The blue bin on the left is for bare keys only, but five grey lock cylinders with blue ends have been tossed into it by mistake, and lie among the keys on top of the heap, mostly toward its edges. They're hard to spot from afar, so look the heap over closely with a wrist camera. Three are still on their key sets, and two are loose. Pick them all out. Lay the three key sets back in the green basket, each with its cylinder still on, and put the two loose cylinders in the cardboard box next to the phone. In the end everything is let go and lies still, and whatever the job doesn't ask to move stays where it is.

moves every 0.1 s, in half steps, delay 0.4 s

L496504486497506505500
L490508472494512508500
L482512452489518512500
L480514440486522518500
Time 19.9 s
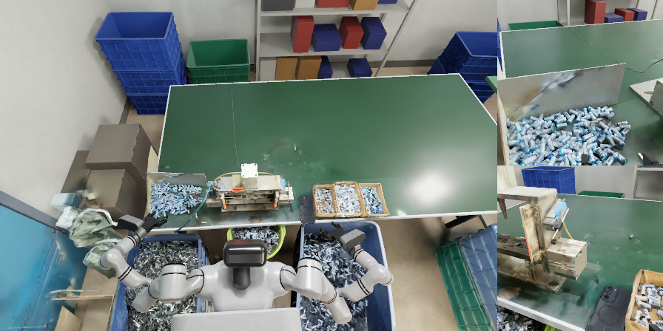C559 R589801345464557574590500544064e581782262 L383803359529558577594497467065e394783269

L477516436485524519500
L477516436485524519500
L477516436486522518500
L477516436486524518500
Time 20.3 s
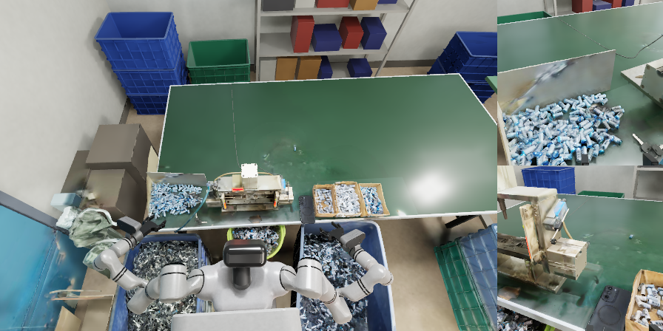C559 R589801345464557574590500544064e581782262 L381805352532564570590502457065e391780267

L476516435486524518500
L476516435485522519500
L476518433485522519500
L476518435485524519500e484460467
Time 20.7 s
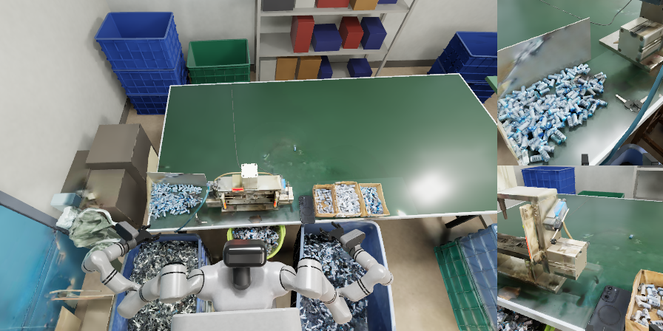C559 R589801345464557574590500544064e581782262 L377809339534574558581509442065e385773263

L476516435485524519500e485458465
L474514434485522519500
L476516435486522518500
L476516435486524518500
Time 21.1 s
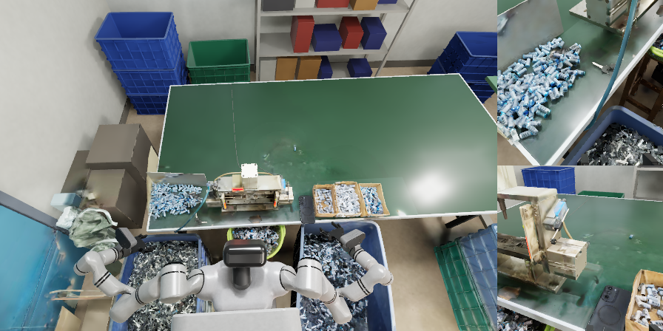C559 R589801345464557574590500544064e581782262 L372812326532584544567513427065e382768260

L476516435485522519500
L476516433485522519500e501468464
L476518433485524519500e502466462
L474516434485524519500
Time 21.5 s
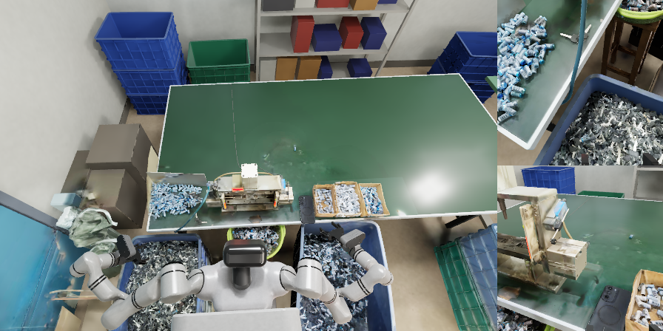C559 R589801345464557574590500544064e581782262 L368816313527591531552513415065e380761254

L474516434485522519500
L476514438486520518500
L485510460492512511500
L489508469494510508500
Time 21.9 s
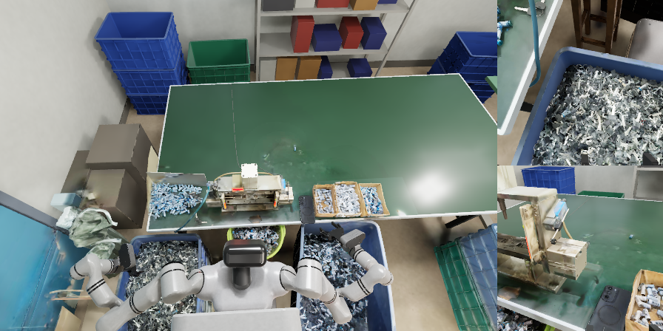C559 R589801345464557574590500544064e581782262 L363819300518597517534511407065e380756248

L490508468493512510500
L490508468493512510500
L492508473494510506500
L494506481495506504500
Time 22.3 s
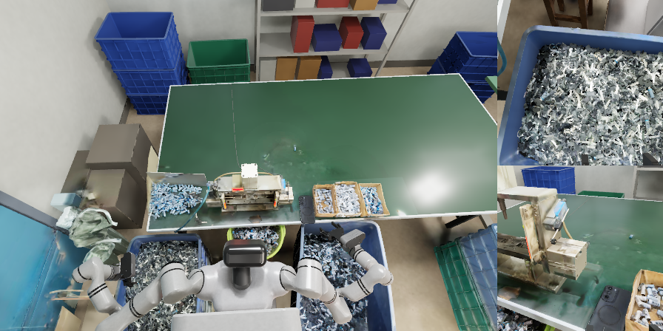C559 R589801345464557574590500544064e581782262 L359822290509599508521506402065e382754243

L494504486497504505500
L495504488498504504500
L496504486496504503500
L498504487496504503500
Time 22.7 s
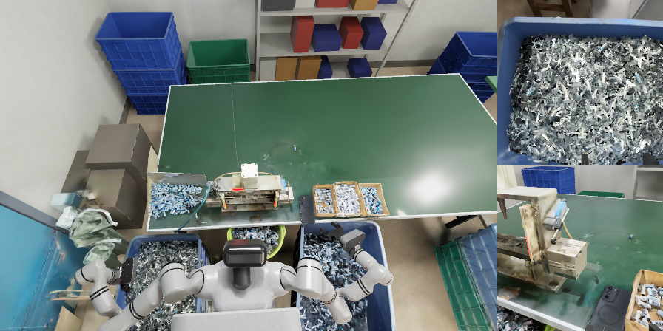C559 R589801345464557574590500544064e581782262 L357823284504600503513503401065e383754241

L495504488498504504500
L495504488498504504500
L498504492
hold
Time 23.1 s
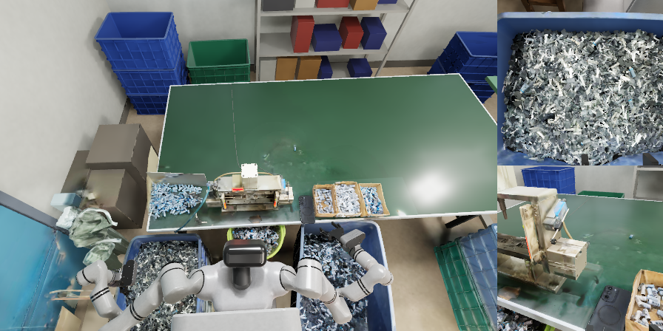C559 R589801345464557574590500544064e581782262 L356824282502600501510501400065e384754239

hold
hold
hold
L508512493500498500461
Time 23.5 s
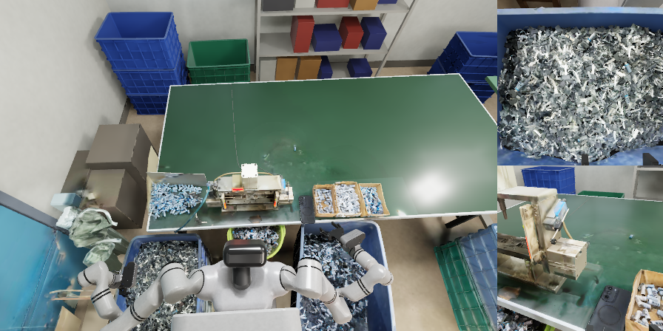C559 R589801345464557574590500544064e581782262 L355824280500600500508500400065e385754238

L515524488500494500461
L527540478500488500472
L532550474500486500491
L536554470501486498500
L536554471500486500500
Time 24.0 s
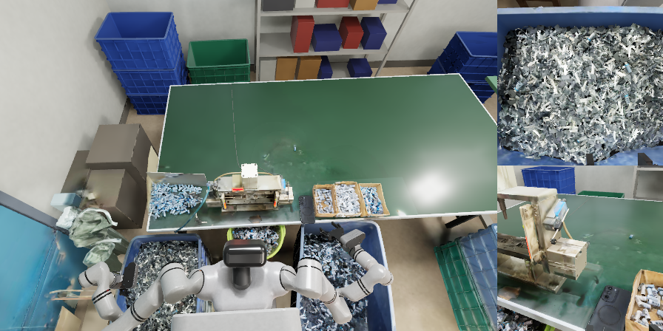C559 R589801345464557574590500544064e581782262 L356826279500600500509500400045e386755237

L536554471500484500500
L536554474501486498500
L536554471501486498500
L535554473500486500500
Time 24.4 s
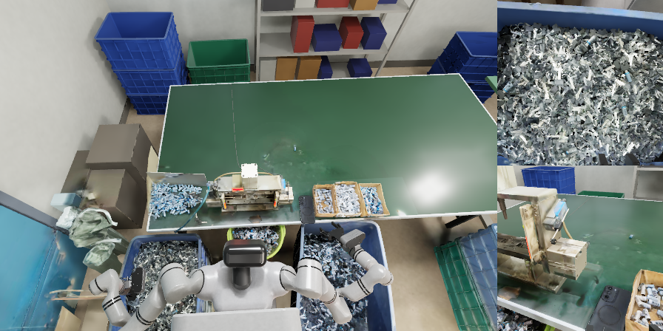C559 R589801345464557574590500544064e581782262 L362836274500600500517500402027e394760233

L535554473500484500500
L536554474500484500500
L537554472500484500500
L537554472501484498500
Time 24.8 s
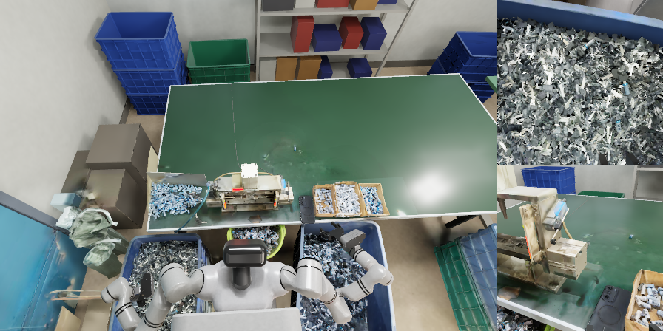C559 R589801345464557574590500544064e581782262 L369847268500600500527500404027e404766229

L536554471501486498500
L536554471500486500500
L537554472500484500500
L537554472500484500500
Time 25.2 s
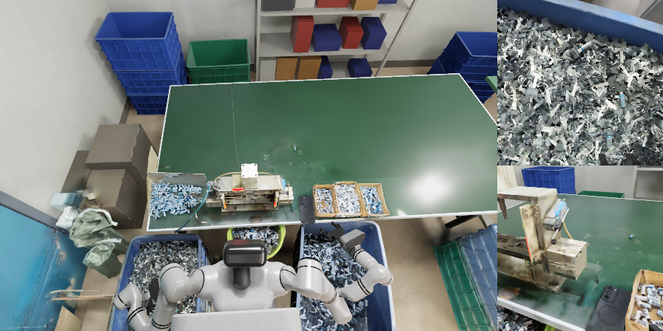C559 R589801345464557574590500544064e581782262 L376858263499600500537500407027e415770228

L534556475500486500500
L529554479501486498500e516502499
L517536489501490498500e497494494
L505528491
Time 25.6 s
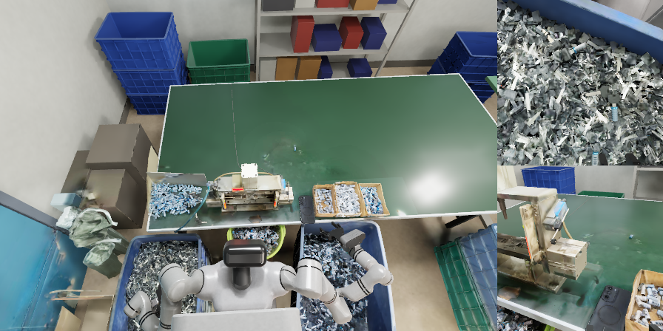C559 R589801345464557574590500544064e581782262 L383869257499600500546500411027e425773228

L501530494
L506532497
L506526501e488498498
L504518500e483492493
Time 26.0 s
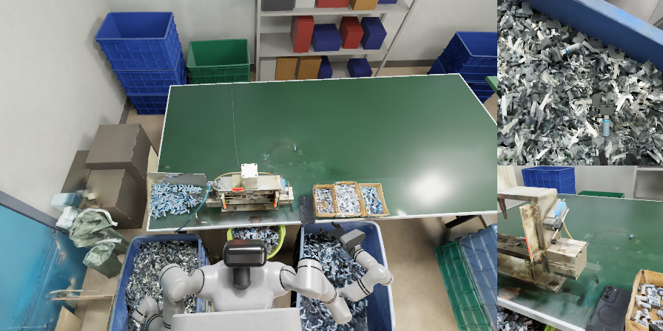C559 R589801345464557574590500544064e581782262 L388878253500600500553500415027e429774228

L496512498
L496512498
L501512503
L501512503
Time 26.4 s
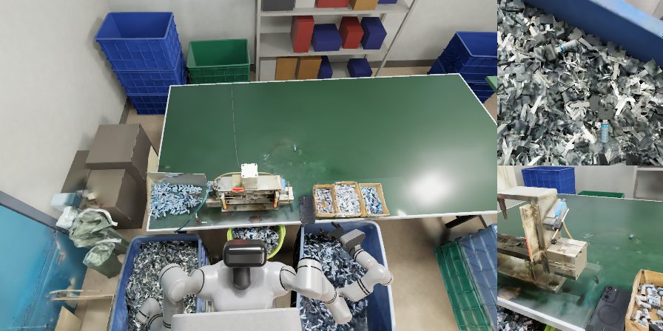C559 R589801345464557574590500544064e581782262 L389884253500600500553500415027e428775229

L501512503e483494498
L501512503e480492496
L496506500
L496502500
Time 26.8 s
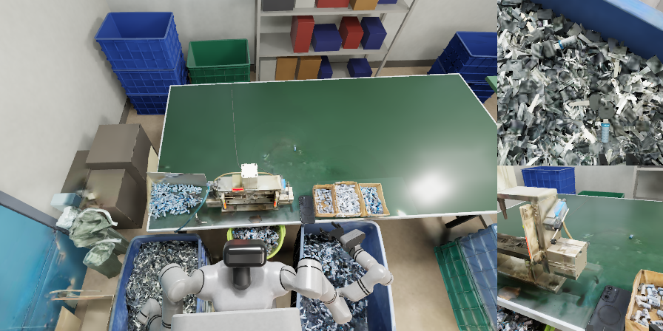C559 R589801345464557574590500544064e581782262 L389886252500600500553500415027e426775229

hold
hold
hold
L501504503
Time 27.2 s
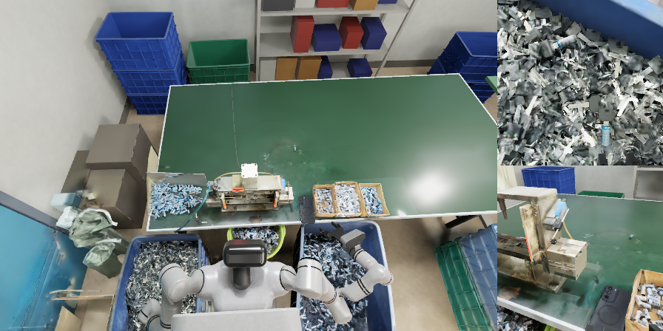C559 R589801345464557574590500544064e581782262 L389888252500600500553500415027e424774228

L503508504
L505512503
L504508502
L504508502
L503510504500502500500e487496500
L504512505e485496499
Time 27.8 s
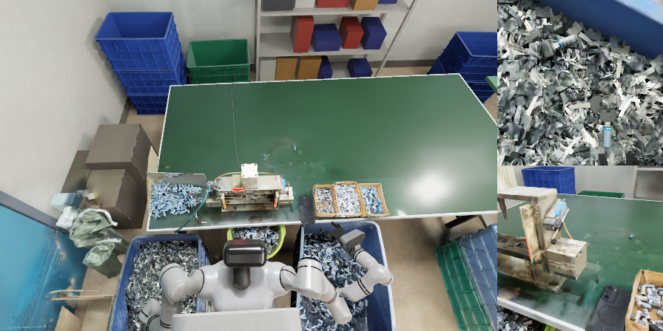C559 R589801345464557574590500544064e581782262 L389889252500600500553500415027e424774229

L499504502
L502506501500502500500
L502508501
L503510504500504500500
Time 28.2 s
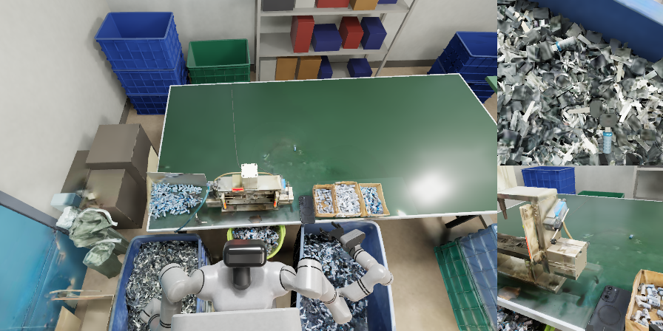C559 R589801345464557574590500544064e581782262 L391891253500600500553500415027e423775229

L504508505
L505508503
L504510502e488498501
L504512505e487500502
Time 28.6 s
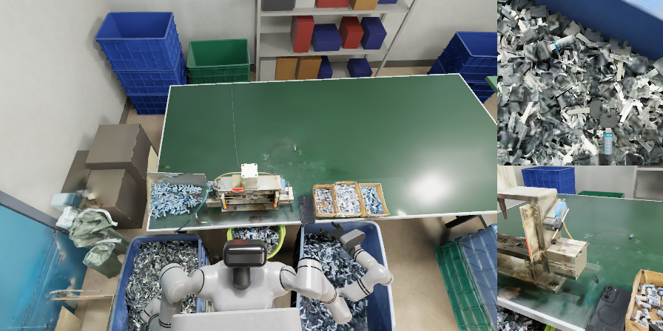C559 R589801345464557574590500544064e581782262 L390892253500600500551500414027e422775229

L499506502
L501506503500502500500
L504510502
L504510505500504500500
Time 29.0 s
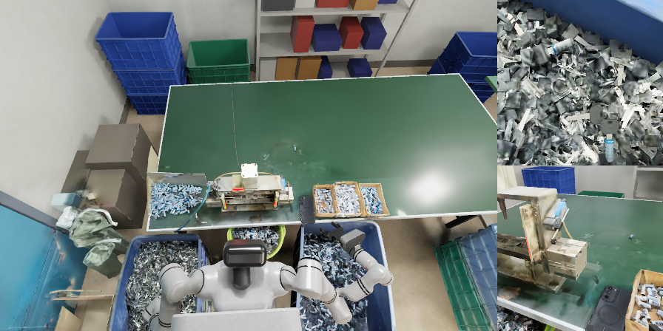C559 R589801345464557574590500544064e581782262 L392894254500600500551500414027e421775230

L503506504
L501508503
L502512501
L503508504
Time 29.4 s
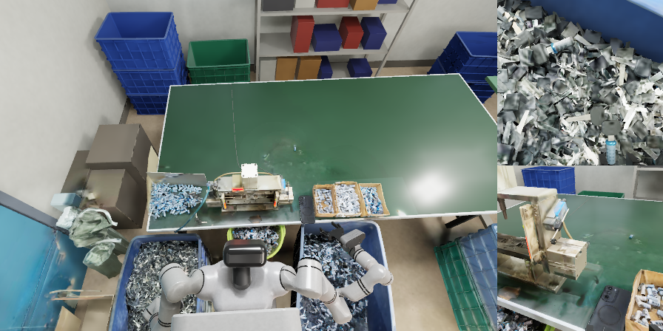C559 R589801345464557574590500544064e581782262 L392896254500600500550500413027e420776231

L503506504e487498500
L502508501e486496501
L496506498
L497506501
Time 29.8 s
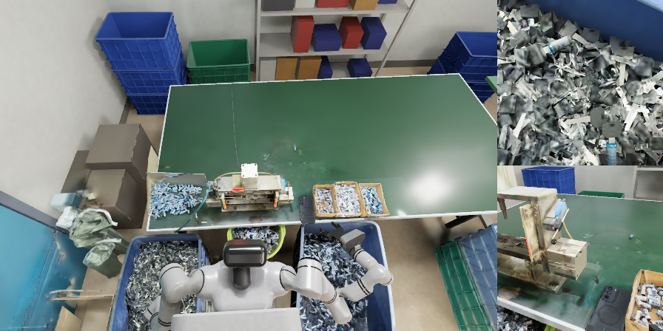C559 R589801345464557574590500544064e581782262 L392898254500600500549500413027e420776232

L499504502
L501504503
hold
L502504501
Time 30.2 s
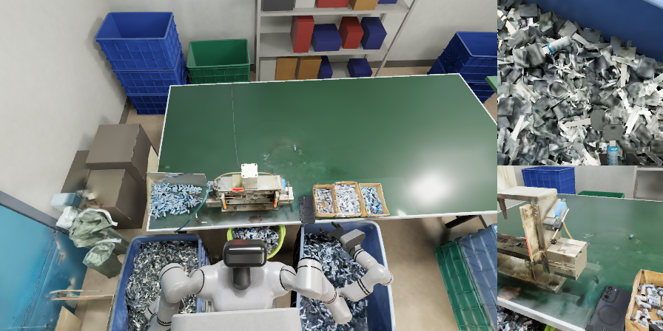C559 R589801345464557574590500544064e581782262 L392899254500600500549500413027e418776232

L502504501
L503504504
L503502504
L504502502
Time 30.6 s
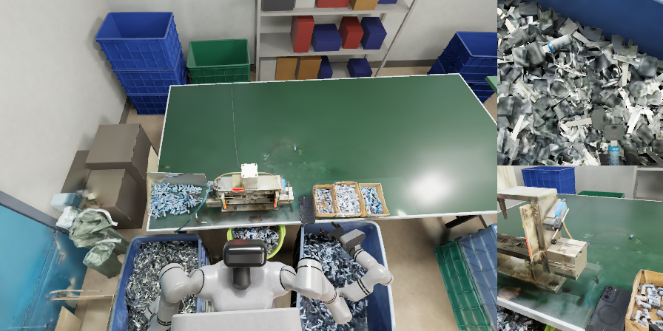C559 R589801345464557574590500544064e581782262 L392900254500600500549500413027e418777232

L502504501
L502504501e490498502
L503504504e488496501
hold
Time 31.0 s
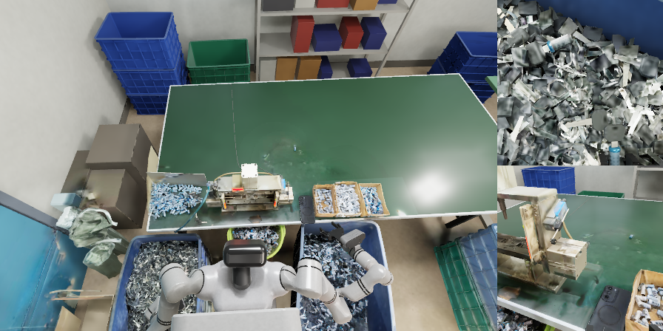C559 R589801345464557574590500544064e581782262 L392900254500600500549500413027e418777233

L498502499
hold
L500502500
L499504502
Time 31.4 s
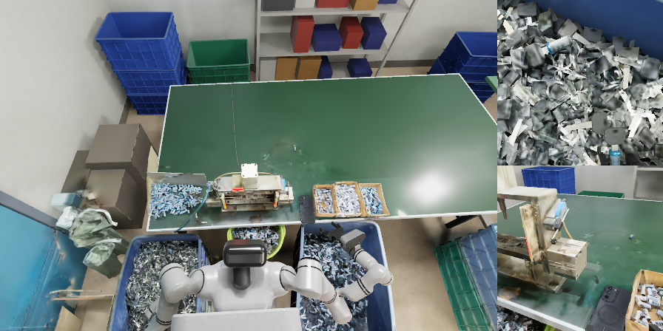C559 R589801345464557574590500544064e581782262 L392901254500600500549500413027e417777233

L500504500
L501504503
hold
L501502503
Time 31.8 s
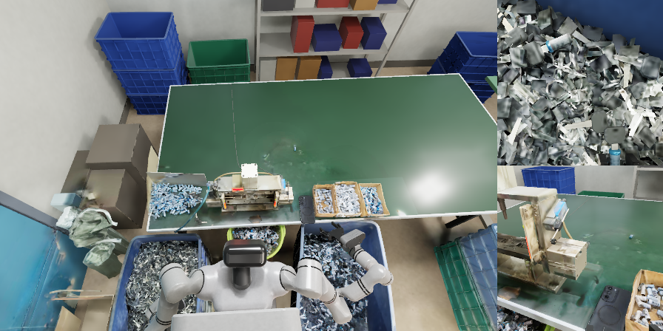C559 R589801345464557574590500544064e581782262 L392901254500600500549500413027e416777233

L502504501
L502504501
L504504502
L504504502
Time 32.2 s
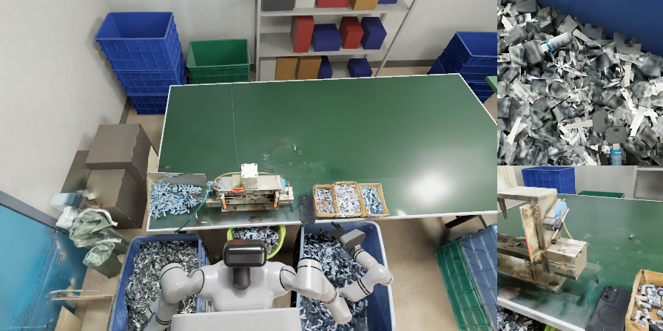C559 R589801345464557574590500544064e581782262 L392902254500600500549500413027e416777234

L504504502
L501502503
L503502504
L502504501
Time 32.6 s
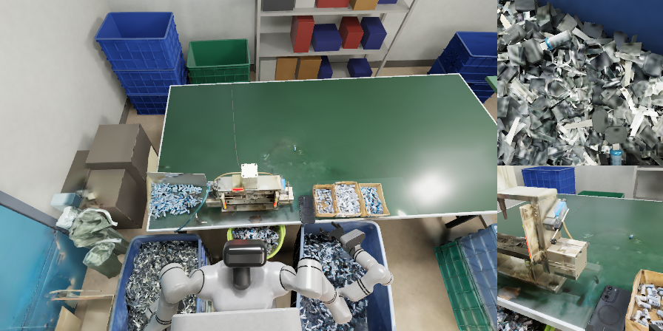C559 R589801345464557574590500544064e581782262 L392902254500600500549500413027e416777234

L502504501
L500500500
L500500500
hold
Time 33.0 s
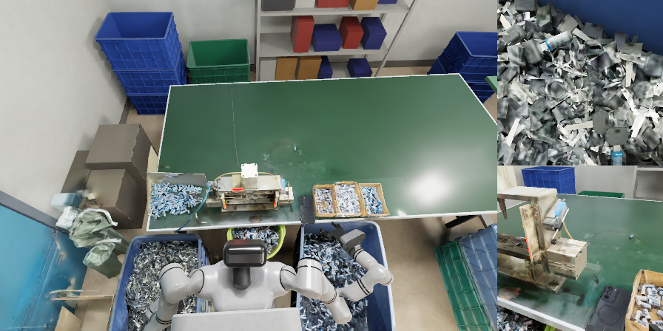C559 R589801345464557574590500544064e581782262 L392903254500600500549500413026e416778234

hold
L500500500500500500474
L500500500500500500474
L500500500500500500484
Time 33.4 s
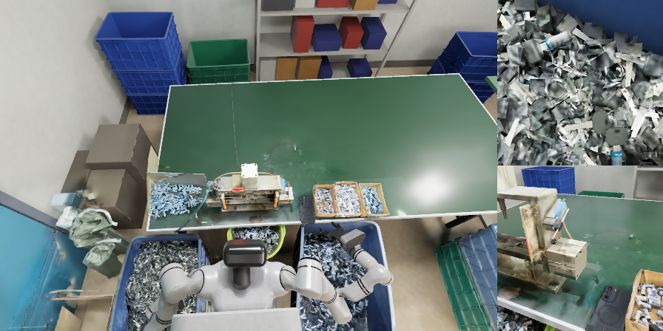C559 R589801345464557574590500544064e581782262 L392903254500600500549500413026e416778234

L500500500500500500488
L500500500500500500488
L500500500500500500488
hold
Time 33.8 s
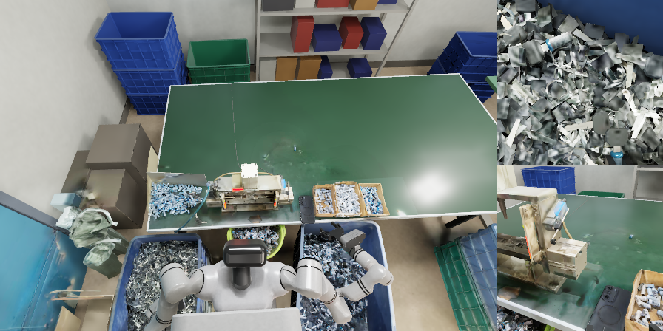C559 R589801345464557574590500544064e581782262 L392903254500600500549500413012e416777234

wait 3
L500476500
L500452500
L496420491
L498400487
L497394489
L500396491
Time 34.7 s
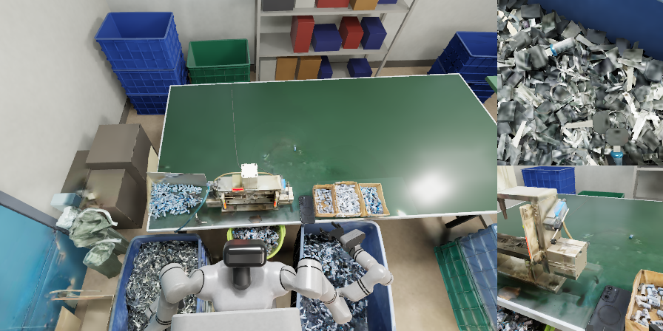C559 R589801345464557574590500544064e581782262 L392900256500600501549501413012e416776232

L513420514
L527444535
L534468552
L536482555
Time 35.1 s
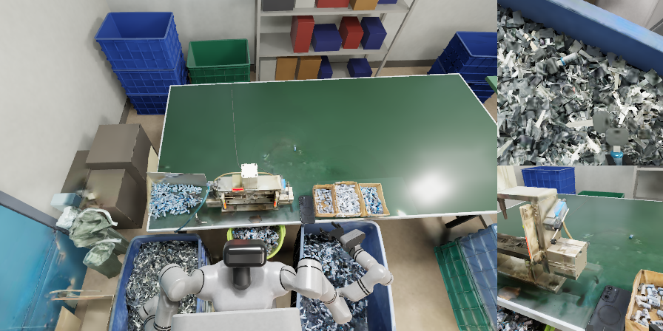C559 R589801345464557574590500544064e581782262 L392880256500600501549501413012e418766224

L539486564
L536488564
L537488563
L539486564
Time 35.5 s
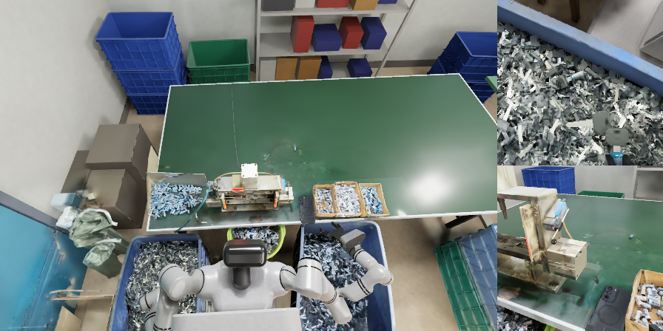C559 R589801345464557574590500544064e581782262 L397869264500600500549500413012e420764222

L538486565
L536488564
L538486565
L538486565
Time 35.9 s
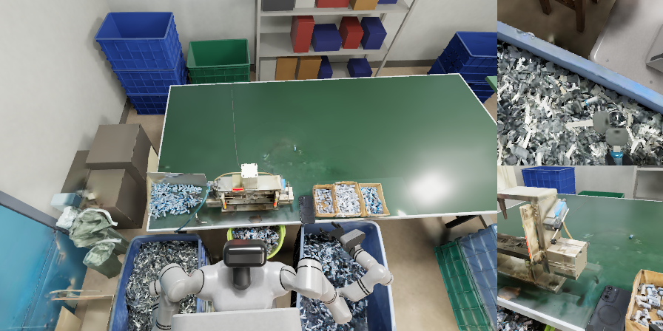C559 R589801345464557574590500544064e581782262 L404866276500600500549500413012e420772228

L538486565e465532558
L538486565e457528563
L532484564
L533486565
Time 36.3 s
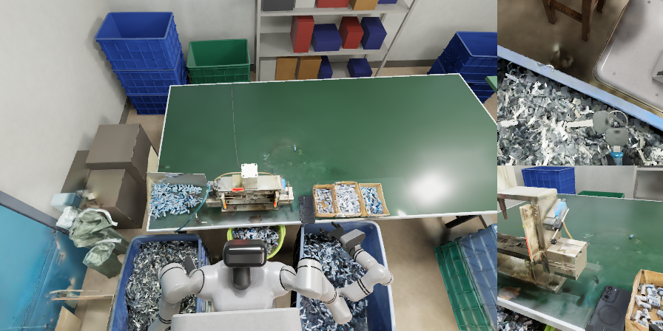C559 R589801345464557574590500544064e581782262 L411863288500600500549500413012e418780237

L541486564e478526581
L543484564e471518584
L541484560
L544484557
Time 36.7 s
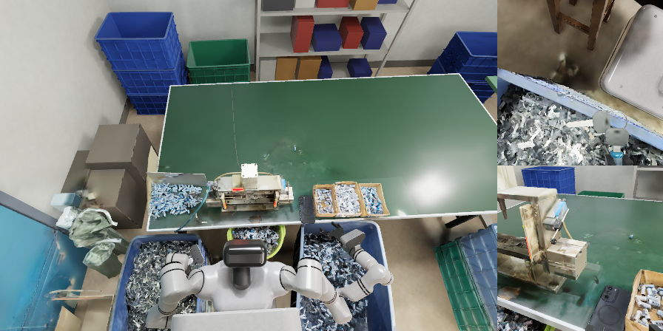C559 R589801345464557574590500544064e581782262 L418861301500600500550500413012e413787250

L553484553e502510582
L557484551e497504582
L556484543
L561484539
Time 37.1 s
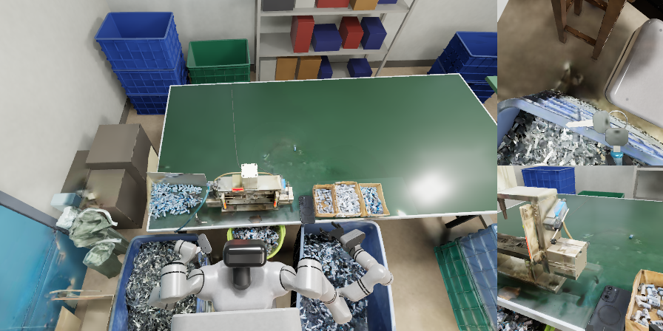C559 R589801345464557574590500544064e581782262 L426858313500600500549500413012e411791265

L569484532
L572484527e521494568
L573486520e515490567
L567486519
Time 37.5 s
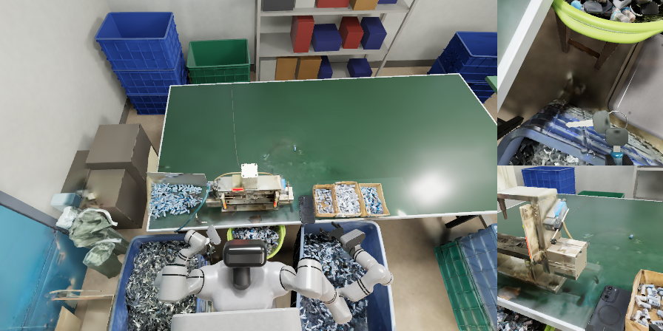C559 R589801345464557574590500544064e581782262 L437855322500600500550500413012e413792280

L571486515
L576486511
L575486508e535484553
L574486510e531478557
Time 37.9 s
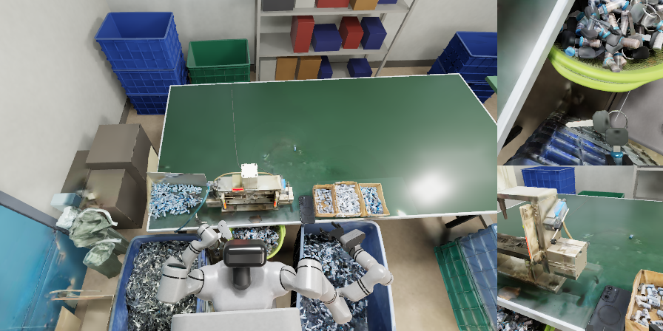C559 R589801345464557574590500544064e581782262 L451852327500600500550500413012e419792292

L569484514
L573484512
L577486509
L574488510
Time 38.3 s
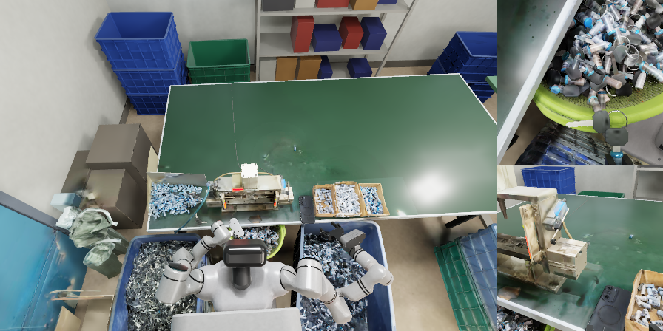C559 R589801345464557574590500544064e581782262 L465849329500600500550500414012e428790301

L573500512
L570512512
L561530512
L550538513
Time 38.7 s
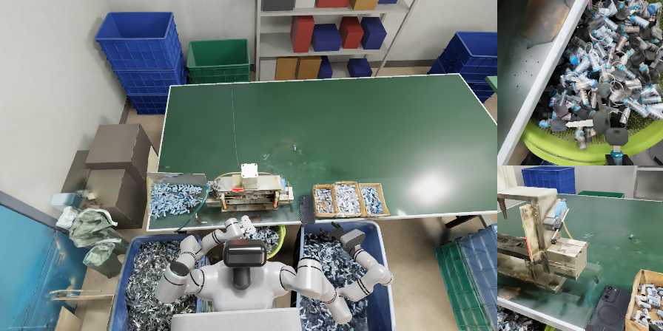C559 R589801345464557574590500544064e581782262 L479847331500600500550500414012e435784312

L528526508
L518526505
L514532503e510484512
L512530502e511482513
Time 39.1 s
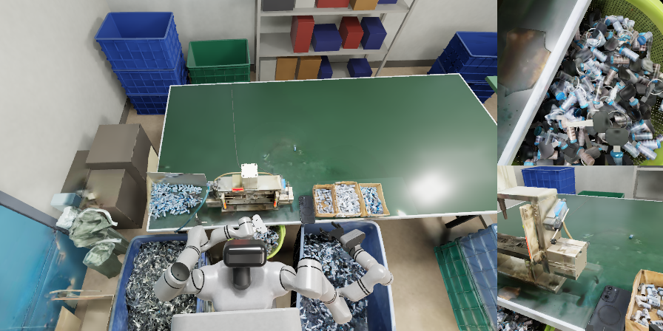C559 R589801345464557574590500544064e581782262 L492851334500600500549500413012e442777319

L509524505
L506518506
L506514501
L505512498e506482514
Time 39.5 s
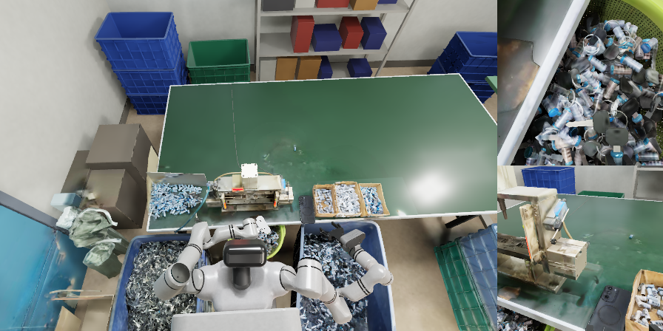C559 R589801345464557574590500544064e581782262 L496857335500600500549500413012e445774322

L505512498e505478516
L503510506
L502510505
L502512501
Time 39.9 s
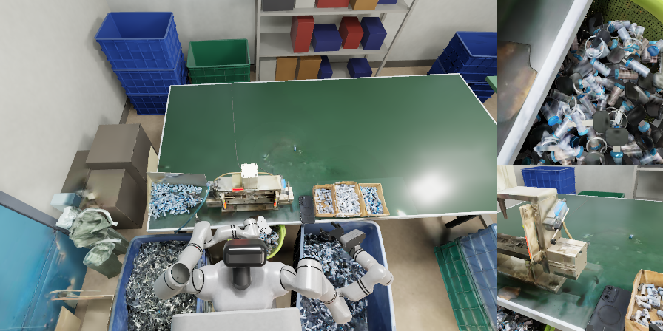C559 R589801345464557574590500544064e581782262 L497861335500600500549500413012e447772323

L504508497e508484511
L503504499e505482512
L502498505
hold
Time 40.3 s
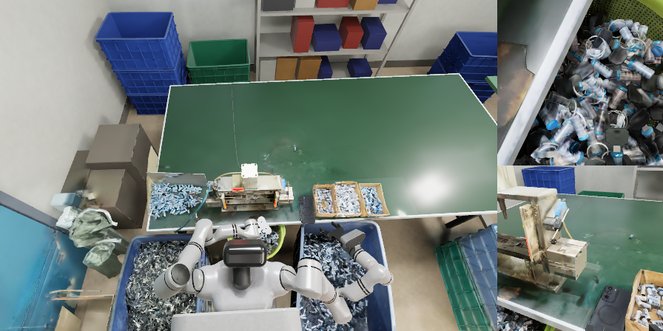C559 R589801345464557574590500544064e581782262 L498863336500600500549500413012e448770324

hold
hold
L498500499500500500515
L498500499500500500515
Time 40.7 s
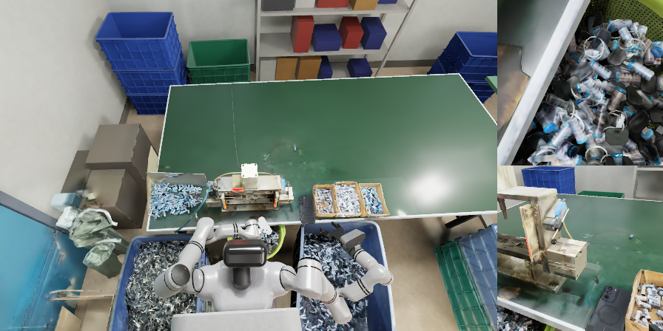C559 R589801345464557574590500544064e581782262 L498864336500600500549500413012e448768325

L500500500500500500513
hold
hold
hold
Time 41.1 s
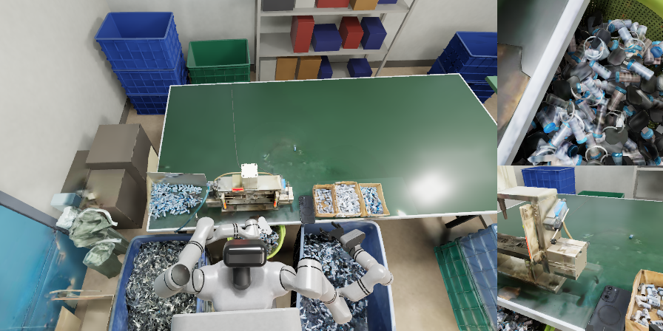C559 R589801345464557574590500544064e581782262 L498864336500600500549500413018e448768326

hold
L498476499
L498452499
L483426493501512498500
L466410487501522494500
L446436483499522493500e420464532
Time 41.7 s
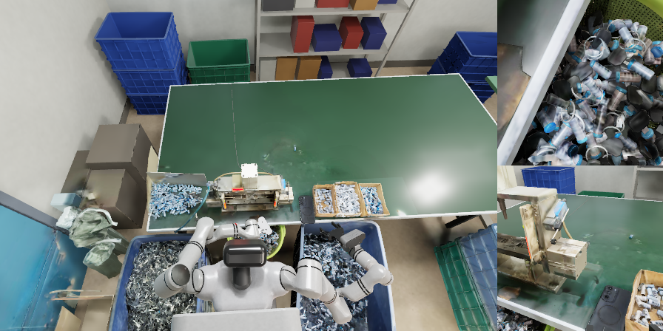C559 R589801345464557574590500544064e581782262 L498863336500600500549500413026e447767326

L432468482501520494500e417474520
L429494476500516496500
L433506473500514496500
L433514473500514496500
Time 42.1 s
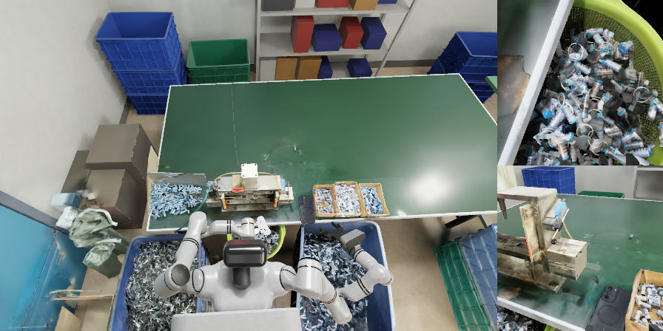C559 R589801345464557574590500544064e581782262 L495849332504600500538498408026e439763331

L433516473500514496500
L433516473500514496500
L434516474500514496500
L434516474500512496500e422508459
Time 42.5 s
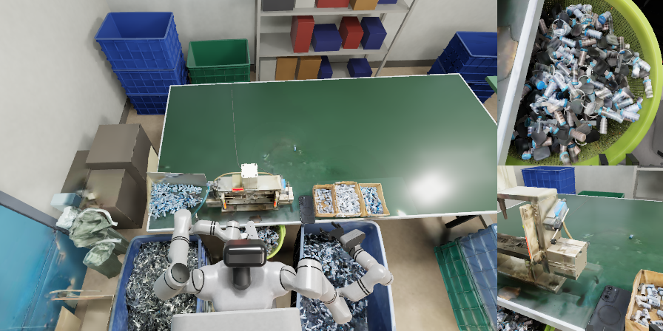C559 R589801345464557574590500544064e581782262 L482847326508600499525497403026e423761332

L434516472500512496500e422506454
L433518469500514496500
L432518471500514496500
L432516471500512496500
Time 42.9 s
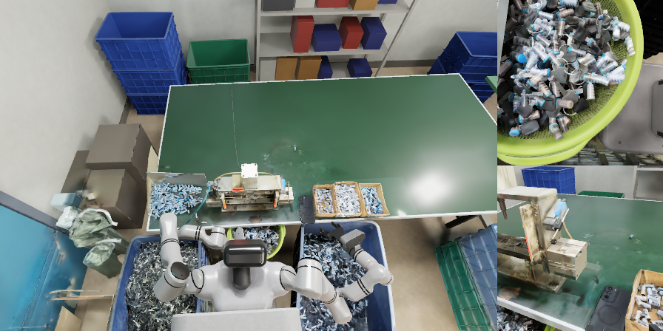C559 R589801345464557574590500544064e581782262 L469850321511599498513497401026e408761327

L432516471500512496500
L432518471500514496500e435488430
L432518471501514498500e440488425
L434518467499510497500
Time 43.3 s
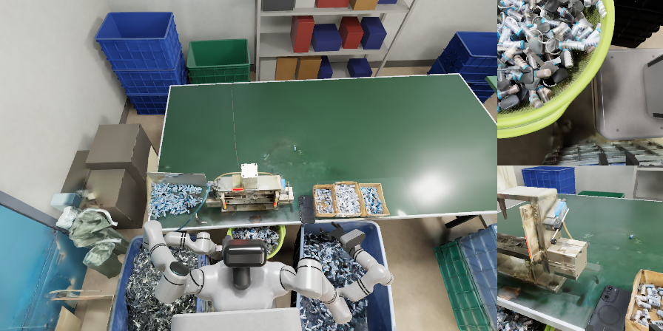C559 R589801345464557574590500544064e581782262 L456853314515599497501497400026e393760317

L435516465500512496500
L431518468499512497500
L431518468499514497500e466470437
L433516469500514496500e469474434
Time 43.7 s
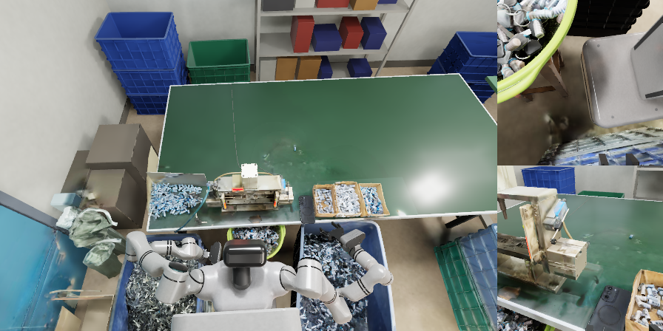C559 R589801345464557574590500544064e581782262 L443857308517598495488497401026e381756305

L434518463497510496500
L435518465497510496500
L434516470498512495500e487474461
L435520468500514496500e488486458
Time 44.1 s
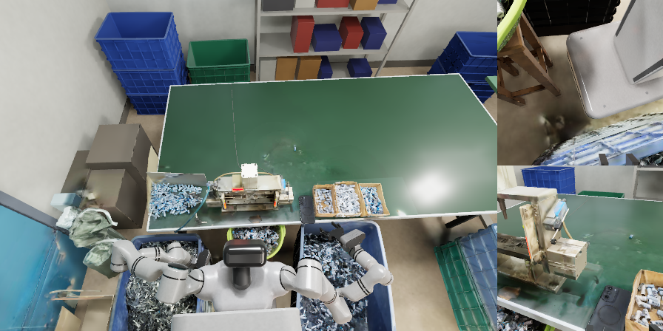C559 R589801345464557574590500544064e581782262 L430860302520598494475499403026e373749294

L441526462497510496500
L451538465497512496500
L459548474500510496500e503534465
L485558476e509558453
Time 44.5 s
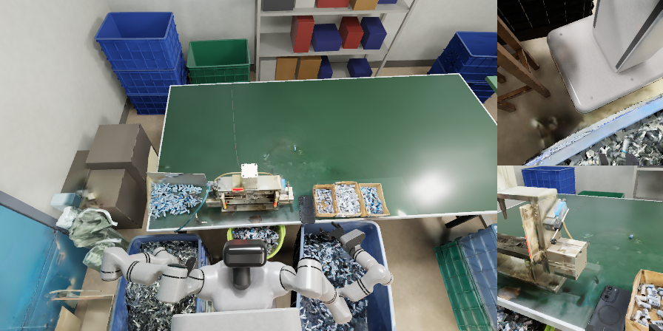C559 R589801345464557574590500544064e581782262 L417864296523597491463500407026e370744287

L501560469496496498500
L510540481
L513534493
L513534493e517542477
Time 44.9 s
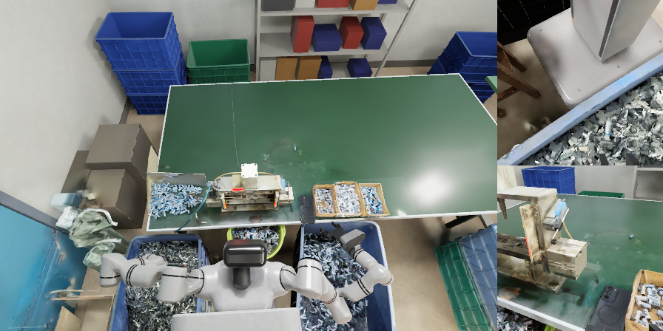C559 R589801345464557574590500544064e581782262 L406873291523597489454501411026e370746282

L515532492e516542474
L514528487
L509520491
L506516497
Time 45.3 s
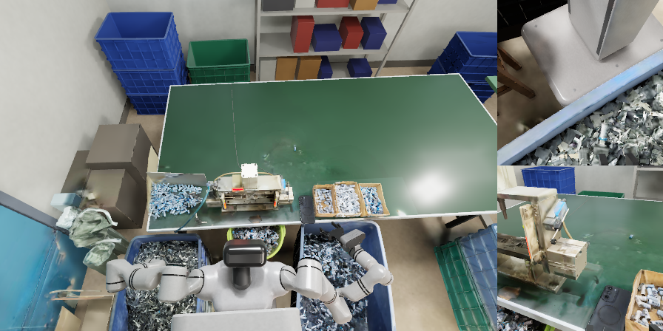C559 R589801345464557574590500544064e581782262 L407881288524596488455501411026e372755278

L506514497
L509512496
L507512495
L506512497e508516489
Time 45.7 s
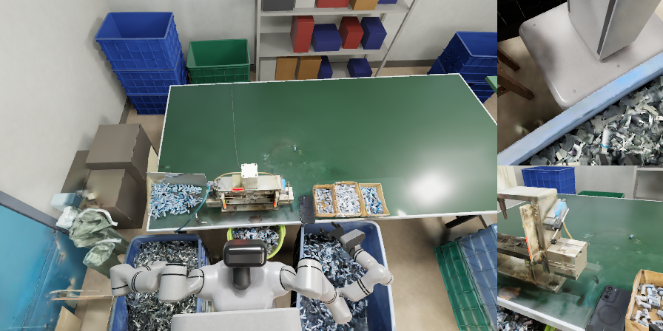C559 R589801345464557574590500544064e581782262 L408886287524596488455500411026e375760275

L506512497e508516489
L506508494
L503504495
hold
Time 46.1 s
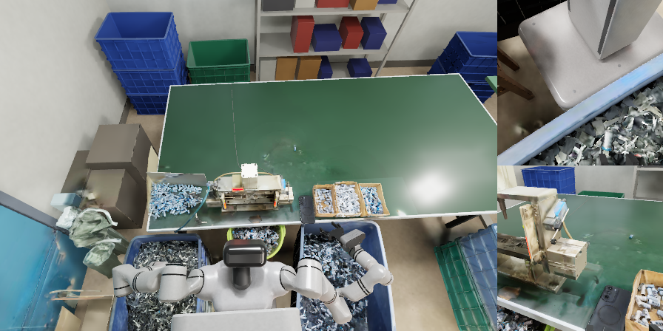C559 R589801345464557574590500544064e581782262 L409889287524596488455500411026e376763275

hold
hold
L504504497
L506508497
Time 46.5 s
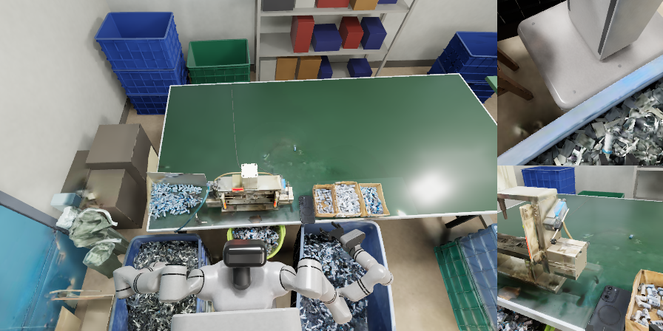C559 R589801345464557574590500544064e581782262 L410890286524596488455500411026e377764274

L509510496
L506506497
L505506496500502500500
L505508496
L507508495498504499500
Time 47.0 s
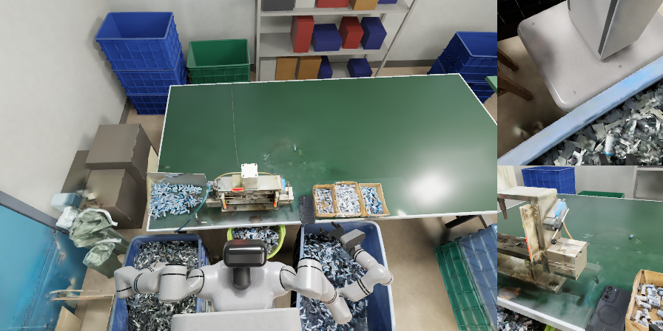C559 R589801345464557574590500544064e581782262 L410891286524596488455500411026e378765274

L506506497
L505506498
L506508497
L509508496
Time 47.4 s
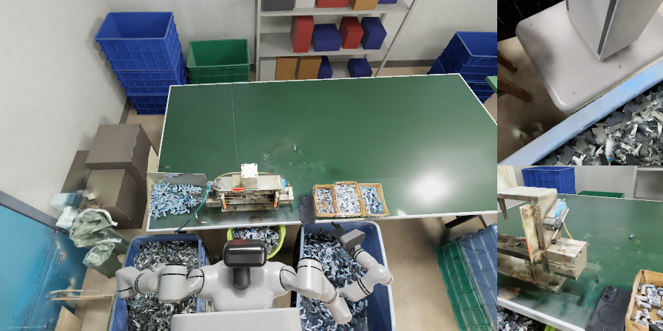C559 R589801345464557574590500544064e581782262 L411893285524596488454500411026e378767274

L508504498
L505506498500502500500
L505508496
L507510495500504500500e508512489
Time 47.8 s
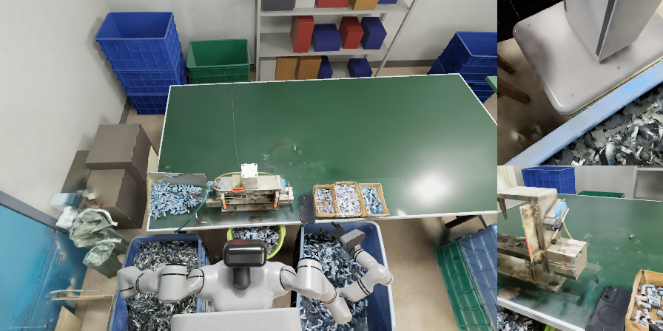C559 R589801345464557574590500544064e581782262 L412894284524596487453500412026e379768275

L505506498e506508489
L507506495
L505506496
L507508495
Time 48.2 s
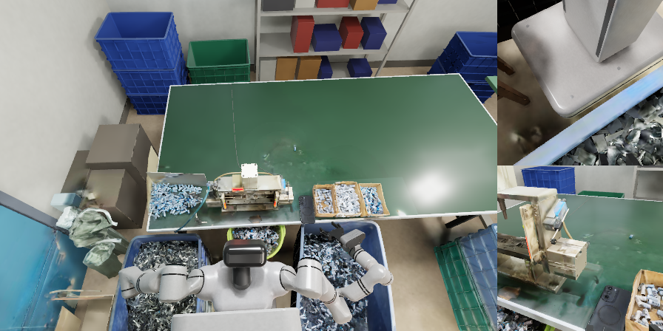C559 R589801345464557574590500544064e581782262 L413895284524596487452500412026e380769274

L505506496
L504508497
L501510498
L503506499
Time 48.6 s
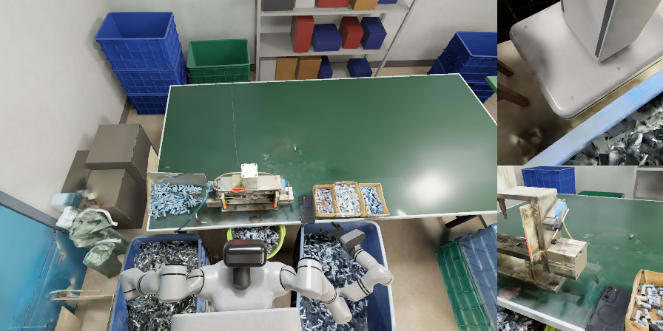C559 R589801345464557574590500544064e581782262 L414897284524596486451500413026e381771273

L504506502
L502508501
L504508502
L503506504
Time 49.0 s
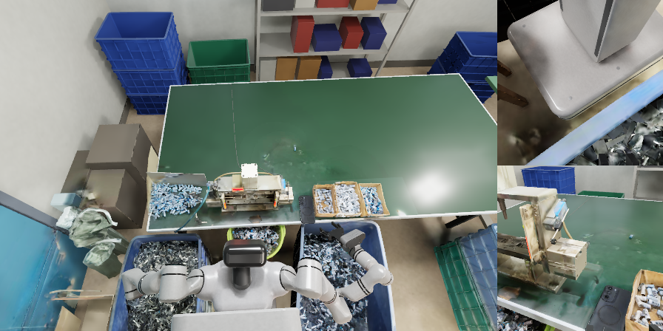C559 R589801345464557574590500544064e581782262 L415898283524596486451500413026e382772273

L503504504
L501502503
L501502503
L501502503
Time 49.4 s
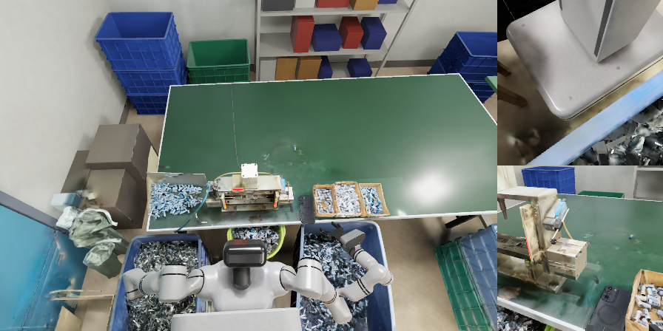C559 R589801345464557574590500544064e581782262 L415900283524596486451499413026e383773274

L503502504
L503504504
L501504503
hold
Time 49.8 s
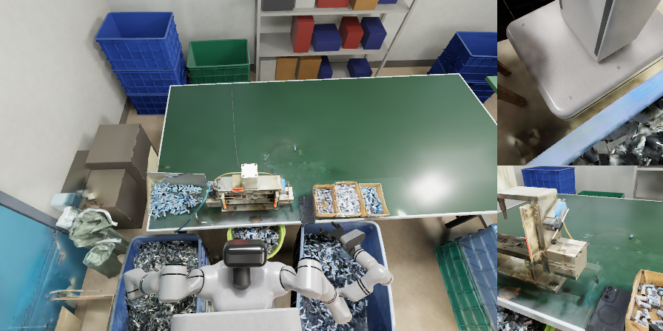C559 R589801345464557574590500544064e581782262 L415900283524596486451499413026e384774274

L501502503
L502502501
L504502502
L502504501
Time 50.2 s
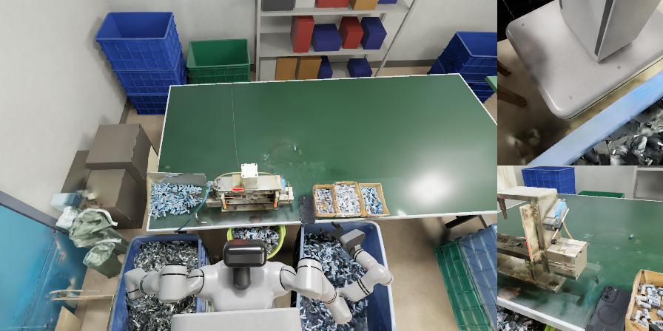C559 R589801345464557574590500544064e581782262 L415901283524596486451500413026e384774274

L501504503
hold
L503502504
hold
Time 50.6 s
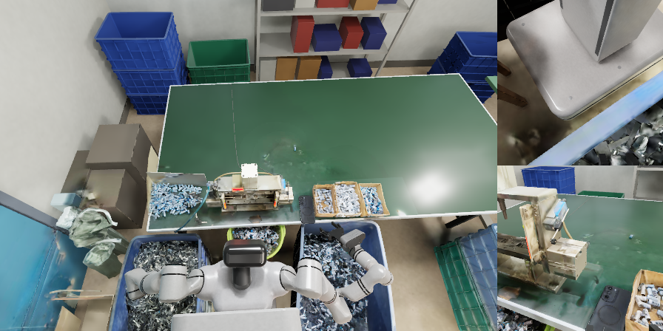C559 R589801345464557574590500544064e581782262 L415901283524596486451500413026e384774274

L502502501
L500500500
hold
L500498500
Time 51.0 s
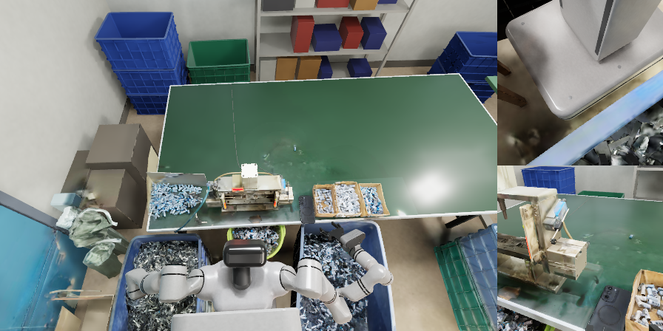C559 R589801345464557574590500544064e581782262 L415902283524596486451500413026e385775274

hold
L498498499500500500474
L496500498500500500474
L498500499500500500484
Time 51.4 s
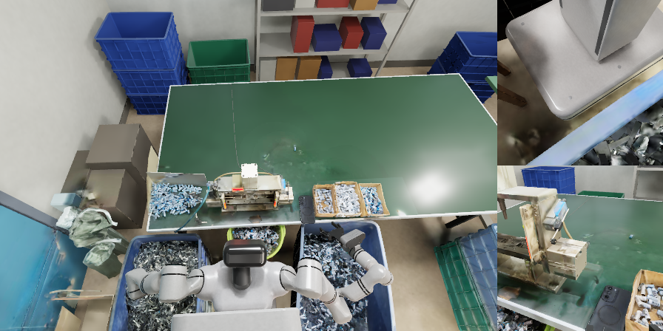C559 R589801345464557574590500544064e581782262 L415902283524596486451500413026e385775274

L498500499499500502488
L500500500500500500488
L499500502500500500488
hold
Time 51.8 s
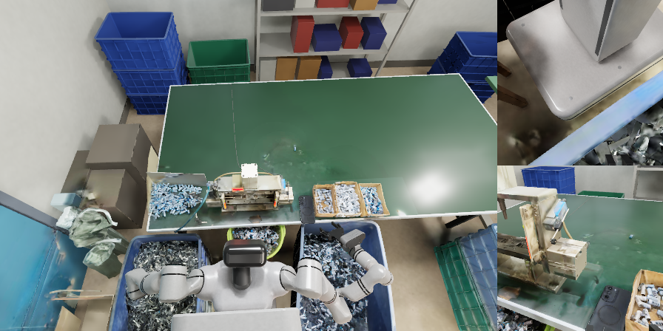C559 R589801345464557574590500544064e581782262 L415902283524596486451500413012e385775274

hold
hold
hold
L495476504
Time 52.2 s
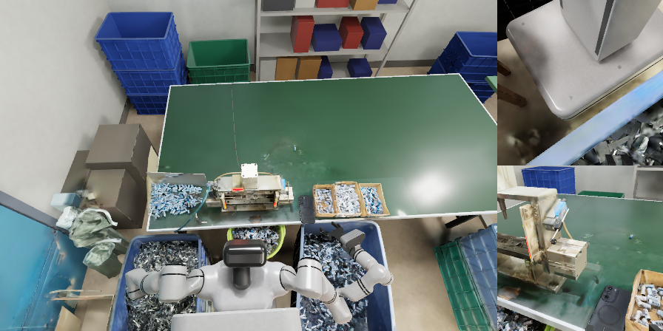C559 R589801345464557574590500544064e581782262 L415902283524596486451500413012e385775274

L489452508
L481430528502496505490
L481416544503488511490
L491410561507486513490
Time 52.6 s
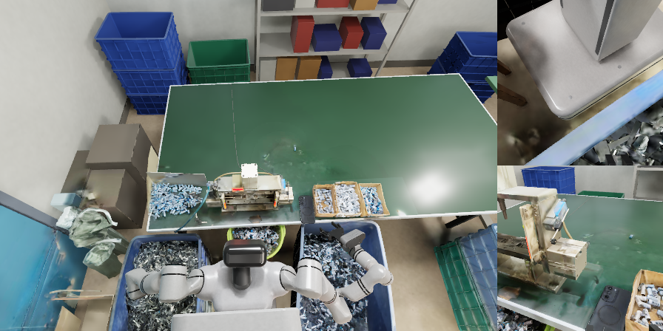C559 R589801345464557574590500544064e581782262 L415901283524596486452500412012e384774274

L492412562506484514490
L513418561503484515490
L528424558503484515490
L543434555505488512490e509518516
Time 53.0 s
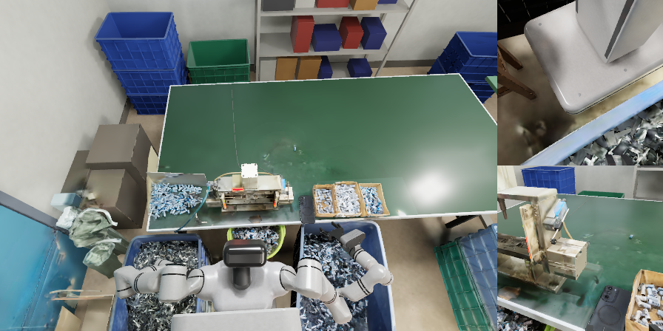C559 R589801345464557574590500544064e581782262 L415886290522597489459499409012e377764275

L548446546504490509490e517532523
L556454536502488508490
L556460536503490506490
L556464534503490506490
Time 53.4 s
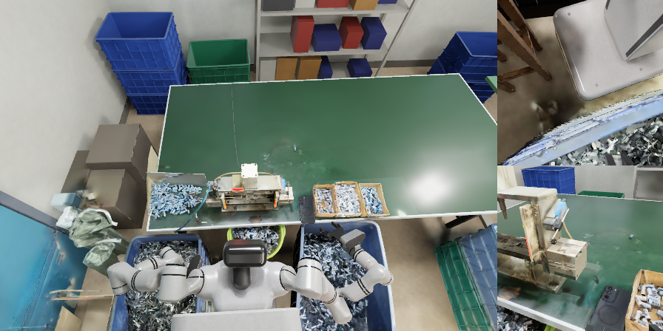C559 R589801345464557574590500544064e581782262 L419869302513599494473498404012e375760278

L557464533505490507490
L565466532505490507490
L566470530503490506490
L571472528503494504490
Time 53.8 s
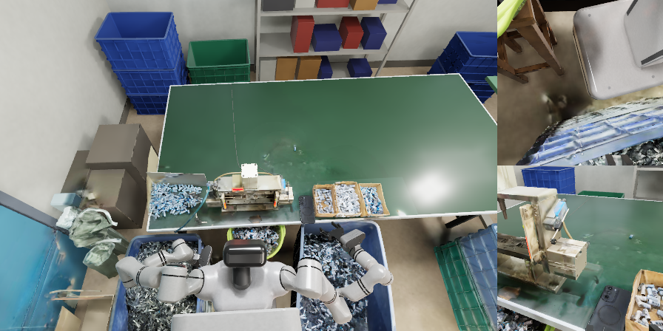C559 R589801345464557574590500544064e581782262 L429860310507600497483498402012e380767285

L572474527502494501490
L572478522500496496490
L574482519500498491490
L574486514500498491490e554520522
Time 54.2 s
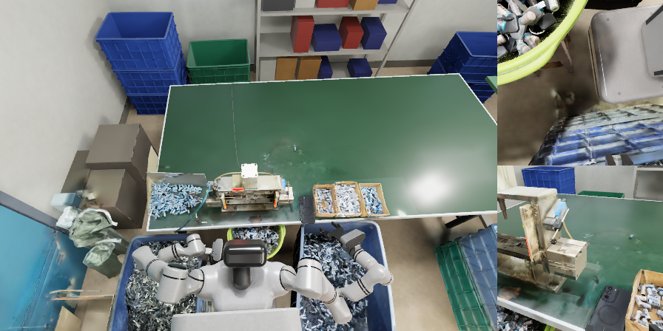C559 R589801345464557574590500544064e581782262 L440854316501600499492499400012e390775297

L575488512500498491490e558520519
L576490511500498491490
L576492511499498493490
L577494509499498493490
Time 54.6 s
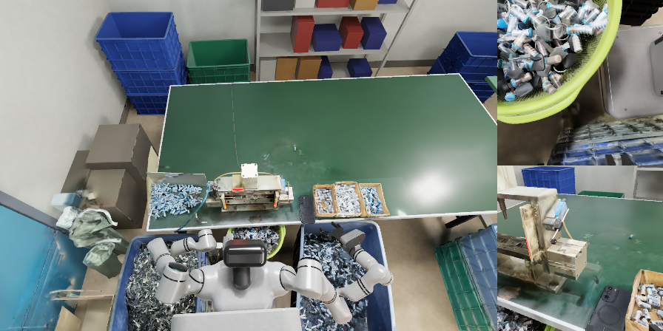C559 R589801345464557574590500544064e581782262 L454850320504600500496500400012e402779306

L577494509500498491490
L577494509500498491490
L577494509500496491490e543488530
L577494509500496491490e540482532
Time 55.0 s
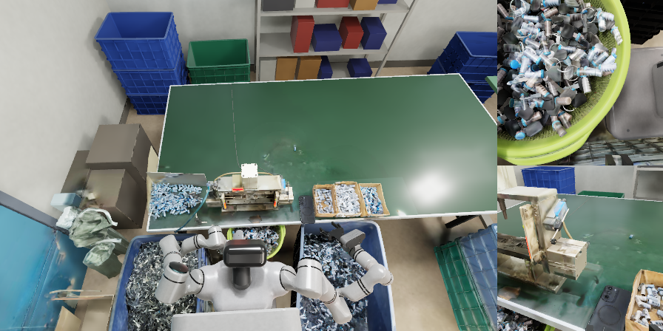C559 R589801345464557574590500544064e581782262 L469848323509600500498500400012e413782310

L574494510500500491490
L575492508500500491490
L578492507500498491490
L578494507500498491490e543474530
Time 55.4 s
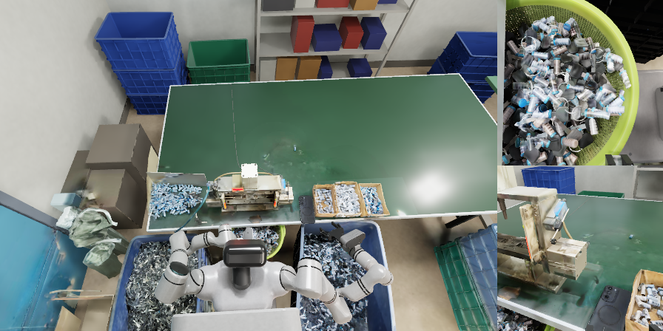C559 R589801345464557574590500544064e581782262 L484847325515599500502500400012e423781314

L578494507500498491490e539466534
L573498516500498491490
L572506518500498491490
L567518522499500493490
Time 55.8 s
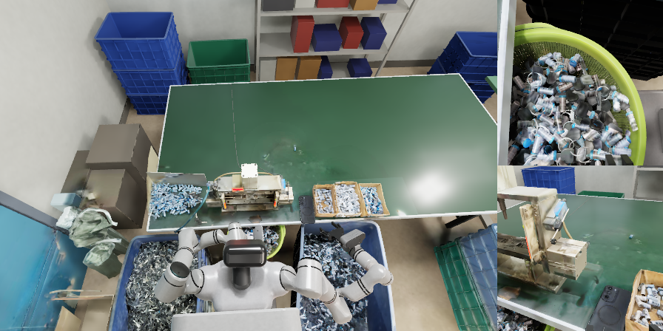C559 R589801345464557574590500544064e581782262 L499846327520598501504500400012e432779318

L560524527e541472517
L551534532499502497490e540466519
L540536535502506496490
L522526523
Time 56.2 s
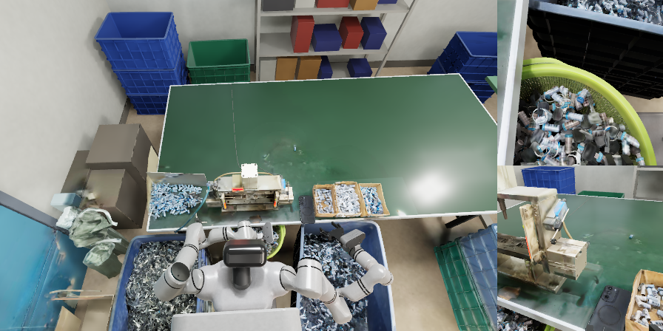C559 R589801345464557574590500544064e581782262 L513847331526597501506500400012e440775322

L519520512
L516524517e525470513
L514524521500502500490
L512516520
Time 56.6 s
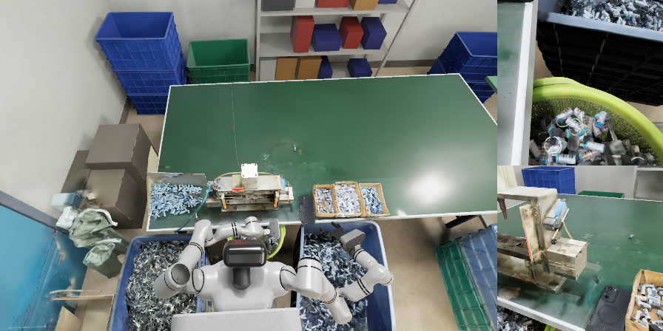C559 R589801345464557574590500544064e581782262 L521854338527596501504500400012e448770324

L509512509
L509510505498502499490
L508508506
L508506506
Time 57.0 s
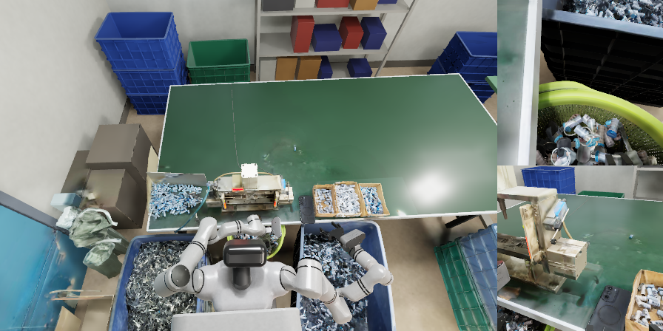C559 R589801345464557574590500544064e581782262 L524859341527596501503500400012e453766325

L508506506
L505508507501502498490
L508506506
L504506505
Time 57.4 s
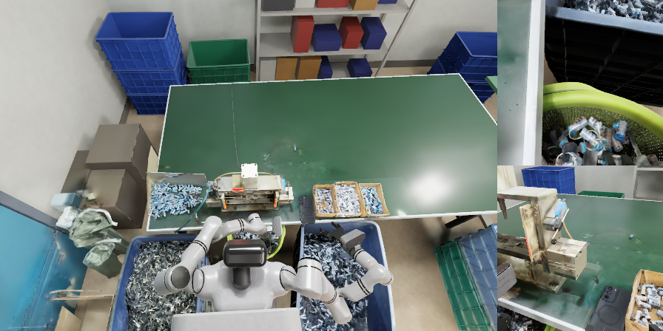C559 R589801345464557574590500544064e581782262 L525862343527596500502499400012e457762326

L505500503
L504498500
hold
hold
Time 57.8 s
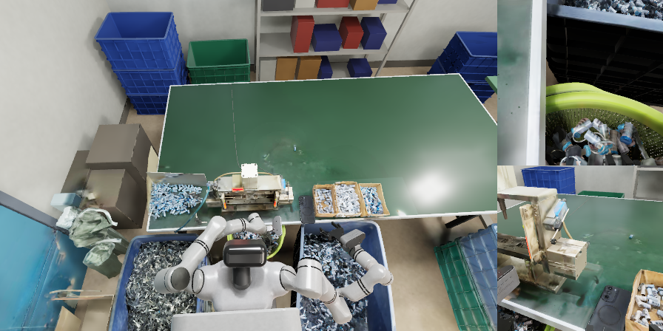C559 R589801345464557574590500544064e581782262 L525863344528596500501500400012e459760326

hold
hold
L500500500500500500515
L500500500500500500515
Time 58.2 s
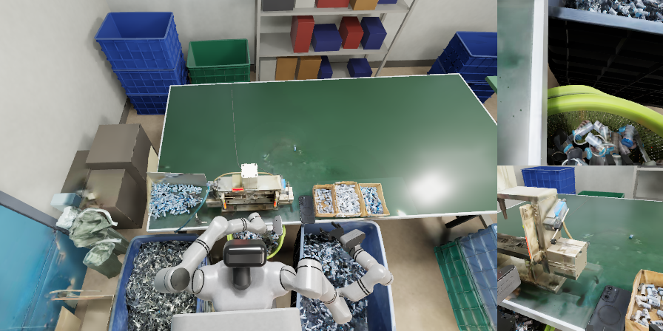C559 R589801345464557574590500544064e581782262 L526863344528596500502500400012e461759326

L500500500500500500512
hold
hold
hold
hold
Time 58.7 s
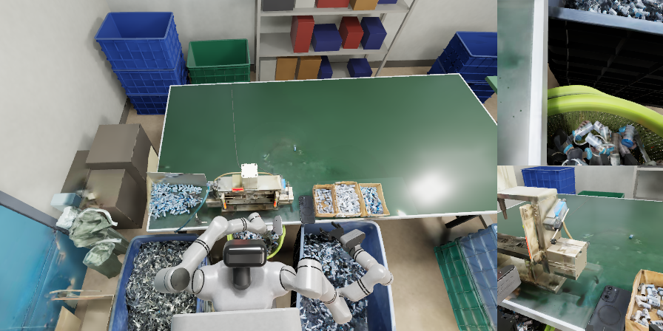C559 R589801345464557574590500544064e581782262 L526863344528596500502500400024e460758326

L494478499
L488454498
L472424501504512505500
L462406498506524510500
L450428496506524510500
L439458495505520507500
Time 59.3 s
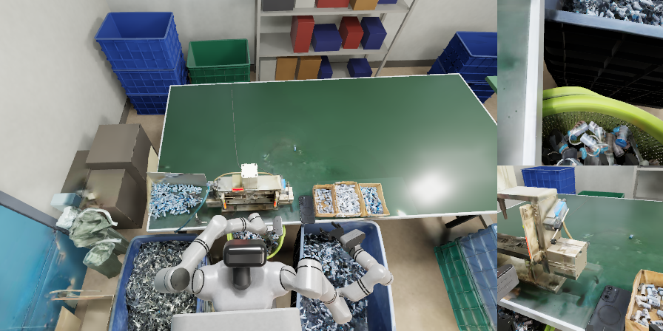C559 R589801345464557574590500544064e581782262 L526861343528596499502499400025e459756328

L455484499503510506500
L454494501503506504500
L439500491503512504500
L426504490502514505500
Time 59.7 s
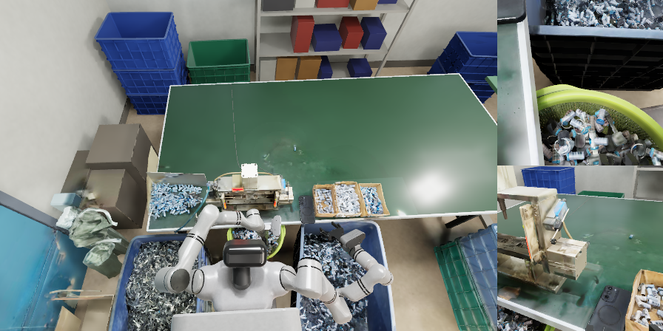C559 R589801345464557574590500544064e581782262 L518846340523597498486501401025e452744335

L429504494503514506500
L428506491503514506500e441514505
L428504491503514506500e436520502
L426506490502514505500
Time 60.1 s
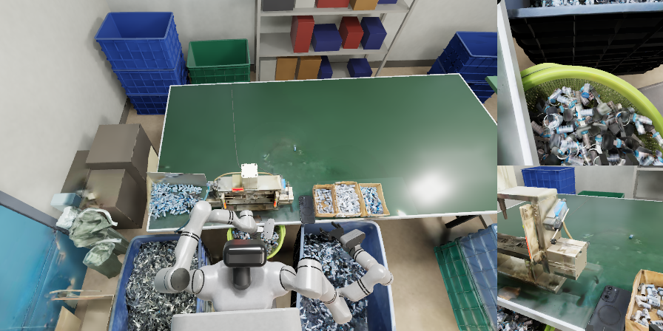C559 R589801345464557574590500544064e581782262 L507845337519598497477502403025e444741337

L428506491502514505500
L426506490503512506500
L429506489503514506500e439516491
L428506491503514506500e435524486
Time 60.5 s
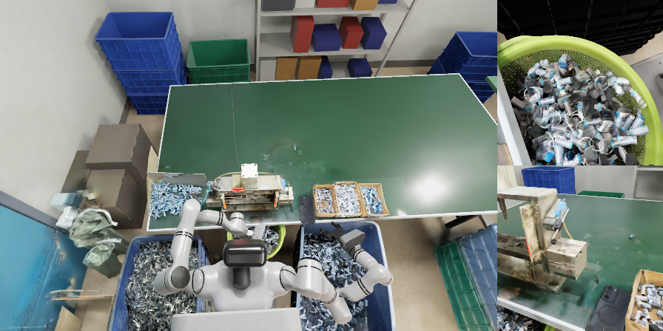C559 R589801345464557574590500544064e581782262 L492846334514599497466502406025e433743338

L425508488502512505500
L425506488502514505500
L426506490503514506500
L428506491503514506500e439518474
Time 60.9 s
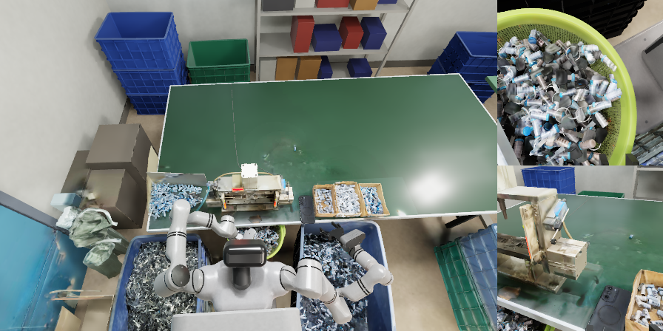C559 R589801345464557574590500544064e581782262 L478847332510599497456502410025e422743338

L428506491503514506500e434524467
L423510491502512505500
L424510494502514505500
L425510497503510506500
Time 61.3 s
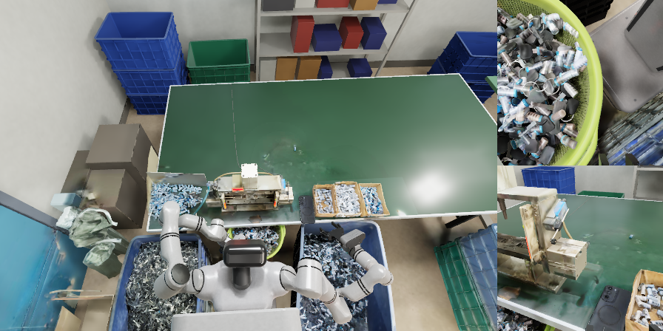C559 R589801345464557574590500544064e581782262 L464849329505600498445501416025e412744335

L427512497505508507500e442518456
L426512499505504507500e438528447
L423516496503498506500
L425516501506498506500
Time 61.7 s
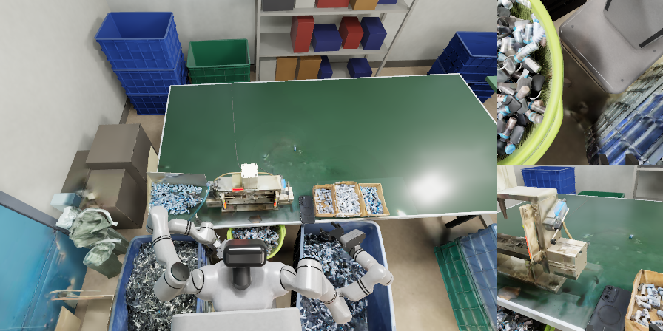C559 R589801345464557574590500544064e581782262 L449851327501600499437500423025e400746329

L426514504506500506500
L425516505505500507500e455510444
L424516507505500507500e458516439
L422520502505498507500
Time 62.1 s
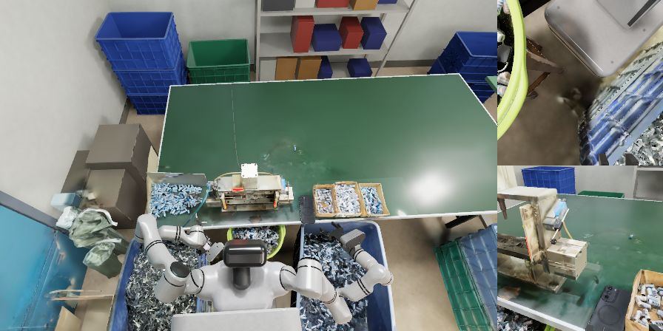C559 R589801345464557574590500544064e581782262 L434853326497600503434500425025e390748320

L425518505505498507500
L426516506505498507500
L426516508506498506500e473502448
L425518505506500506500e474506443
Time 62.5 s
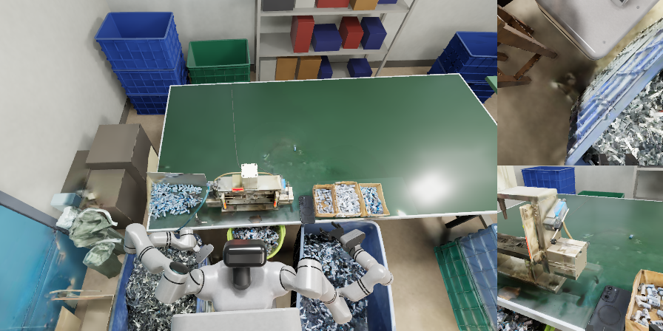C559 R589801345464557574590500544064e581782262 L420857328493600507433500426025e382749311

L422520502505498507500
L426518504505500507500
L426516506505500507500
L427520505505500507500
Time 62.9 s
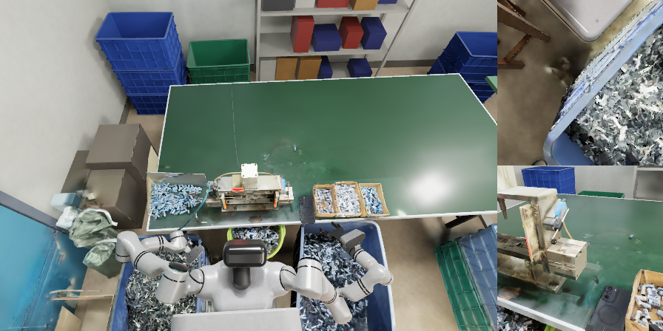C559 R589801345464557574590500544064e581782262 L406860330489599511432500426025e376748303

L429522506507500508500e491512461
L434532506505500507500e496524464
L444544504504500505500
L457552509
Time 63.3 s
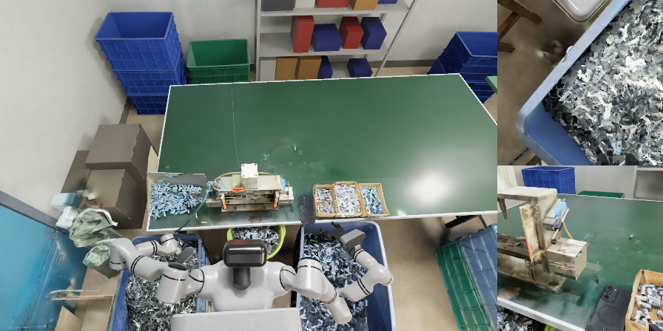C559 R589801345464557574590500544064e581782262 L391864331484598515432500426025e374748296

L469554508
L486536504
L496532507
L495534509
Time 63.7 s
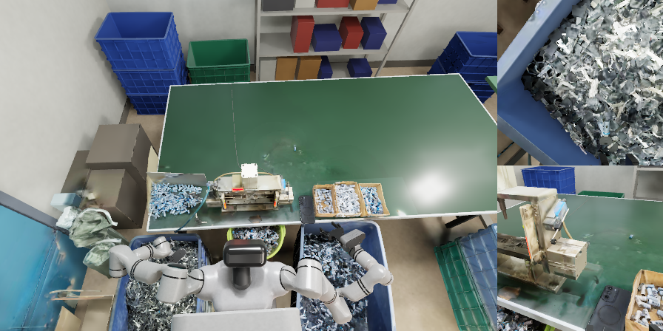C559 R589801345464557574590500544064e581782262 L378871333479596519432499427025e373752291

L496534507e514534496
L502528505e513530493
L499520497
L500516500
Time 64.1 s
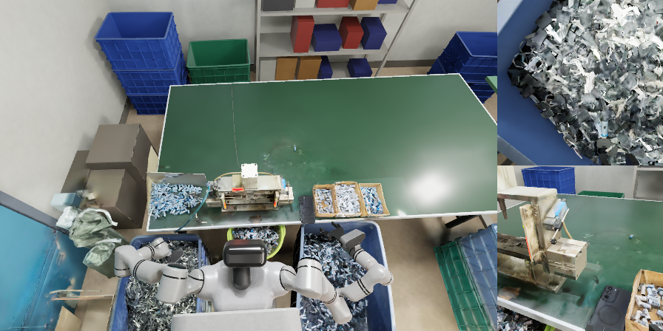C559 R589801345464557574590500544064e581782262 L373879334479596519432499427025e375757292

L499514502
L501514503
L499512502
L499512502
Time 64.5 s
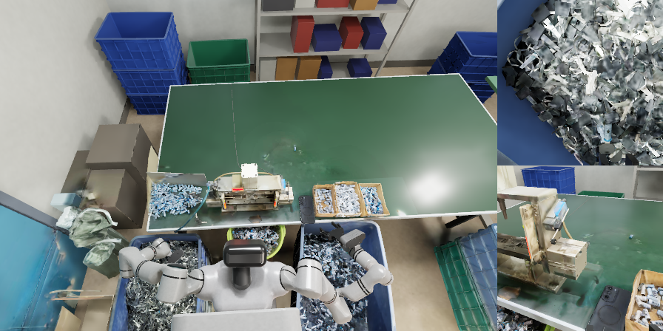C559 R589801345464557574590500544064e581782262 L372884335480596519432500427025e378761292

L501512503
L501508503
L502504501
Le502508492
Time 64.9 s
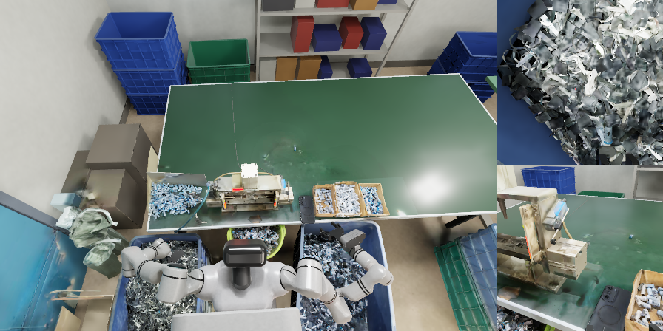C559 R589801345464557574590500544064e581782262 L372887335480596519432500427025e379763293

Le500506491
L500502496
hold
hold
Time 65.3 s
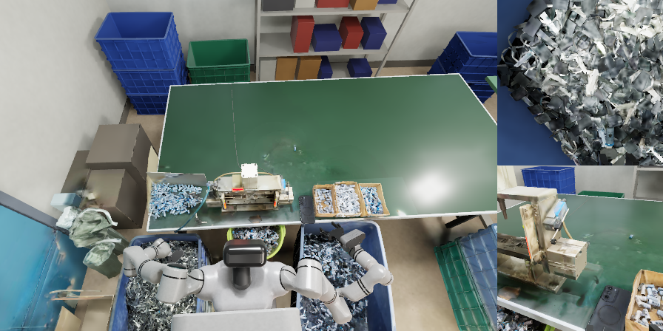C559 R589801345464557574590500544064e581782262 L372888336480596519432500427025e380764293

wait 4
L500504500
L498508499
L500510500
L502512501
L502512501
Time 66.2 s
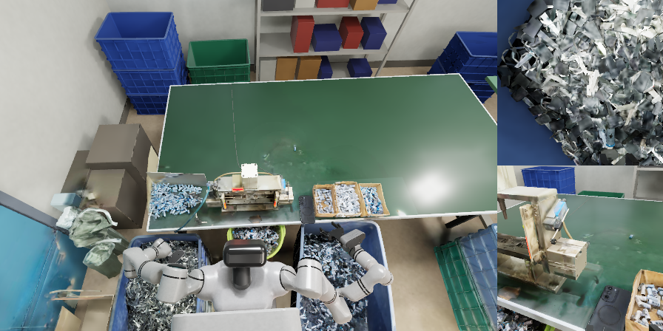C559 R589801345464557574590500544064e581782262 L372888336480596519432500427025e380765292

L502510501
L502510501
L502512501
L504512502500498500500
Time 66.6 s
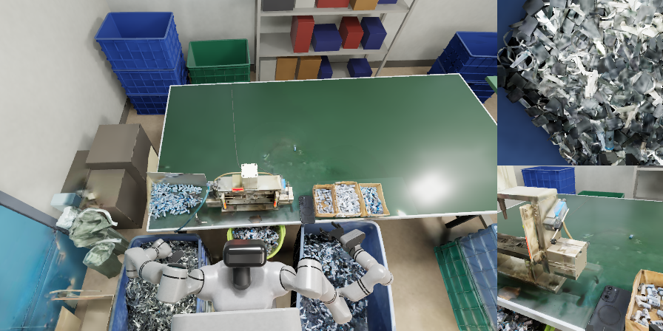C559 R589801345464557574590500544064e581782262 L371890336480596519432500427025e381767292

L504510502
L503510504
L501510503
L502512501
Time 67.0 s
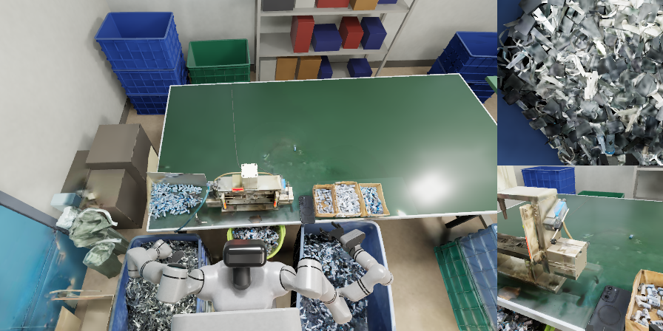C559 R589801345464557574590500544064e581782262 L371893335479596518432499427025e382768293

L503512504
L503510504
L503510504
L502512501e510514494
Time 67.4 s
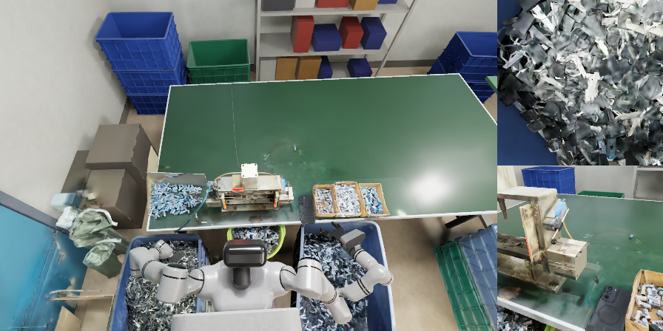C559 R589801345464557574590500544064e581782262 L371895335479596518433499426025e384770294

L504508502e506510492
L504508497
L499508497
L502506501
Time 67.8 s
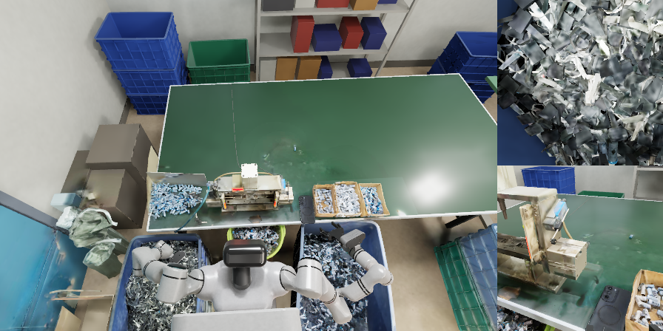C559 R589801345464557574590500544064e581782262 L371897336479596518432499426025e386772294

L504506502
L503504504
L501504503
L503502504
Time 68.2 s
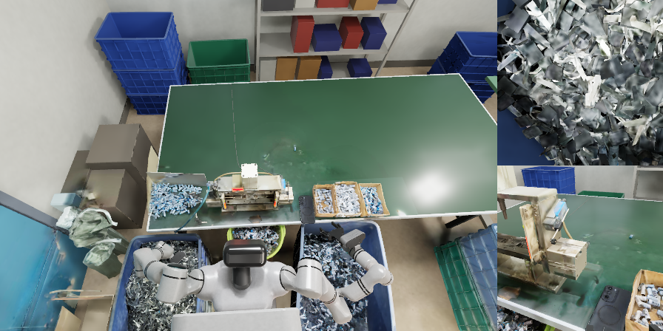C559 R589801345464557574590500544064e581782262 L371899335479596518433499426025e387774294

L501502503
hold
L502502501
L504502502
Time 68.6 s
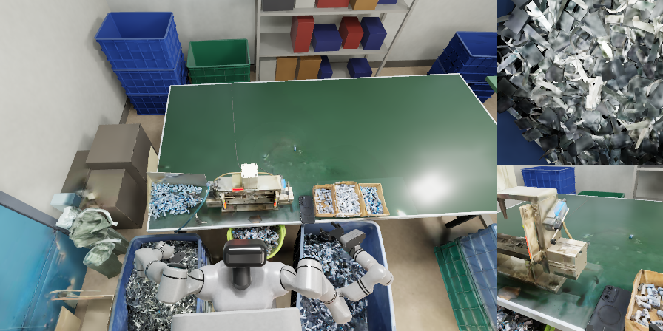C559 R589801345464557574590500544064e581782262 L371899335479596518433499426025e388774294

L501504503
hold
L502502501
L502502501
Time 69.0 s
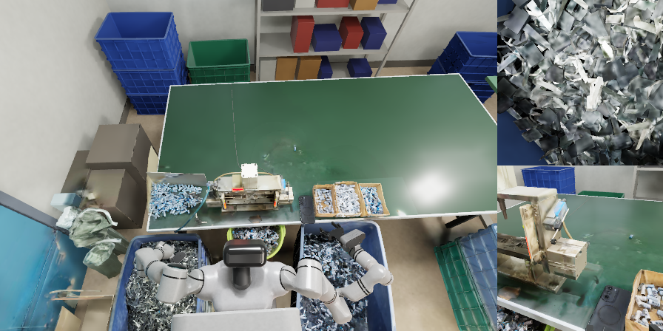C559 R589801345464557574590500544064e581782262 L371900335479596518433500426025e388775294

L502504501
L503504499
L500500500
hold
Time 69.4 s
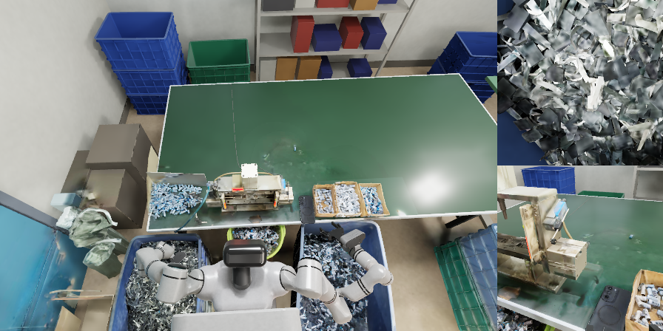C559 R589801345464557574590500544064e581782262 L371900336479596518433500426025e389775294

hold
hold
L498500499500500500474
L498500499500500500474
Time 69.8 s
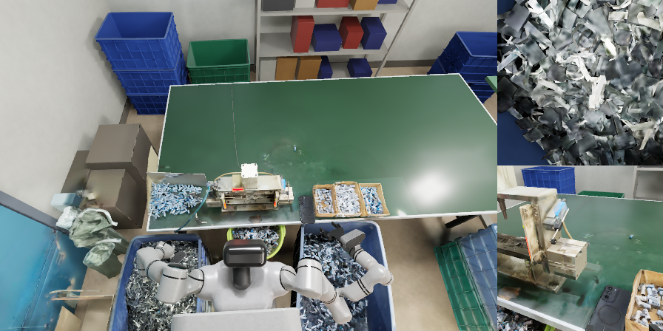C559 R589801345464557574590500544064e581782262 L371901336479596519432500426025e389775295

L499500502502500501484
L499500502502500501488
L502500501500500500488
L504500502500500500488
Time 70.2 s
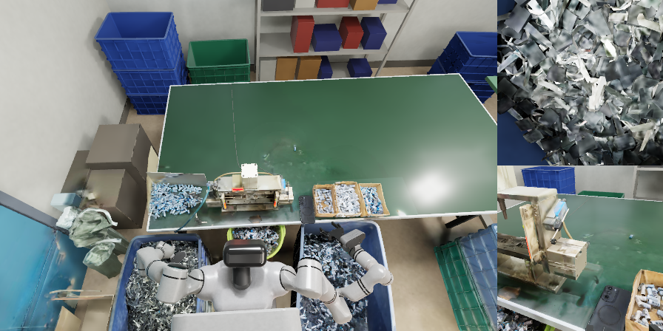C559 R589801345464557574590500544064e581782262 L371901336480596518433500426014e389775295

L503500504
L503500504
L503500504
L503500504
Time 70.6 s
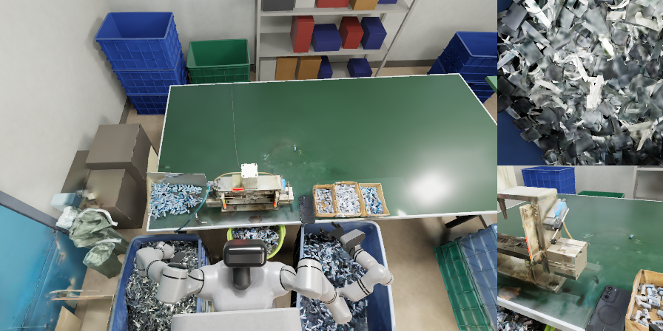C559 R589801345464557574590500544064e581782262 L370901336479596518433499426012e389775295

L503500504
L503500504
L503500504
hold
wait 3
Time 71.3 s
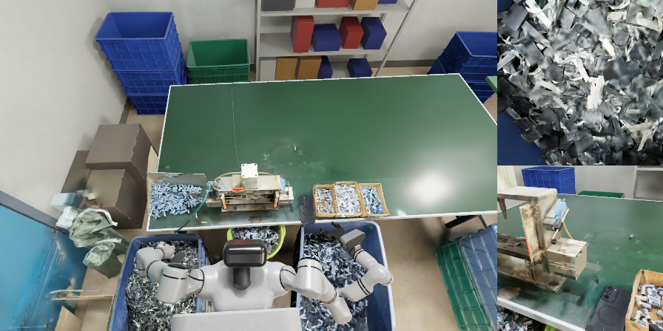C559 R589801345464557574590500544064e581782262 L371901336479596518433499426012e389775295

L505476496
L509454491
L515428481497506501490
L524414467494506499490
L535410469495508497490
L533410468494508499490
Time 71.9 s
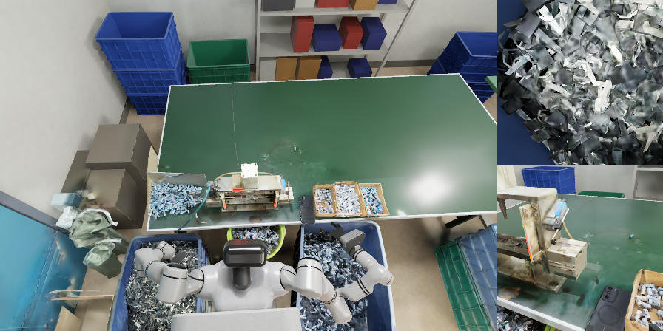C559 R589801345464557574590500544064e581782262 L374898336480596519433501426012e387773293

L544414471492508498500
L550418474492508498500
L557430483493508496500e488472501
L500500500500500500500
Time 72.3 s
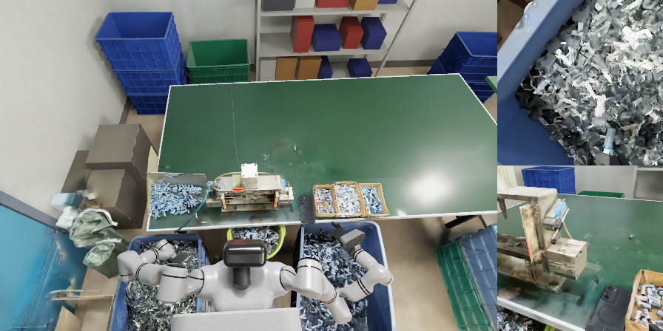C559 R589801345464557574590500544064e581782262 L383881331484597517429501429002e377762288

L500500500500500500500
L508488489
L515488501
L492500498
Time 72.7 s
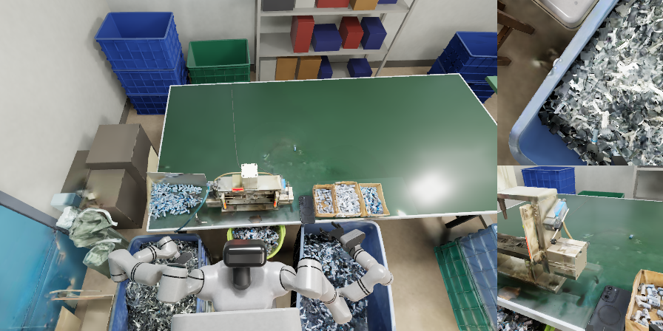C559 R589801345464557574590500544064e581782262 L393868328488598514426500433000e373754287

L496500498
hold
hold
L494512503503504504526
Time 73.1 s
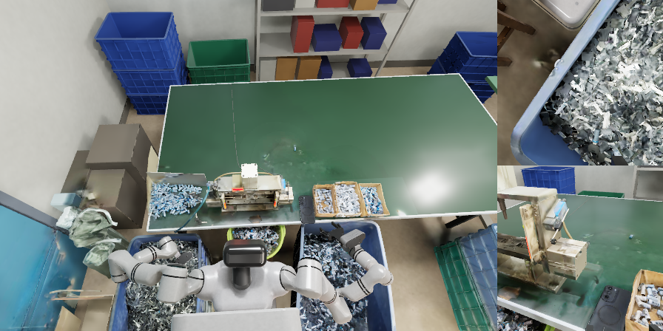C559 R589801345464557574590500544064e581782262 L394867328488598514425500434000e373755287

L489522508506508506526
L488538510511512508521
L486548513514516512505
L489554512512518511500
L493550514511516508500
L498532508507508504500
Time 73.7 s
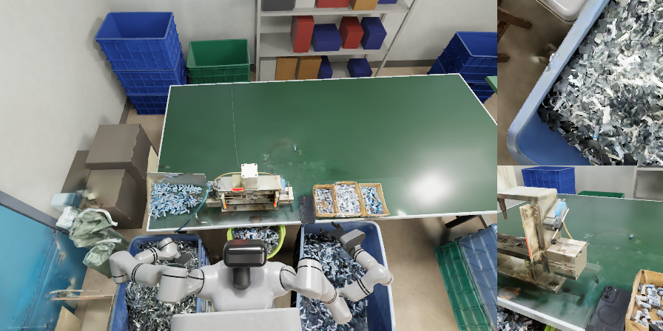C559 R589801345464557574590500544064e581782262 L392870330485597518423500437023e374757286

L501526503
L497526505
L496526507
L501520507
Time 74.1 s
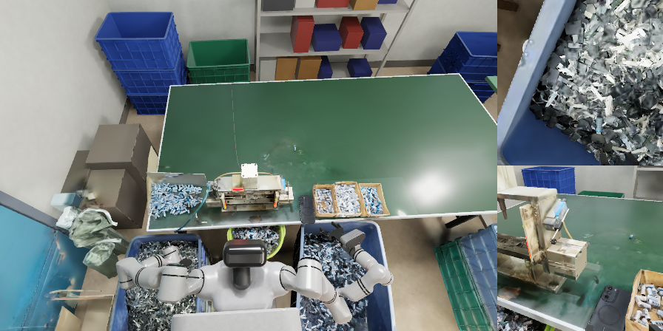C559 R589801345464557574590500544064e581782262 L388879333480594528416499446025e378765282

L502514505
L501512503e510514494
L501512503e510514494
L501514498
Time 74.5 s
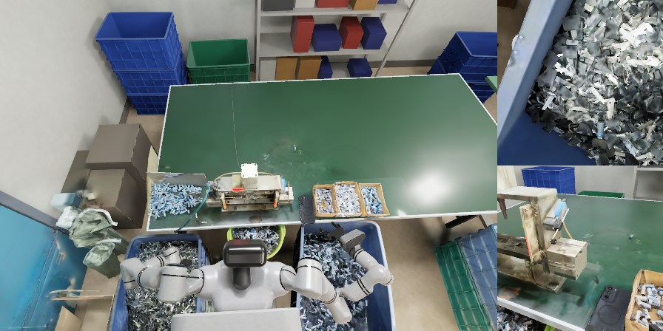C559 R589801345464557574590500544064e581782262 L387884334480594529416499446025e380768282

L500514500
L501512503
L502508501
L503504499
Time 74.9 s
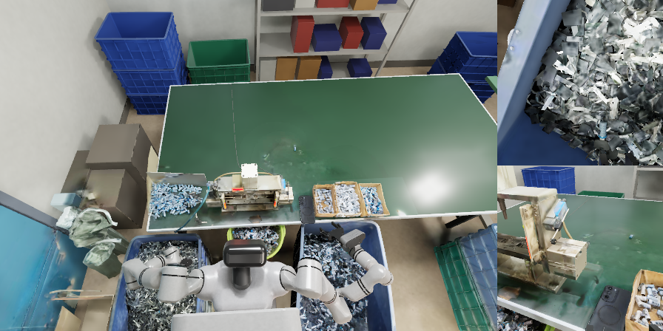C559 R589801345464557574590500544064e581782262 L387886335480594529416499446025e382771282

hold
hold
hold
hold
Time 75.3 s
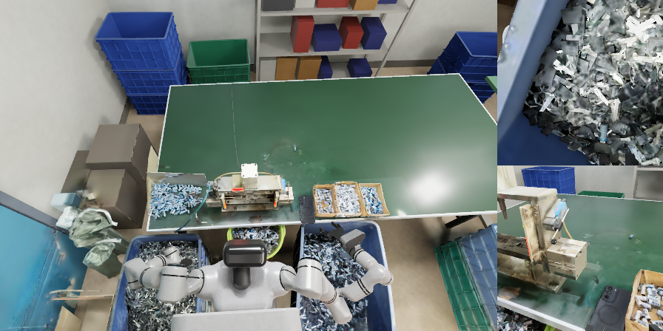C559 R589801345464557574590500544064e581782262 L387888336481594529416499446025e383772283

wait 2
L500506500
L499510502
L501510503
L503510504
L501512503
L501510503
L501510503
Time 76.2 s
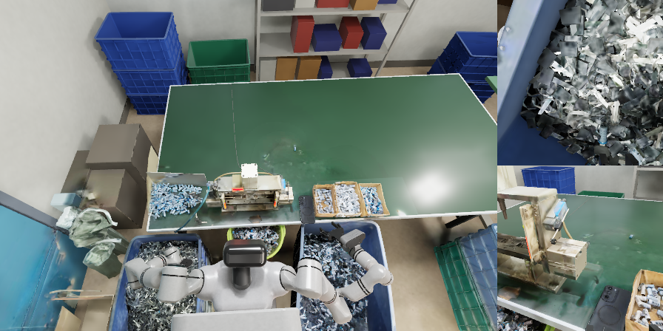C559 R589801345464557574590500544064e581782262 L387890335481594529416499446025e383772283

L503510504
L501510503
L503510504
L501512503500498500500
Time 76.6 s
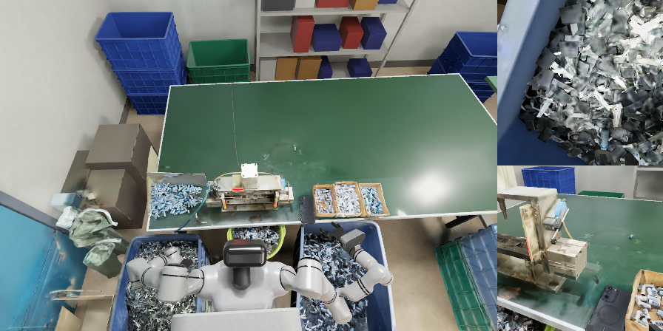C559 R589801345464557574590500544064e581782262 L386892336481594529416499445025e385774284

L503512504
L503510504
L500510504
L500510504
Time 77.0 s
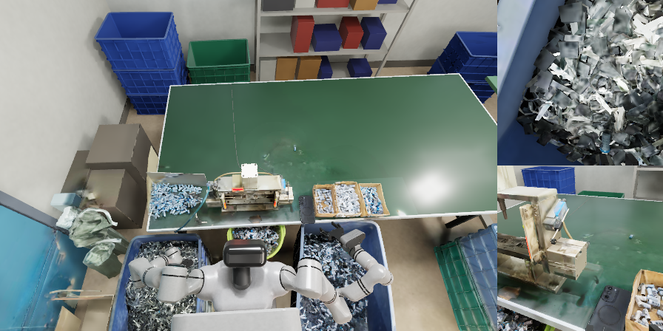C559 R589801345464557574590500544064e581782262 L386894336480594528416499445025e386775284

L502510501e512512495
L504512502e513514493
L502508496
L501506498
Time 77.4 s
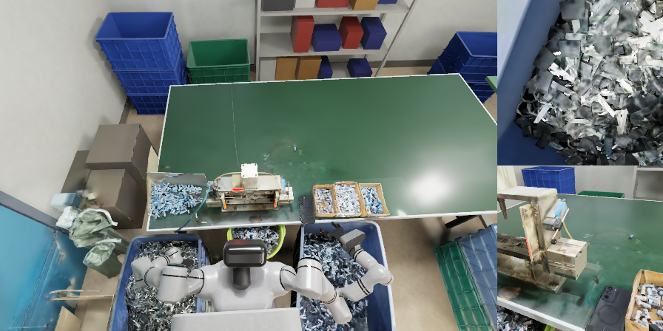C559 R589801345464557574590500544064e581782262 L386897336480594528417499445025e388777285

L500508500
L500508500
L503504504
L501502503
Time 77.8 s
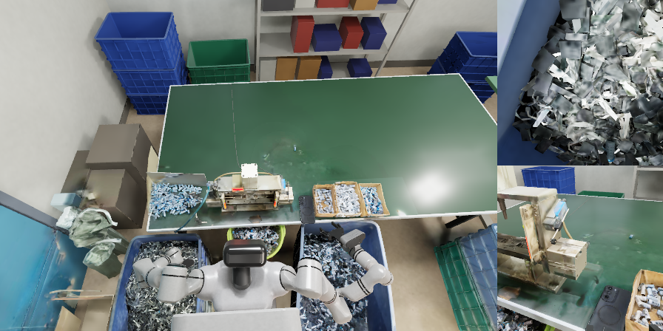C559 R589801345464557574590500544064e581782262 L386898336481594528417499445025e389779284

L501502503
L501502503
L501502503
L502502501
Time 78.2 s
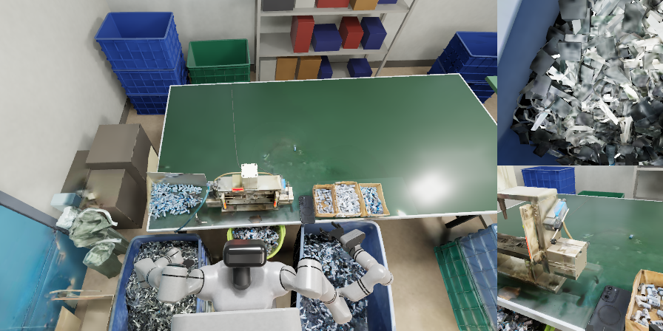C559 R589801345464557574590500544064e581782262 L386900336481594528417499445025e390779285

L500504500
hold
L499502502
hold
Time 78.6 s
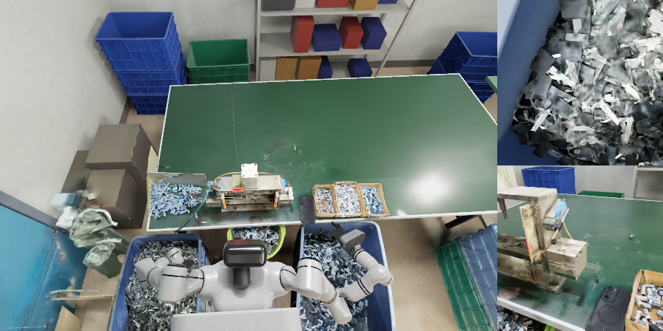C559 R589801345464557574590500544064e581782262 L387900336481594528417499445025e391780285

L502502501
L502504501
hold
L501502503
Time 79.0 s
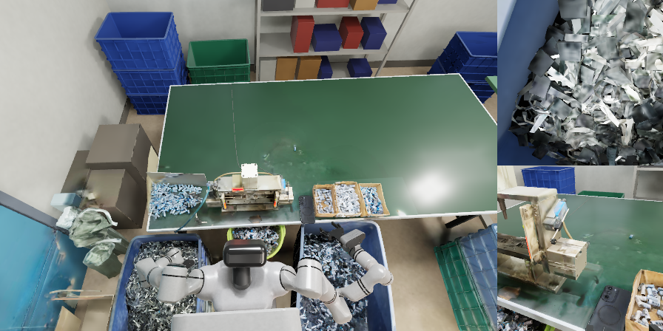C559 R589801345464557574590500544064e581782262 L386901336480594528417499445025e391780285

hold
L499502502
hold
L500502500
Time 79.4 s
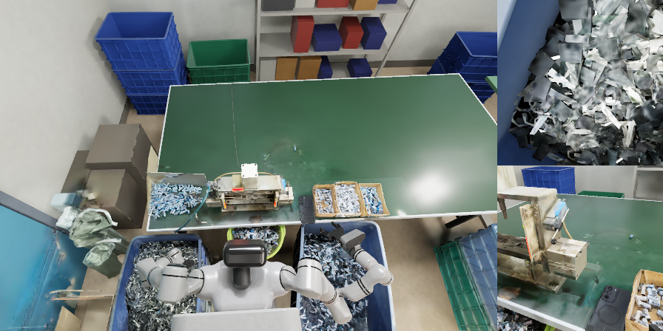C559 R589801345464557574590500544064e581782262 L387901336481594528417499444025e392780285

L502504501
hold
hold
L500502500
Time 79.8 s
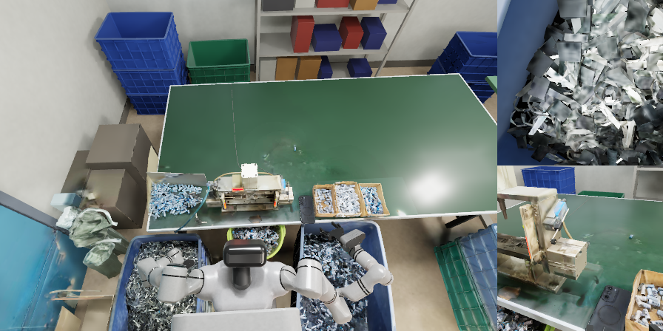C559 R589801345464557574590500544064e581782262 L386902336480594528417499445025e392781285

L500504500
hold
L500500500
hold
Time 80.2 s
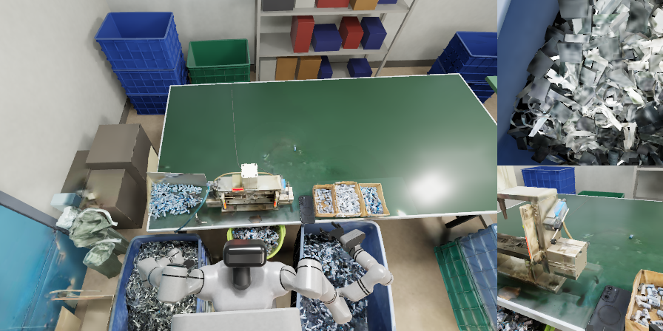C559 R589801345464557574590500544064e581782262 L387902336481594528417500445025e392781285

hold
hold
L500500500500500500475
L500500500500500500475
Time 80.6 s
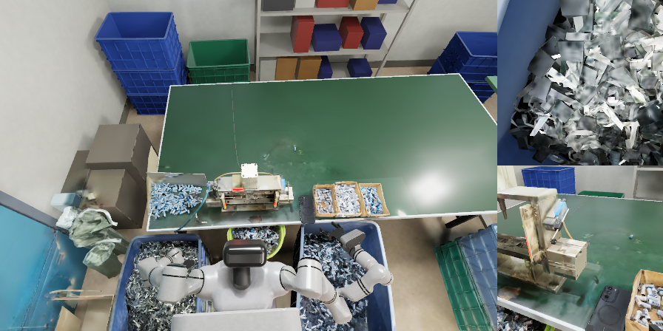C559 R589801345464557574590500544064e581782262 L387903337481594529417500445025e393781286

L500500500500500500485
L500500500500500500488
L499500502500500500488
L499500502500500500488
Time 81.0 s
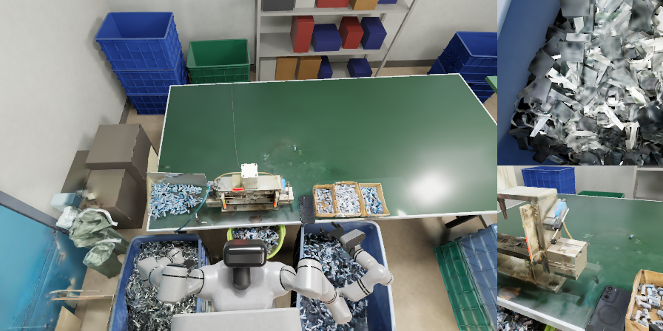C559 R589801345464557574590500544064e581782262 L387903337481594529417500445014e393781286

hold
hold
hold
hold
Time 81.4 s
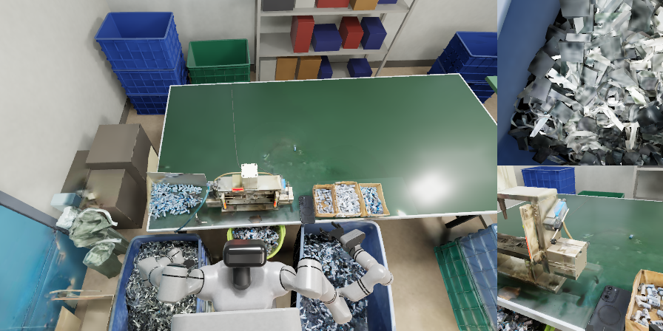C559 R589801345464557574590500544064e581782262 L387903337481594528417499445012e392781286

L504476493
L509454487
L506426472496510500490
L505408460490520502490
L506402458487526502490
L509402462486530501490
L525404475485532499490
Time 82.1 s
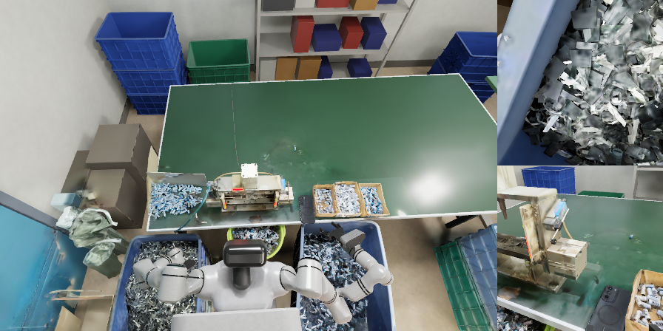C559 R589801345464557574590500544064e581782262 L390896335483594529415501447012e388777283

L536406487487532500490e471430530
L554414501487530500490e486448540
L562420506487526500490
L573424516489528499490
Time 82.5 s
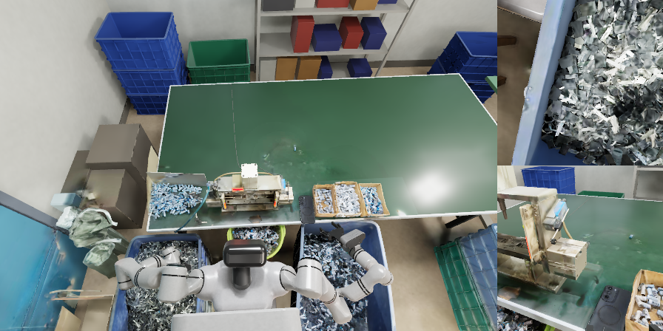C559 R589801345464557574590500544064e581782262 L396877327489597523406498465012e376762283

L575428517489530499490
L574434519490528497490
L569440519490526497490
L564452516490524497490
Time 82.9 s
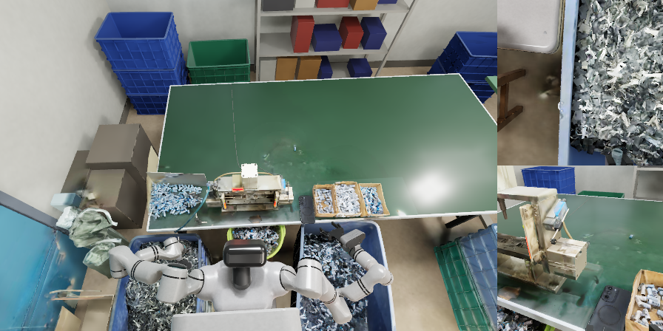C559 R589801345464557574590500544064e581782262 L408860327495599514401497486012e374751292

L566462512492522498490
L567468510492520498490
L570472510492520498490
L571478511498510499490
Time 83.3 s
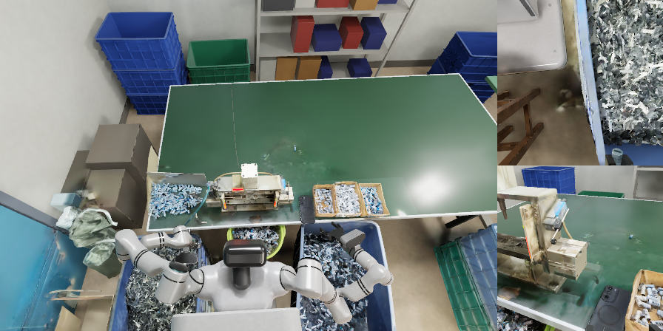C559 R589801345464557574590500544064e581782262 L423847329499600506400498506012e378746307

L574484510505500498490e551528541
L574490510507496499490e554536535
L575494508507496499490
L577500509508498498490
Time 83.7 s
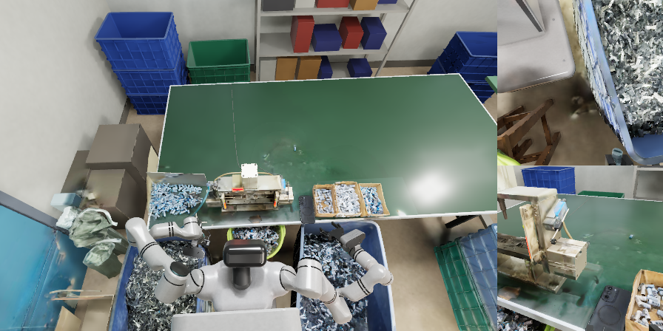C559 R589801345464557574590500544064e581782262 L436841331500600501402500519012e387745318

L575504508508498498490
L574506505505496498490
L577506504505496498490
L576508506507496499490
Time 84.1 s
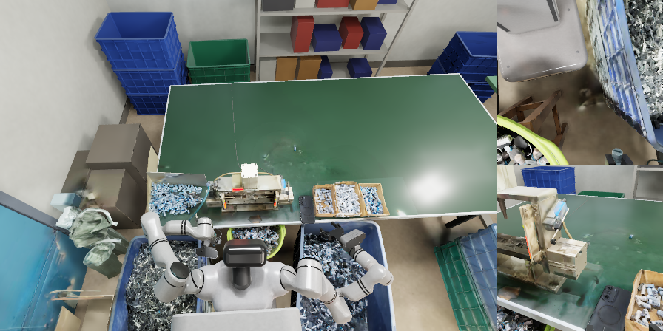C559 R589801345464557574590500544064e581782262 L451839333500600506401500515012e398751326

L574508505507496499490
L574510505507496499490
L574510505507496499490
L572518509507496499490
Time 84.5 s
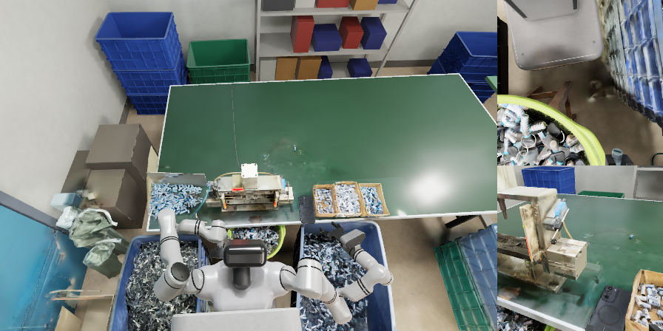C559 R589801345464557574590500544064e581782262 L465841335501599510401500511012e412756331

L568526513507496499490e566524490
L558538519505494498490
L546544520501492498490
L527530514500494500490
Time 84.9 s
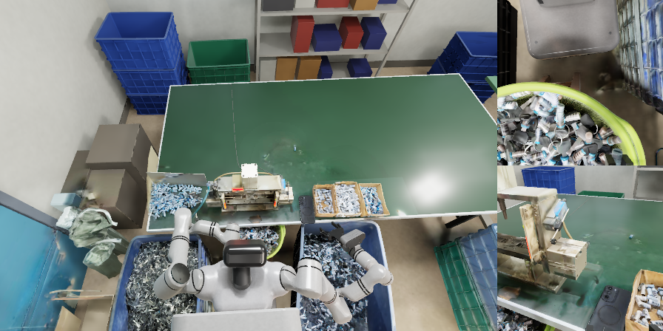C559 R589801345464557574590500544064e581782262 L480843336501599515400500506012e427759333

L517526511500494500490
L513530514500494500490e516496499
L510528515e515492501
L510520512501496498490
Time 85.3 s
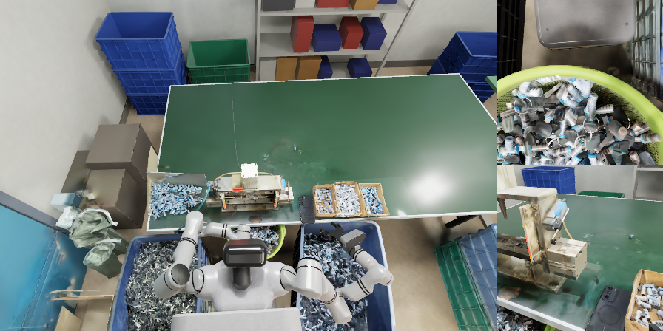C559 R589801345464557574590500544064e581782262 L489851340500598518400500501012e437763331

L505516507
L503514506
L502514505500498500490
L502512505e511488506
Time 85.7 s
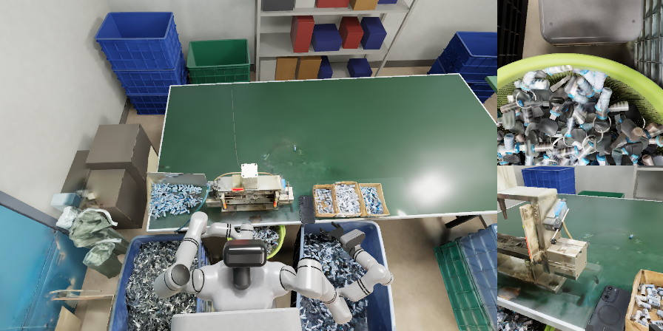C559 R589801345464557574590500544064e581782262 L492856343499598518400500498012e441763330

L503510504e511484506
L502506508500498500490
L500508509
L503508504
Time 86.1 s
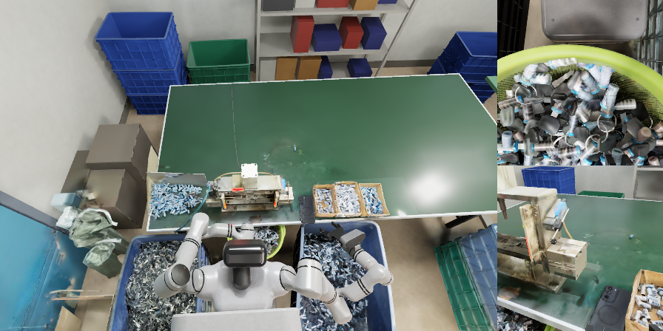C559 R589801345464557574590500544064e581782262 L492859345499598518400500496012e442764330

L503504499
Le504492505
Le503492504
hold
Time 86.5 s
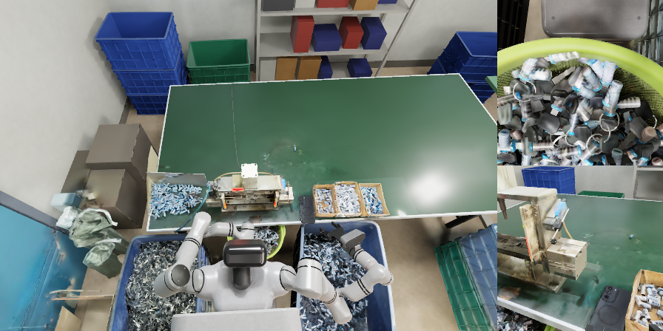C559 R589801345464557574590500544064e581782262 L492861346499598518400500495012e444762330

hold
hold
L501498503500498500515
L501500503500498500515
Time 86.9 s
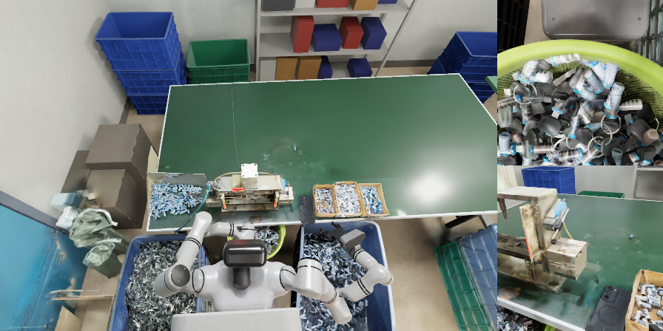C559 R589801345464557574590500544064e581782262 L493861346499598517400500495012e444762331

L500500500500498500513
hold
hold
hold
hold
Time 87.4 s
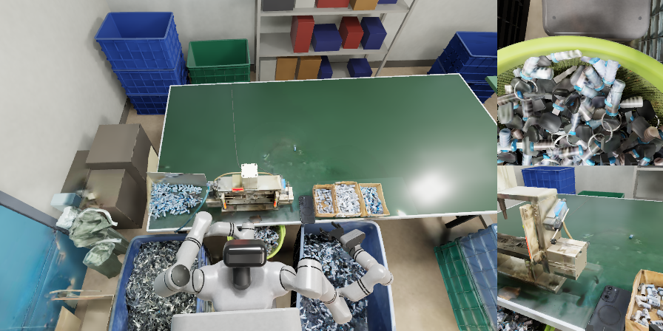C559 R589801345464557574590500544064e581782262 L493861346499598518400500494024e444762331

L498476495
L498452490
L477432492498504499500
L458420489496506500500
L436446489495502502500
L431478484495502502500
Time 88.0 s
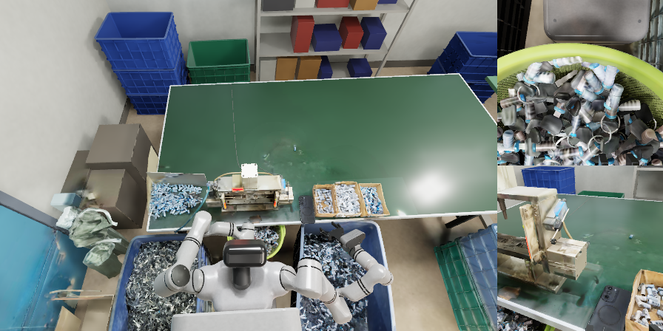C559 R589801345464557574590500544064e581782262 L493858344499599517400500494026e443760331

L425500479
L429508476496500500500
L429512476496502500500
L431514477496502500500
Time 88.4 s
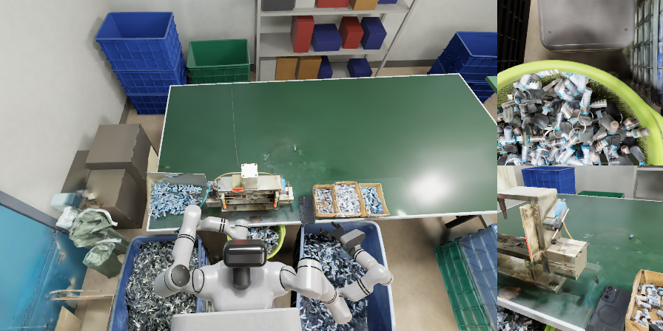C559 R589801345464557574590500544064e581782262 L485846341500599514400500498026e434754335

L431514477495502502500
L431514477495502502500
L431514477
L430514474496502500500e428508464
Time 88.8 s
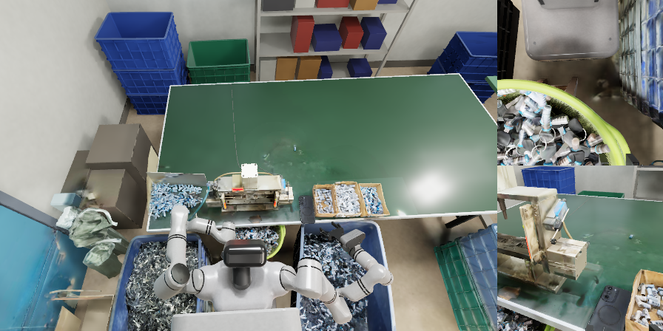C559 R589801345464557574590500544064e581782262 L471847335500599510400500500026e420754334

L430514474e427508459
L431514472496500500500
L430514470493502501500
L432514471
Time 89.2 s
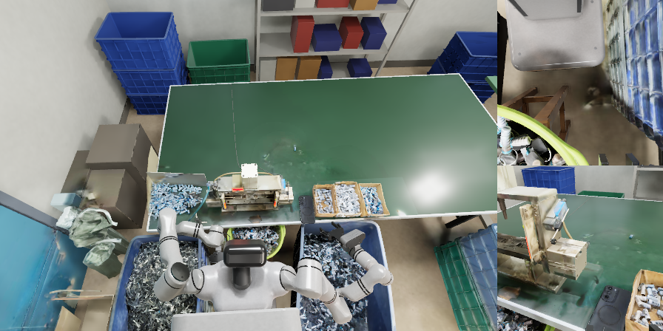C559 R589801345464557574590500544064e581782262 L458850330500600507400500503026e407754330

L433514464496502500500e438504442
L436514462496504500500e441506437
L436514459495508502500
L438512458496516503500
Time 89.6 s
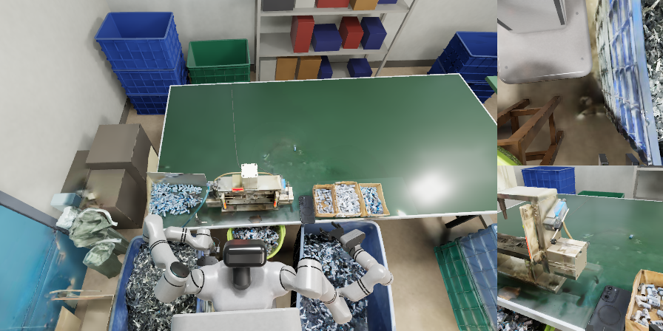C559 R589801345464557574590500544064e581782262 L445853324500600503400500505026e394754322

L439510457499520502500e454492437
L440512455499522502500e455496427
L441512449497520501500
L444512448499522502500
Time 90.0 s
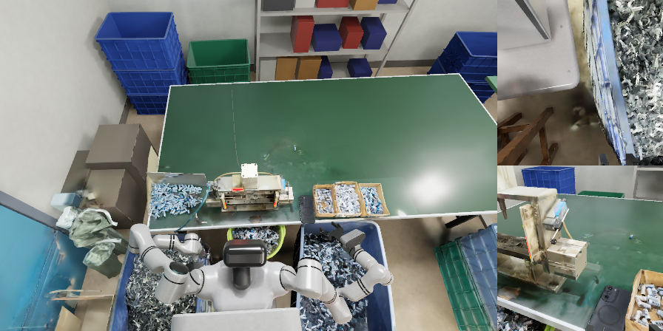C559 R589801345464557574590500544064e581782262 L432856316500600500401500512026e384753311

L444510448499524502500e469486430
L448510445499524502500e473488422
L447510442496520503500
L448510441496522503500
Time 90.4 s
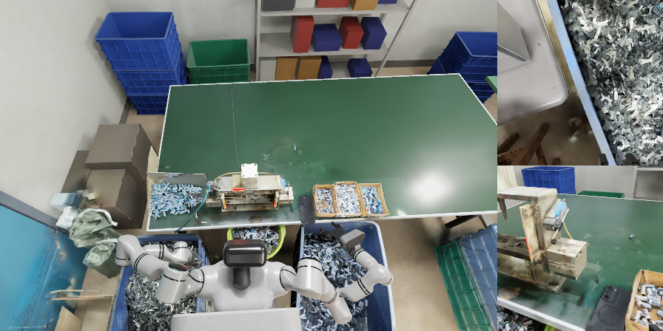C559 R589801345464557574590500544064e581782262 L421858306500600499404500529026e376750299

L446510449499522502500e486478429
L448510445499524502500e489478422
L446510440498520504500
L448510441496522503500
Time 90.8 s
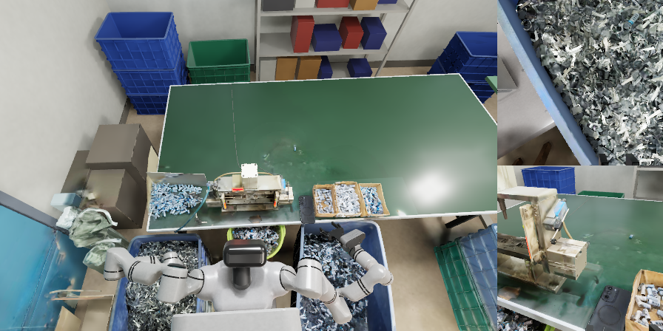C559 R589801345464557574590500544064e581782262 L411860295499600498411500546026e371746286

L446510444497524501500
L446508444499524502500e502474440
L446508444498524504500e505480435
L450510437496520503500
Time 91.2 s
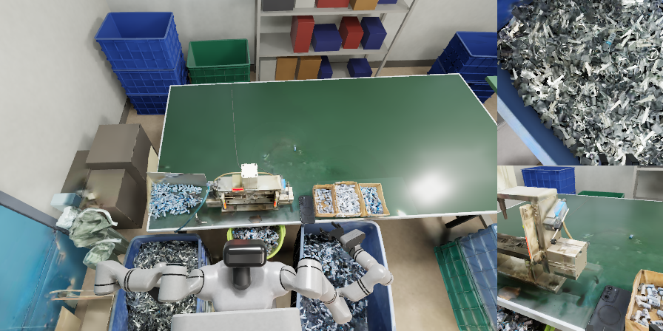C559 R589801345464557574590500544064e581782262 L401862285498600498421499561026e369742274

L449510442497522501500
L449508442497524501500
L450512444499526502500e511490458
L452516445499528502500e512500456
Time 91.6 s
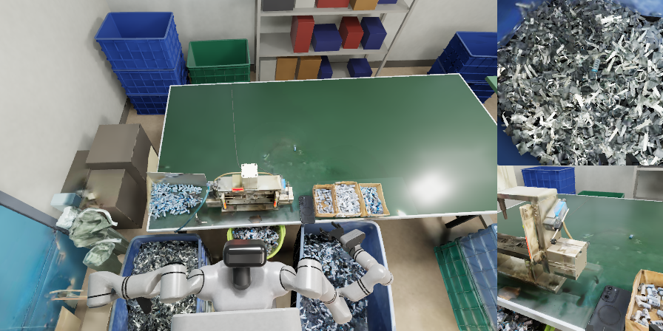C559 R589801345464557574590500544064e581782262 L391864274496600498434499575026e369737265

L458530446497522501500
L465542454497522501500
L478554468498514499500
L488558476
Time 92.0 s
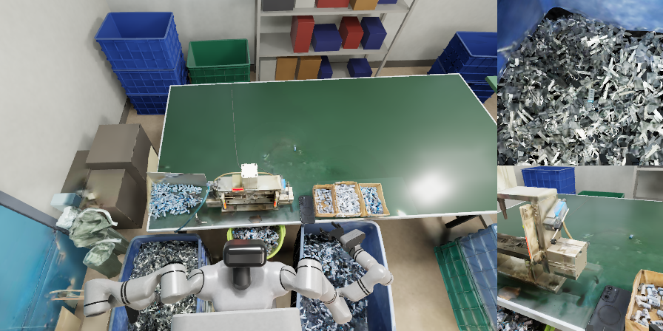C559 R589801345464557574590500544064e581782262 L380867264495600498450499587026e370735259

L498540492e512538486
L503534499e511534488
L502536496501492498500
L502536496
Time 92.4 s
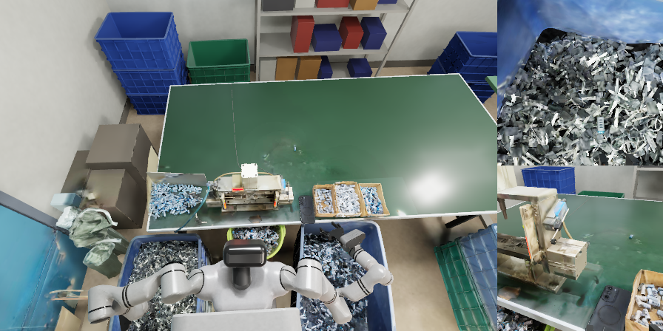C559 R589801345464557574590500544064e581782262 L372876255493600497460500592026e372740255

L504530502
L504520502
L504516502
L500514500
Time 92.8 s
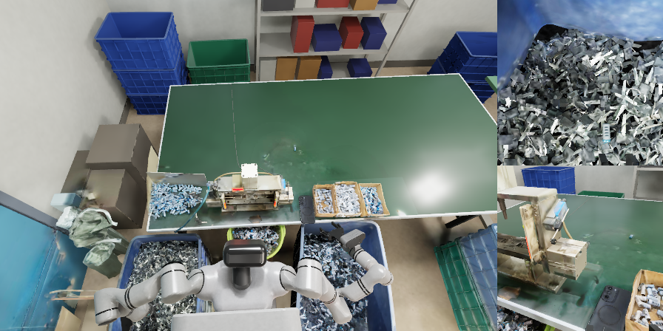C559 R589801345464557574590500544064e581782262 L372883254494600497460500592026e374748254

L500514500
L502514501
L502512501
L502512501
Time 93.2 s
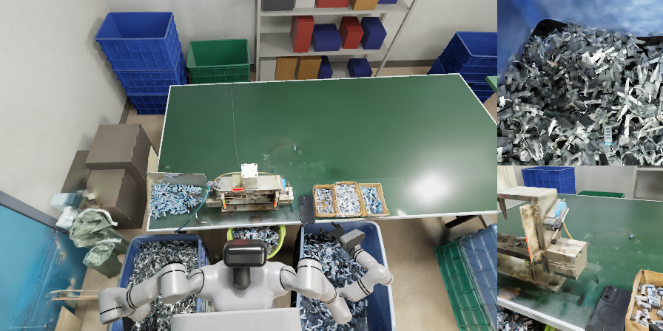C559 R589801345464557574590500544064e581782262 L372887254494600497460500592026e375752254

L500510500
L502504501
hold
hold
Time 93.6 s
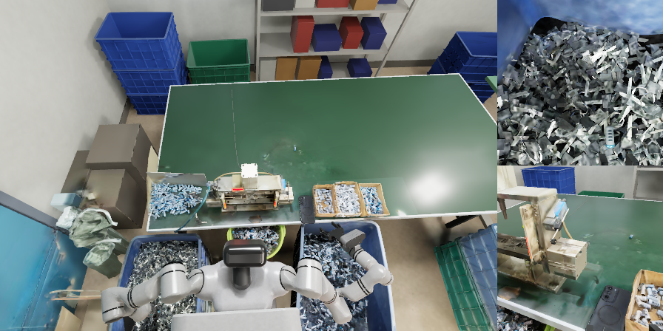C559 R589801345464557574590500544064e581782262 L372890254494600497460500592026e376754255

hold
hold
L497504501
L496510500
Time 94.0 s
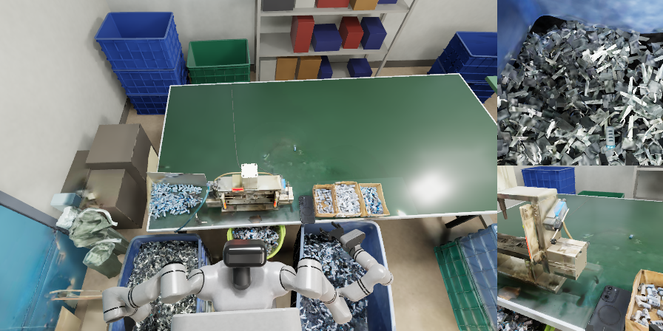C559 R589801345464557574590500544064e581782262 L372891254494600497460500592026e376755255

L496512500
L500512500500498500500
L498512499
L498512499500496500500
L498512499
L499512502
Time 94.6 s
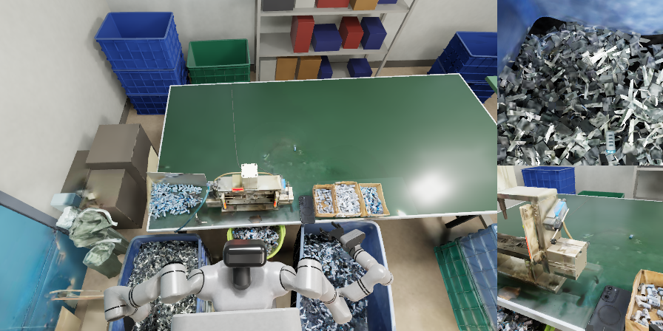C559 R589801345464557574590500544064e581782262 L371892254494600497460500592026e376757256

L500512500
L499512502501498498500
L500512500
L497512501500498500500
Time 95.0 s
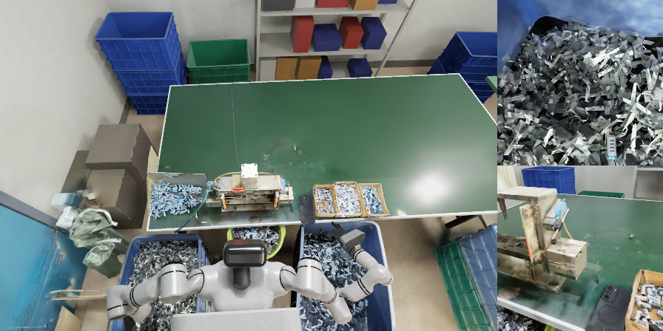C559 R589801345464557574590500544064e581782262 L370894253494600497458500591026e377759257

L500512500
L499512502500498500500
L499512502
L500512500
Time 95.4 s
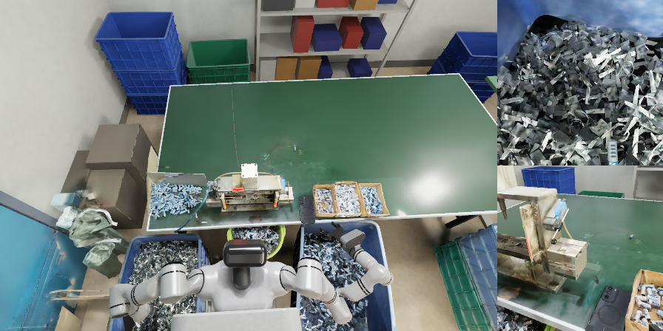C559 R589801345464557574590500544064e581782262 L369896253494600497457500590026e378761259

L502514501
L504510502
L505508503
L503508499
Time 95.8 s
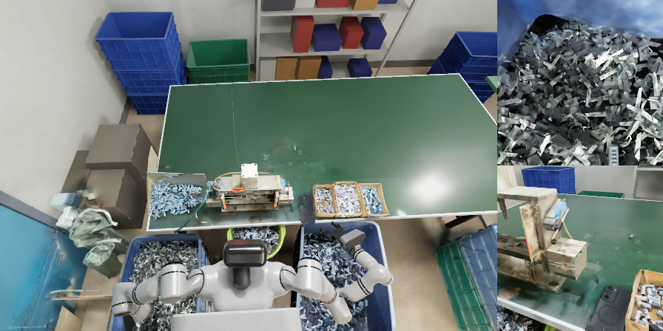C559 R589801345464557574590500544064e581782262 L368898253494600496456500590026e379764260

L503508499
L504508502
L504506502
L502504501
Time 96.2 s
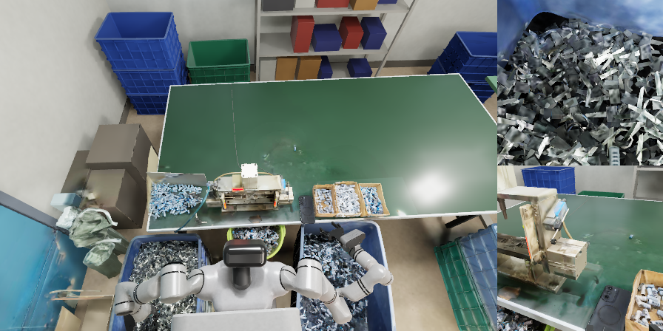C559 R589801345464557574590500544064e581782262 L368900253494600497456500590026e380766261

hold
L502504501
L502504501
L504504502
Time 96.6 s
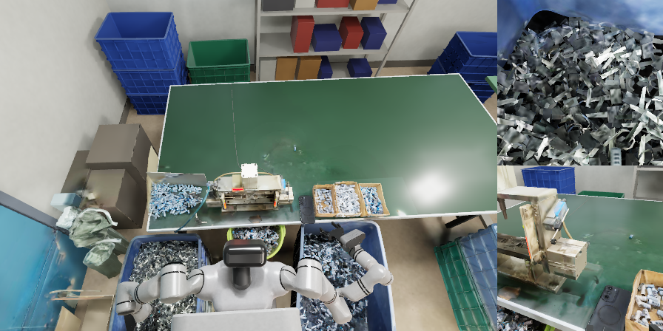C559 R589801345464557574590500544064e581782262 L368901253494600497456500590026e381767261

L502504501
L503504499
L503504499
L502504501
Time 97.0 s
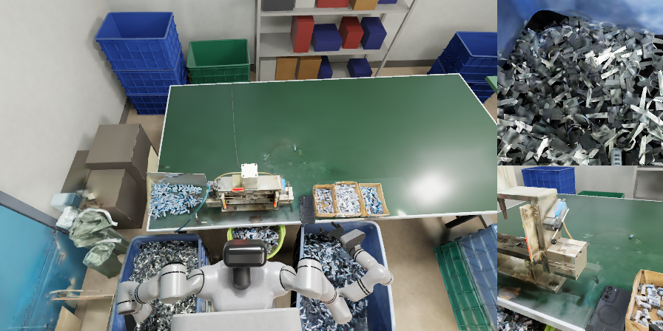C559 R589801345464557574590500544064e581782262 L368902253494600497456500590026e381768261

L502504501
L502504501
L503504499
L503504499
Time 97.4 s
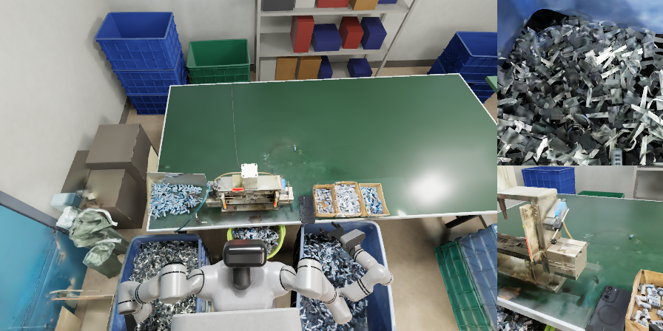C559 R589801345464557574590500544064e581782262 L368902253494600497456500590026e381768261

L500500500
hold
L500498500
hold
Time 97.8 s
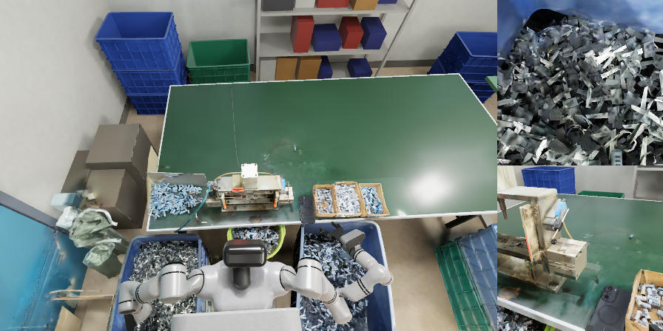C559 R589801345464557574590500544064e581782262 L368903253494600497456500590026e382769262

L498498499500500500474
L498500499500500500474
L498500499500500500484
L498500499500500500488
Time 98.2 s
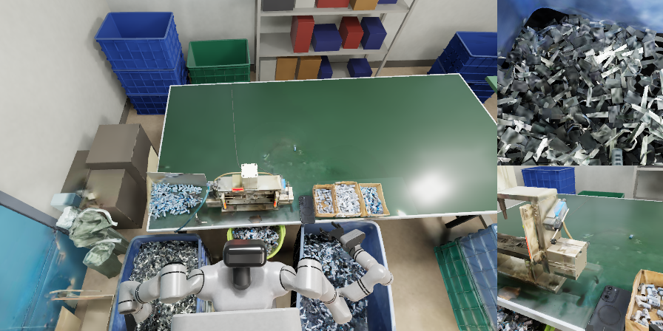C559 R589801345464557574590500544064e581782262 L368903253494600497456501590026e382768262

L502500501500500500488
L500500500500500500488
hold
hold
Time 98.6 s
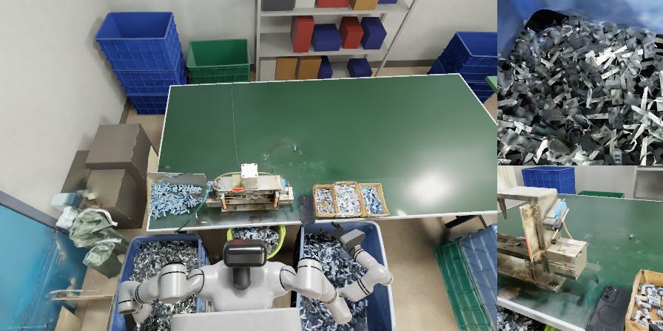C559 R589801345464557574590500544064e581782262 L368902253494600497456501590012e381768262

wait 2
L501476503
L503452504
L495420497499512502490
L490398493499524502490
L496396500499532502490
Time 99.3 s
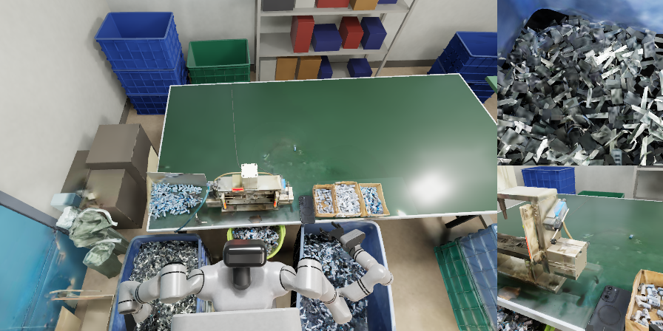C559 R589801345464557574590500544064e581782262 L369902253495600497456501590012e381766261

L498402504498536504490
L517424523499536502490
L529444531497532501490
L539466546500528500490
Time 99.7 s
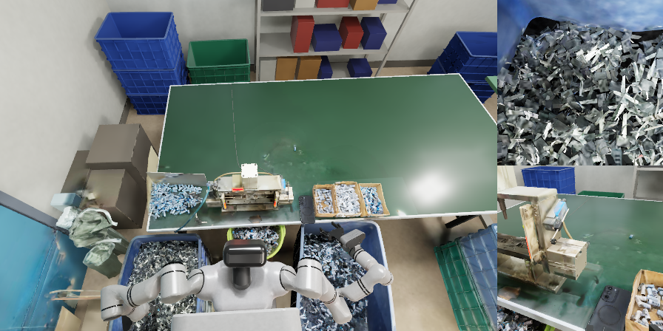C559 R589801345464557574590500544064e581782262 L371886255496600498467500594012e374751257

L539478550500524500490e501494498
L544486550500522500490e503506495
L552492543499514497490
L553494549499522497490
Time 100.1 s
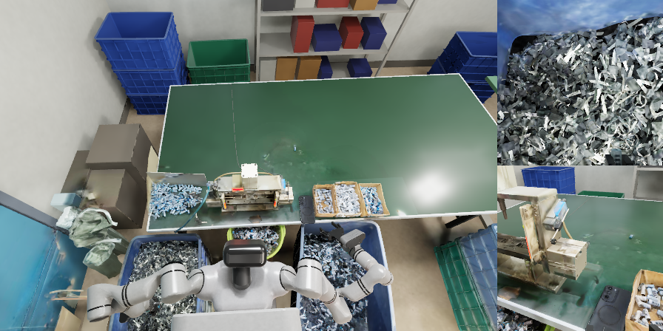C559 R589801345464557574590500544064e581782262 L377872260496600498490501600012e371738256

L552494555501524498490
L551494554501522498490e501530516
L551494554501522498490e502534517
L554494551501520498490
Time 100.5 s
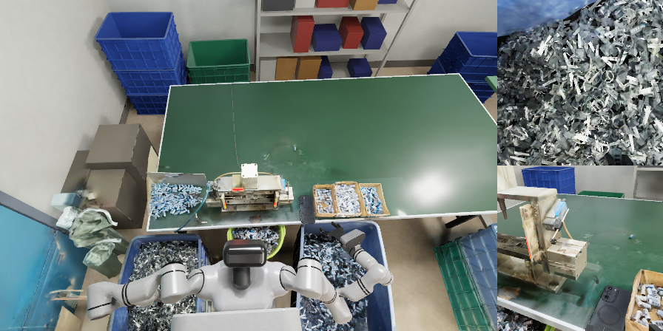C559 R589801345464557574590500544064e581782262 L386869270496600499507502600012e371739258

L553494553501522498490
L553494553501524498490
L553494553501524498490
L555494554501522498490
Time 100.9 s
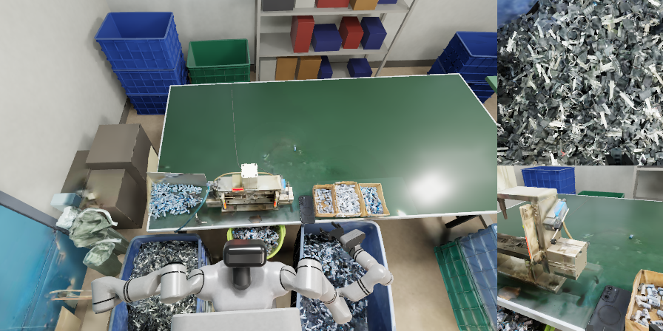C559 R589801345464557574590500544064e581782262 L396868281497600499523501597012e371745263

L555494554499522497490
L557492555499524497490
L554492556501524498490e520540551
L556492552501524498490e526538550
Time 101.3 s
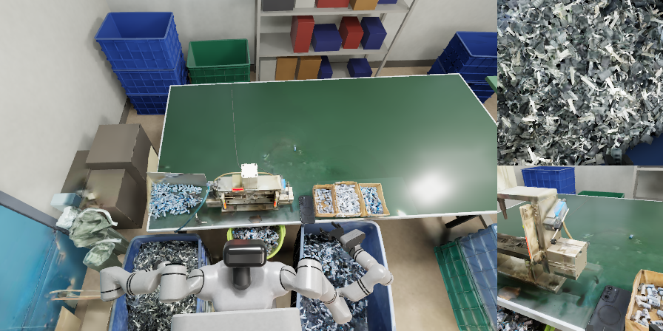C559 R589801345464557574590500544064e581782262 L406866291497600500538501592012e371751273

L558494549499522497490
L559492551501524498490
L559488551501524498490
L563486544501524498490
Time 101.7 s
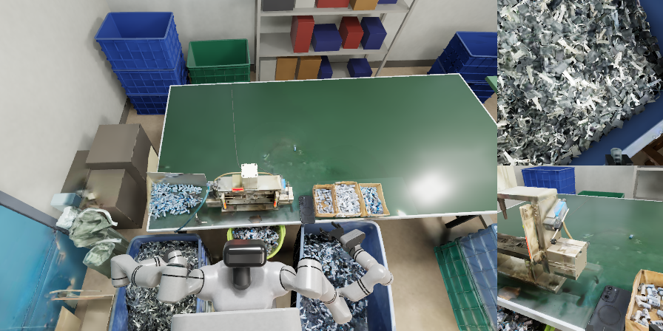C559 R589801345464557574590500544064e581782262 L416865302498600500553501585012e375758285

L563484543501524498490
L567484536502522492490
L566482533504518488490
L566480528506512485490
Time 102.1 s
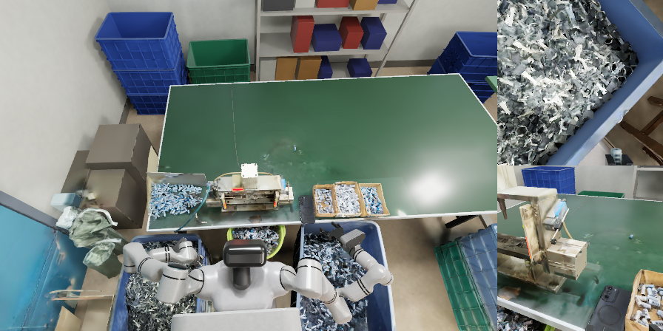C559 R589801345464557574590500544064e581782262 L427863311499600500566501575012e381763298

L568478525508512484490
L569476519507512483490
L570474517507512483490
L570472512507510483490
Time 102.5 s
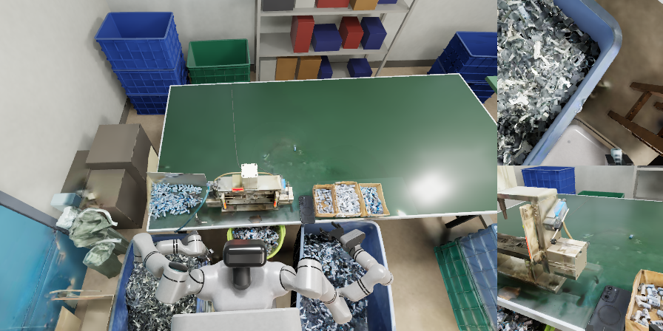C559 R589801345464557574590500544064e581782262 L440860318505600502576495565012e387764307

L570472508507510483490
L571470511508510484490
L571470511508510484490
L571470511507510483490
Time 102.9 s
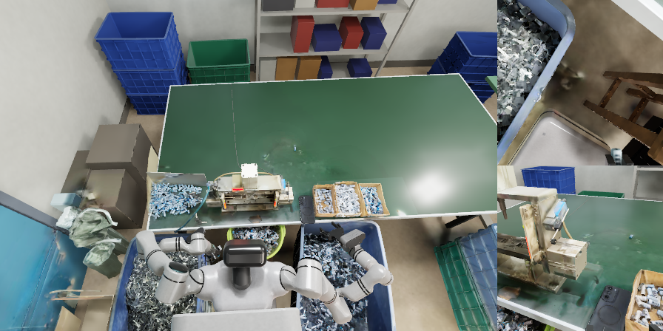C559 R589801345464557574590500544064e581782262 L454855322516599506579484559012e389765310

L570472510507510483490
L570472508507512483490
L570470508508512481490
L570470508508510481490
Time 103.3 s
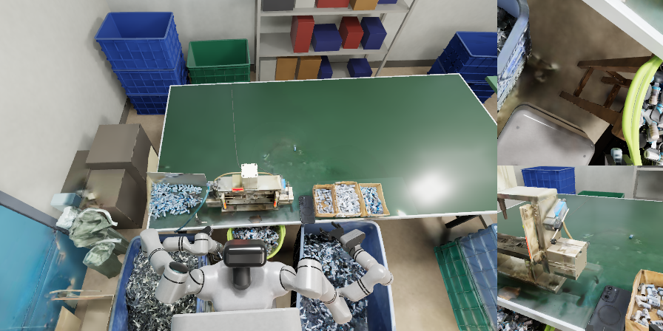C559 R589801345464557574590500544064e581782262 L468849324528596509581472552012e393767312

L570470508508510484490
L572470509508510484490
L571470511507510483490
L568470509507510483490
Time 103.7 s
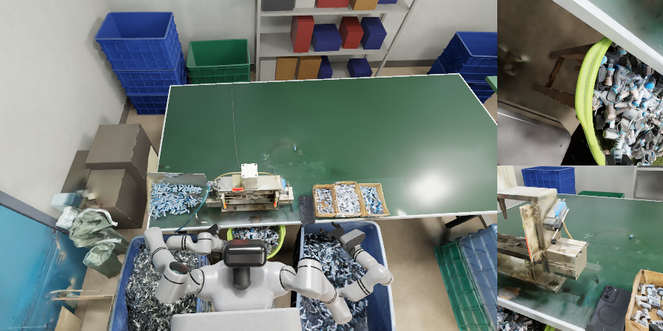C559 R589801345464557574590500544064e581782262 L481844325540591511580460544012e396768314

L569470507507510483490
L570470508507512483490
L570470510507512483490
L569470507507510483490
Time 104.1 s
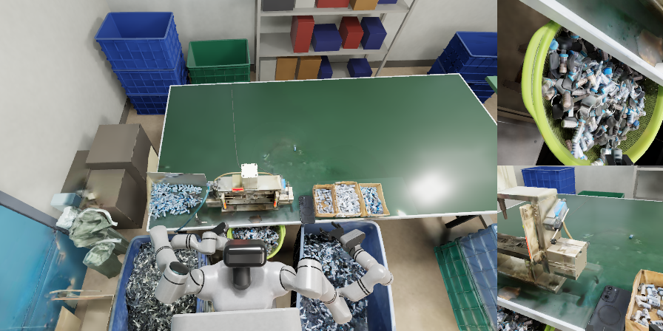C559 R589801345464557574590500544064e581782262 L495838327550586512578449537012e401770317

L570470505507510483490
L571468506507510483490
L571468506507510483490
L570468505507510483490
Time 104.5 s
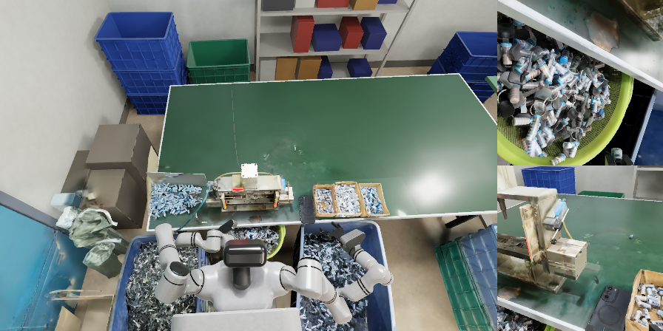C559 R589801345464557574590500544064e581782262 L509832329561579511574439528012e406771319

L570470505507510483490
L570470505507510483490
L570468505507510483490
L570468505507510483490
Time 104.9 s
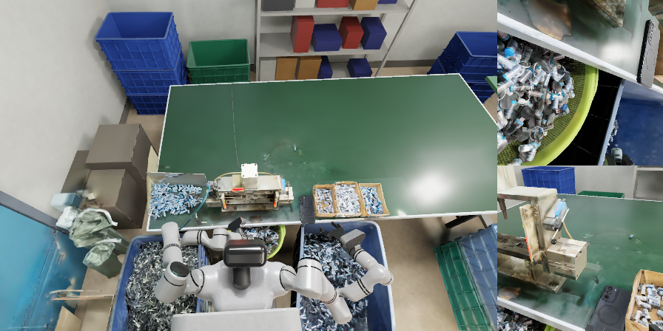C559 R589801345464557574590500544064e581782262 L523826330570570511568429520012e412772321

L564470502506510485490e536484521
L541480499503506490490e525484518
L534484500502506492490
L535486503502506492490
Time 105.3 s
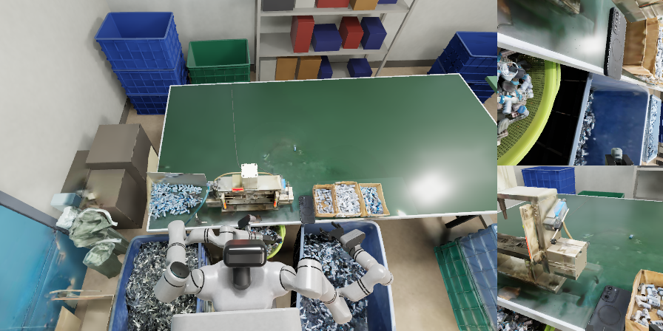C559 R589801345464557574590500544064e581782262 L536821332578561509560421512012e419772324

L534484500504506493490
L528488499503504495490
L521490500503504495490
L516492499
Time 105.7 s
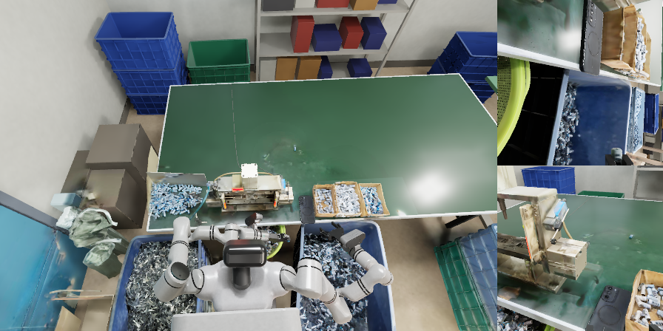C559 R589801345464557574590500544064e581782262 L545817333583555506555417507012e424769327

L514494499500502496490
L514492499
L512494499501502498490e508484511
L512494499e510482512
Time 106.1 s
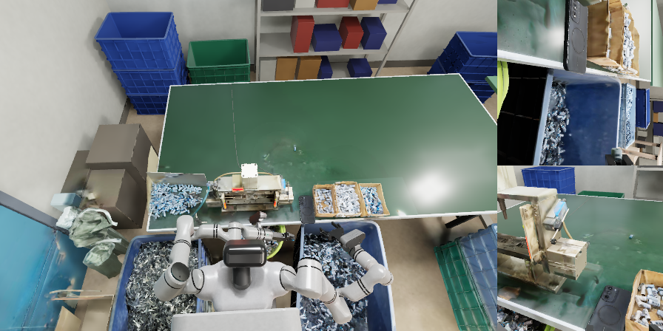C559 R589801345464557574590500544064e581782262 L550815333585552505552415504012e427768328

L510494503504502497490
L507496504
L504498502
hold
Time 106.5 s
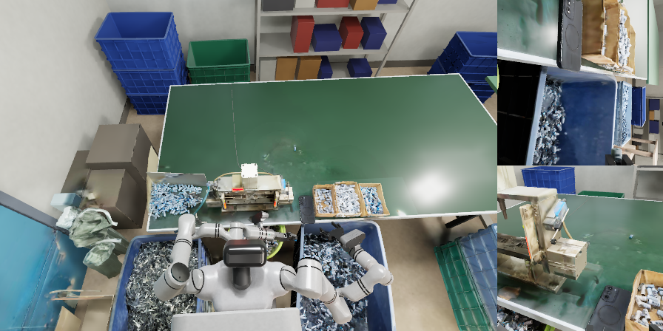C559 R589801345464557574590500544064e581782262 L553813333586550504550414503012e429767329

hold
hold
R485502503498490499500e507498508
R445510509496466495500e524492527
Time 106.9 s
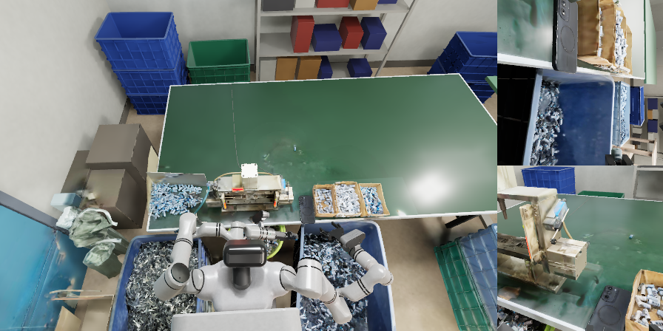C559 R589801345464557574590500544064e581782262 L554813334587549504549413502012e430765330

R404518510494434490500e544482553
R384520497491412484500e559470576
R393520475488402480500e562458592
R422516454487404477500e557448593
R457510445485416476500e545446587
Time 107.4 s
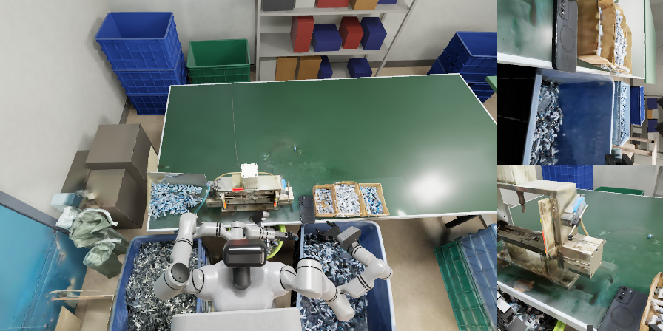C559 R581803346453560565581499559064e585781266 L554813334587549504549413502012e430765330

R487502452488434480500e532450571
R502496471492460489500e520466544
R503496490496484495500e508484520
hold
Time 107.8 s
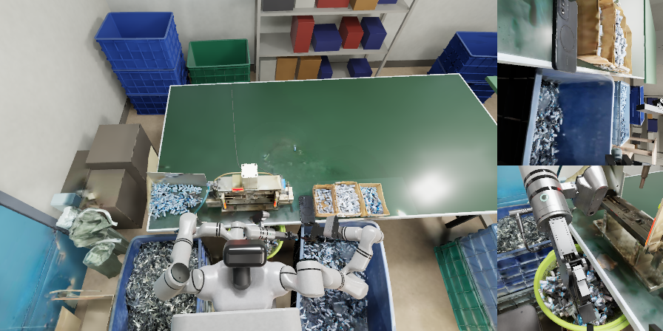C559 R561808339433572518526499597064e595773282 L554813334587549504549413502012e430765330

hold
hold
hold
R493504501500500500492
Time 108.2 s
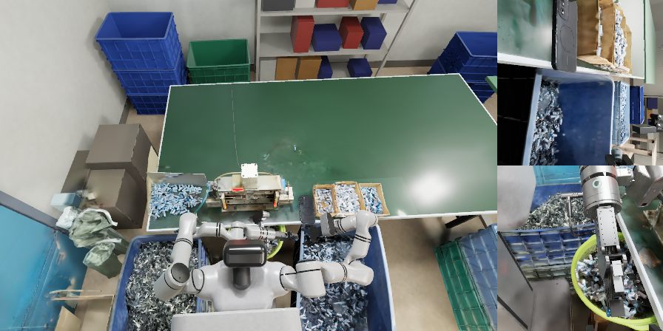C559 R560807334436577498501503600064e599767291 L554813334587549504549413502012e430765330

R486510501500500500492
R483512502502500501489
R483512502502502501493e512488477
R491508500500502500495e520476475
R497504501
R493506501
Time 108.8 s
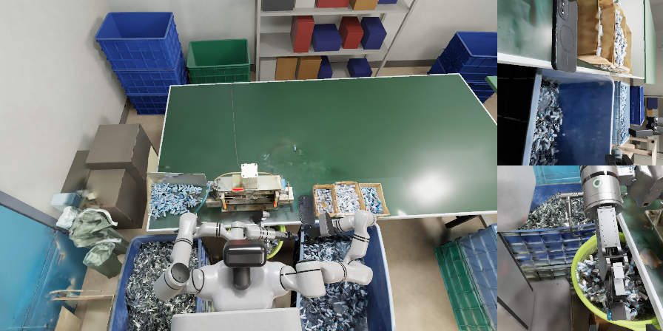C559 R559808334436577498501503600057e599768290 L554813334587549504549413502012e430765330

R488508501
R491508500e511484488
R493508501e514480487
R497504501
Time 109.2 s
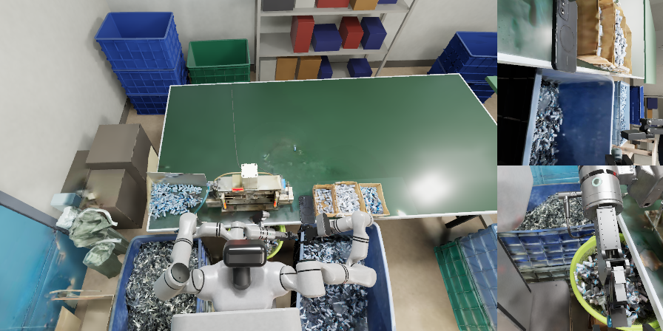C559 R557810334436577498501503600051e601765288 L554813334587549504549413502012e430765330

R493504501
R496504500
R496506500
R493506501
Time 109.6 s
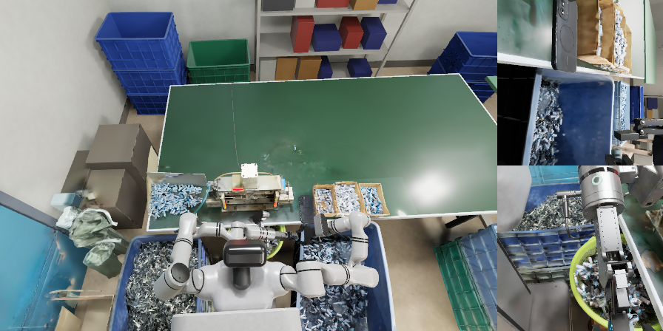C559 R555811334436577498501503600051e602764286 L554813334587549504549413502012e430765330

R491506500e506492494
R491506500e506492494
R495504502
R493506501
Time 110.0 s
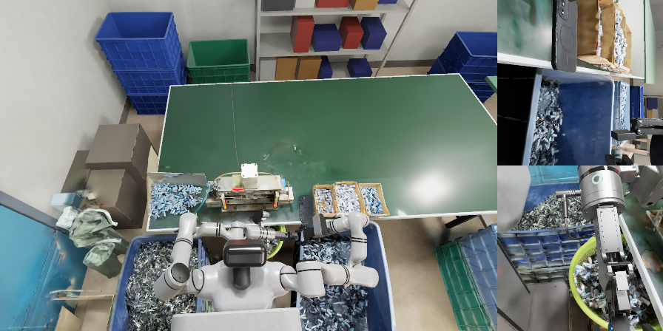C559 R554812334436577498501503600051e601764286 L554813334587549504549413502012e430765330

R493506501
R493504501
R496502500500500500492
R497502501500500500492
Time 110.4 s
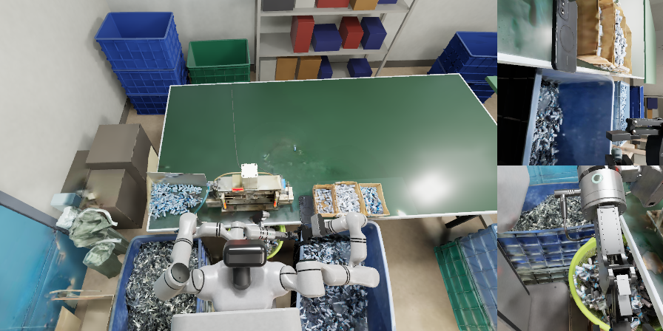C559 R552813334436577498501503600051e602764285 L554813334587549504549413502012e430765330

R499502502500500500484
R499500502500500500484
R499500502502500501484
R499500502502500501486
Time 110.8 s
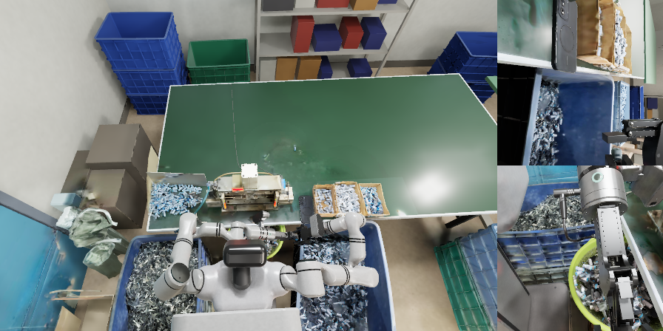C559 R551814334436577498501503600046e602764285 L554813334587549504549413502012e430765330

R499500502500500500489
R499500502500500500492
R499500502500500500492
R499500502502502501490
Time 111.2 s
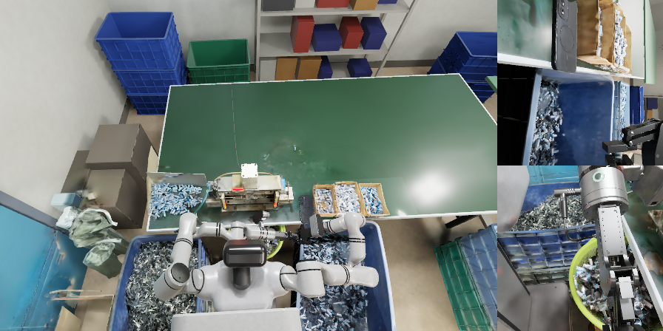C559 R551814334436577498501503600029e601764286 L554813334587549504549413502012e430765330

hold
hold
hold
hold
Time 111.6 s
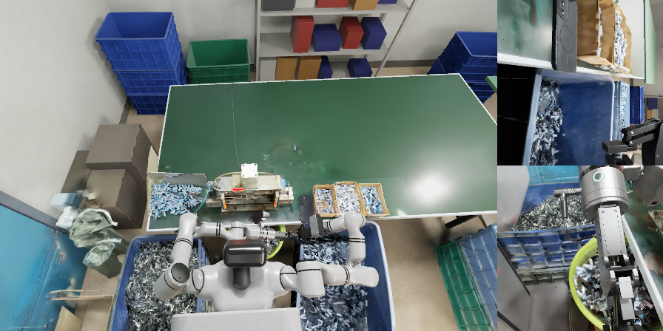C559 R551814334436577498501503600029e601764286 L554813334587549504549413502012e430765330

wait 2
L501500498500500500515
L501500498500500500515
L501500498498500499512
hold
L498504504
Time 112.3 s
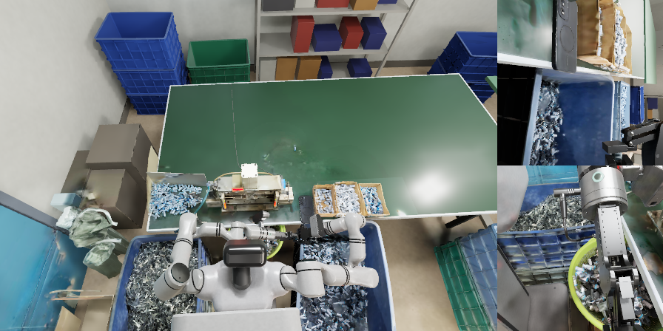C559 R551814334436577499502503600029e601765285 L554813334587549504549413502013e430765330

L498502504
L498502504
L482494504
L469486504
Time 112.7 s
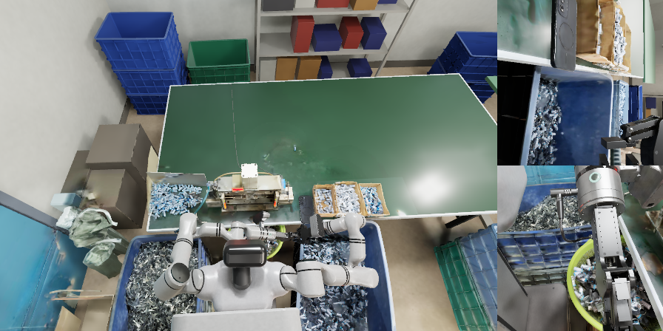C559 R551814335436577499502502600029e601765285 L554812333587549504549413502025e430765330

L447484506
L434486506
L424504507501496512500
L420516505499496520500
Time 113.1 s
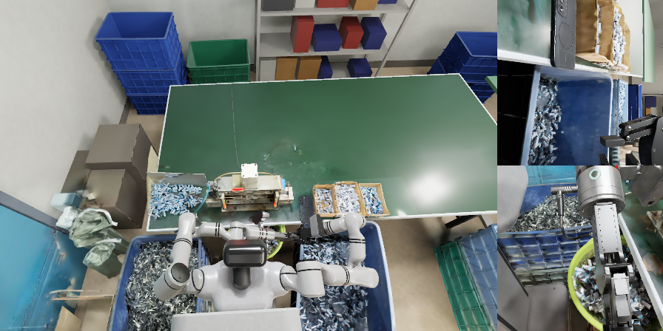C559 R551814334436577499502503600029e601765285 L553811332587549503548413502025e428765330

L425524505500496521500
L429532506498494521500
L430536504498496521500
L429538501498496521500
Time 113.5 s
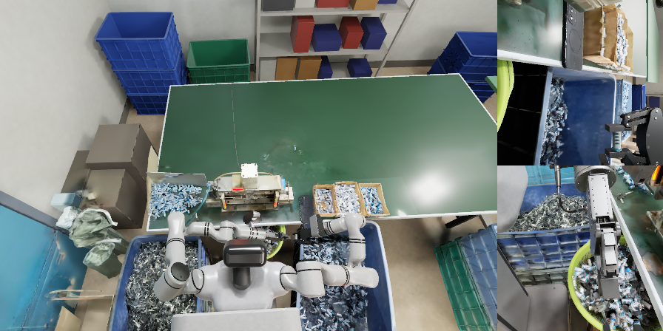C559 R551814335436577499502503600029e601765285 L540809331585552503552415503025e417762330

L428538503499496520500
L429536501499496520500
L428536503498496521500e477472501
L430536499498496521500e479472500
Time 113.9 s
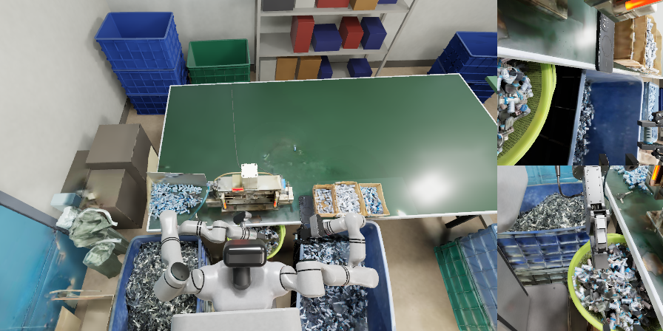C559 R551814335436577499502503600029e601765285 L526815331577564504564423505025e410757330

L429534501499496522500
L429534501500496521500
L429534501499496520500
L429536501498496521500
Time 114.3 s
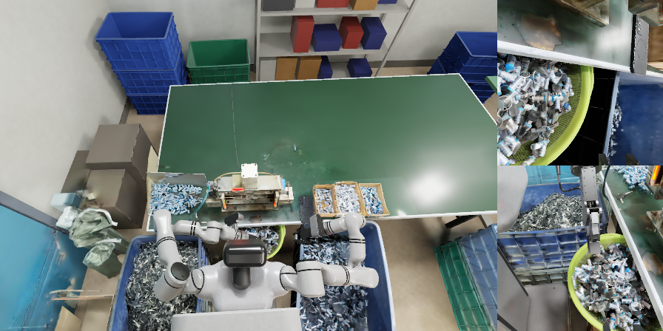C559 R551814335436577499502503600029e601765285 L513822330567574504573433508025e405753330

L430534499498496521500
L430532499499496520500
L430534499499496520500
L428536498498496521500
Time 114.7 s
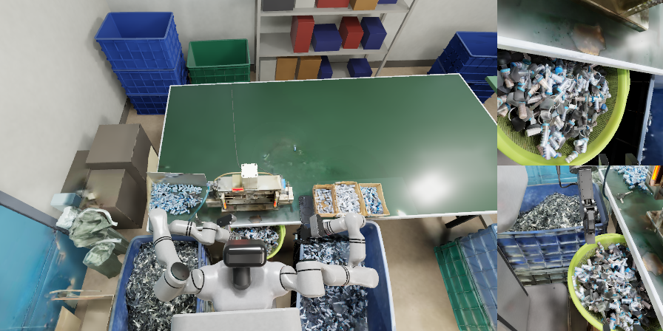C559 R551814335436577499502503600029e601765285 L499829329556583504582444511025e402749329

L429534497498496521500
L429532497498496521500
L430532499498496521500
L430534499499496520500e484512487
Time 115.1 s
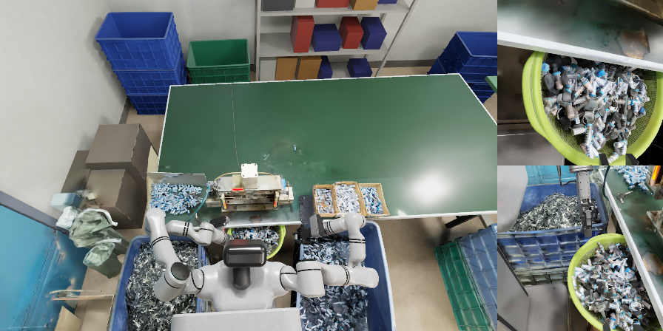C559 R551814335436577499502503600029e601765285 L486836328544590504589456513025e399747328

L428534498499496520500e483518484
L428534496496496520500
L430532495496496520500
L430530495498496521500
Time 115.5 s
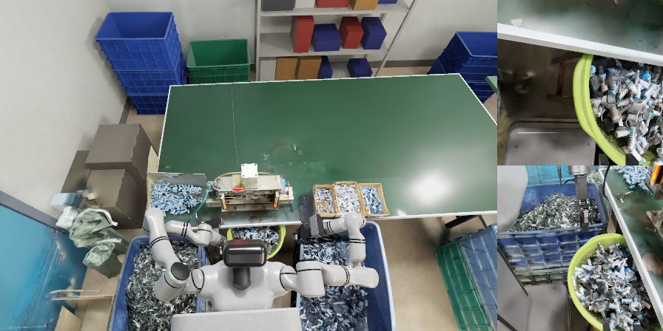C559 R551814335436577499502503600029e601765285 L472842327530595503594470516025e398746328

L430528492498496521500e487526482
L430528490499496520500e485532476
L428526482497494519500
L428524482500496518500
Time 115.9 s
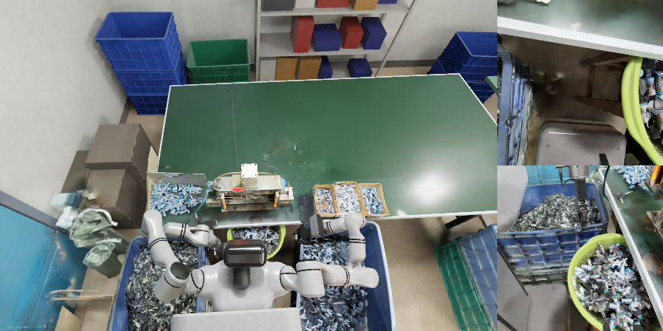C559 R551814335436577499502503600029e601765285 L458849326517599501597483518025e396748326

L427520484502496513500e466520462
L429518480502494508500e453520443
L425518474502490508500
L426514472503492506500
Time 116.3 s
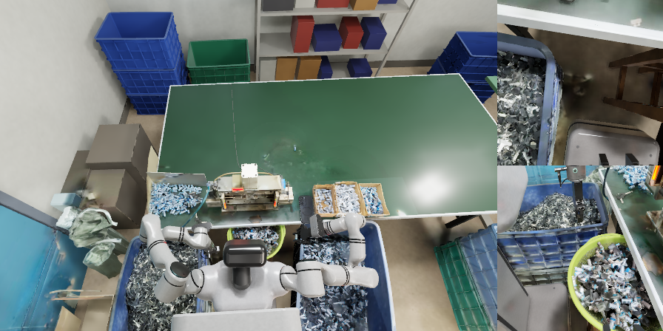C559 R551814335436577499502503600029e601765285 L444854323503600500598497521025e393752322

L427512471503494506500
L426510470503494506500e455504427
L428508469503492506500e457504419
L427508463501490507500
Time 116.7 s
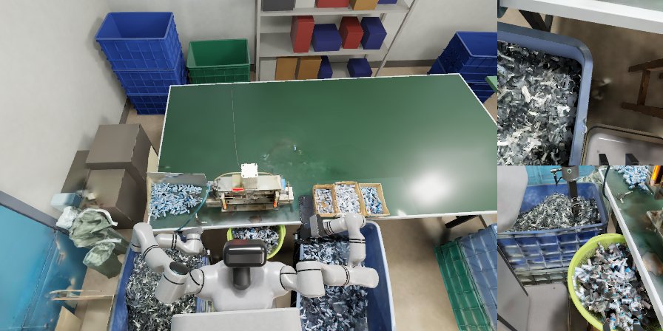C559 R551814335436577499502503600029e601765285 L431858319497600502597502524025e385754313

L427508466501492507500
L427508466503494506500e471484426
L426508465503494506500e475484419
L428508462501492507500
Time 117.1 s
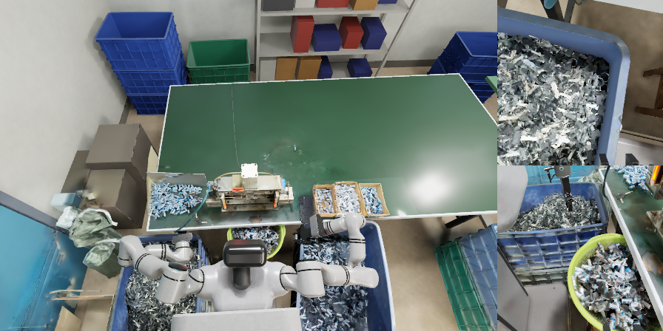C559 R551814335436577499502503600029e601765285 L418860312494600504596505528025e377753299

L426508465502492508500
L427508466503494506500
L426508461502494508500
L425506463502494508500e495476436
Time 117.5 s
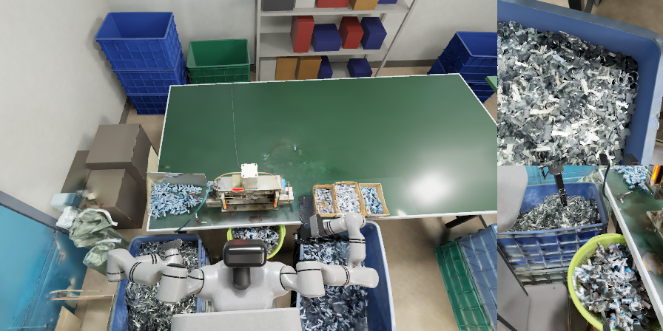C559 R551814335436577499502503600029e601765285 L404861306490599506594507532025e372750286

L428506462502494505500e497478437
L427506459502492505500
L428506462501492507500
L428506464502494508500
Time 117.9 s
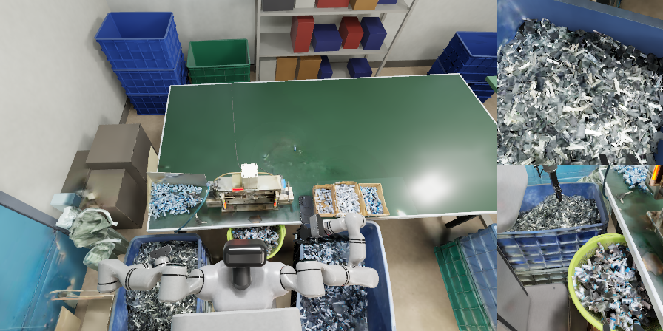C559 R551814335436577499502503600029e601765285 L391863300486599508593510536025e369744276

L428506464503494506500
L428506460502494505500
L428506464502494508500e509492457
L430506465503494506500e512498456
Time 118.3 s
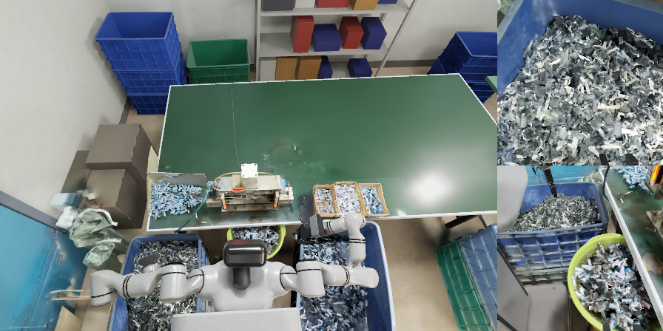C559 R551814335436577499502503600029e601765285 L378865293482598509590512541025e369740266

L436514459502492505500
L434518463502494505500
L441528475502494505500
L443536479503494506500
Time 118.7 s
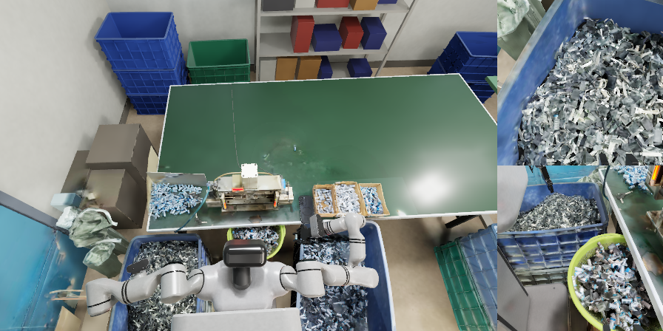C559 R551814335436577499502503600029e601765285 L363866287478597511588515544025e370738260

L459552492504494505500e519560481
L472558497503494504500
L494542499502490501500
L494534506502496501500
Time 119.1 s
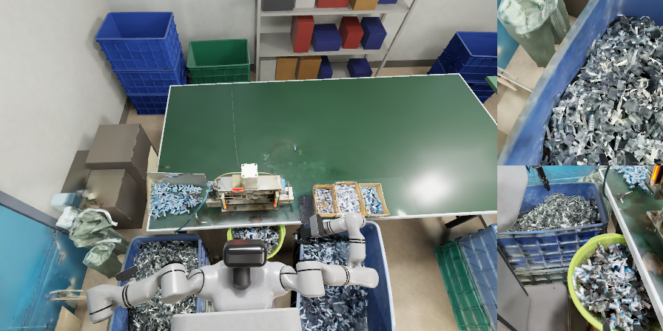C559 R551814335436577499502503600029e601765285 L350870280473596512585518549025e372741255

L487534507503498504500
L489532503
L495528504502498501500
L494518503
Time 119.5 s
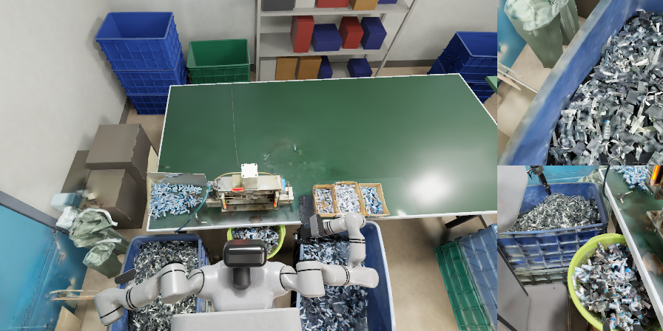C559 R551814335436577499502503600029e601765285 L345880280471595512583519553025e375751254

L496516503
L495514502e509518500
L496512503e510516498
L498512499
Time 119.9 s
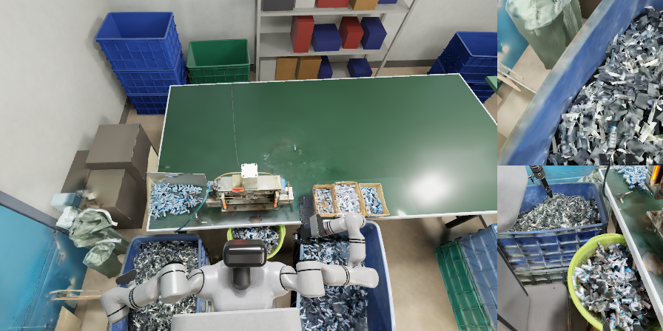C559 R551814335436577499502503600029e601765285 L343885281469594513582520554025e377758255

L495512497
L495510502
L496508503
L498504499
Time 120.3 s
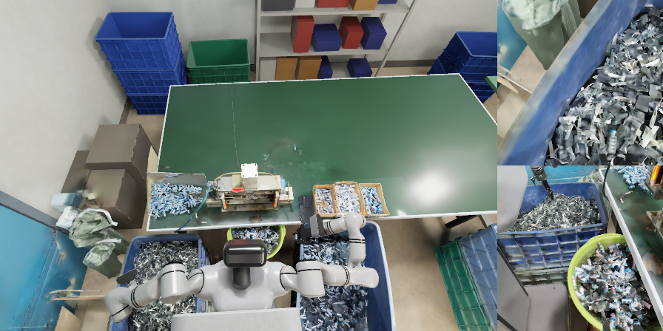C559 R551814335436577499502503600029e601765285 L342888281469594513582520554025e379761256

hold
hold
hold
hold
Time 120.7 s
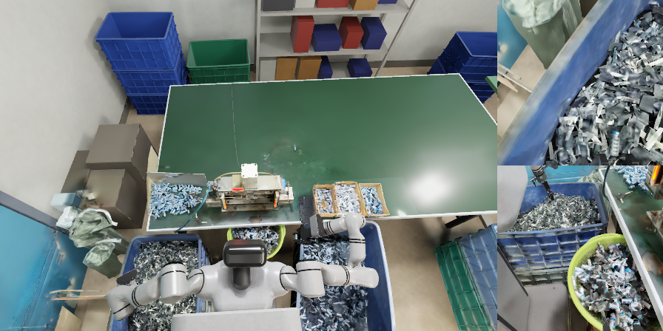C559 R551814335436577499502503600029e601765285 L341890282469594513582519554025e379763257

R509506516505500496490e501496507
R536522560513500484490e505488530
R573536615523500469490e504476561
R606538658531498455490e502464582
R635524680536496444490e497452591
R654498683538492436490e492444588
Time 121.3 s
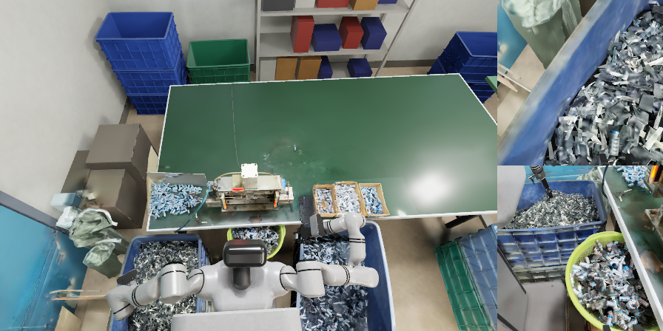C559 R553816337438578501502500600029e601764287 L341890282469594513582519554025e379763257

R654474663533492438490e487444579
R628456631527492449490e486452561
R580462581518494466490e490468536
R531480535507498486490e496486516
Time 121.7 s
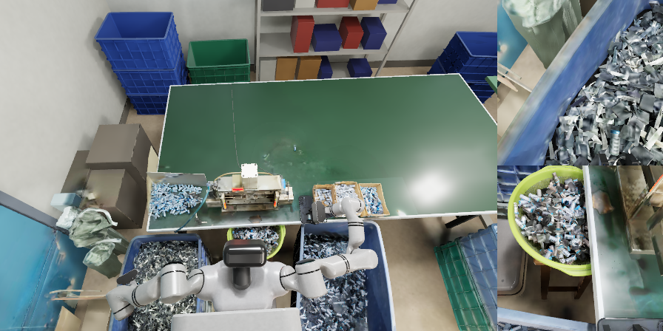C559 R577823369467593519495479598029e602757301 L341890281469594513582520554025e379763257

R505496507
hold
hold
hold
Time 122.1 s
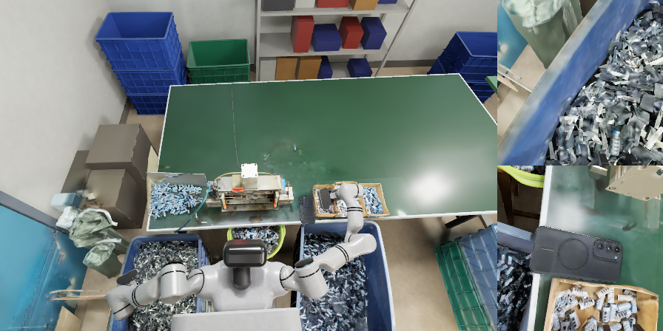C559 R599817391495594533482467593029e600749312 L341890281469594513582520554025e379763257

R499512502
R498524504
R498530504
R498530504
R499532502
R499532502
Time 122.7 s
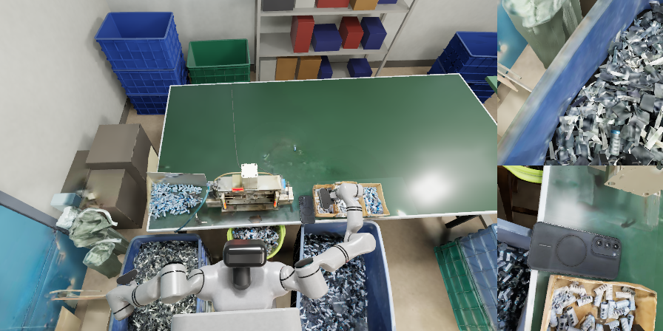C559 R599818391496594533482467592029e599749312 L341890281469594513582520554025e379763257

R500524500
R502522501
R501526503
R498532504
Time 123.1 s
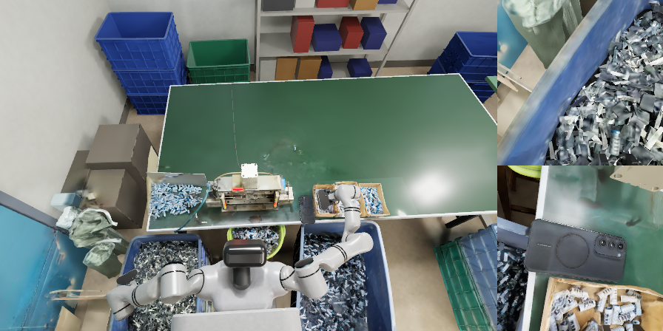C559 R599824392496594533482466592029e598752313 L341890281469594513582520554025e379763257

R497530505
R497530505
R497530505
R495520504
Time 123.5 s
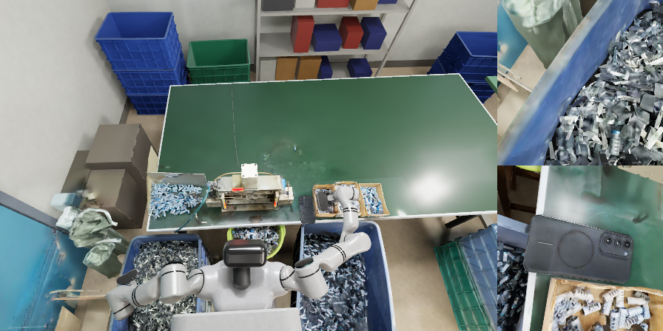C559 R600829393496594533482467593029e597754313 L341890281469594513582520554025e379763257

R497520505
R499524506
R498530504
R496520503
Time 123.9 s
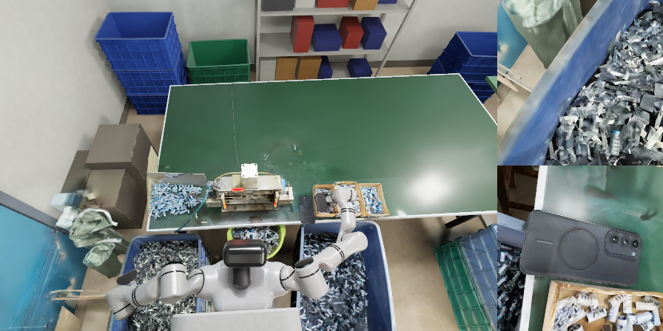C559 R599834394496594533482467593029e595756314 L341890281469594513582520554025e379763257

R496512503
R498510504
R498508504500500500514
R497502501500500500511
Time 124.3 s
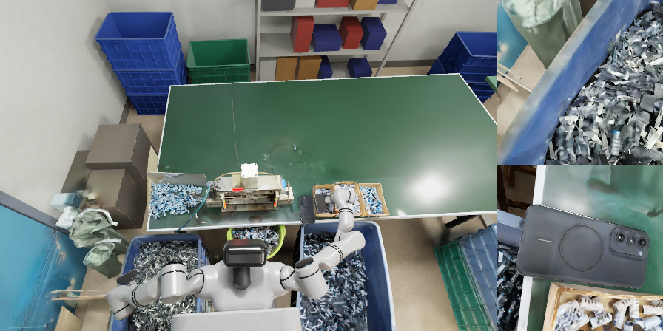C559 R599839394496594533482467593029e593758315 L341890281469594513582520554025e379763257

R499500502500500500508
hold
hold
hold
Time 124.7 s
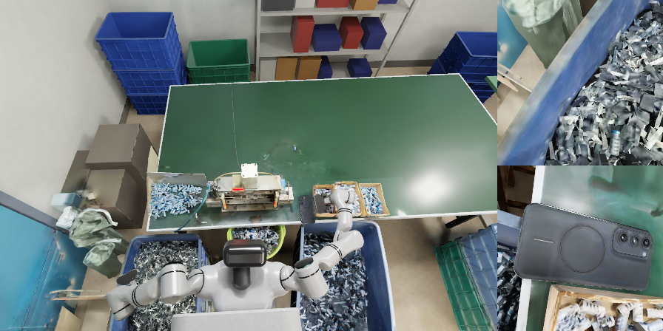C559 R599841395496594533482467593035e592759316 L341890281469594513582520554025e379763257

R499484497
R498470495
R502438488500500500505
R504414480500500500505
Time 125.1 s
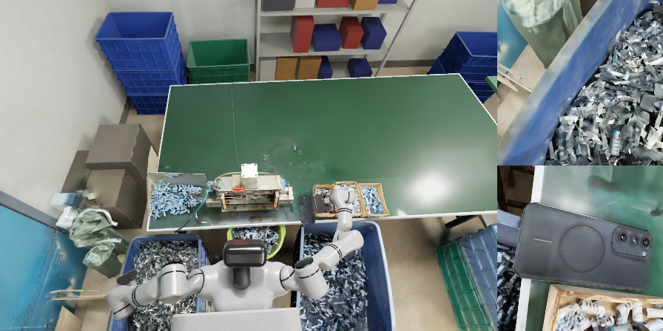C559 R599841395496594533482467593039e593758316 L341890281469594513582520554025e379763257

R508392477500500500510
R510386473498500499508
R508430484501500498505
R507478495
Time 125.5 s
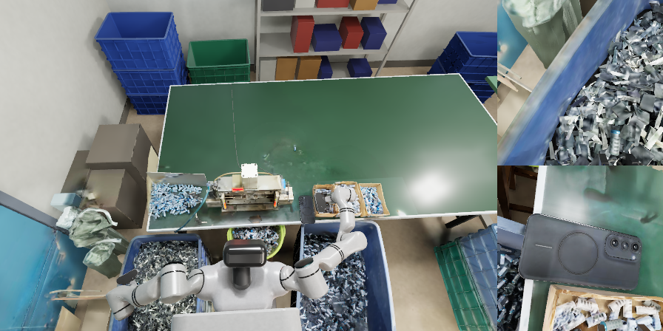C559 R598832393495594533482467593041e595755314 L341890281469594513582520554025e379763257

R503502495
hold
hold
L497500505497504496500
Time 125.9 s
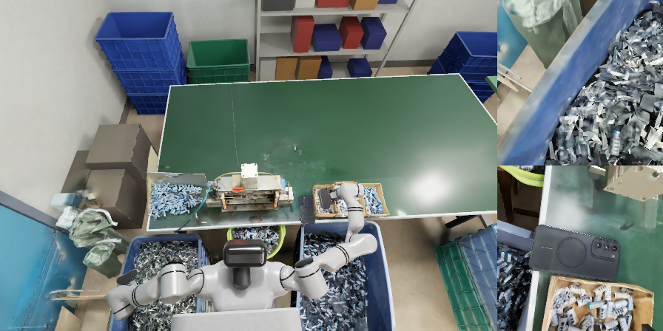C559 R599815390495594533482466592050e600748311 L341890281469594513582520554025e379763257

L495502509498506492500
L488496519499506493500
L489496521499508493500
L491498520500508491500
L491496522499508493500
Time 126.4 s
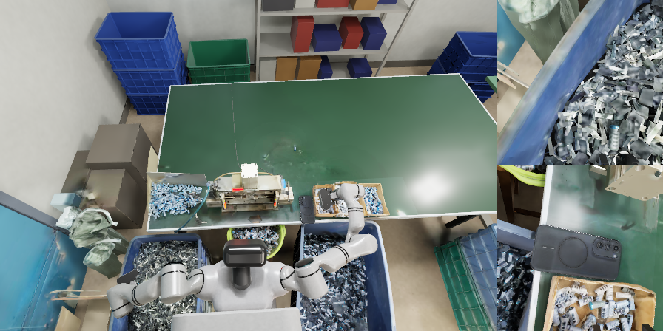C559 R599815390495594533482467592050e600748311 L342891280471595512583519553025e378762260

L493496521499508493500
L494498520498510490500
L498502508497510494500
L505504507497508496500
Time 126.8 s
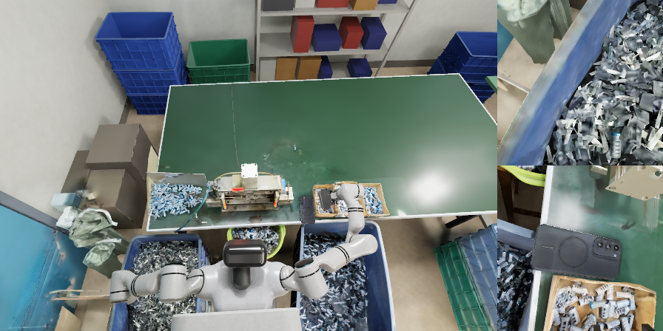C559 R599815390496594533482467593050e600748311 L340891282477597511586514549025e375761271

L504502509
L499502506
L501504503
L504504502
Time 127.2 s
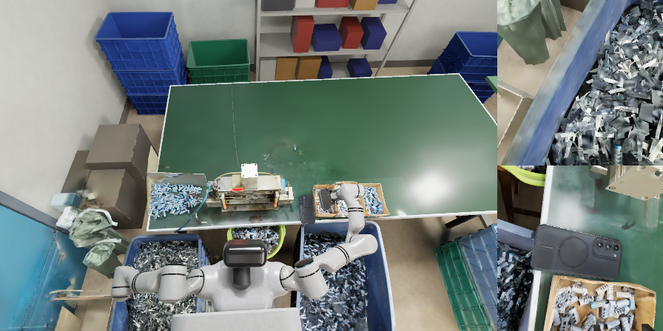C559 R599815390496594533482467593050e600748311 L339890285482598511589511545025e375762274

L504502502
L502502501
L502504501
L502504501
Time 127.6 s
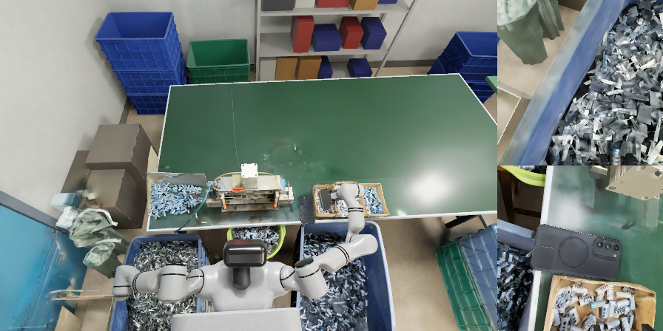C559 R599815390496594533482467593050e600748311 L339891286483598511589510544025e376762275

L504504502
L502504501
L502504501
L504504502
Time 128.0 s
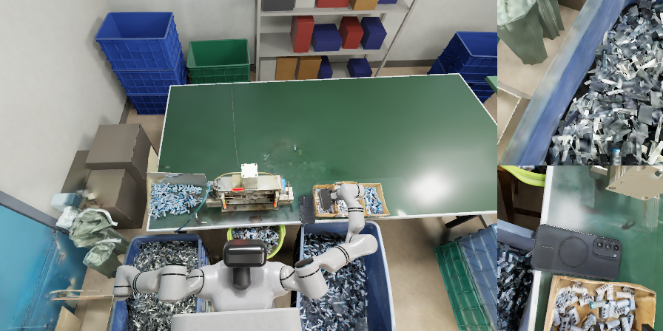C559 R599815390496594533482467593050e600748311 L339891286483598511589511544025e376763275

L504502502
L501502503
L501504503
L504504502
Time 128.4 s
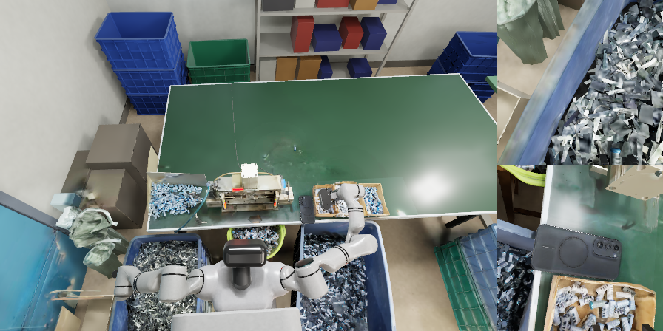C559 R599815390496594533482467593050e600748311 L339892285483598511589511544025e377764275

L500500500
hold
hold
hold
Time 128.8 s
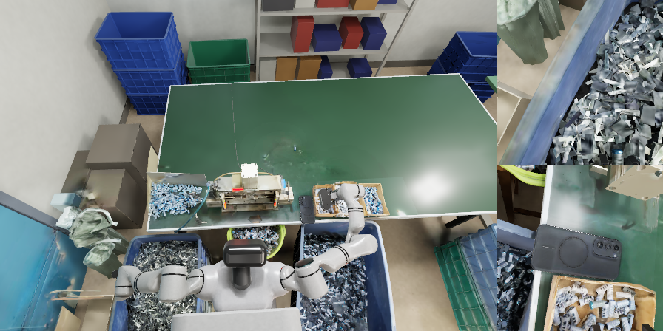C559 R599815390496594533482467593050e600748311 L338892285482598511589511545025e377765275

L501502498499500502496
hold
L502502501500500500492
L501502503501500498494
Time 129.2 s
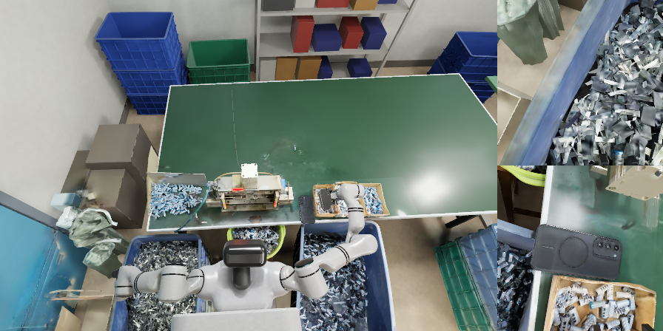C559 R599815390496594533482467593050e600748311 L338892286483598511589510544025e377765275

L502502501500500500491
L502502501500500500494
L499502502500500500484
L497500501500500500486
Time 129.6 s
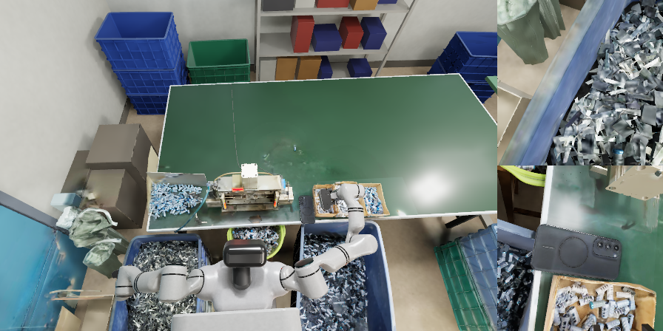C559 R599815390496594533482467593050e600748311 L338892285482598511589511545019e377765275

L504500502500500500488
L501500503500500500488
L496498503500500500488
hold
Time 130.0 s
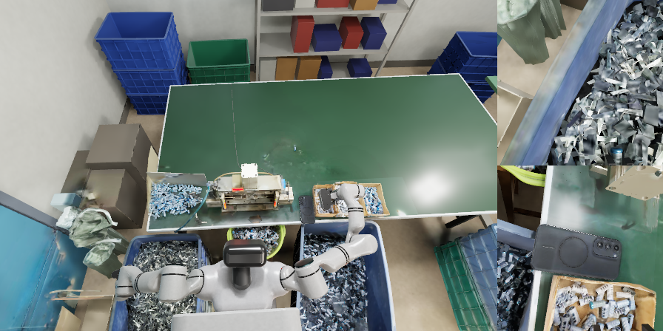C559 R599815390496594533482467593050e600748311 L338893285482598511589511545013e378766275

hold
hold
hold
hold
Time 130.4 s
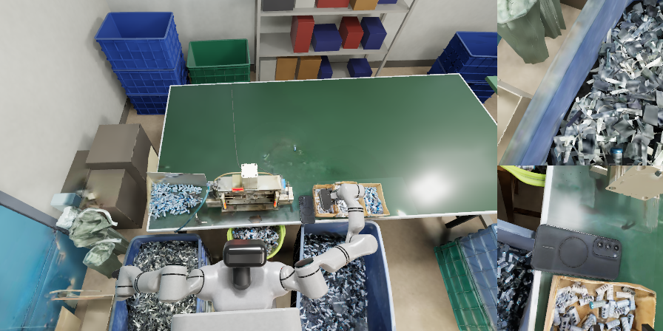C559 R599815390496594533482467593050e600748311 L338893285482598511589511545013e377765275

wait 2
L505476498
L509452496
L501416489499502502490
L499396486497504501490
L520410497497506501490
L536432510497506501490
L557458521496506498490
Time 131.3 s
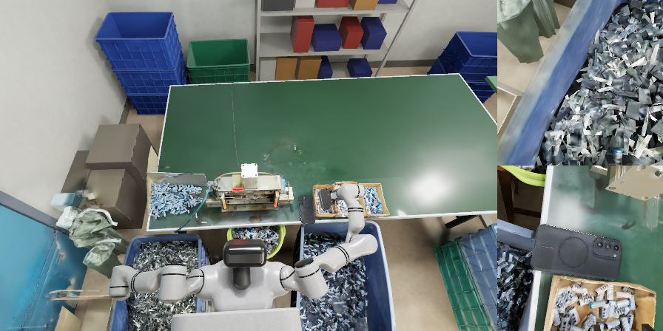C559 R599815390496594533482467593050e600748311 L342887285485598511589509544013e374757274

L550468524497504501490
L557478530500504500490
L556482527498504499490
L559484529498504499490
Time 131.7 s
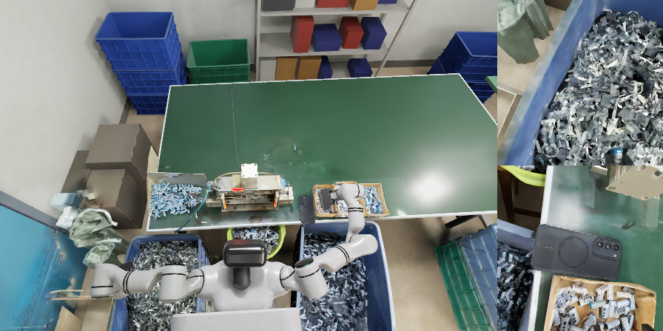C559 R599815390496594533482467593050e600748311 L350872286487599509591509540013e369739273

L560484532499504497490e499496493
L562484528e499502486
L561486514496494498490
L563486522496504498490
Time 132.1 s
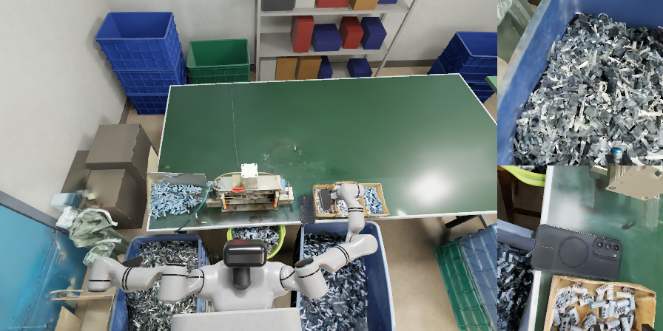C559 R599815390496594533482467593050e600748311 L362868291488599508593508537013e368734277

L566486533499506497490
L566488530499504497490e501522498
L566488528497504496490e502528496
L568488518496502495490
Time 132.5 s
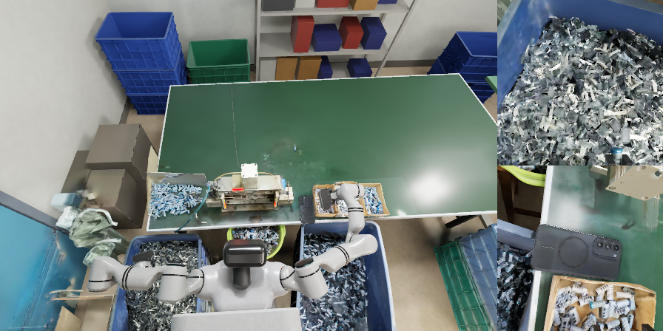C559 R599815390496594533482467593050e600748311 L375864296490599507594507534013e368734277

L567488522
L568488529499504497490
L569488528497506496490
L569486528497506496490
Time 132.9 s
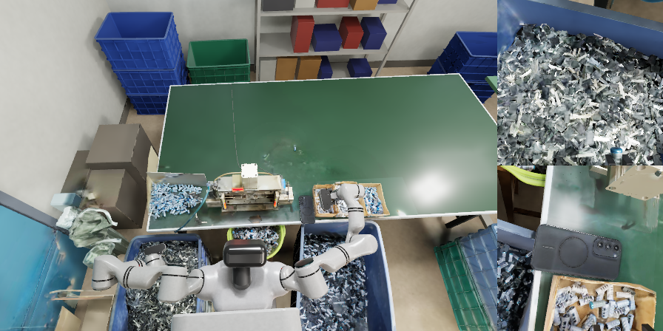C559 R599815390496594533482467593050e600748311 L388862303492599507595506531013e369738280

L571486528497506496490e514540533
L571486528497504496490e520542535
L571488524497504496490
L572486527497506496490
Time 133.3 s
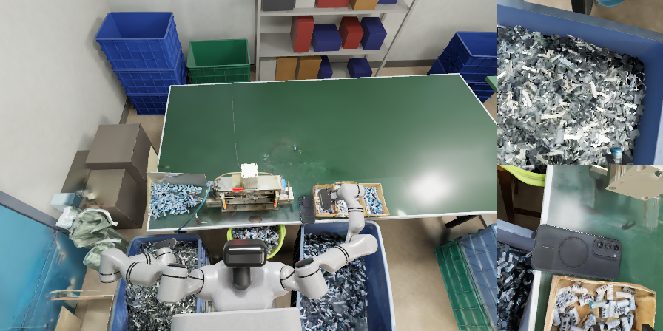C559 R599815390496594533482467593050e600748311 L402859308493600505596505528013e370744287

L574486528498506495490
L572486527498506495490
L570486526497506496490
L570484526497506496490
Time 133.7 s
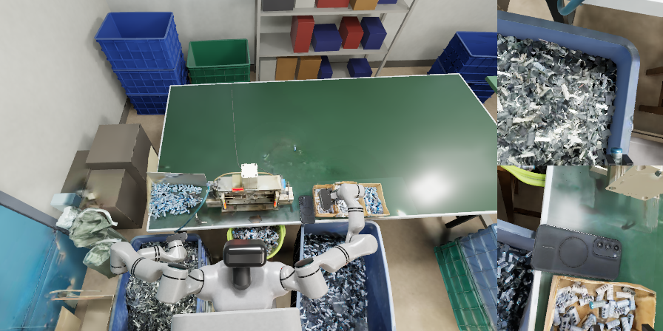C559 R599815390496594533482467593050e600748311 L415856313495600504597504525013e374751295

L572484522497506496490
L571484520497506496490
L574482519497506496490
L573480516499504493490
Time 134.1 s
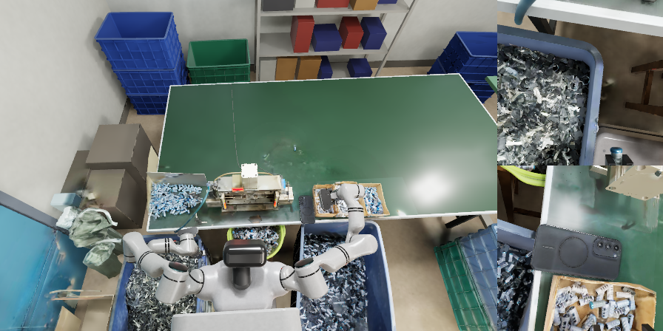C559 R599815390496594533482467593050e600748311 L429853319498600502598502522013e382756306

L574480514500504487490
L570480512501504485490
L571480511502504483490
L573478507501504480490
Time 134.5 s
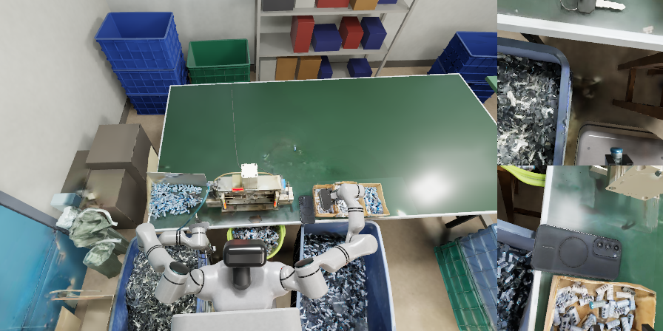C559 R599815390496594533482467593050e600748311 L443850323501600501598499519013e391759316

L571478506501502480490
L571476506501502480490
L573476503501504480490
L572476502501504480490
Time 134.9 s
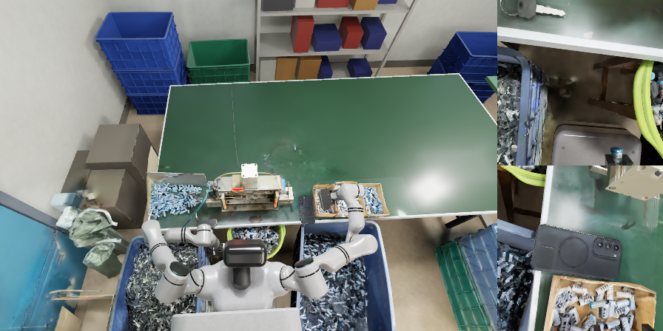C559 R599815390496594533482467593050e600748311 L457846326512599502598488517013e396760320

L572476502501504480490
L571476503501502480490
L572476504501502480490
L572476504501502480490
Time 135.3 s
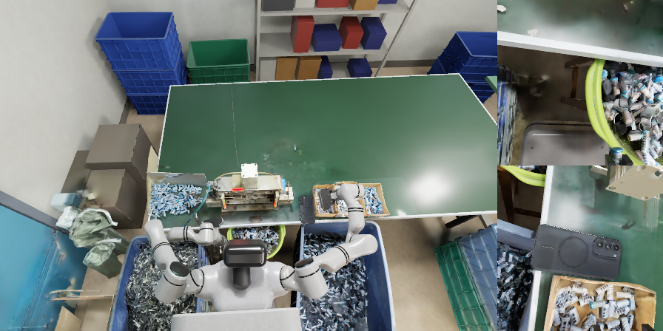C559 R599815390496594533482467593050e600748311 L472841328525597504596474515013e399762321

L572474504502504479490
L571474503504504480490
L571476503503502481490
L572476504501502480490
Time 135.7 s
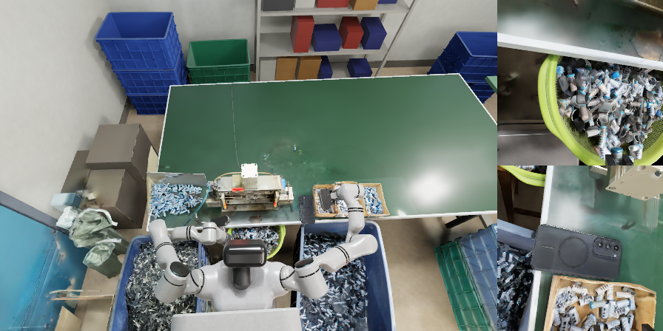C559 R599815390496594533482467593050e600748311 L486836329538592504591461513013e402764322

L572474504501502480490
L572474504501504480490
L573474503501504480490
L571474503501502480490
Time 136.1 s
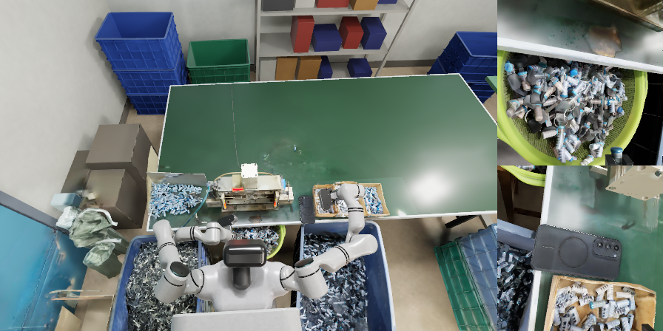C559 R599815390496594533482467593050e600748311 L500832330551586505585449510013e406767322

L571474503503502481490
L572474504502502479490
L573472503502504479490
L571474503501502480490
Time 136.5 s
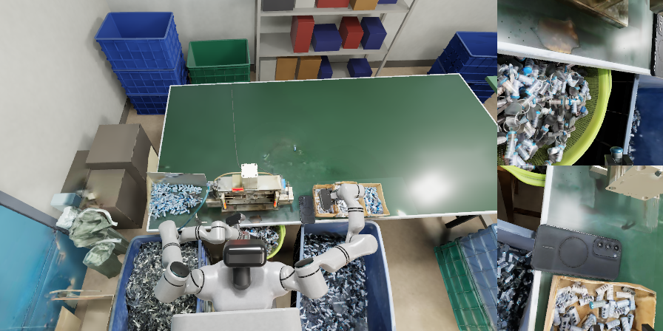C559 R599815390496594533482467593050e600748311 L515827331562578505578438508013e411770322

L572474502501502480490
L572474502501504480490
L567474502503504481490e531498510
L544482498501502489490e519490512
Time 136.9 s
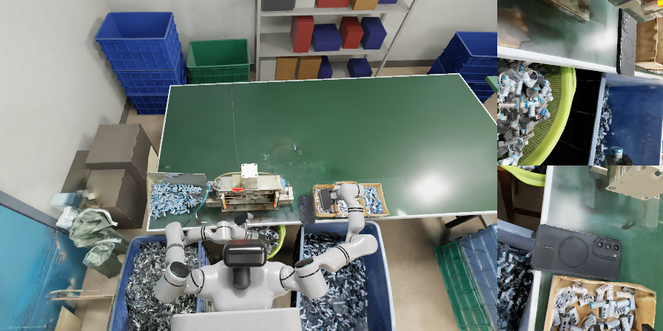C559 R599815390496594533482467593050e600748311 L529822332573568505568427506013e417773322

L534486500500502491490
L535486503501502489490
L535486498500502491490
L529490497499500493490e514488512
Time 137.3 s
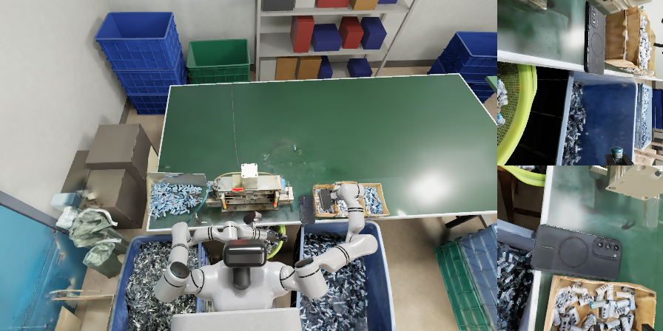C559 R599815390496594533482467593050e600748311 L542817333581559505559419504013e423775322

L522490498501500494490e508484515
L512494502502502496490
L512496504502502496490
L511496501
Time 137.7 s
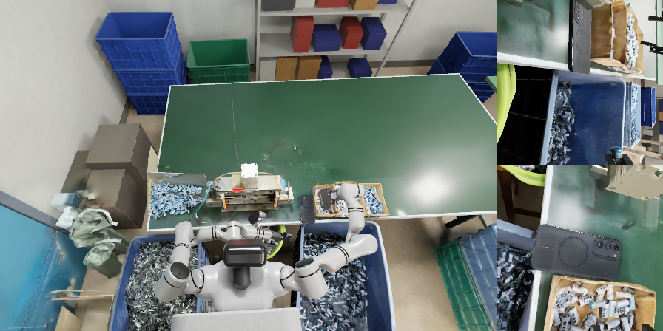C559 R599815390496594533482467593050e600748311 L548815333584554505554416503013e427774323

L512496499499500497490
L513494500500500496490
L513494500e505486512
L510496498e503482515
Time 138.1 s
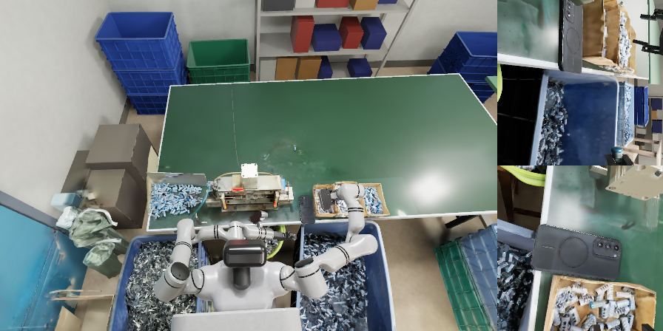C559 R599815390496594533482467593050e600748311 L551814334586551504551414502013e428772325

L504498502
L498500504
hold
hold
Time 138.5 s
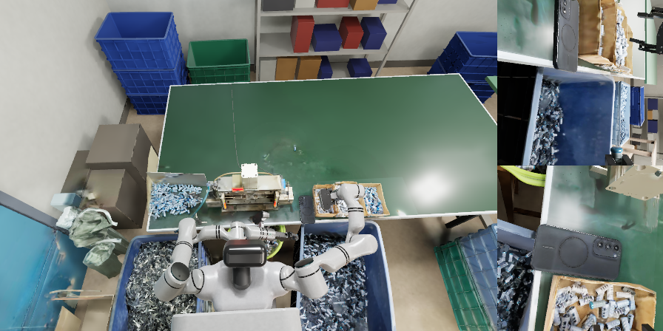C559 R599815390496594533482467593050e600748311 L554813333587549504549413502013e430771326

hold
hold
R490504488497502505500e502502496
R467514455490506519500e509508480
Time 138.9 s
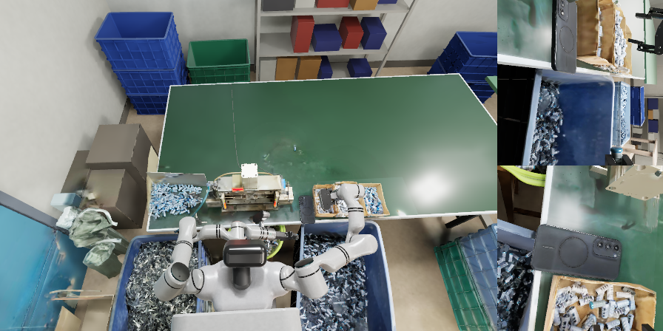C559 R599815390496594533482467593050e601748311 L554813334587549505549413502013e430770327

R436522412481512535500e516516457
R411518374475516548500e524520433
R395502347468516556500e524520420
R394482333466514556500e521516414
R401464337466510552500e516512414
R415456353468508544500e510506421
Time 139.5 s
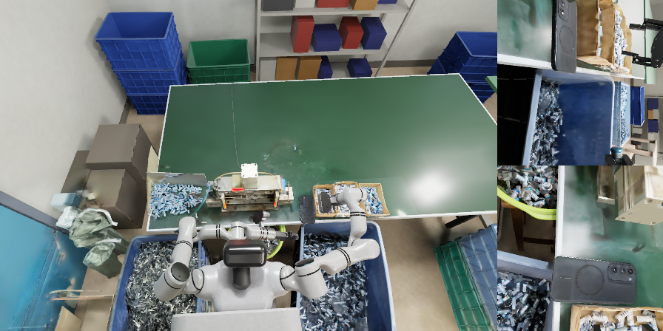C559 R589817378480595526494473596050e603750305 L554813334587549505549413502013e430770327

R436456385473504533500e506502438
R464472427485502519500e503500461
R488488471494502506500e500500482
R498498492
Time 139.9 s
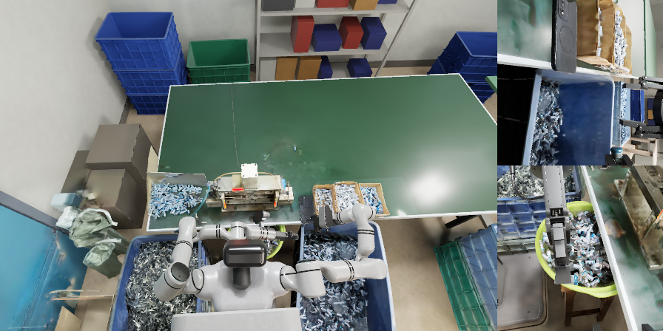C559 R567812346446584508509497600050e606753289 L554813334587549504549413502013e430770327

hold
hold
hold
R493506501
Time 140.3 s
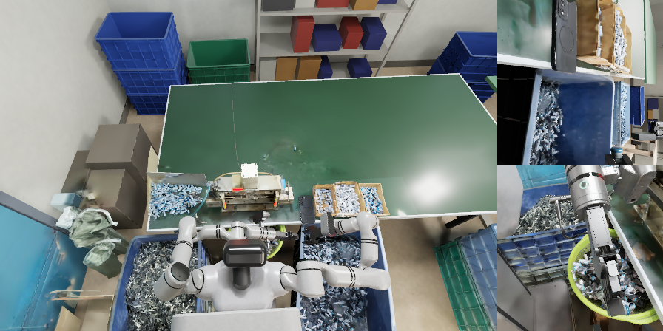C559 R561807333437578501511507599050e607753282 L554813334587549504549413502013e430770327

R485512503
R482512504
R484510505
R491506504
R491506504
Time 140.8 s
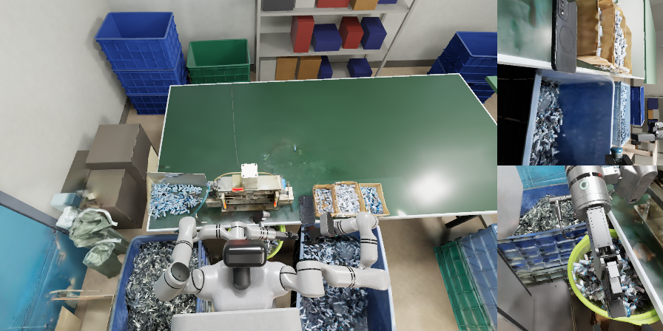C559 R560808333437578501511508599050e607754282 L554813334587549504549413502013e430770327

R489506503
R488508505
R490508506
R491506504
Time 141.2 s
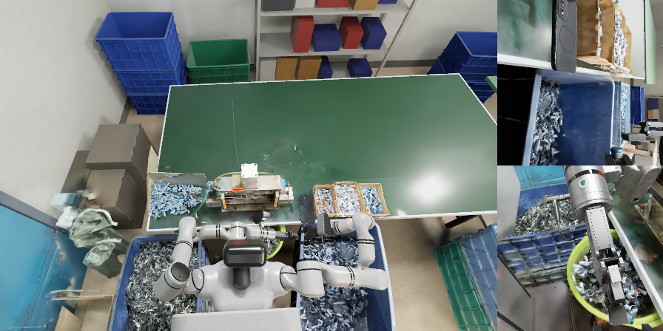C559 R558810334437578501511508599050e606755282 L554813334587549504549413502013e430770327

R489504503
R491504504
R494504503
R494504503
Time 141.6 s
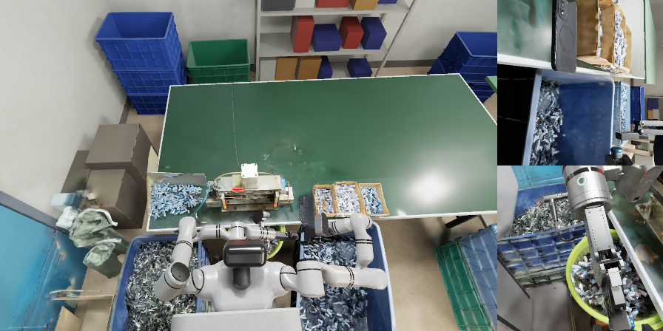C559 R556811334437578501511508599050e606756282 L554813334587549504549413502013e430770327

R492504502
R492504502
R491506504
R491506504
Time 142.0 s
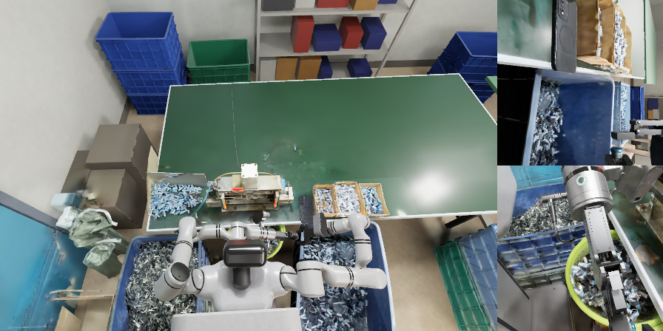C559 R554812334437577501511508599050e605757282 L554813334587549504549413502013e430770327

R491504504
R491504504
R494504503
R496502503500498500492
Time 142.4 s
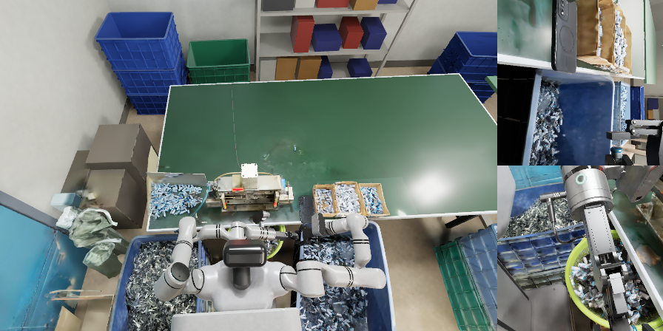C559 R553813335437578501511508599050e605758282 L554813334587549504549413502013e430770327

R498500504500498500492
R499500502502500501484
R500500500500500500484
R500500500500500500484
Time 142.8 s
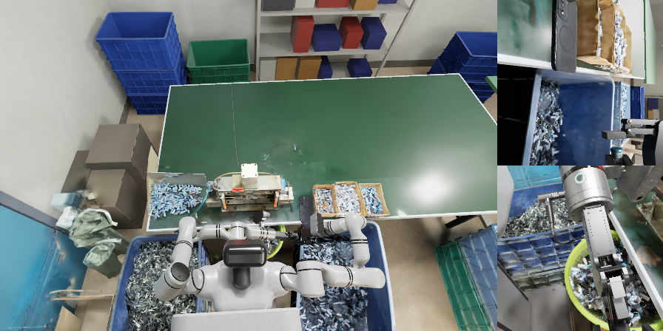C559 R552814335437577501511508599049e605759283 L554813334587549504549413502013e430770327

R499500502500500500487
R501500503500500500490
R501500503500500500492
R501500503502500501492
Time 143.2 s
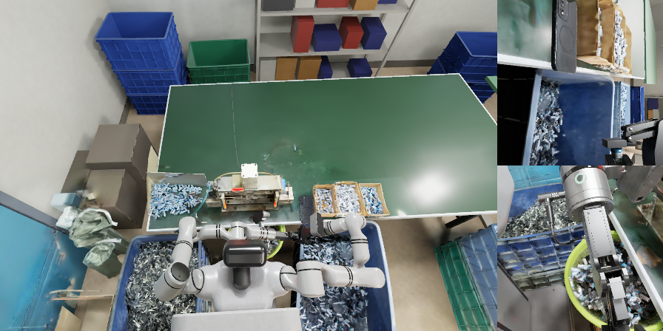C559 R552814335437577500510508599030e605759283 L554813334587549505549413502013e430770327

hold
hold
hold
hold
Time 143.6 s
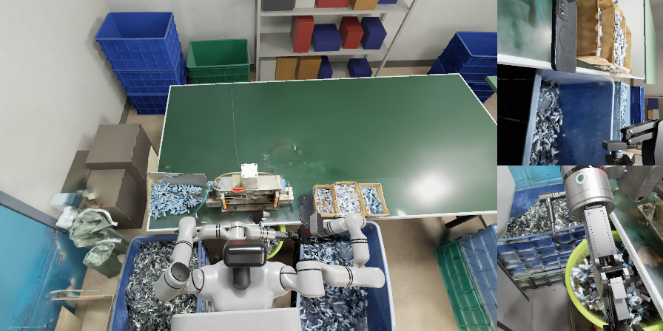C559 R551814335437577500510508599029e605759283 L554813334587549505549413502013e430770327

hold
hold
L500500500499500497516
L501500498499500497516
L501500498500500500513
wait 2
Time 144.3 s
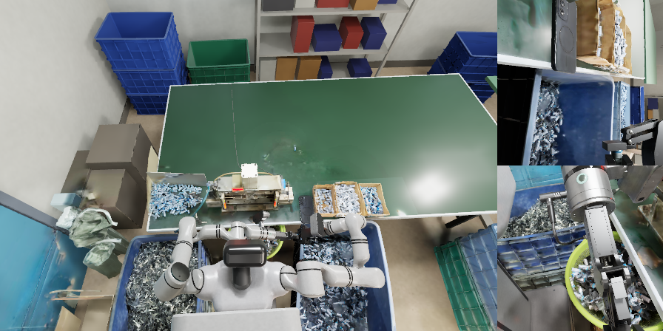C559 R552814335436577501510508599028e604759283 L554813334587549505549413501013e430770327

hold
hold
L487492500
L471484498
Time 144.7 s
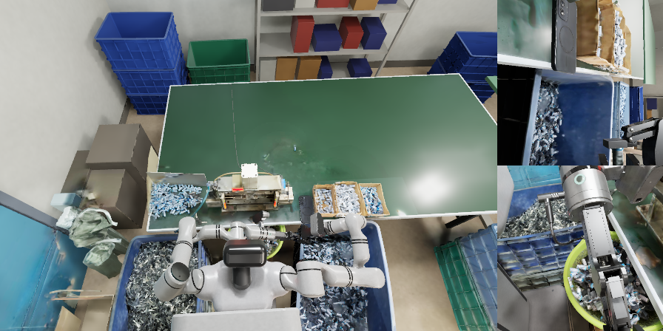C559 R552814335436577501510507599028e604759283 L554813334587549505549413502027e429770327

L452476502
L439472504
L433470507
L437472508e438466506
L458484507e459474505
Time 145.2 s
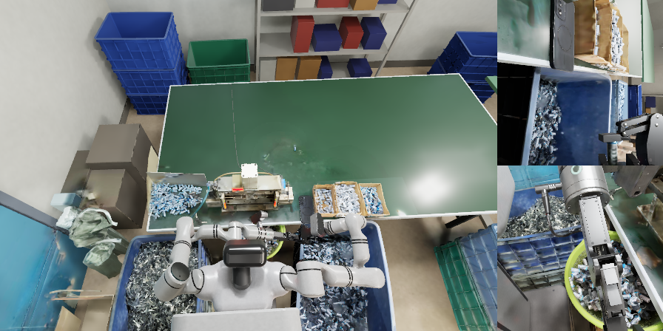C559 R552814335436577501510507599028e604759283 L551810332587548504548413501027e426769327

L465488506
L465486502
L468486506
L473488504
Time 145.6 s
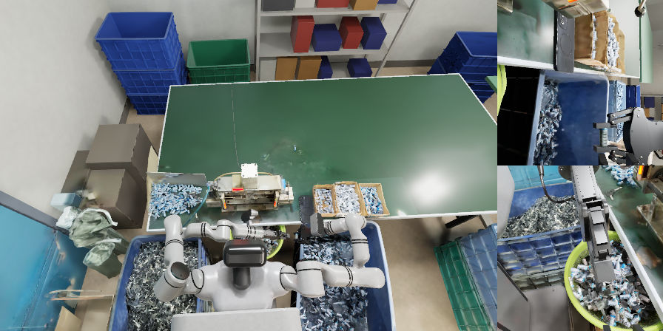C559 R552814335436577501510507599028e604759283 L539803332587548504548413501027e415765327

L480492503
L485494503
L486494504
L487494502
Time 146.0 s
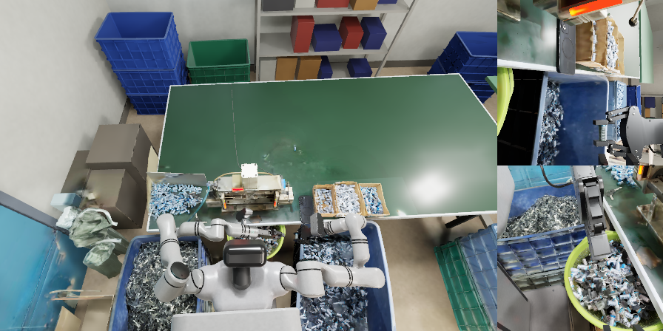C559 R552814335436577501510507599028e604759283 L533801332587549504549413501027e409761327

L487494502
L487494502
L486496504
L490496502
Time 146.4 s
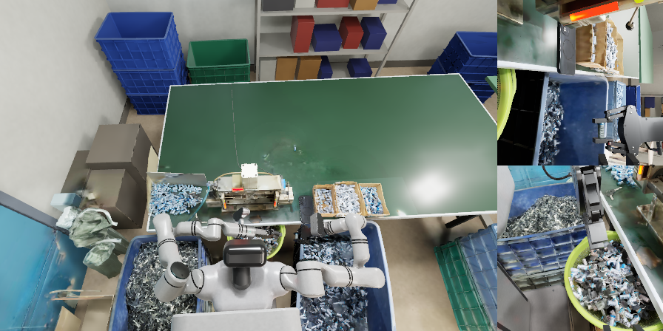C559 R552814335436577501510507599028e604759283 L531799332587549504549413501027e406759327

L495498502
hold
L498502504
L498502504
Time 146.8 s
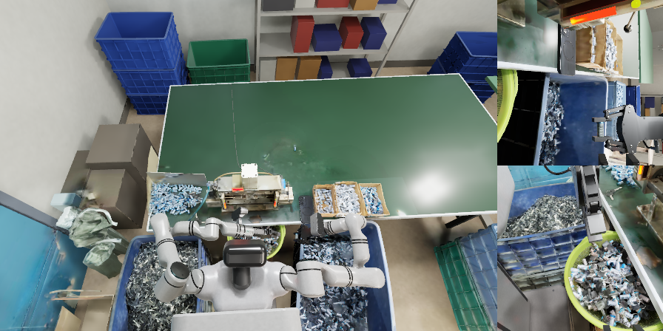C559 R552814335436577501510507599028e604759283 L529798332587549504549413501027e404758327

L498502504
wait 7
R506504510502500496490e501498507
R522514539507500490490e502494522
R548524575517498482490e501488541
R575530607525496475490e500482556
R596530627528494465490e498474567
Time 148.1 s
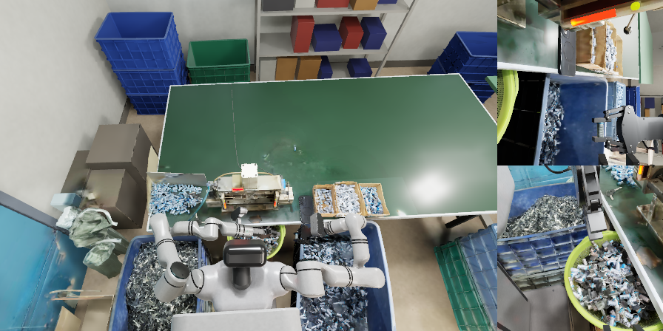C559 R552814335437577501510507599028e605759284 L528798333587549504549413501027e403758327

R615522638529492459490e494468576
R628508642531488453490e491464577
R634494632528488451490e488460570
R628476617523490453490e485460562
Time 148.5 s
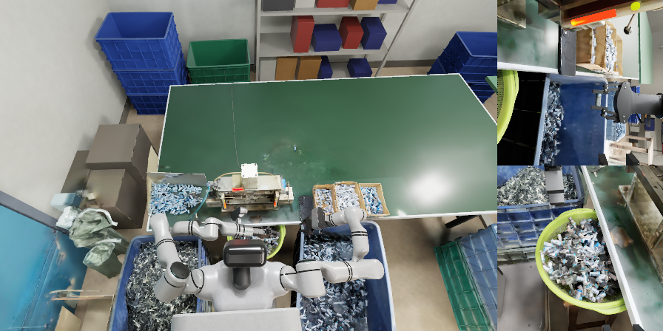C559 R564820352449585510508493599028e604756292 L528798333587549504549413501027e403758327

R614466597520490458490e485462553
R588466574515492467490e488470536
R555476541509496480490e492482523
R520488517503498490490e497492510
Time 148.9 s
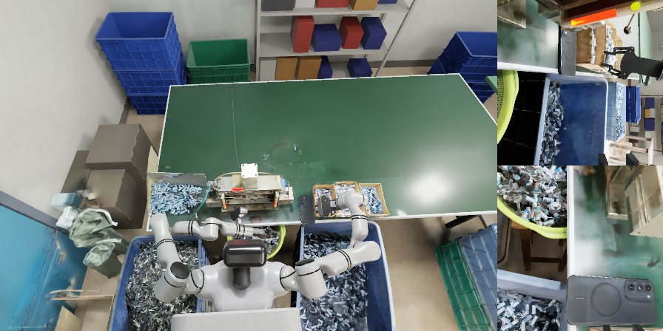C559 R590822379477594525493473596028e603749305 L528798333587549504549413501027e403758327

R505498503
hold
hold
hold
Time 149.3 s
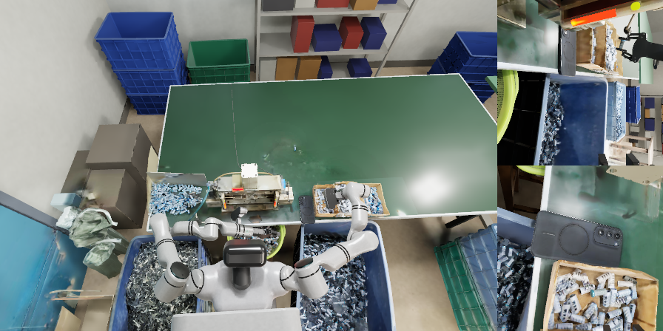C559 R605817391495594533482467593028e601744312 L528798333587549504549413501027e403758327

R501510503
R500524504
R498532504
R498530504
R498530504
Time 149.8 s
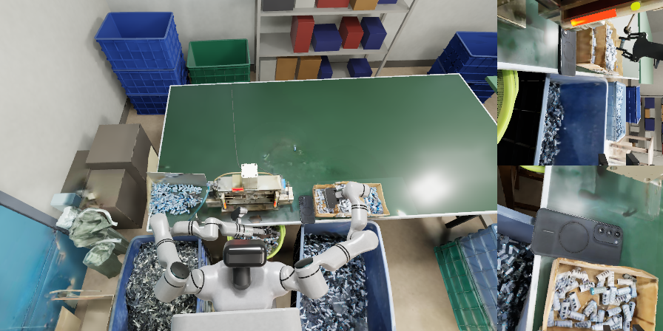C559 R606817391496594533482467593028e600744313 L528798333587549504549413501027e403758327

R497530505
R496522503
R496522503
R498528504
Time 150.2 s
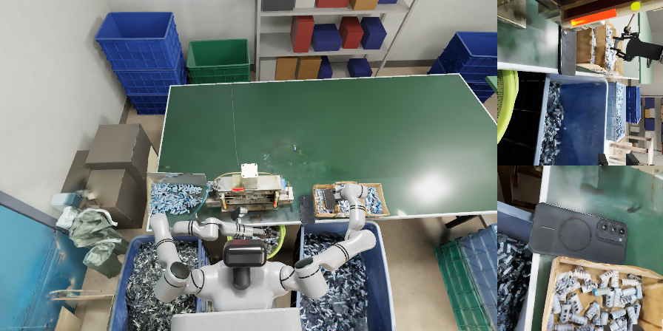C559 R606822392496594533482467593028e599747314 L528798333587549504549413501027e403758327

R498532504
R497530505
R498530504
R496530503
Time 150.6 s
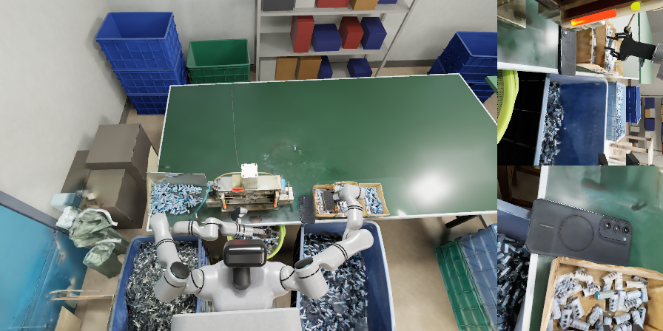C559 R606827393496594533482467593028e598749315 L528798333587549504549413501027e403758327

R496522503
R496522503
R498526504
R496532503
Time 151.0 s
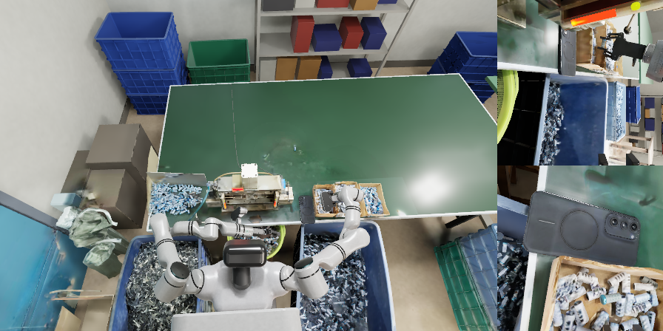C559 R606833394496594533482467593028e596752316 L528798333587549504549413501027e403758327

R496520503
R496514503
R498512504
R497508501499500502514
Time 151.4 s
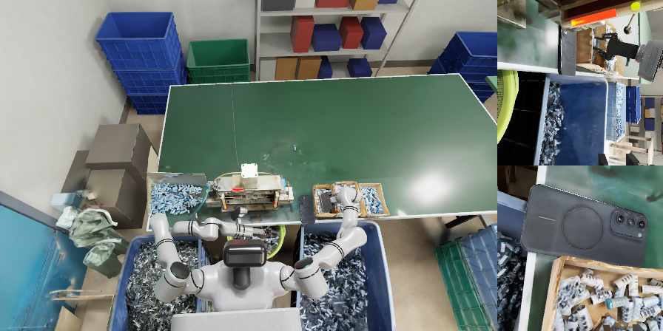C559 R606838395496594533482467593028e594753317 L528798333587549504549413501027e403758327

R497502501500500500512
R496500500502500501509
hold
R503504495
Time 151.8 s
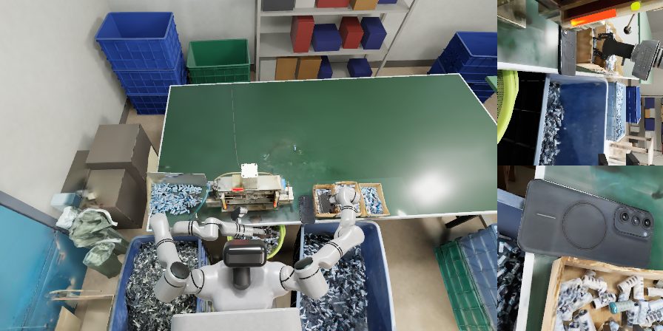C559 R606841395496594533482467593029e593755319 L528798333587549504549413501027e403758327

hold
R500486496
R501470494
R503438486498500499505
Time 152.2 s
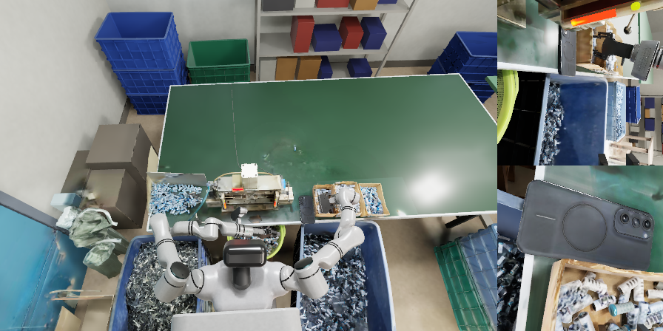C559 R605841395496594533482467592039e593755318 L528798333587549504549413501027e403758327

R504414480498500499505
R508394477500500500510
R509388471500500500508
R508432481501500498505
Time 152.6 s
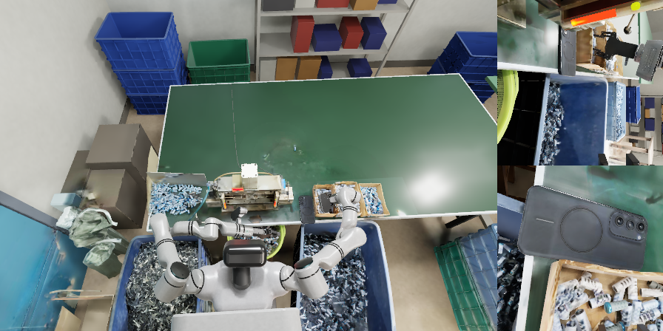C559 R605836394496594533482467593040e595753317 L528798333587549504549413501027e403758327

R506482492
R504504493
R502502496
R502502496
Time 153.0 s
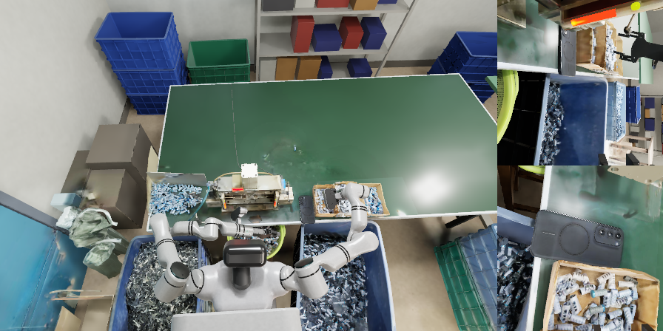C559 R605816391495594534482466592049e601745312 L528798333587549504549413501027e403758327

R502502496
hold
hold
hold
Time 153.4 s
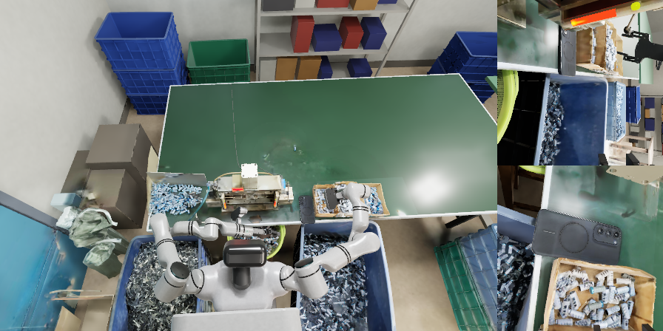C559 R606815390496594534482466592050e602743311 L528798333587549504549413501027e403758327

hold
hold
hold
hold
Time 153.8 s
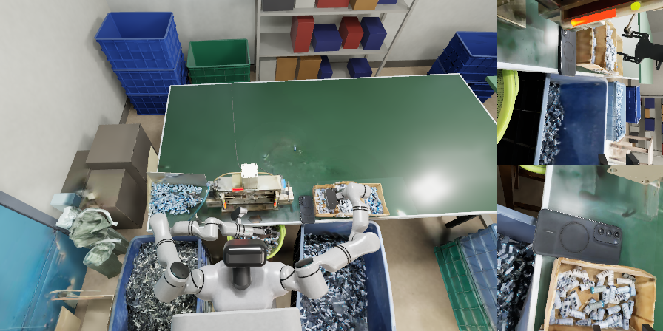C559 R606815390496594534482466592050e602743311 L528798333587549504549413501027e403758327

hold
hold
hold
hold
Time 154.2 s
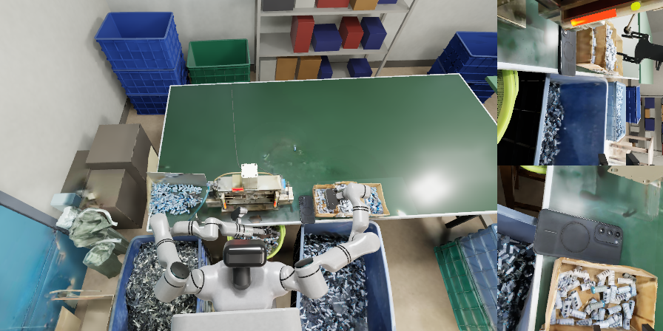C559 R606815390496594533482466592050e602744311 L528798333587549504549413501027e403758327

hold
hold
hold
hold
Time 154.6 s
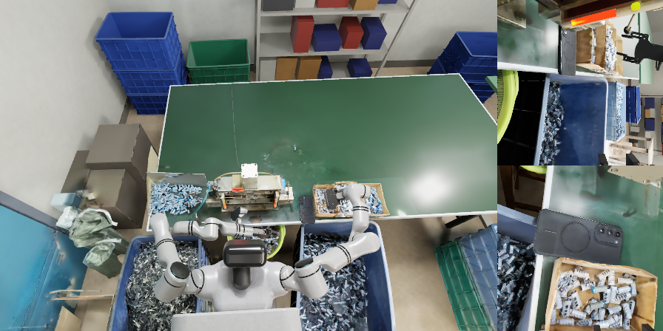C559 R606815390496594533482466592050e602744311 L528798333587549504549413501027e403758327

done
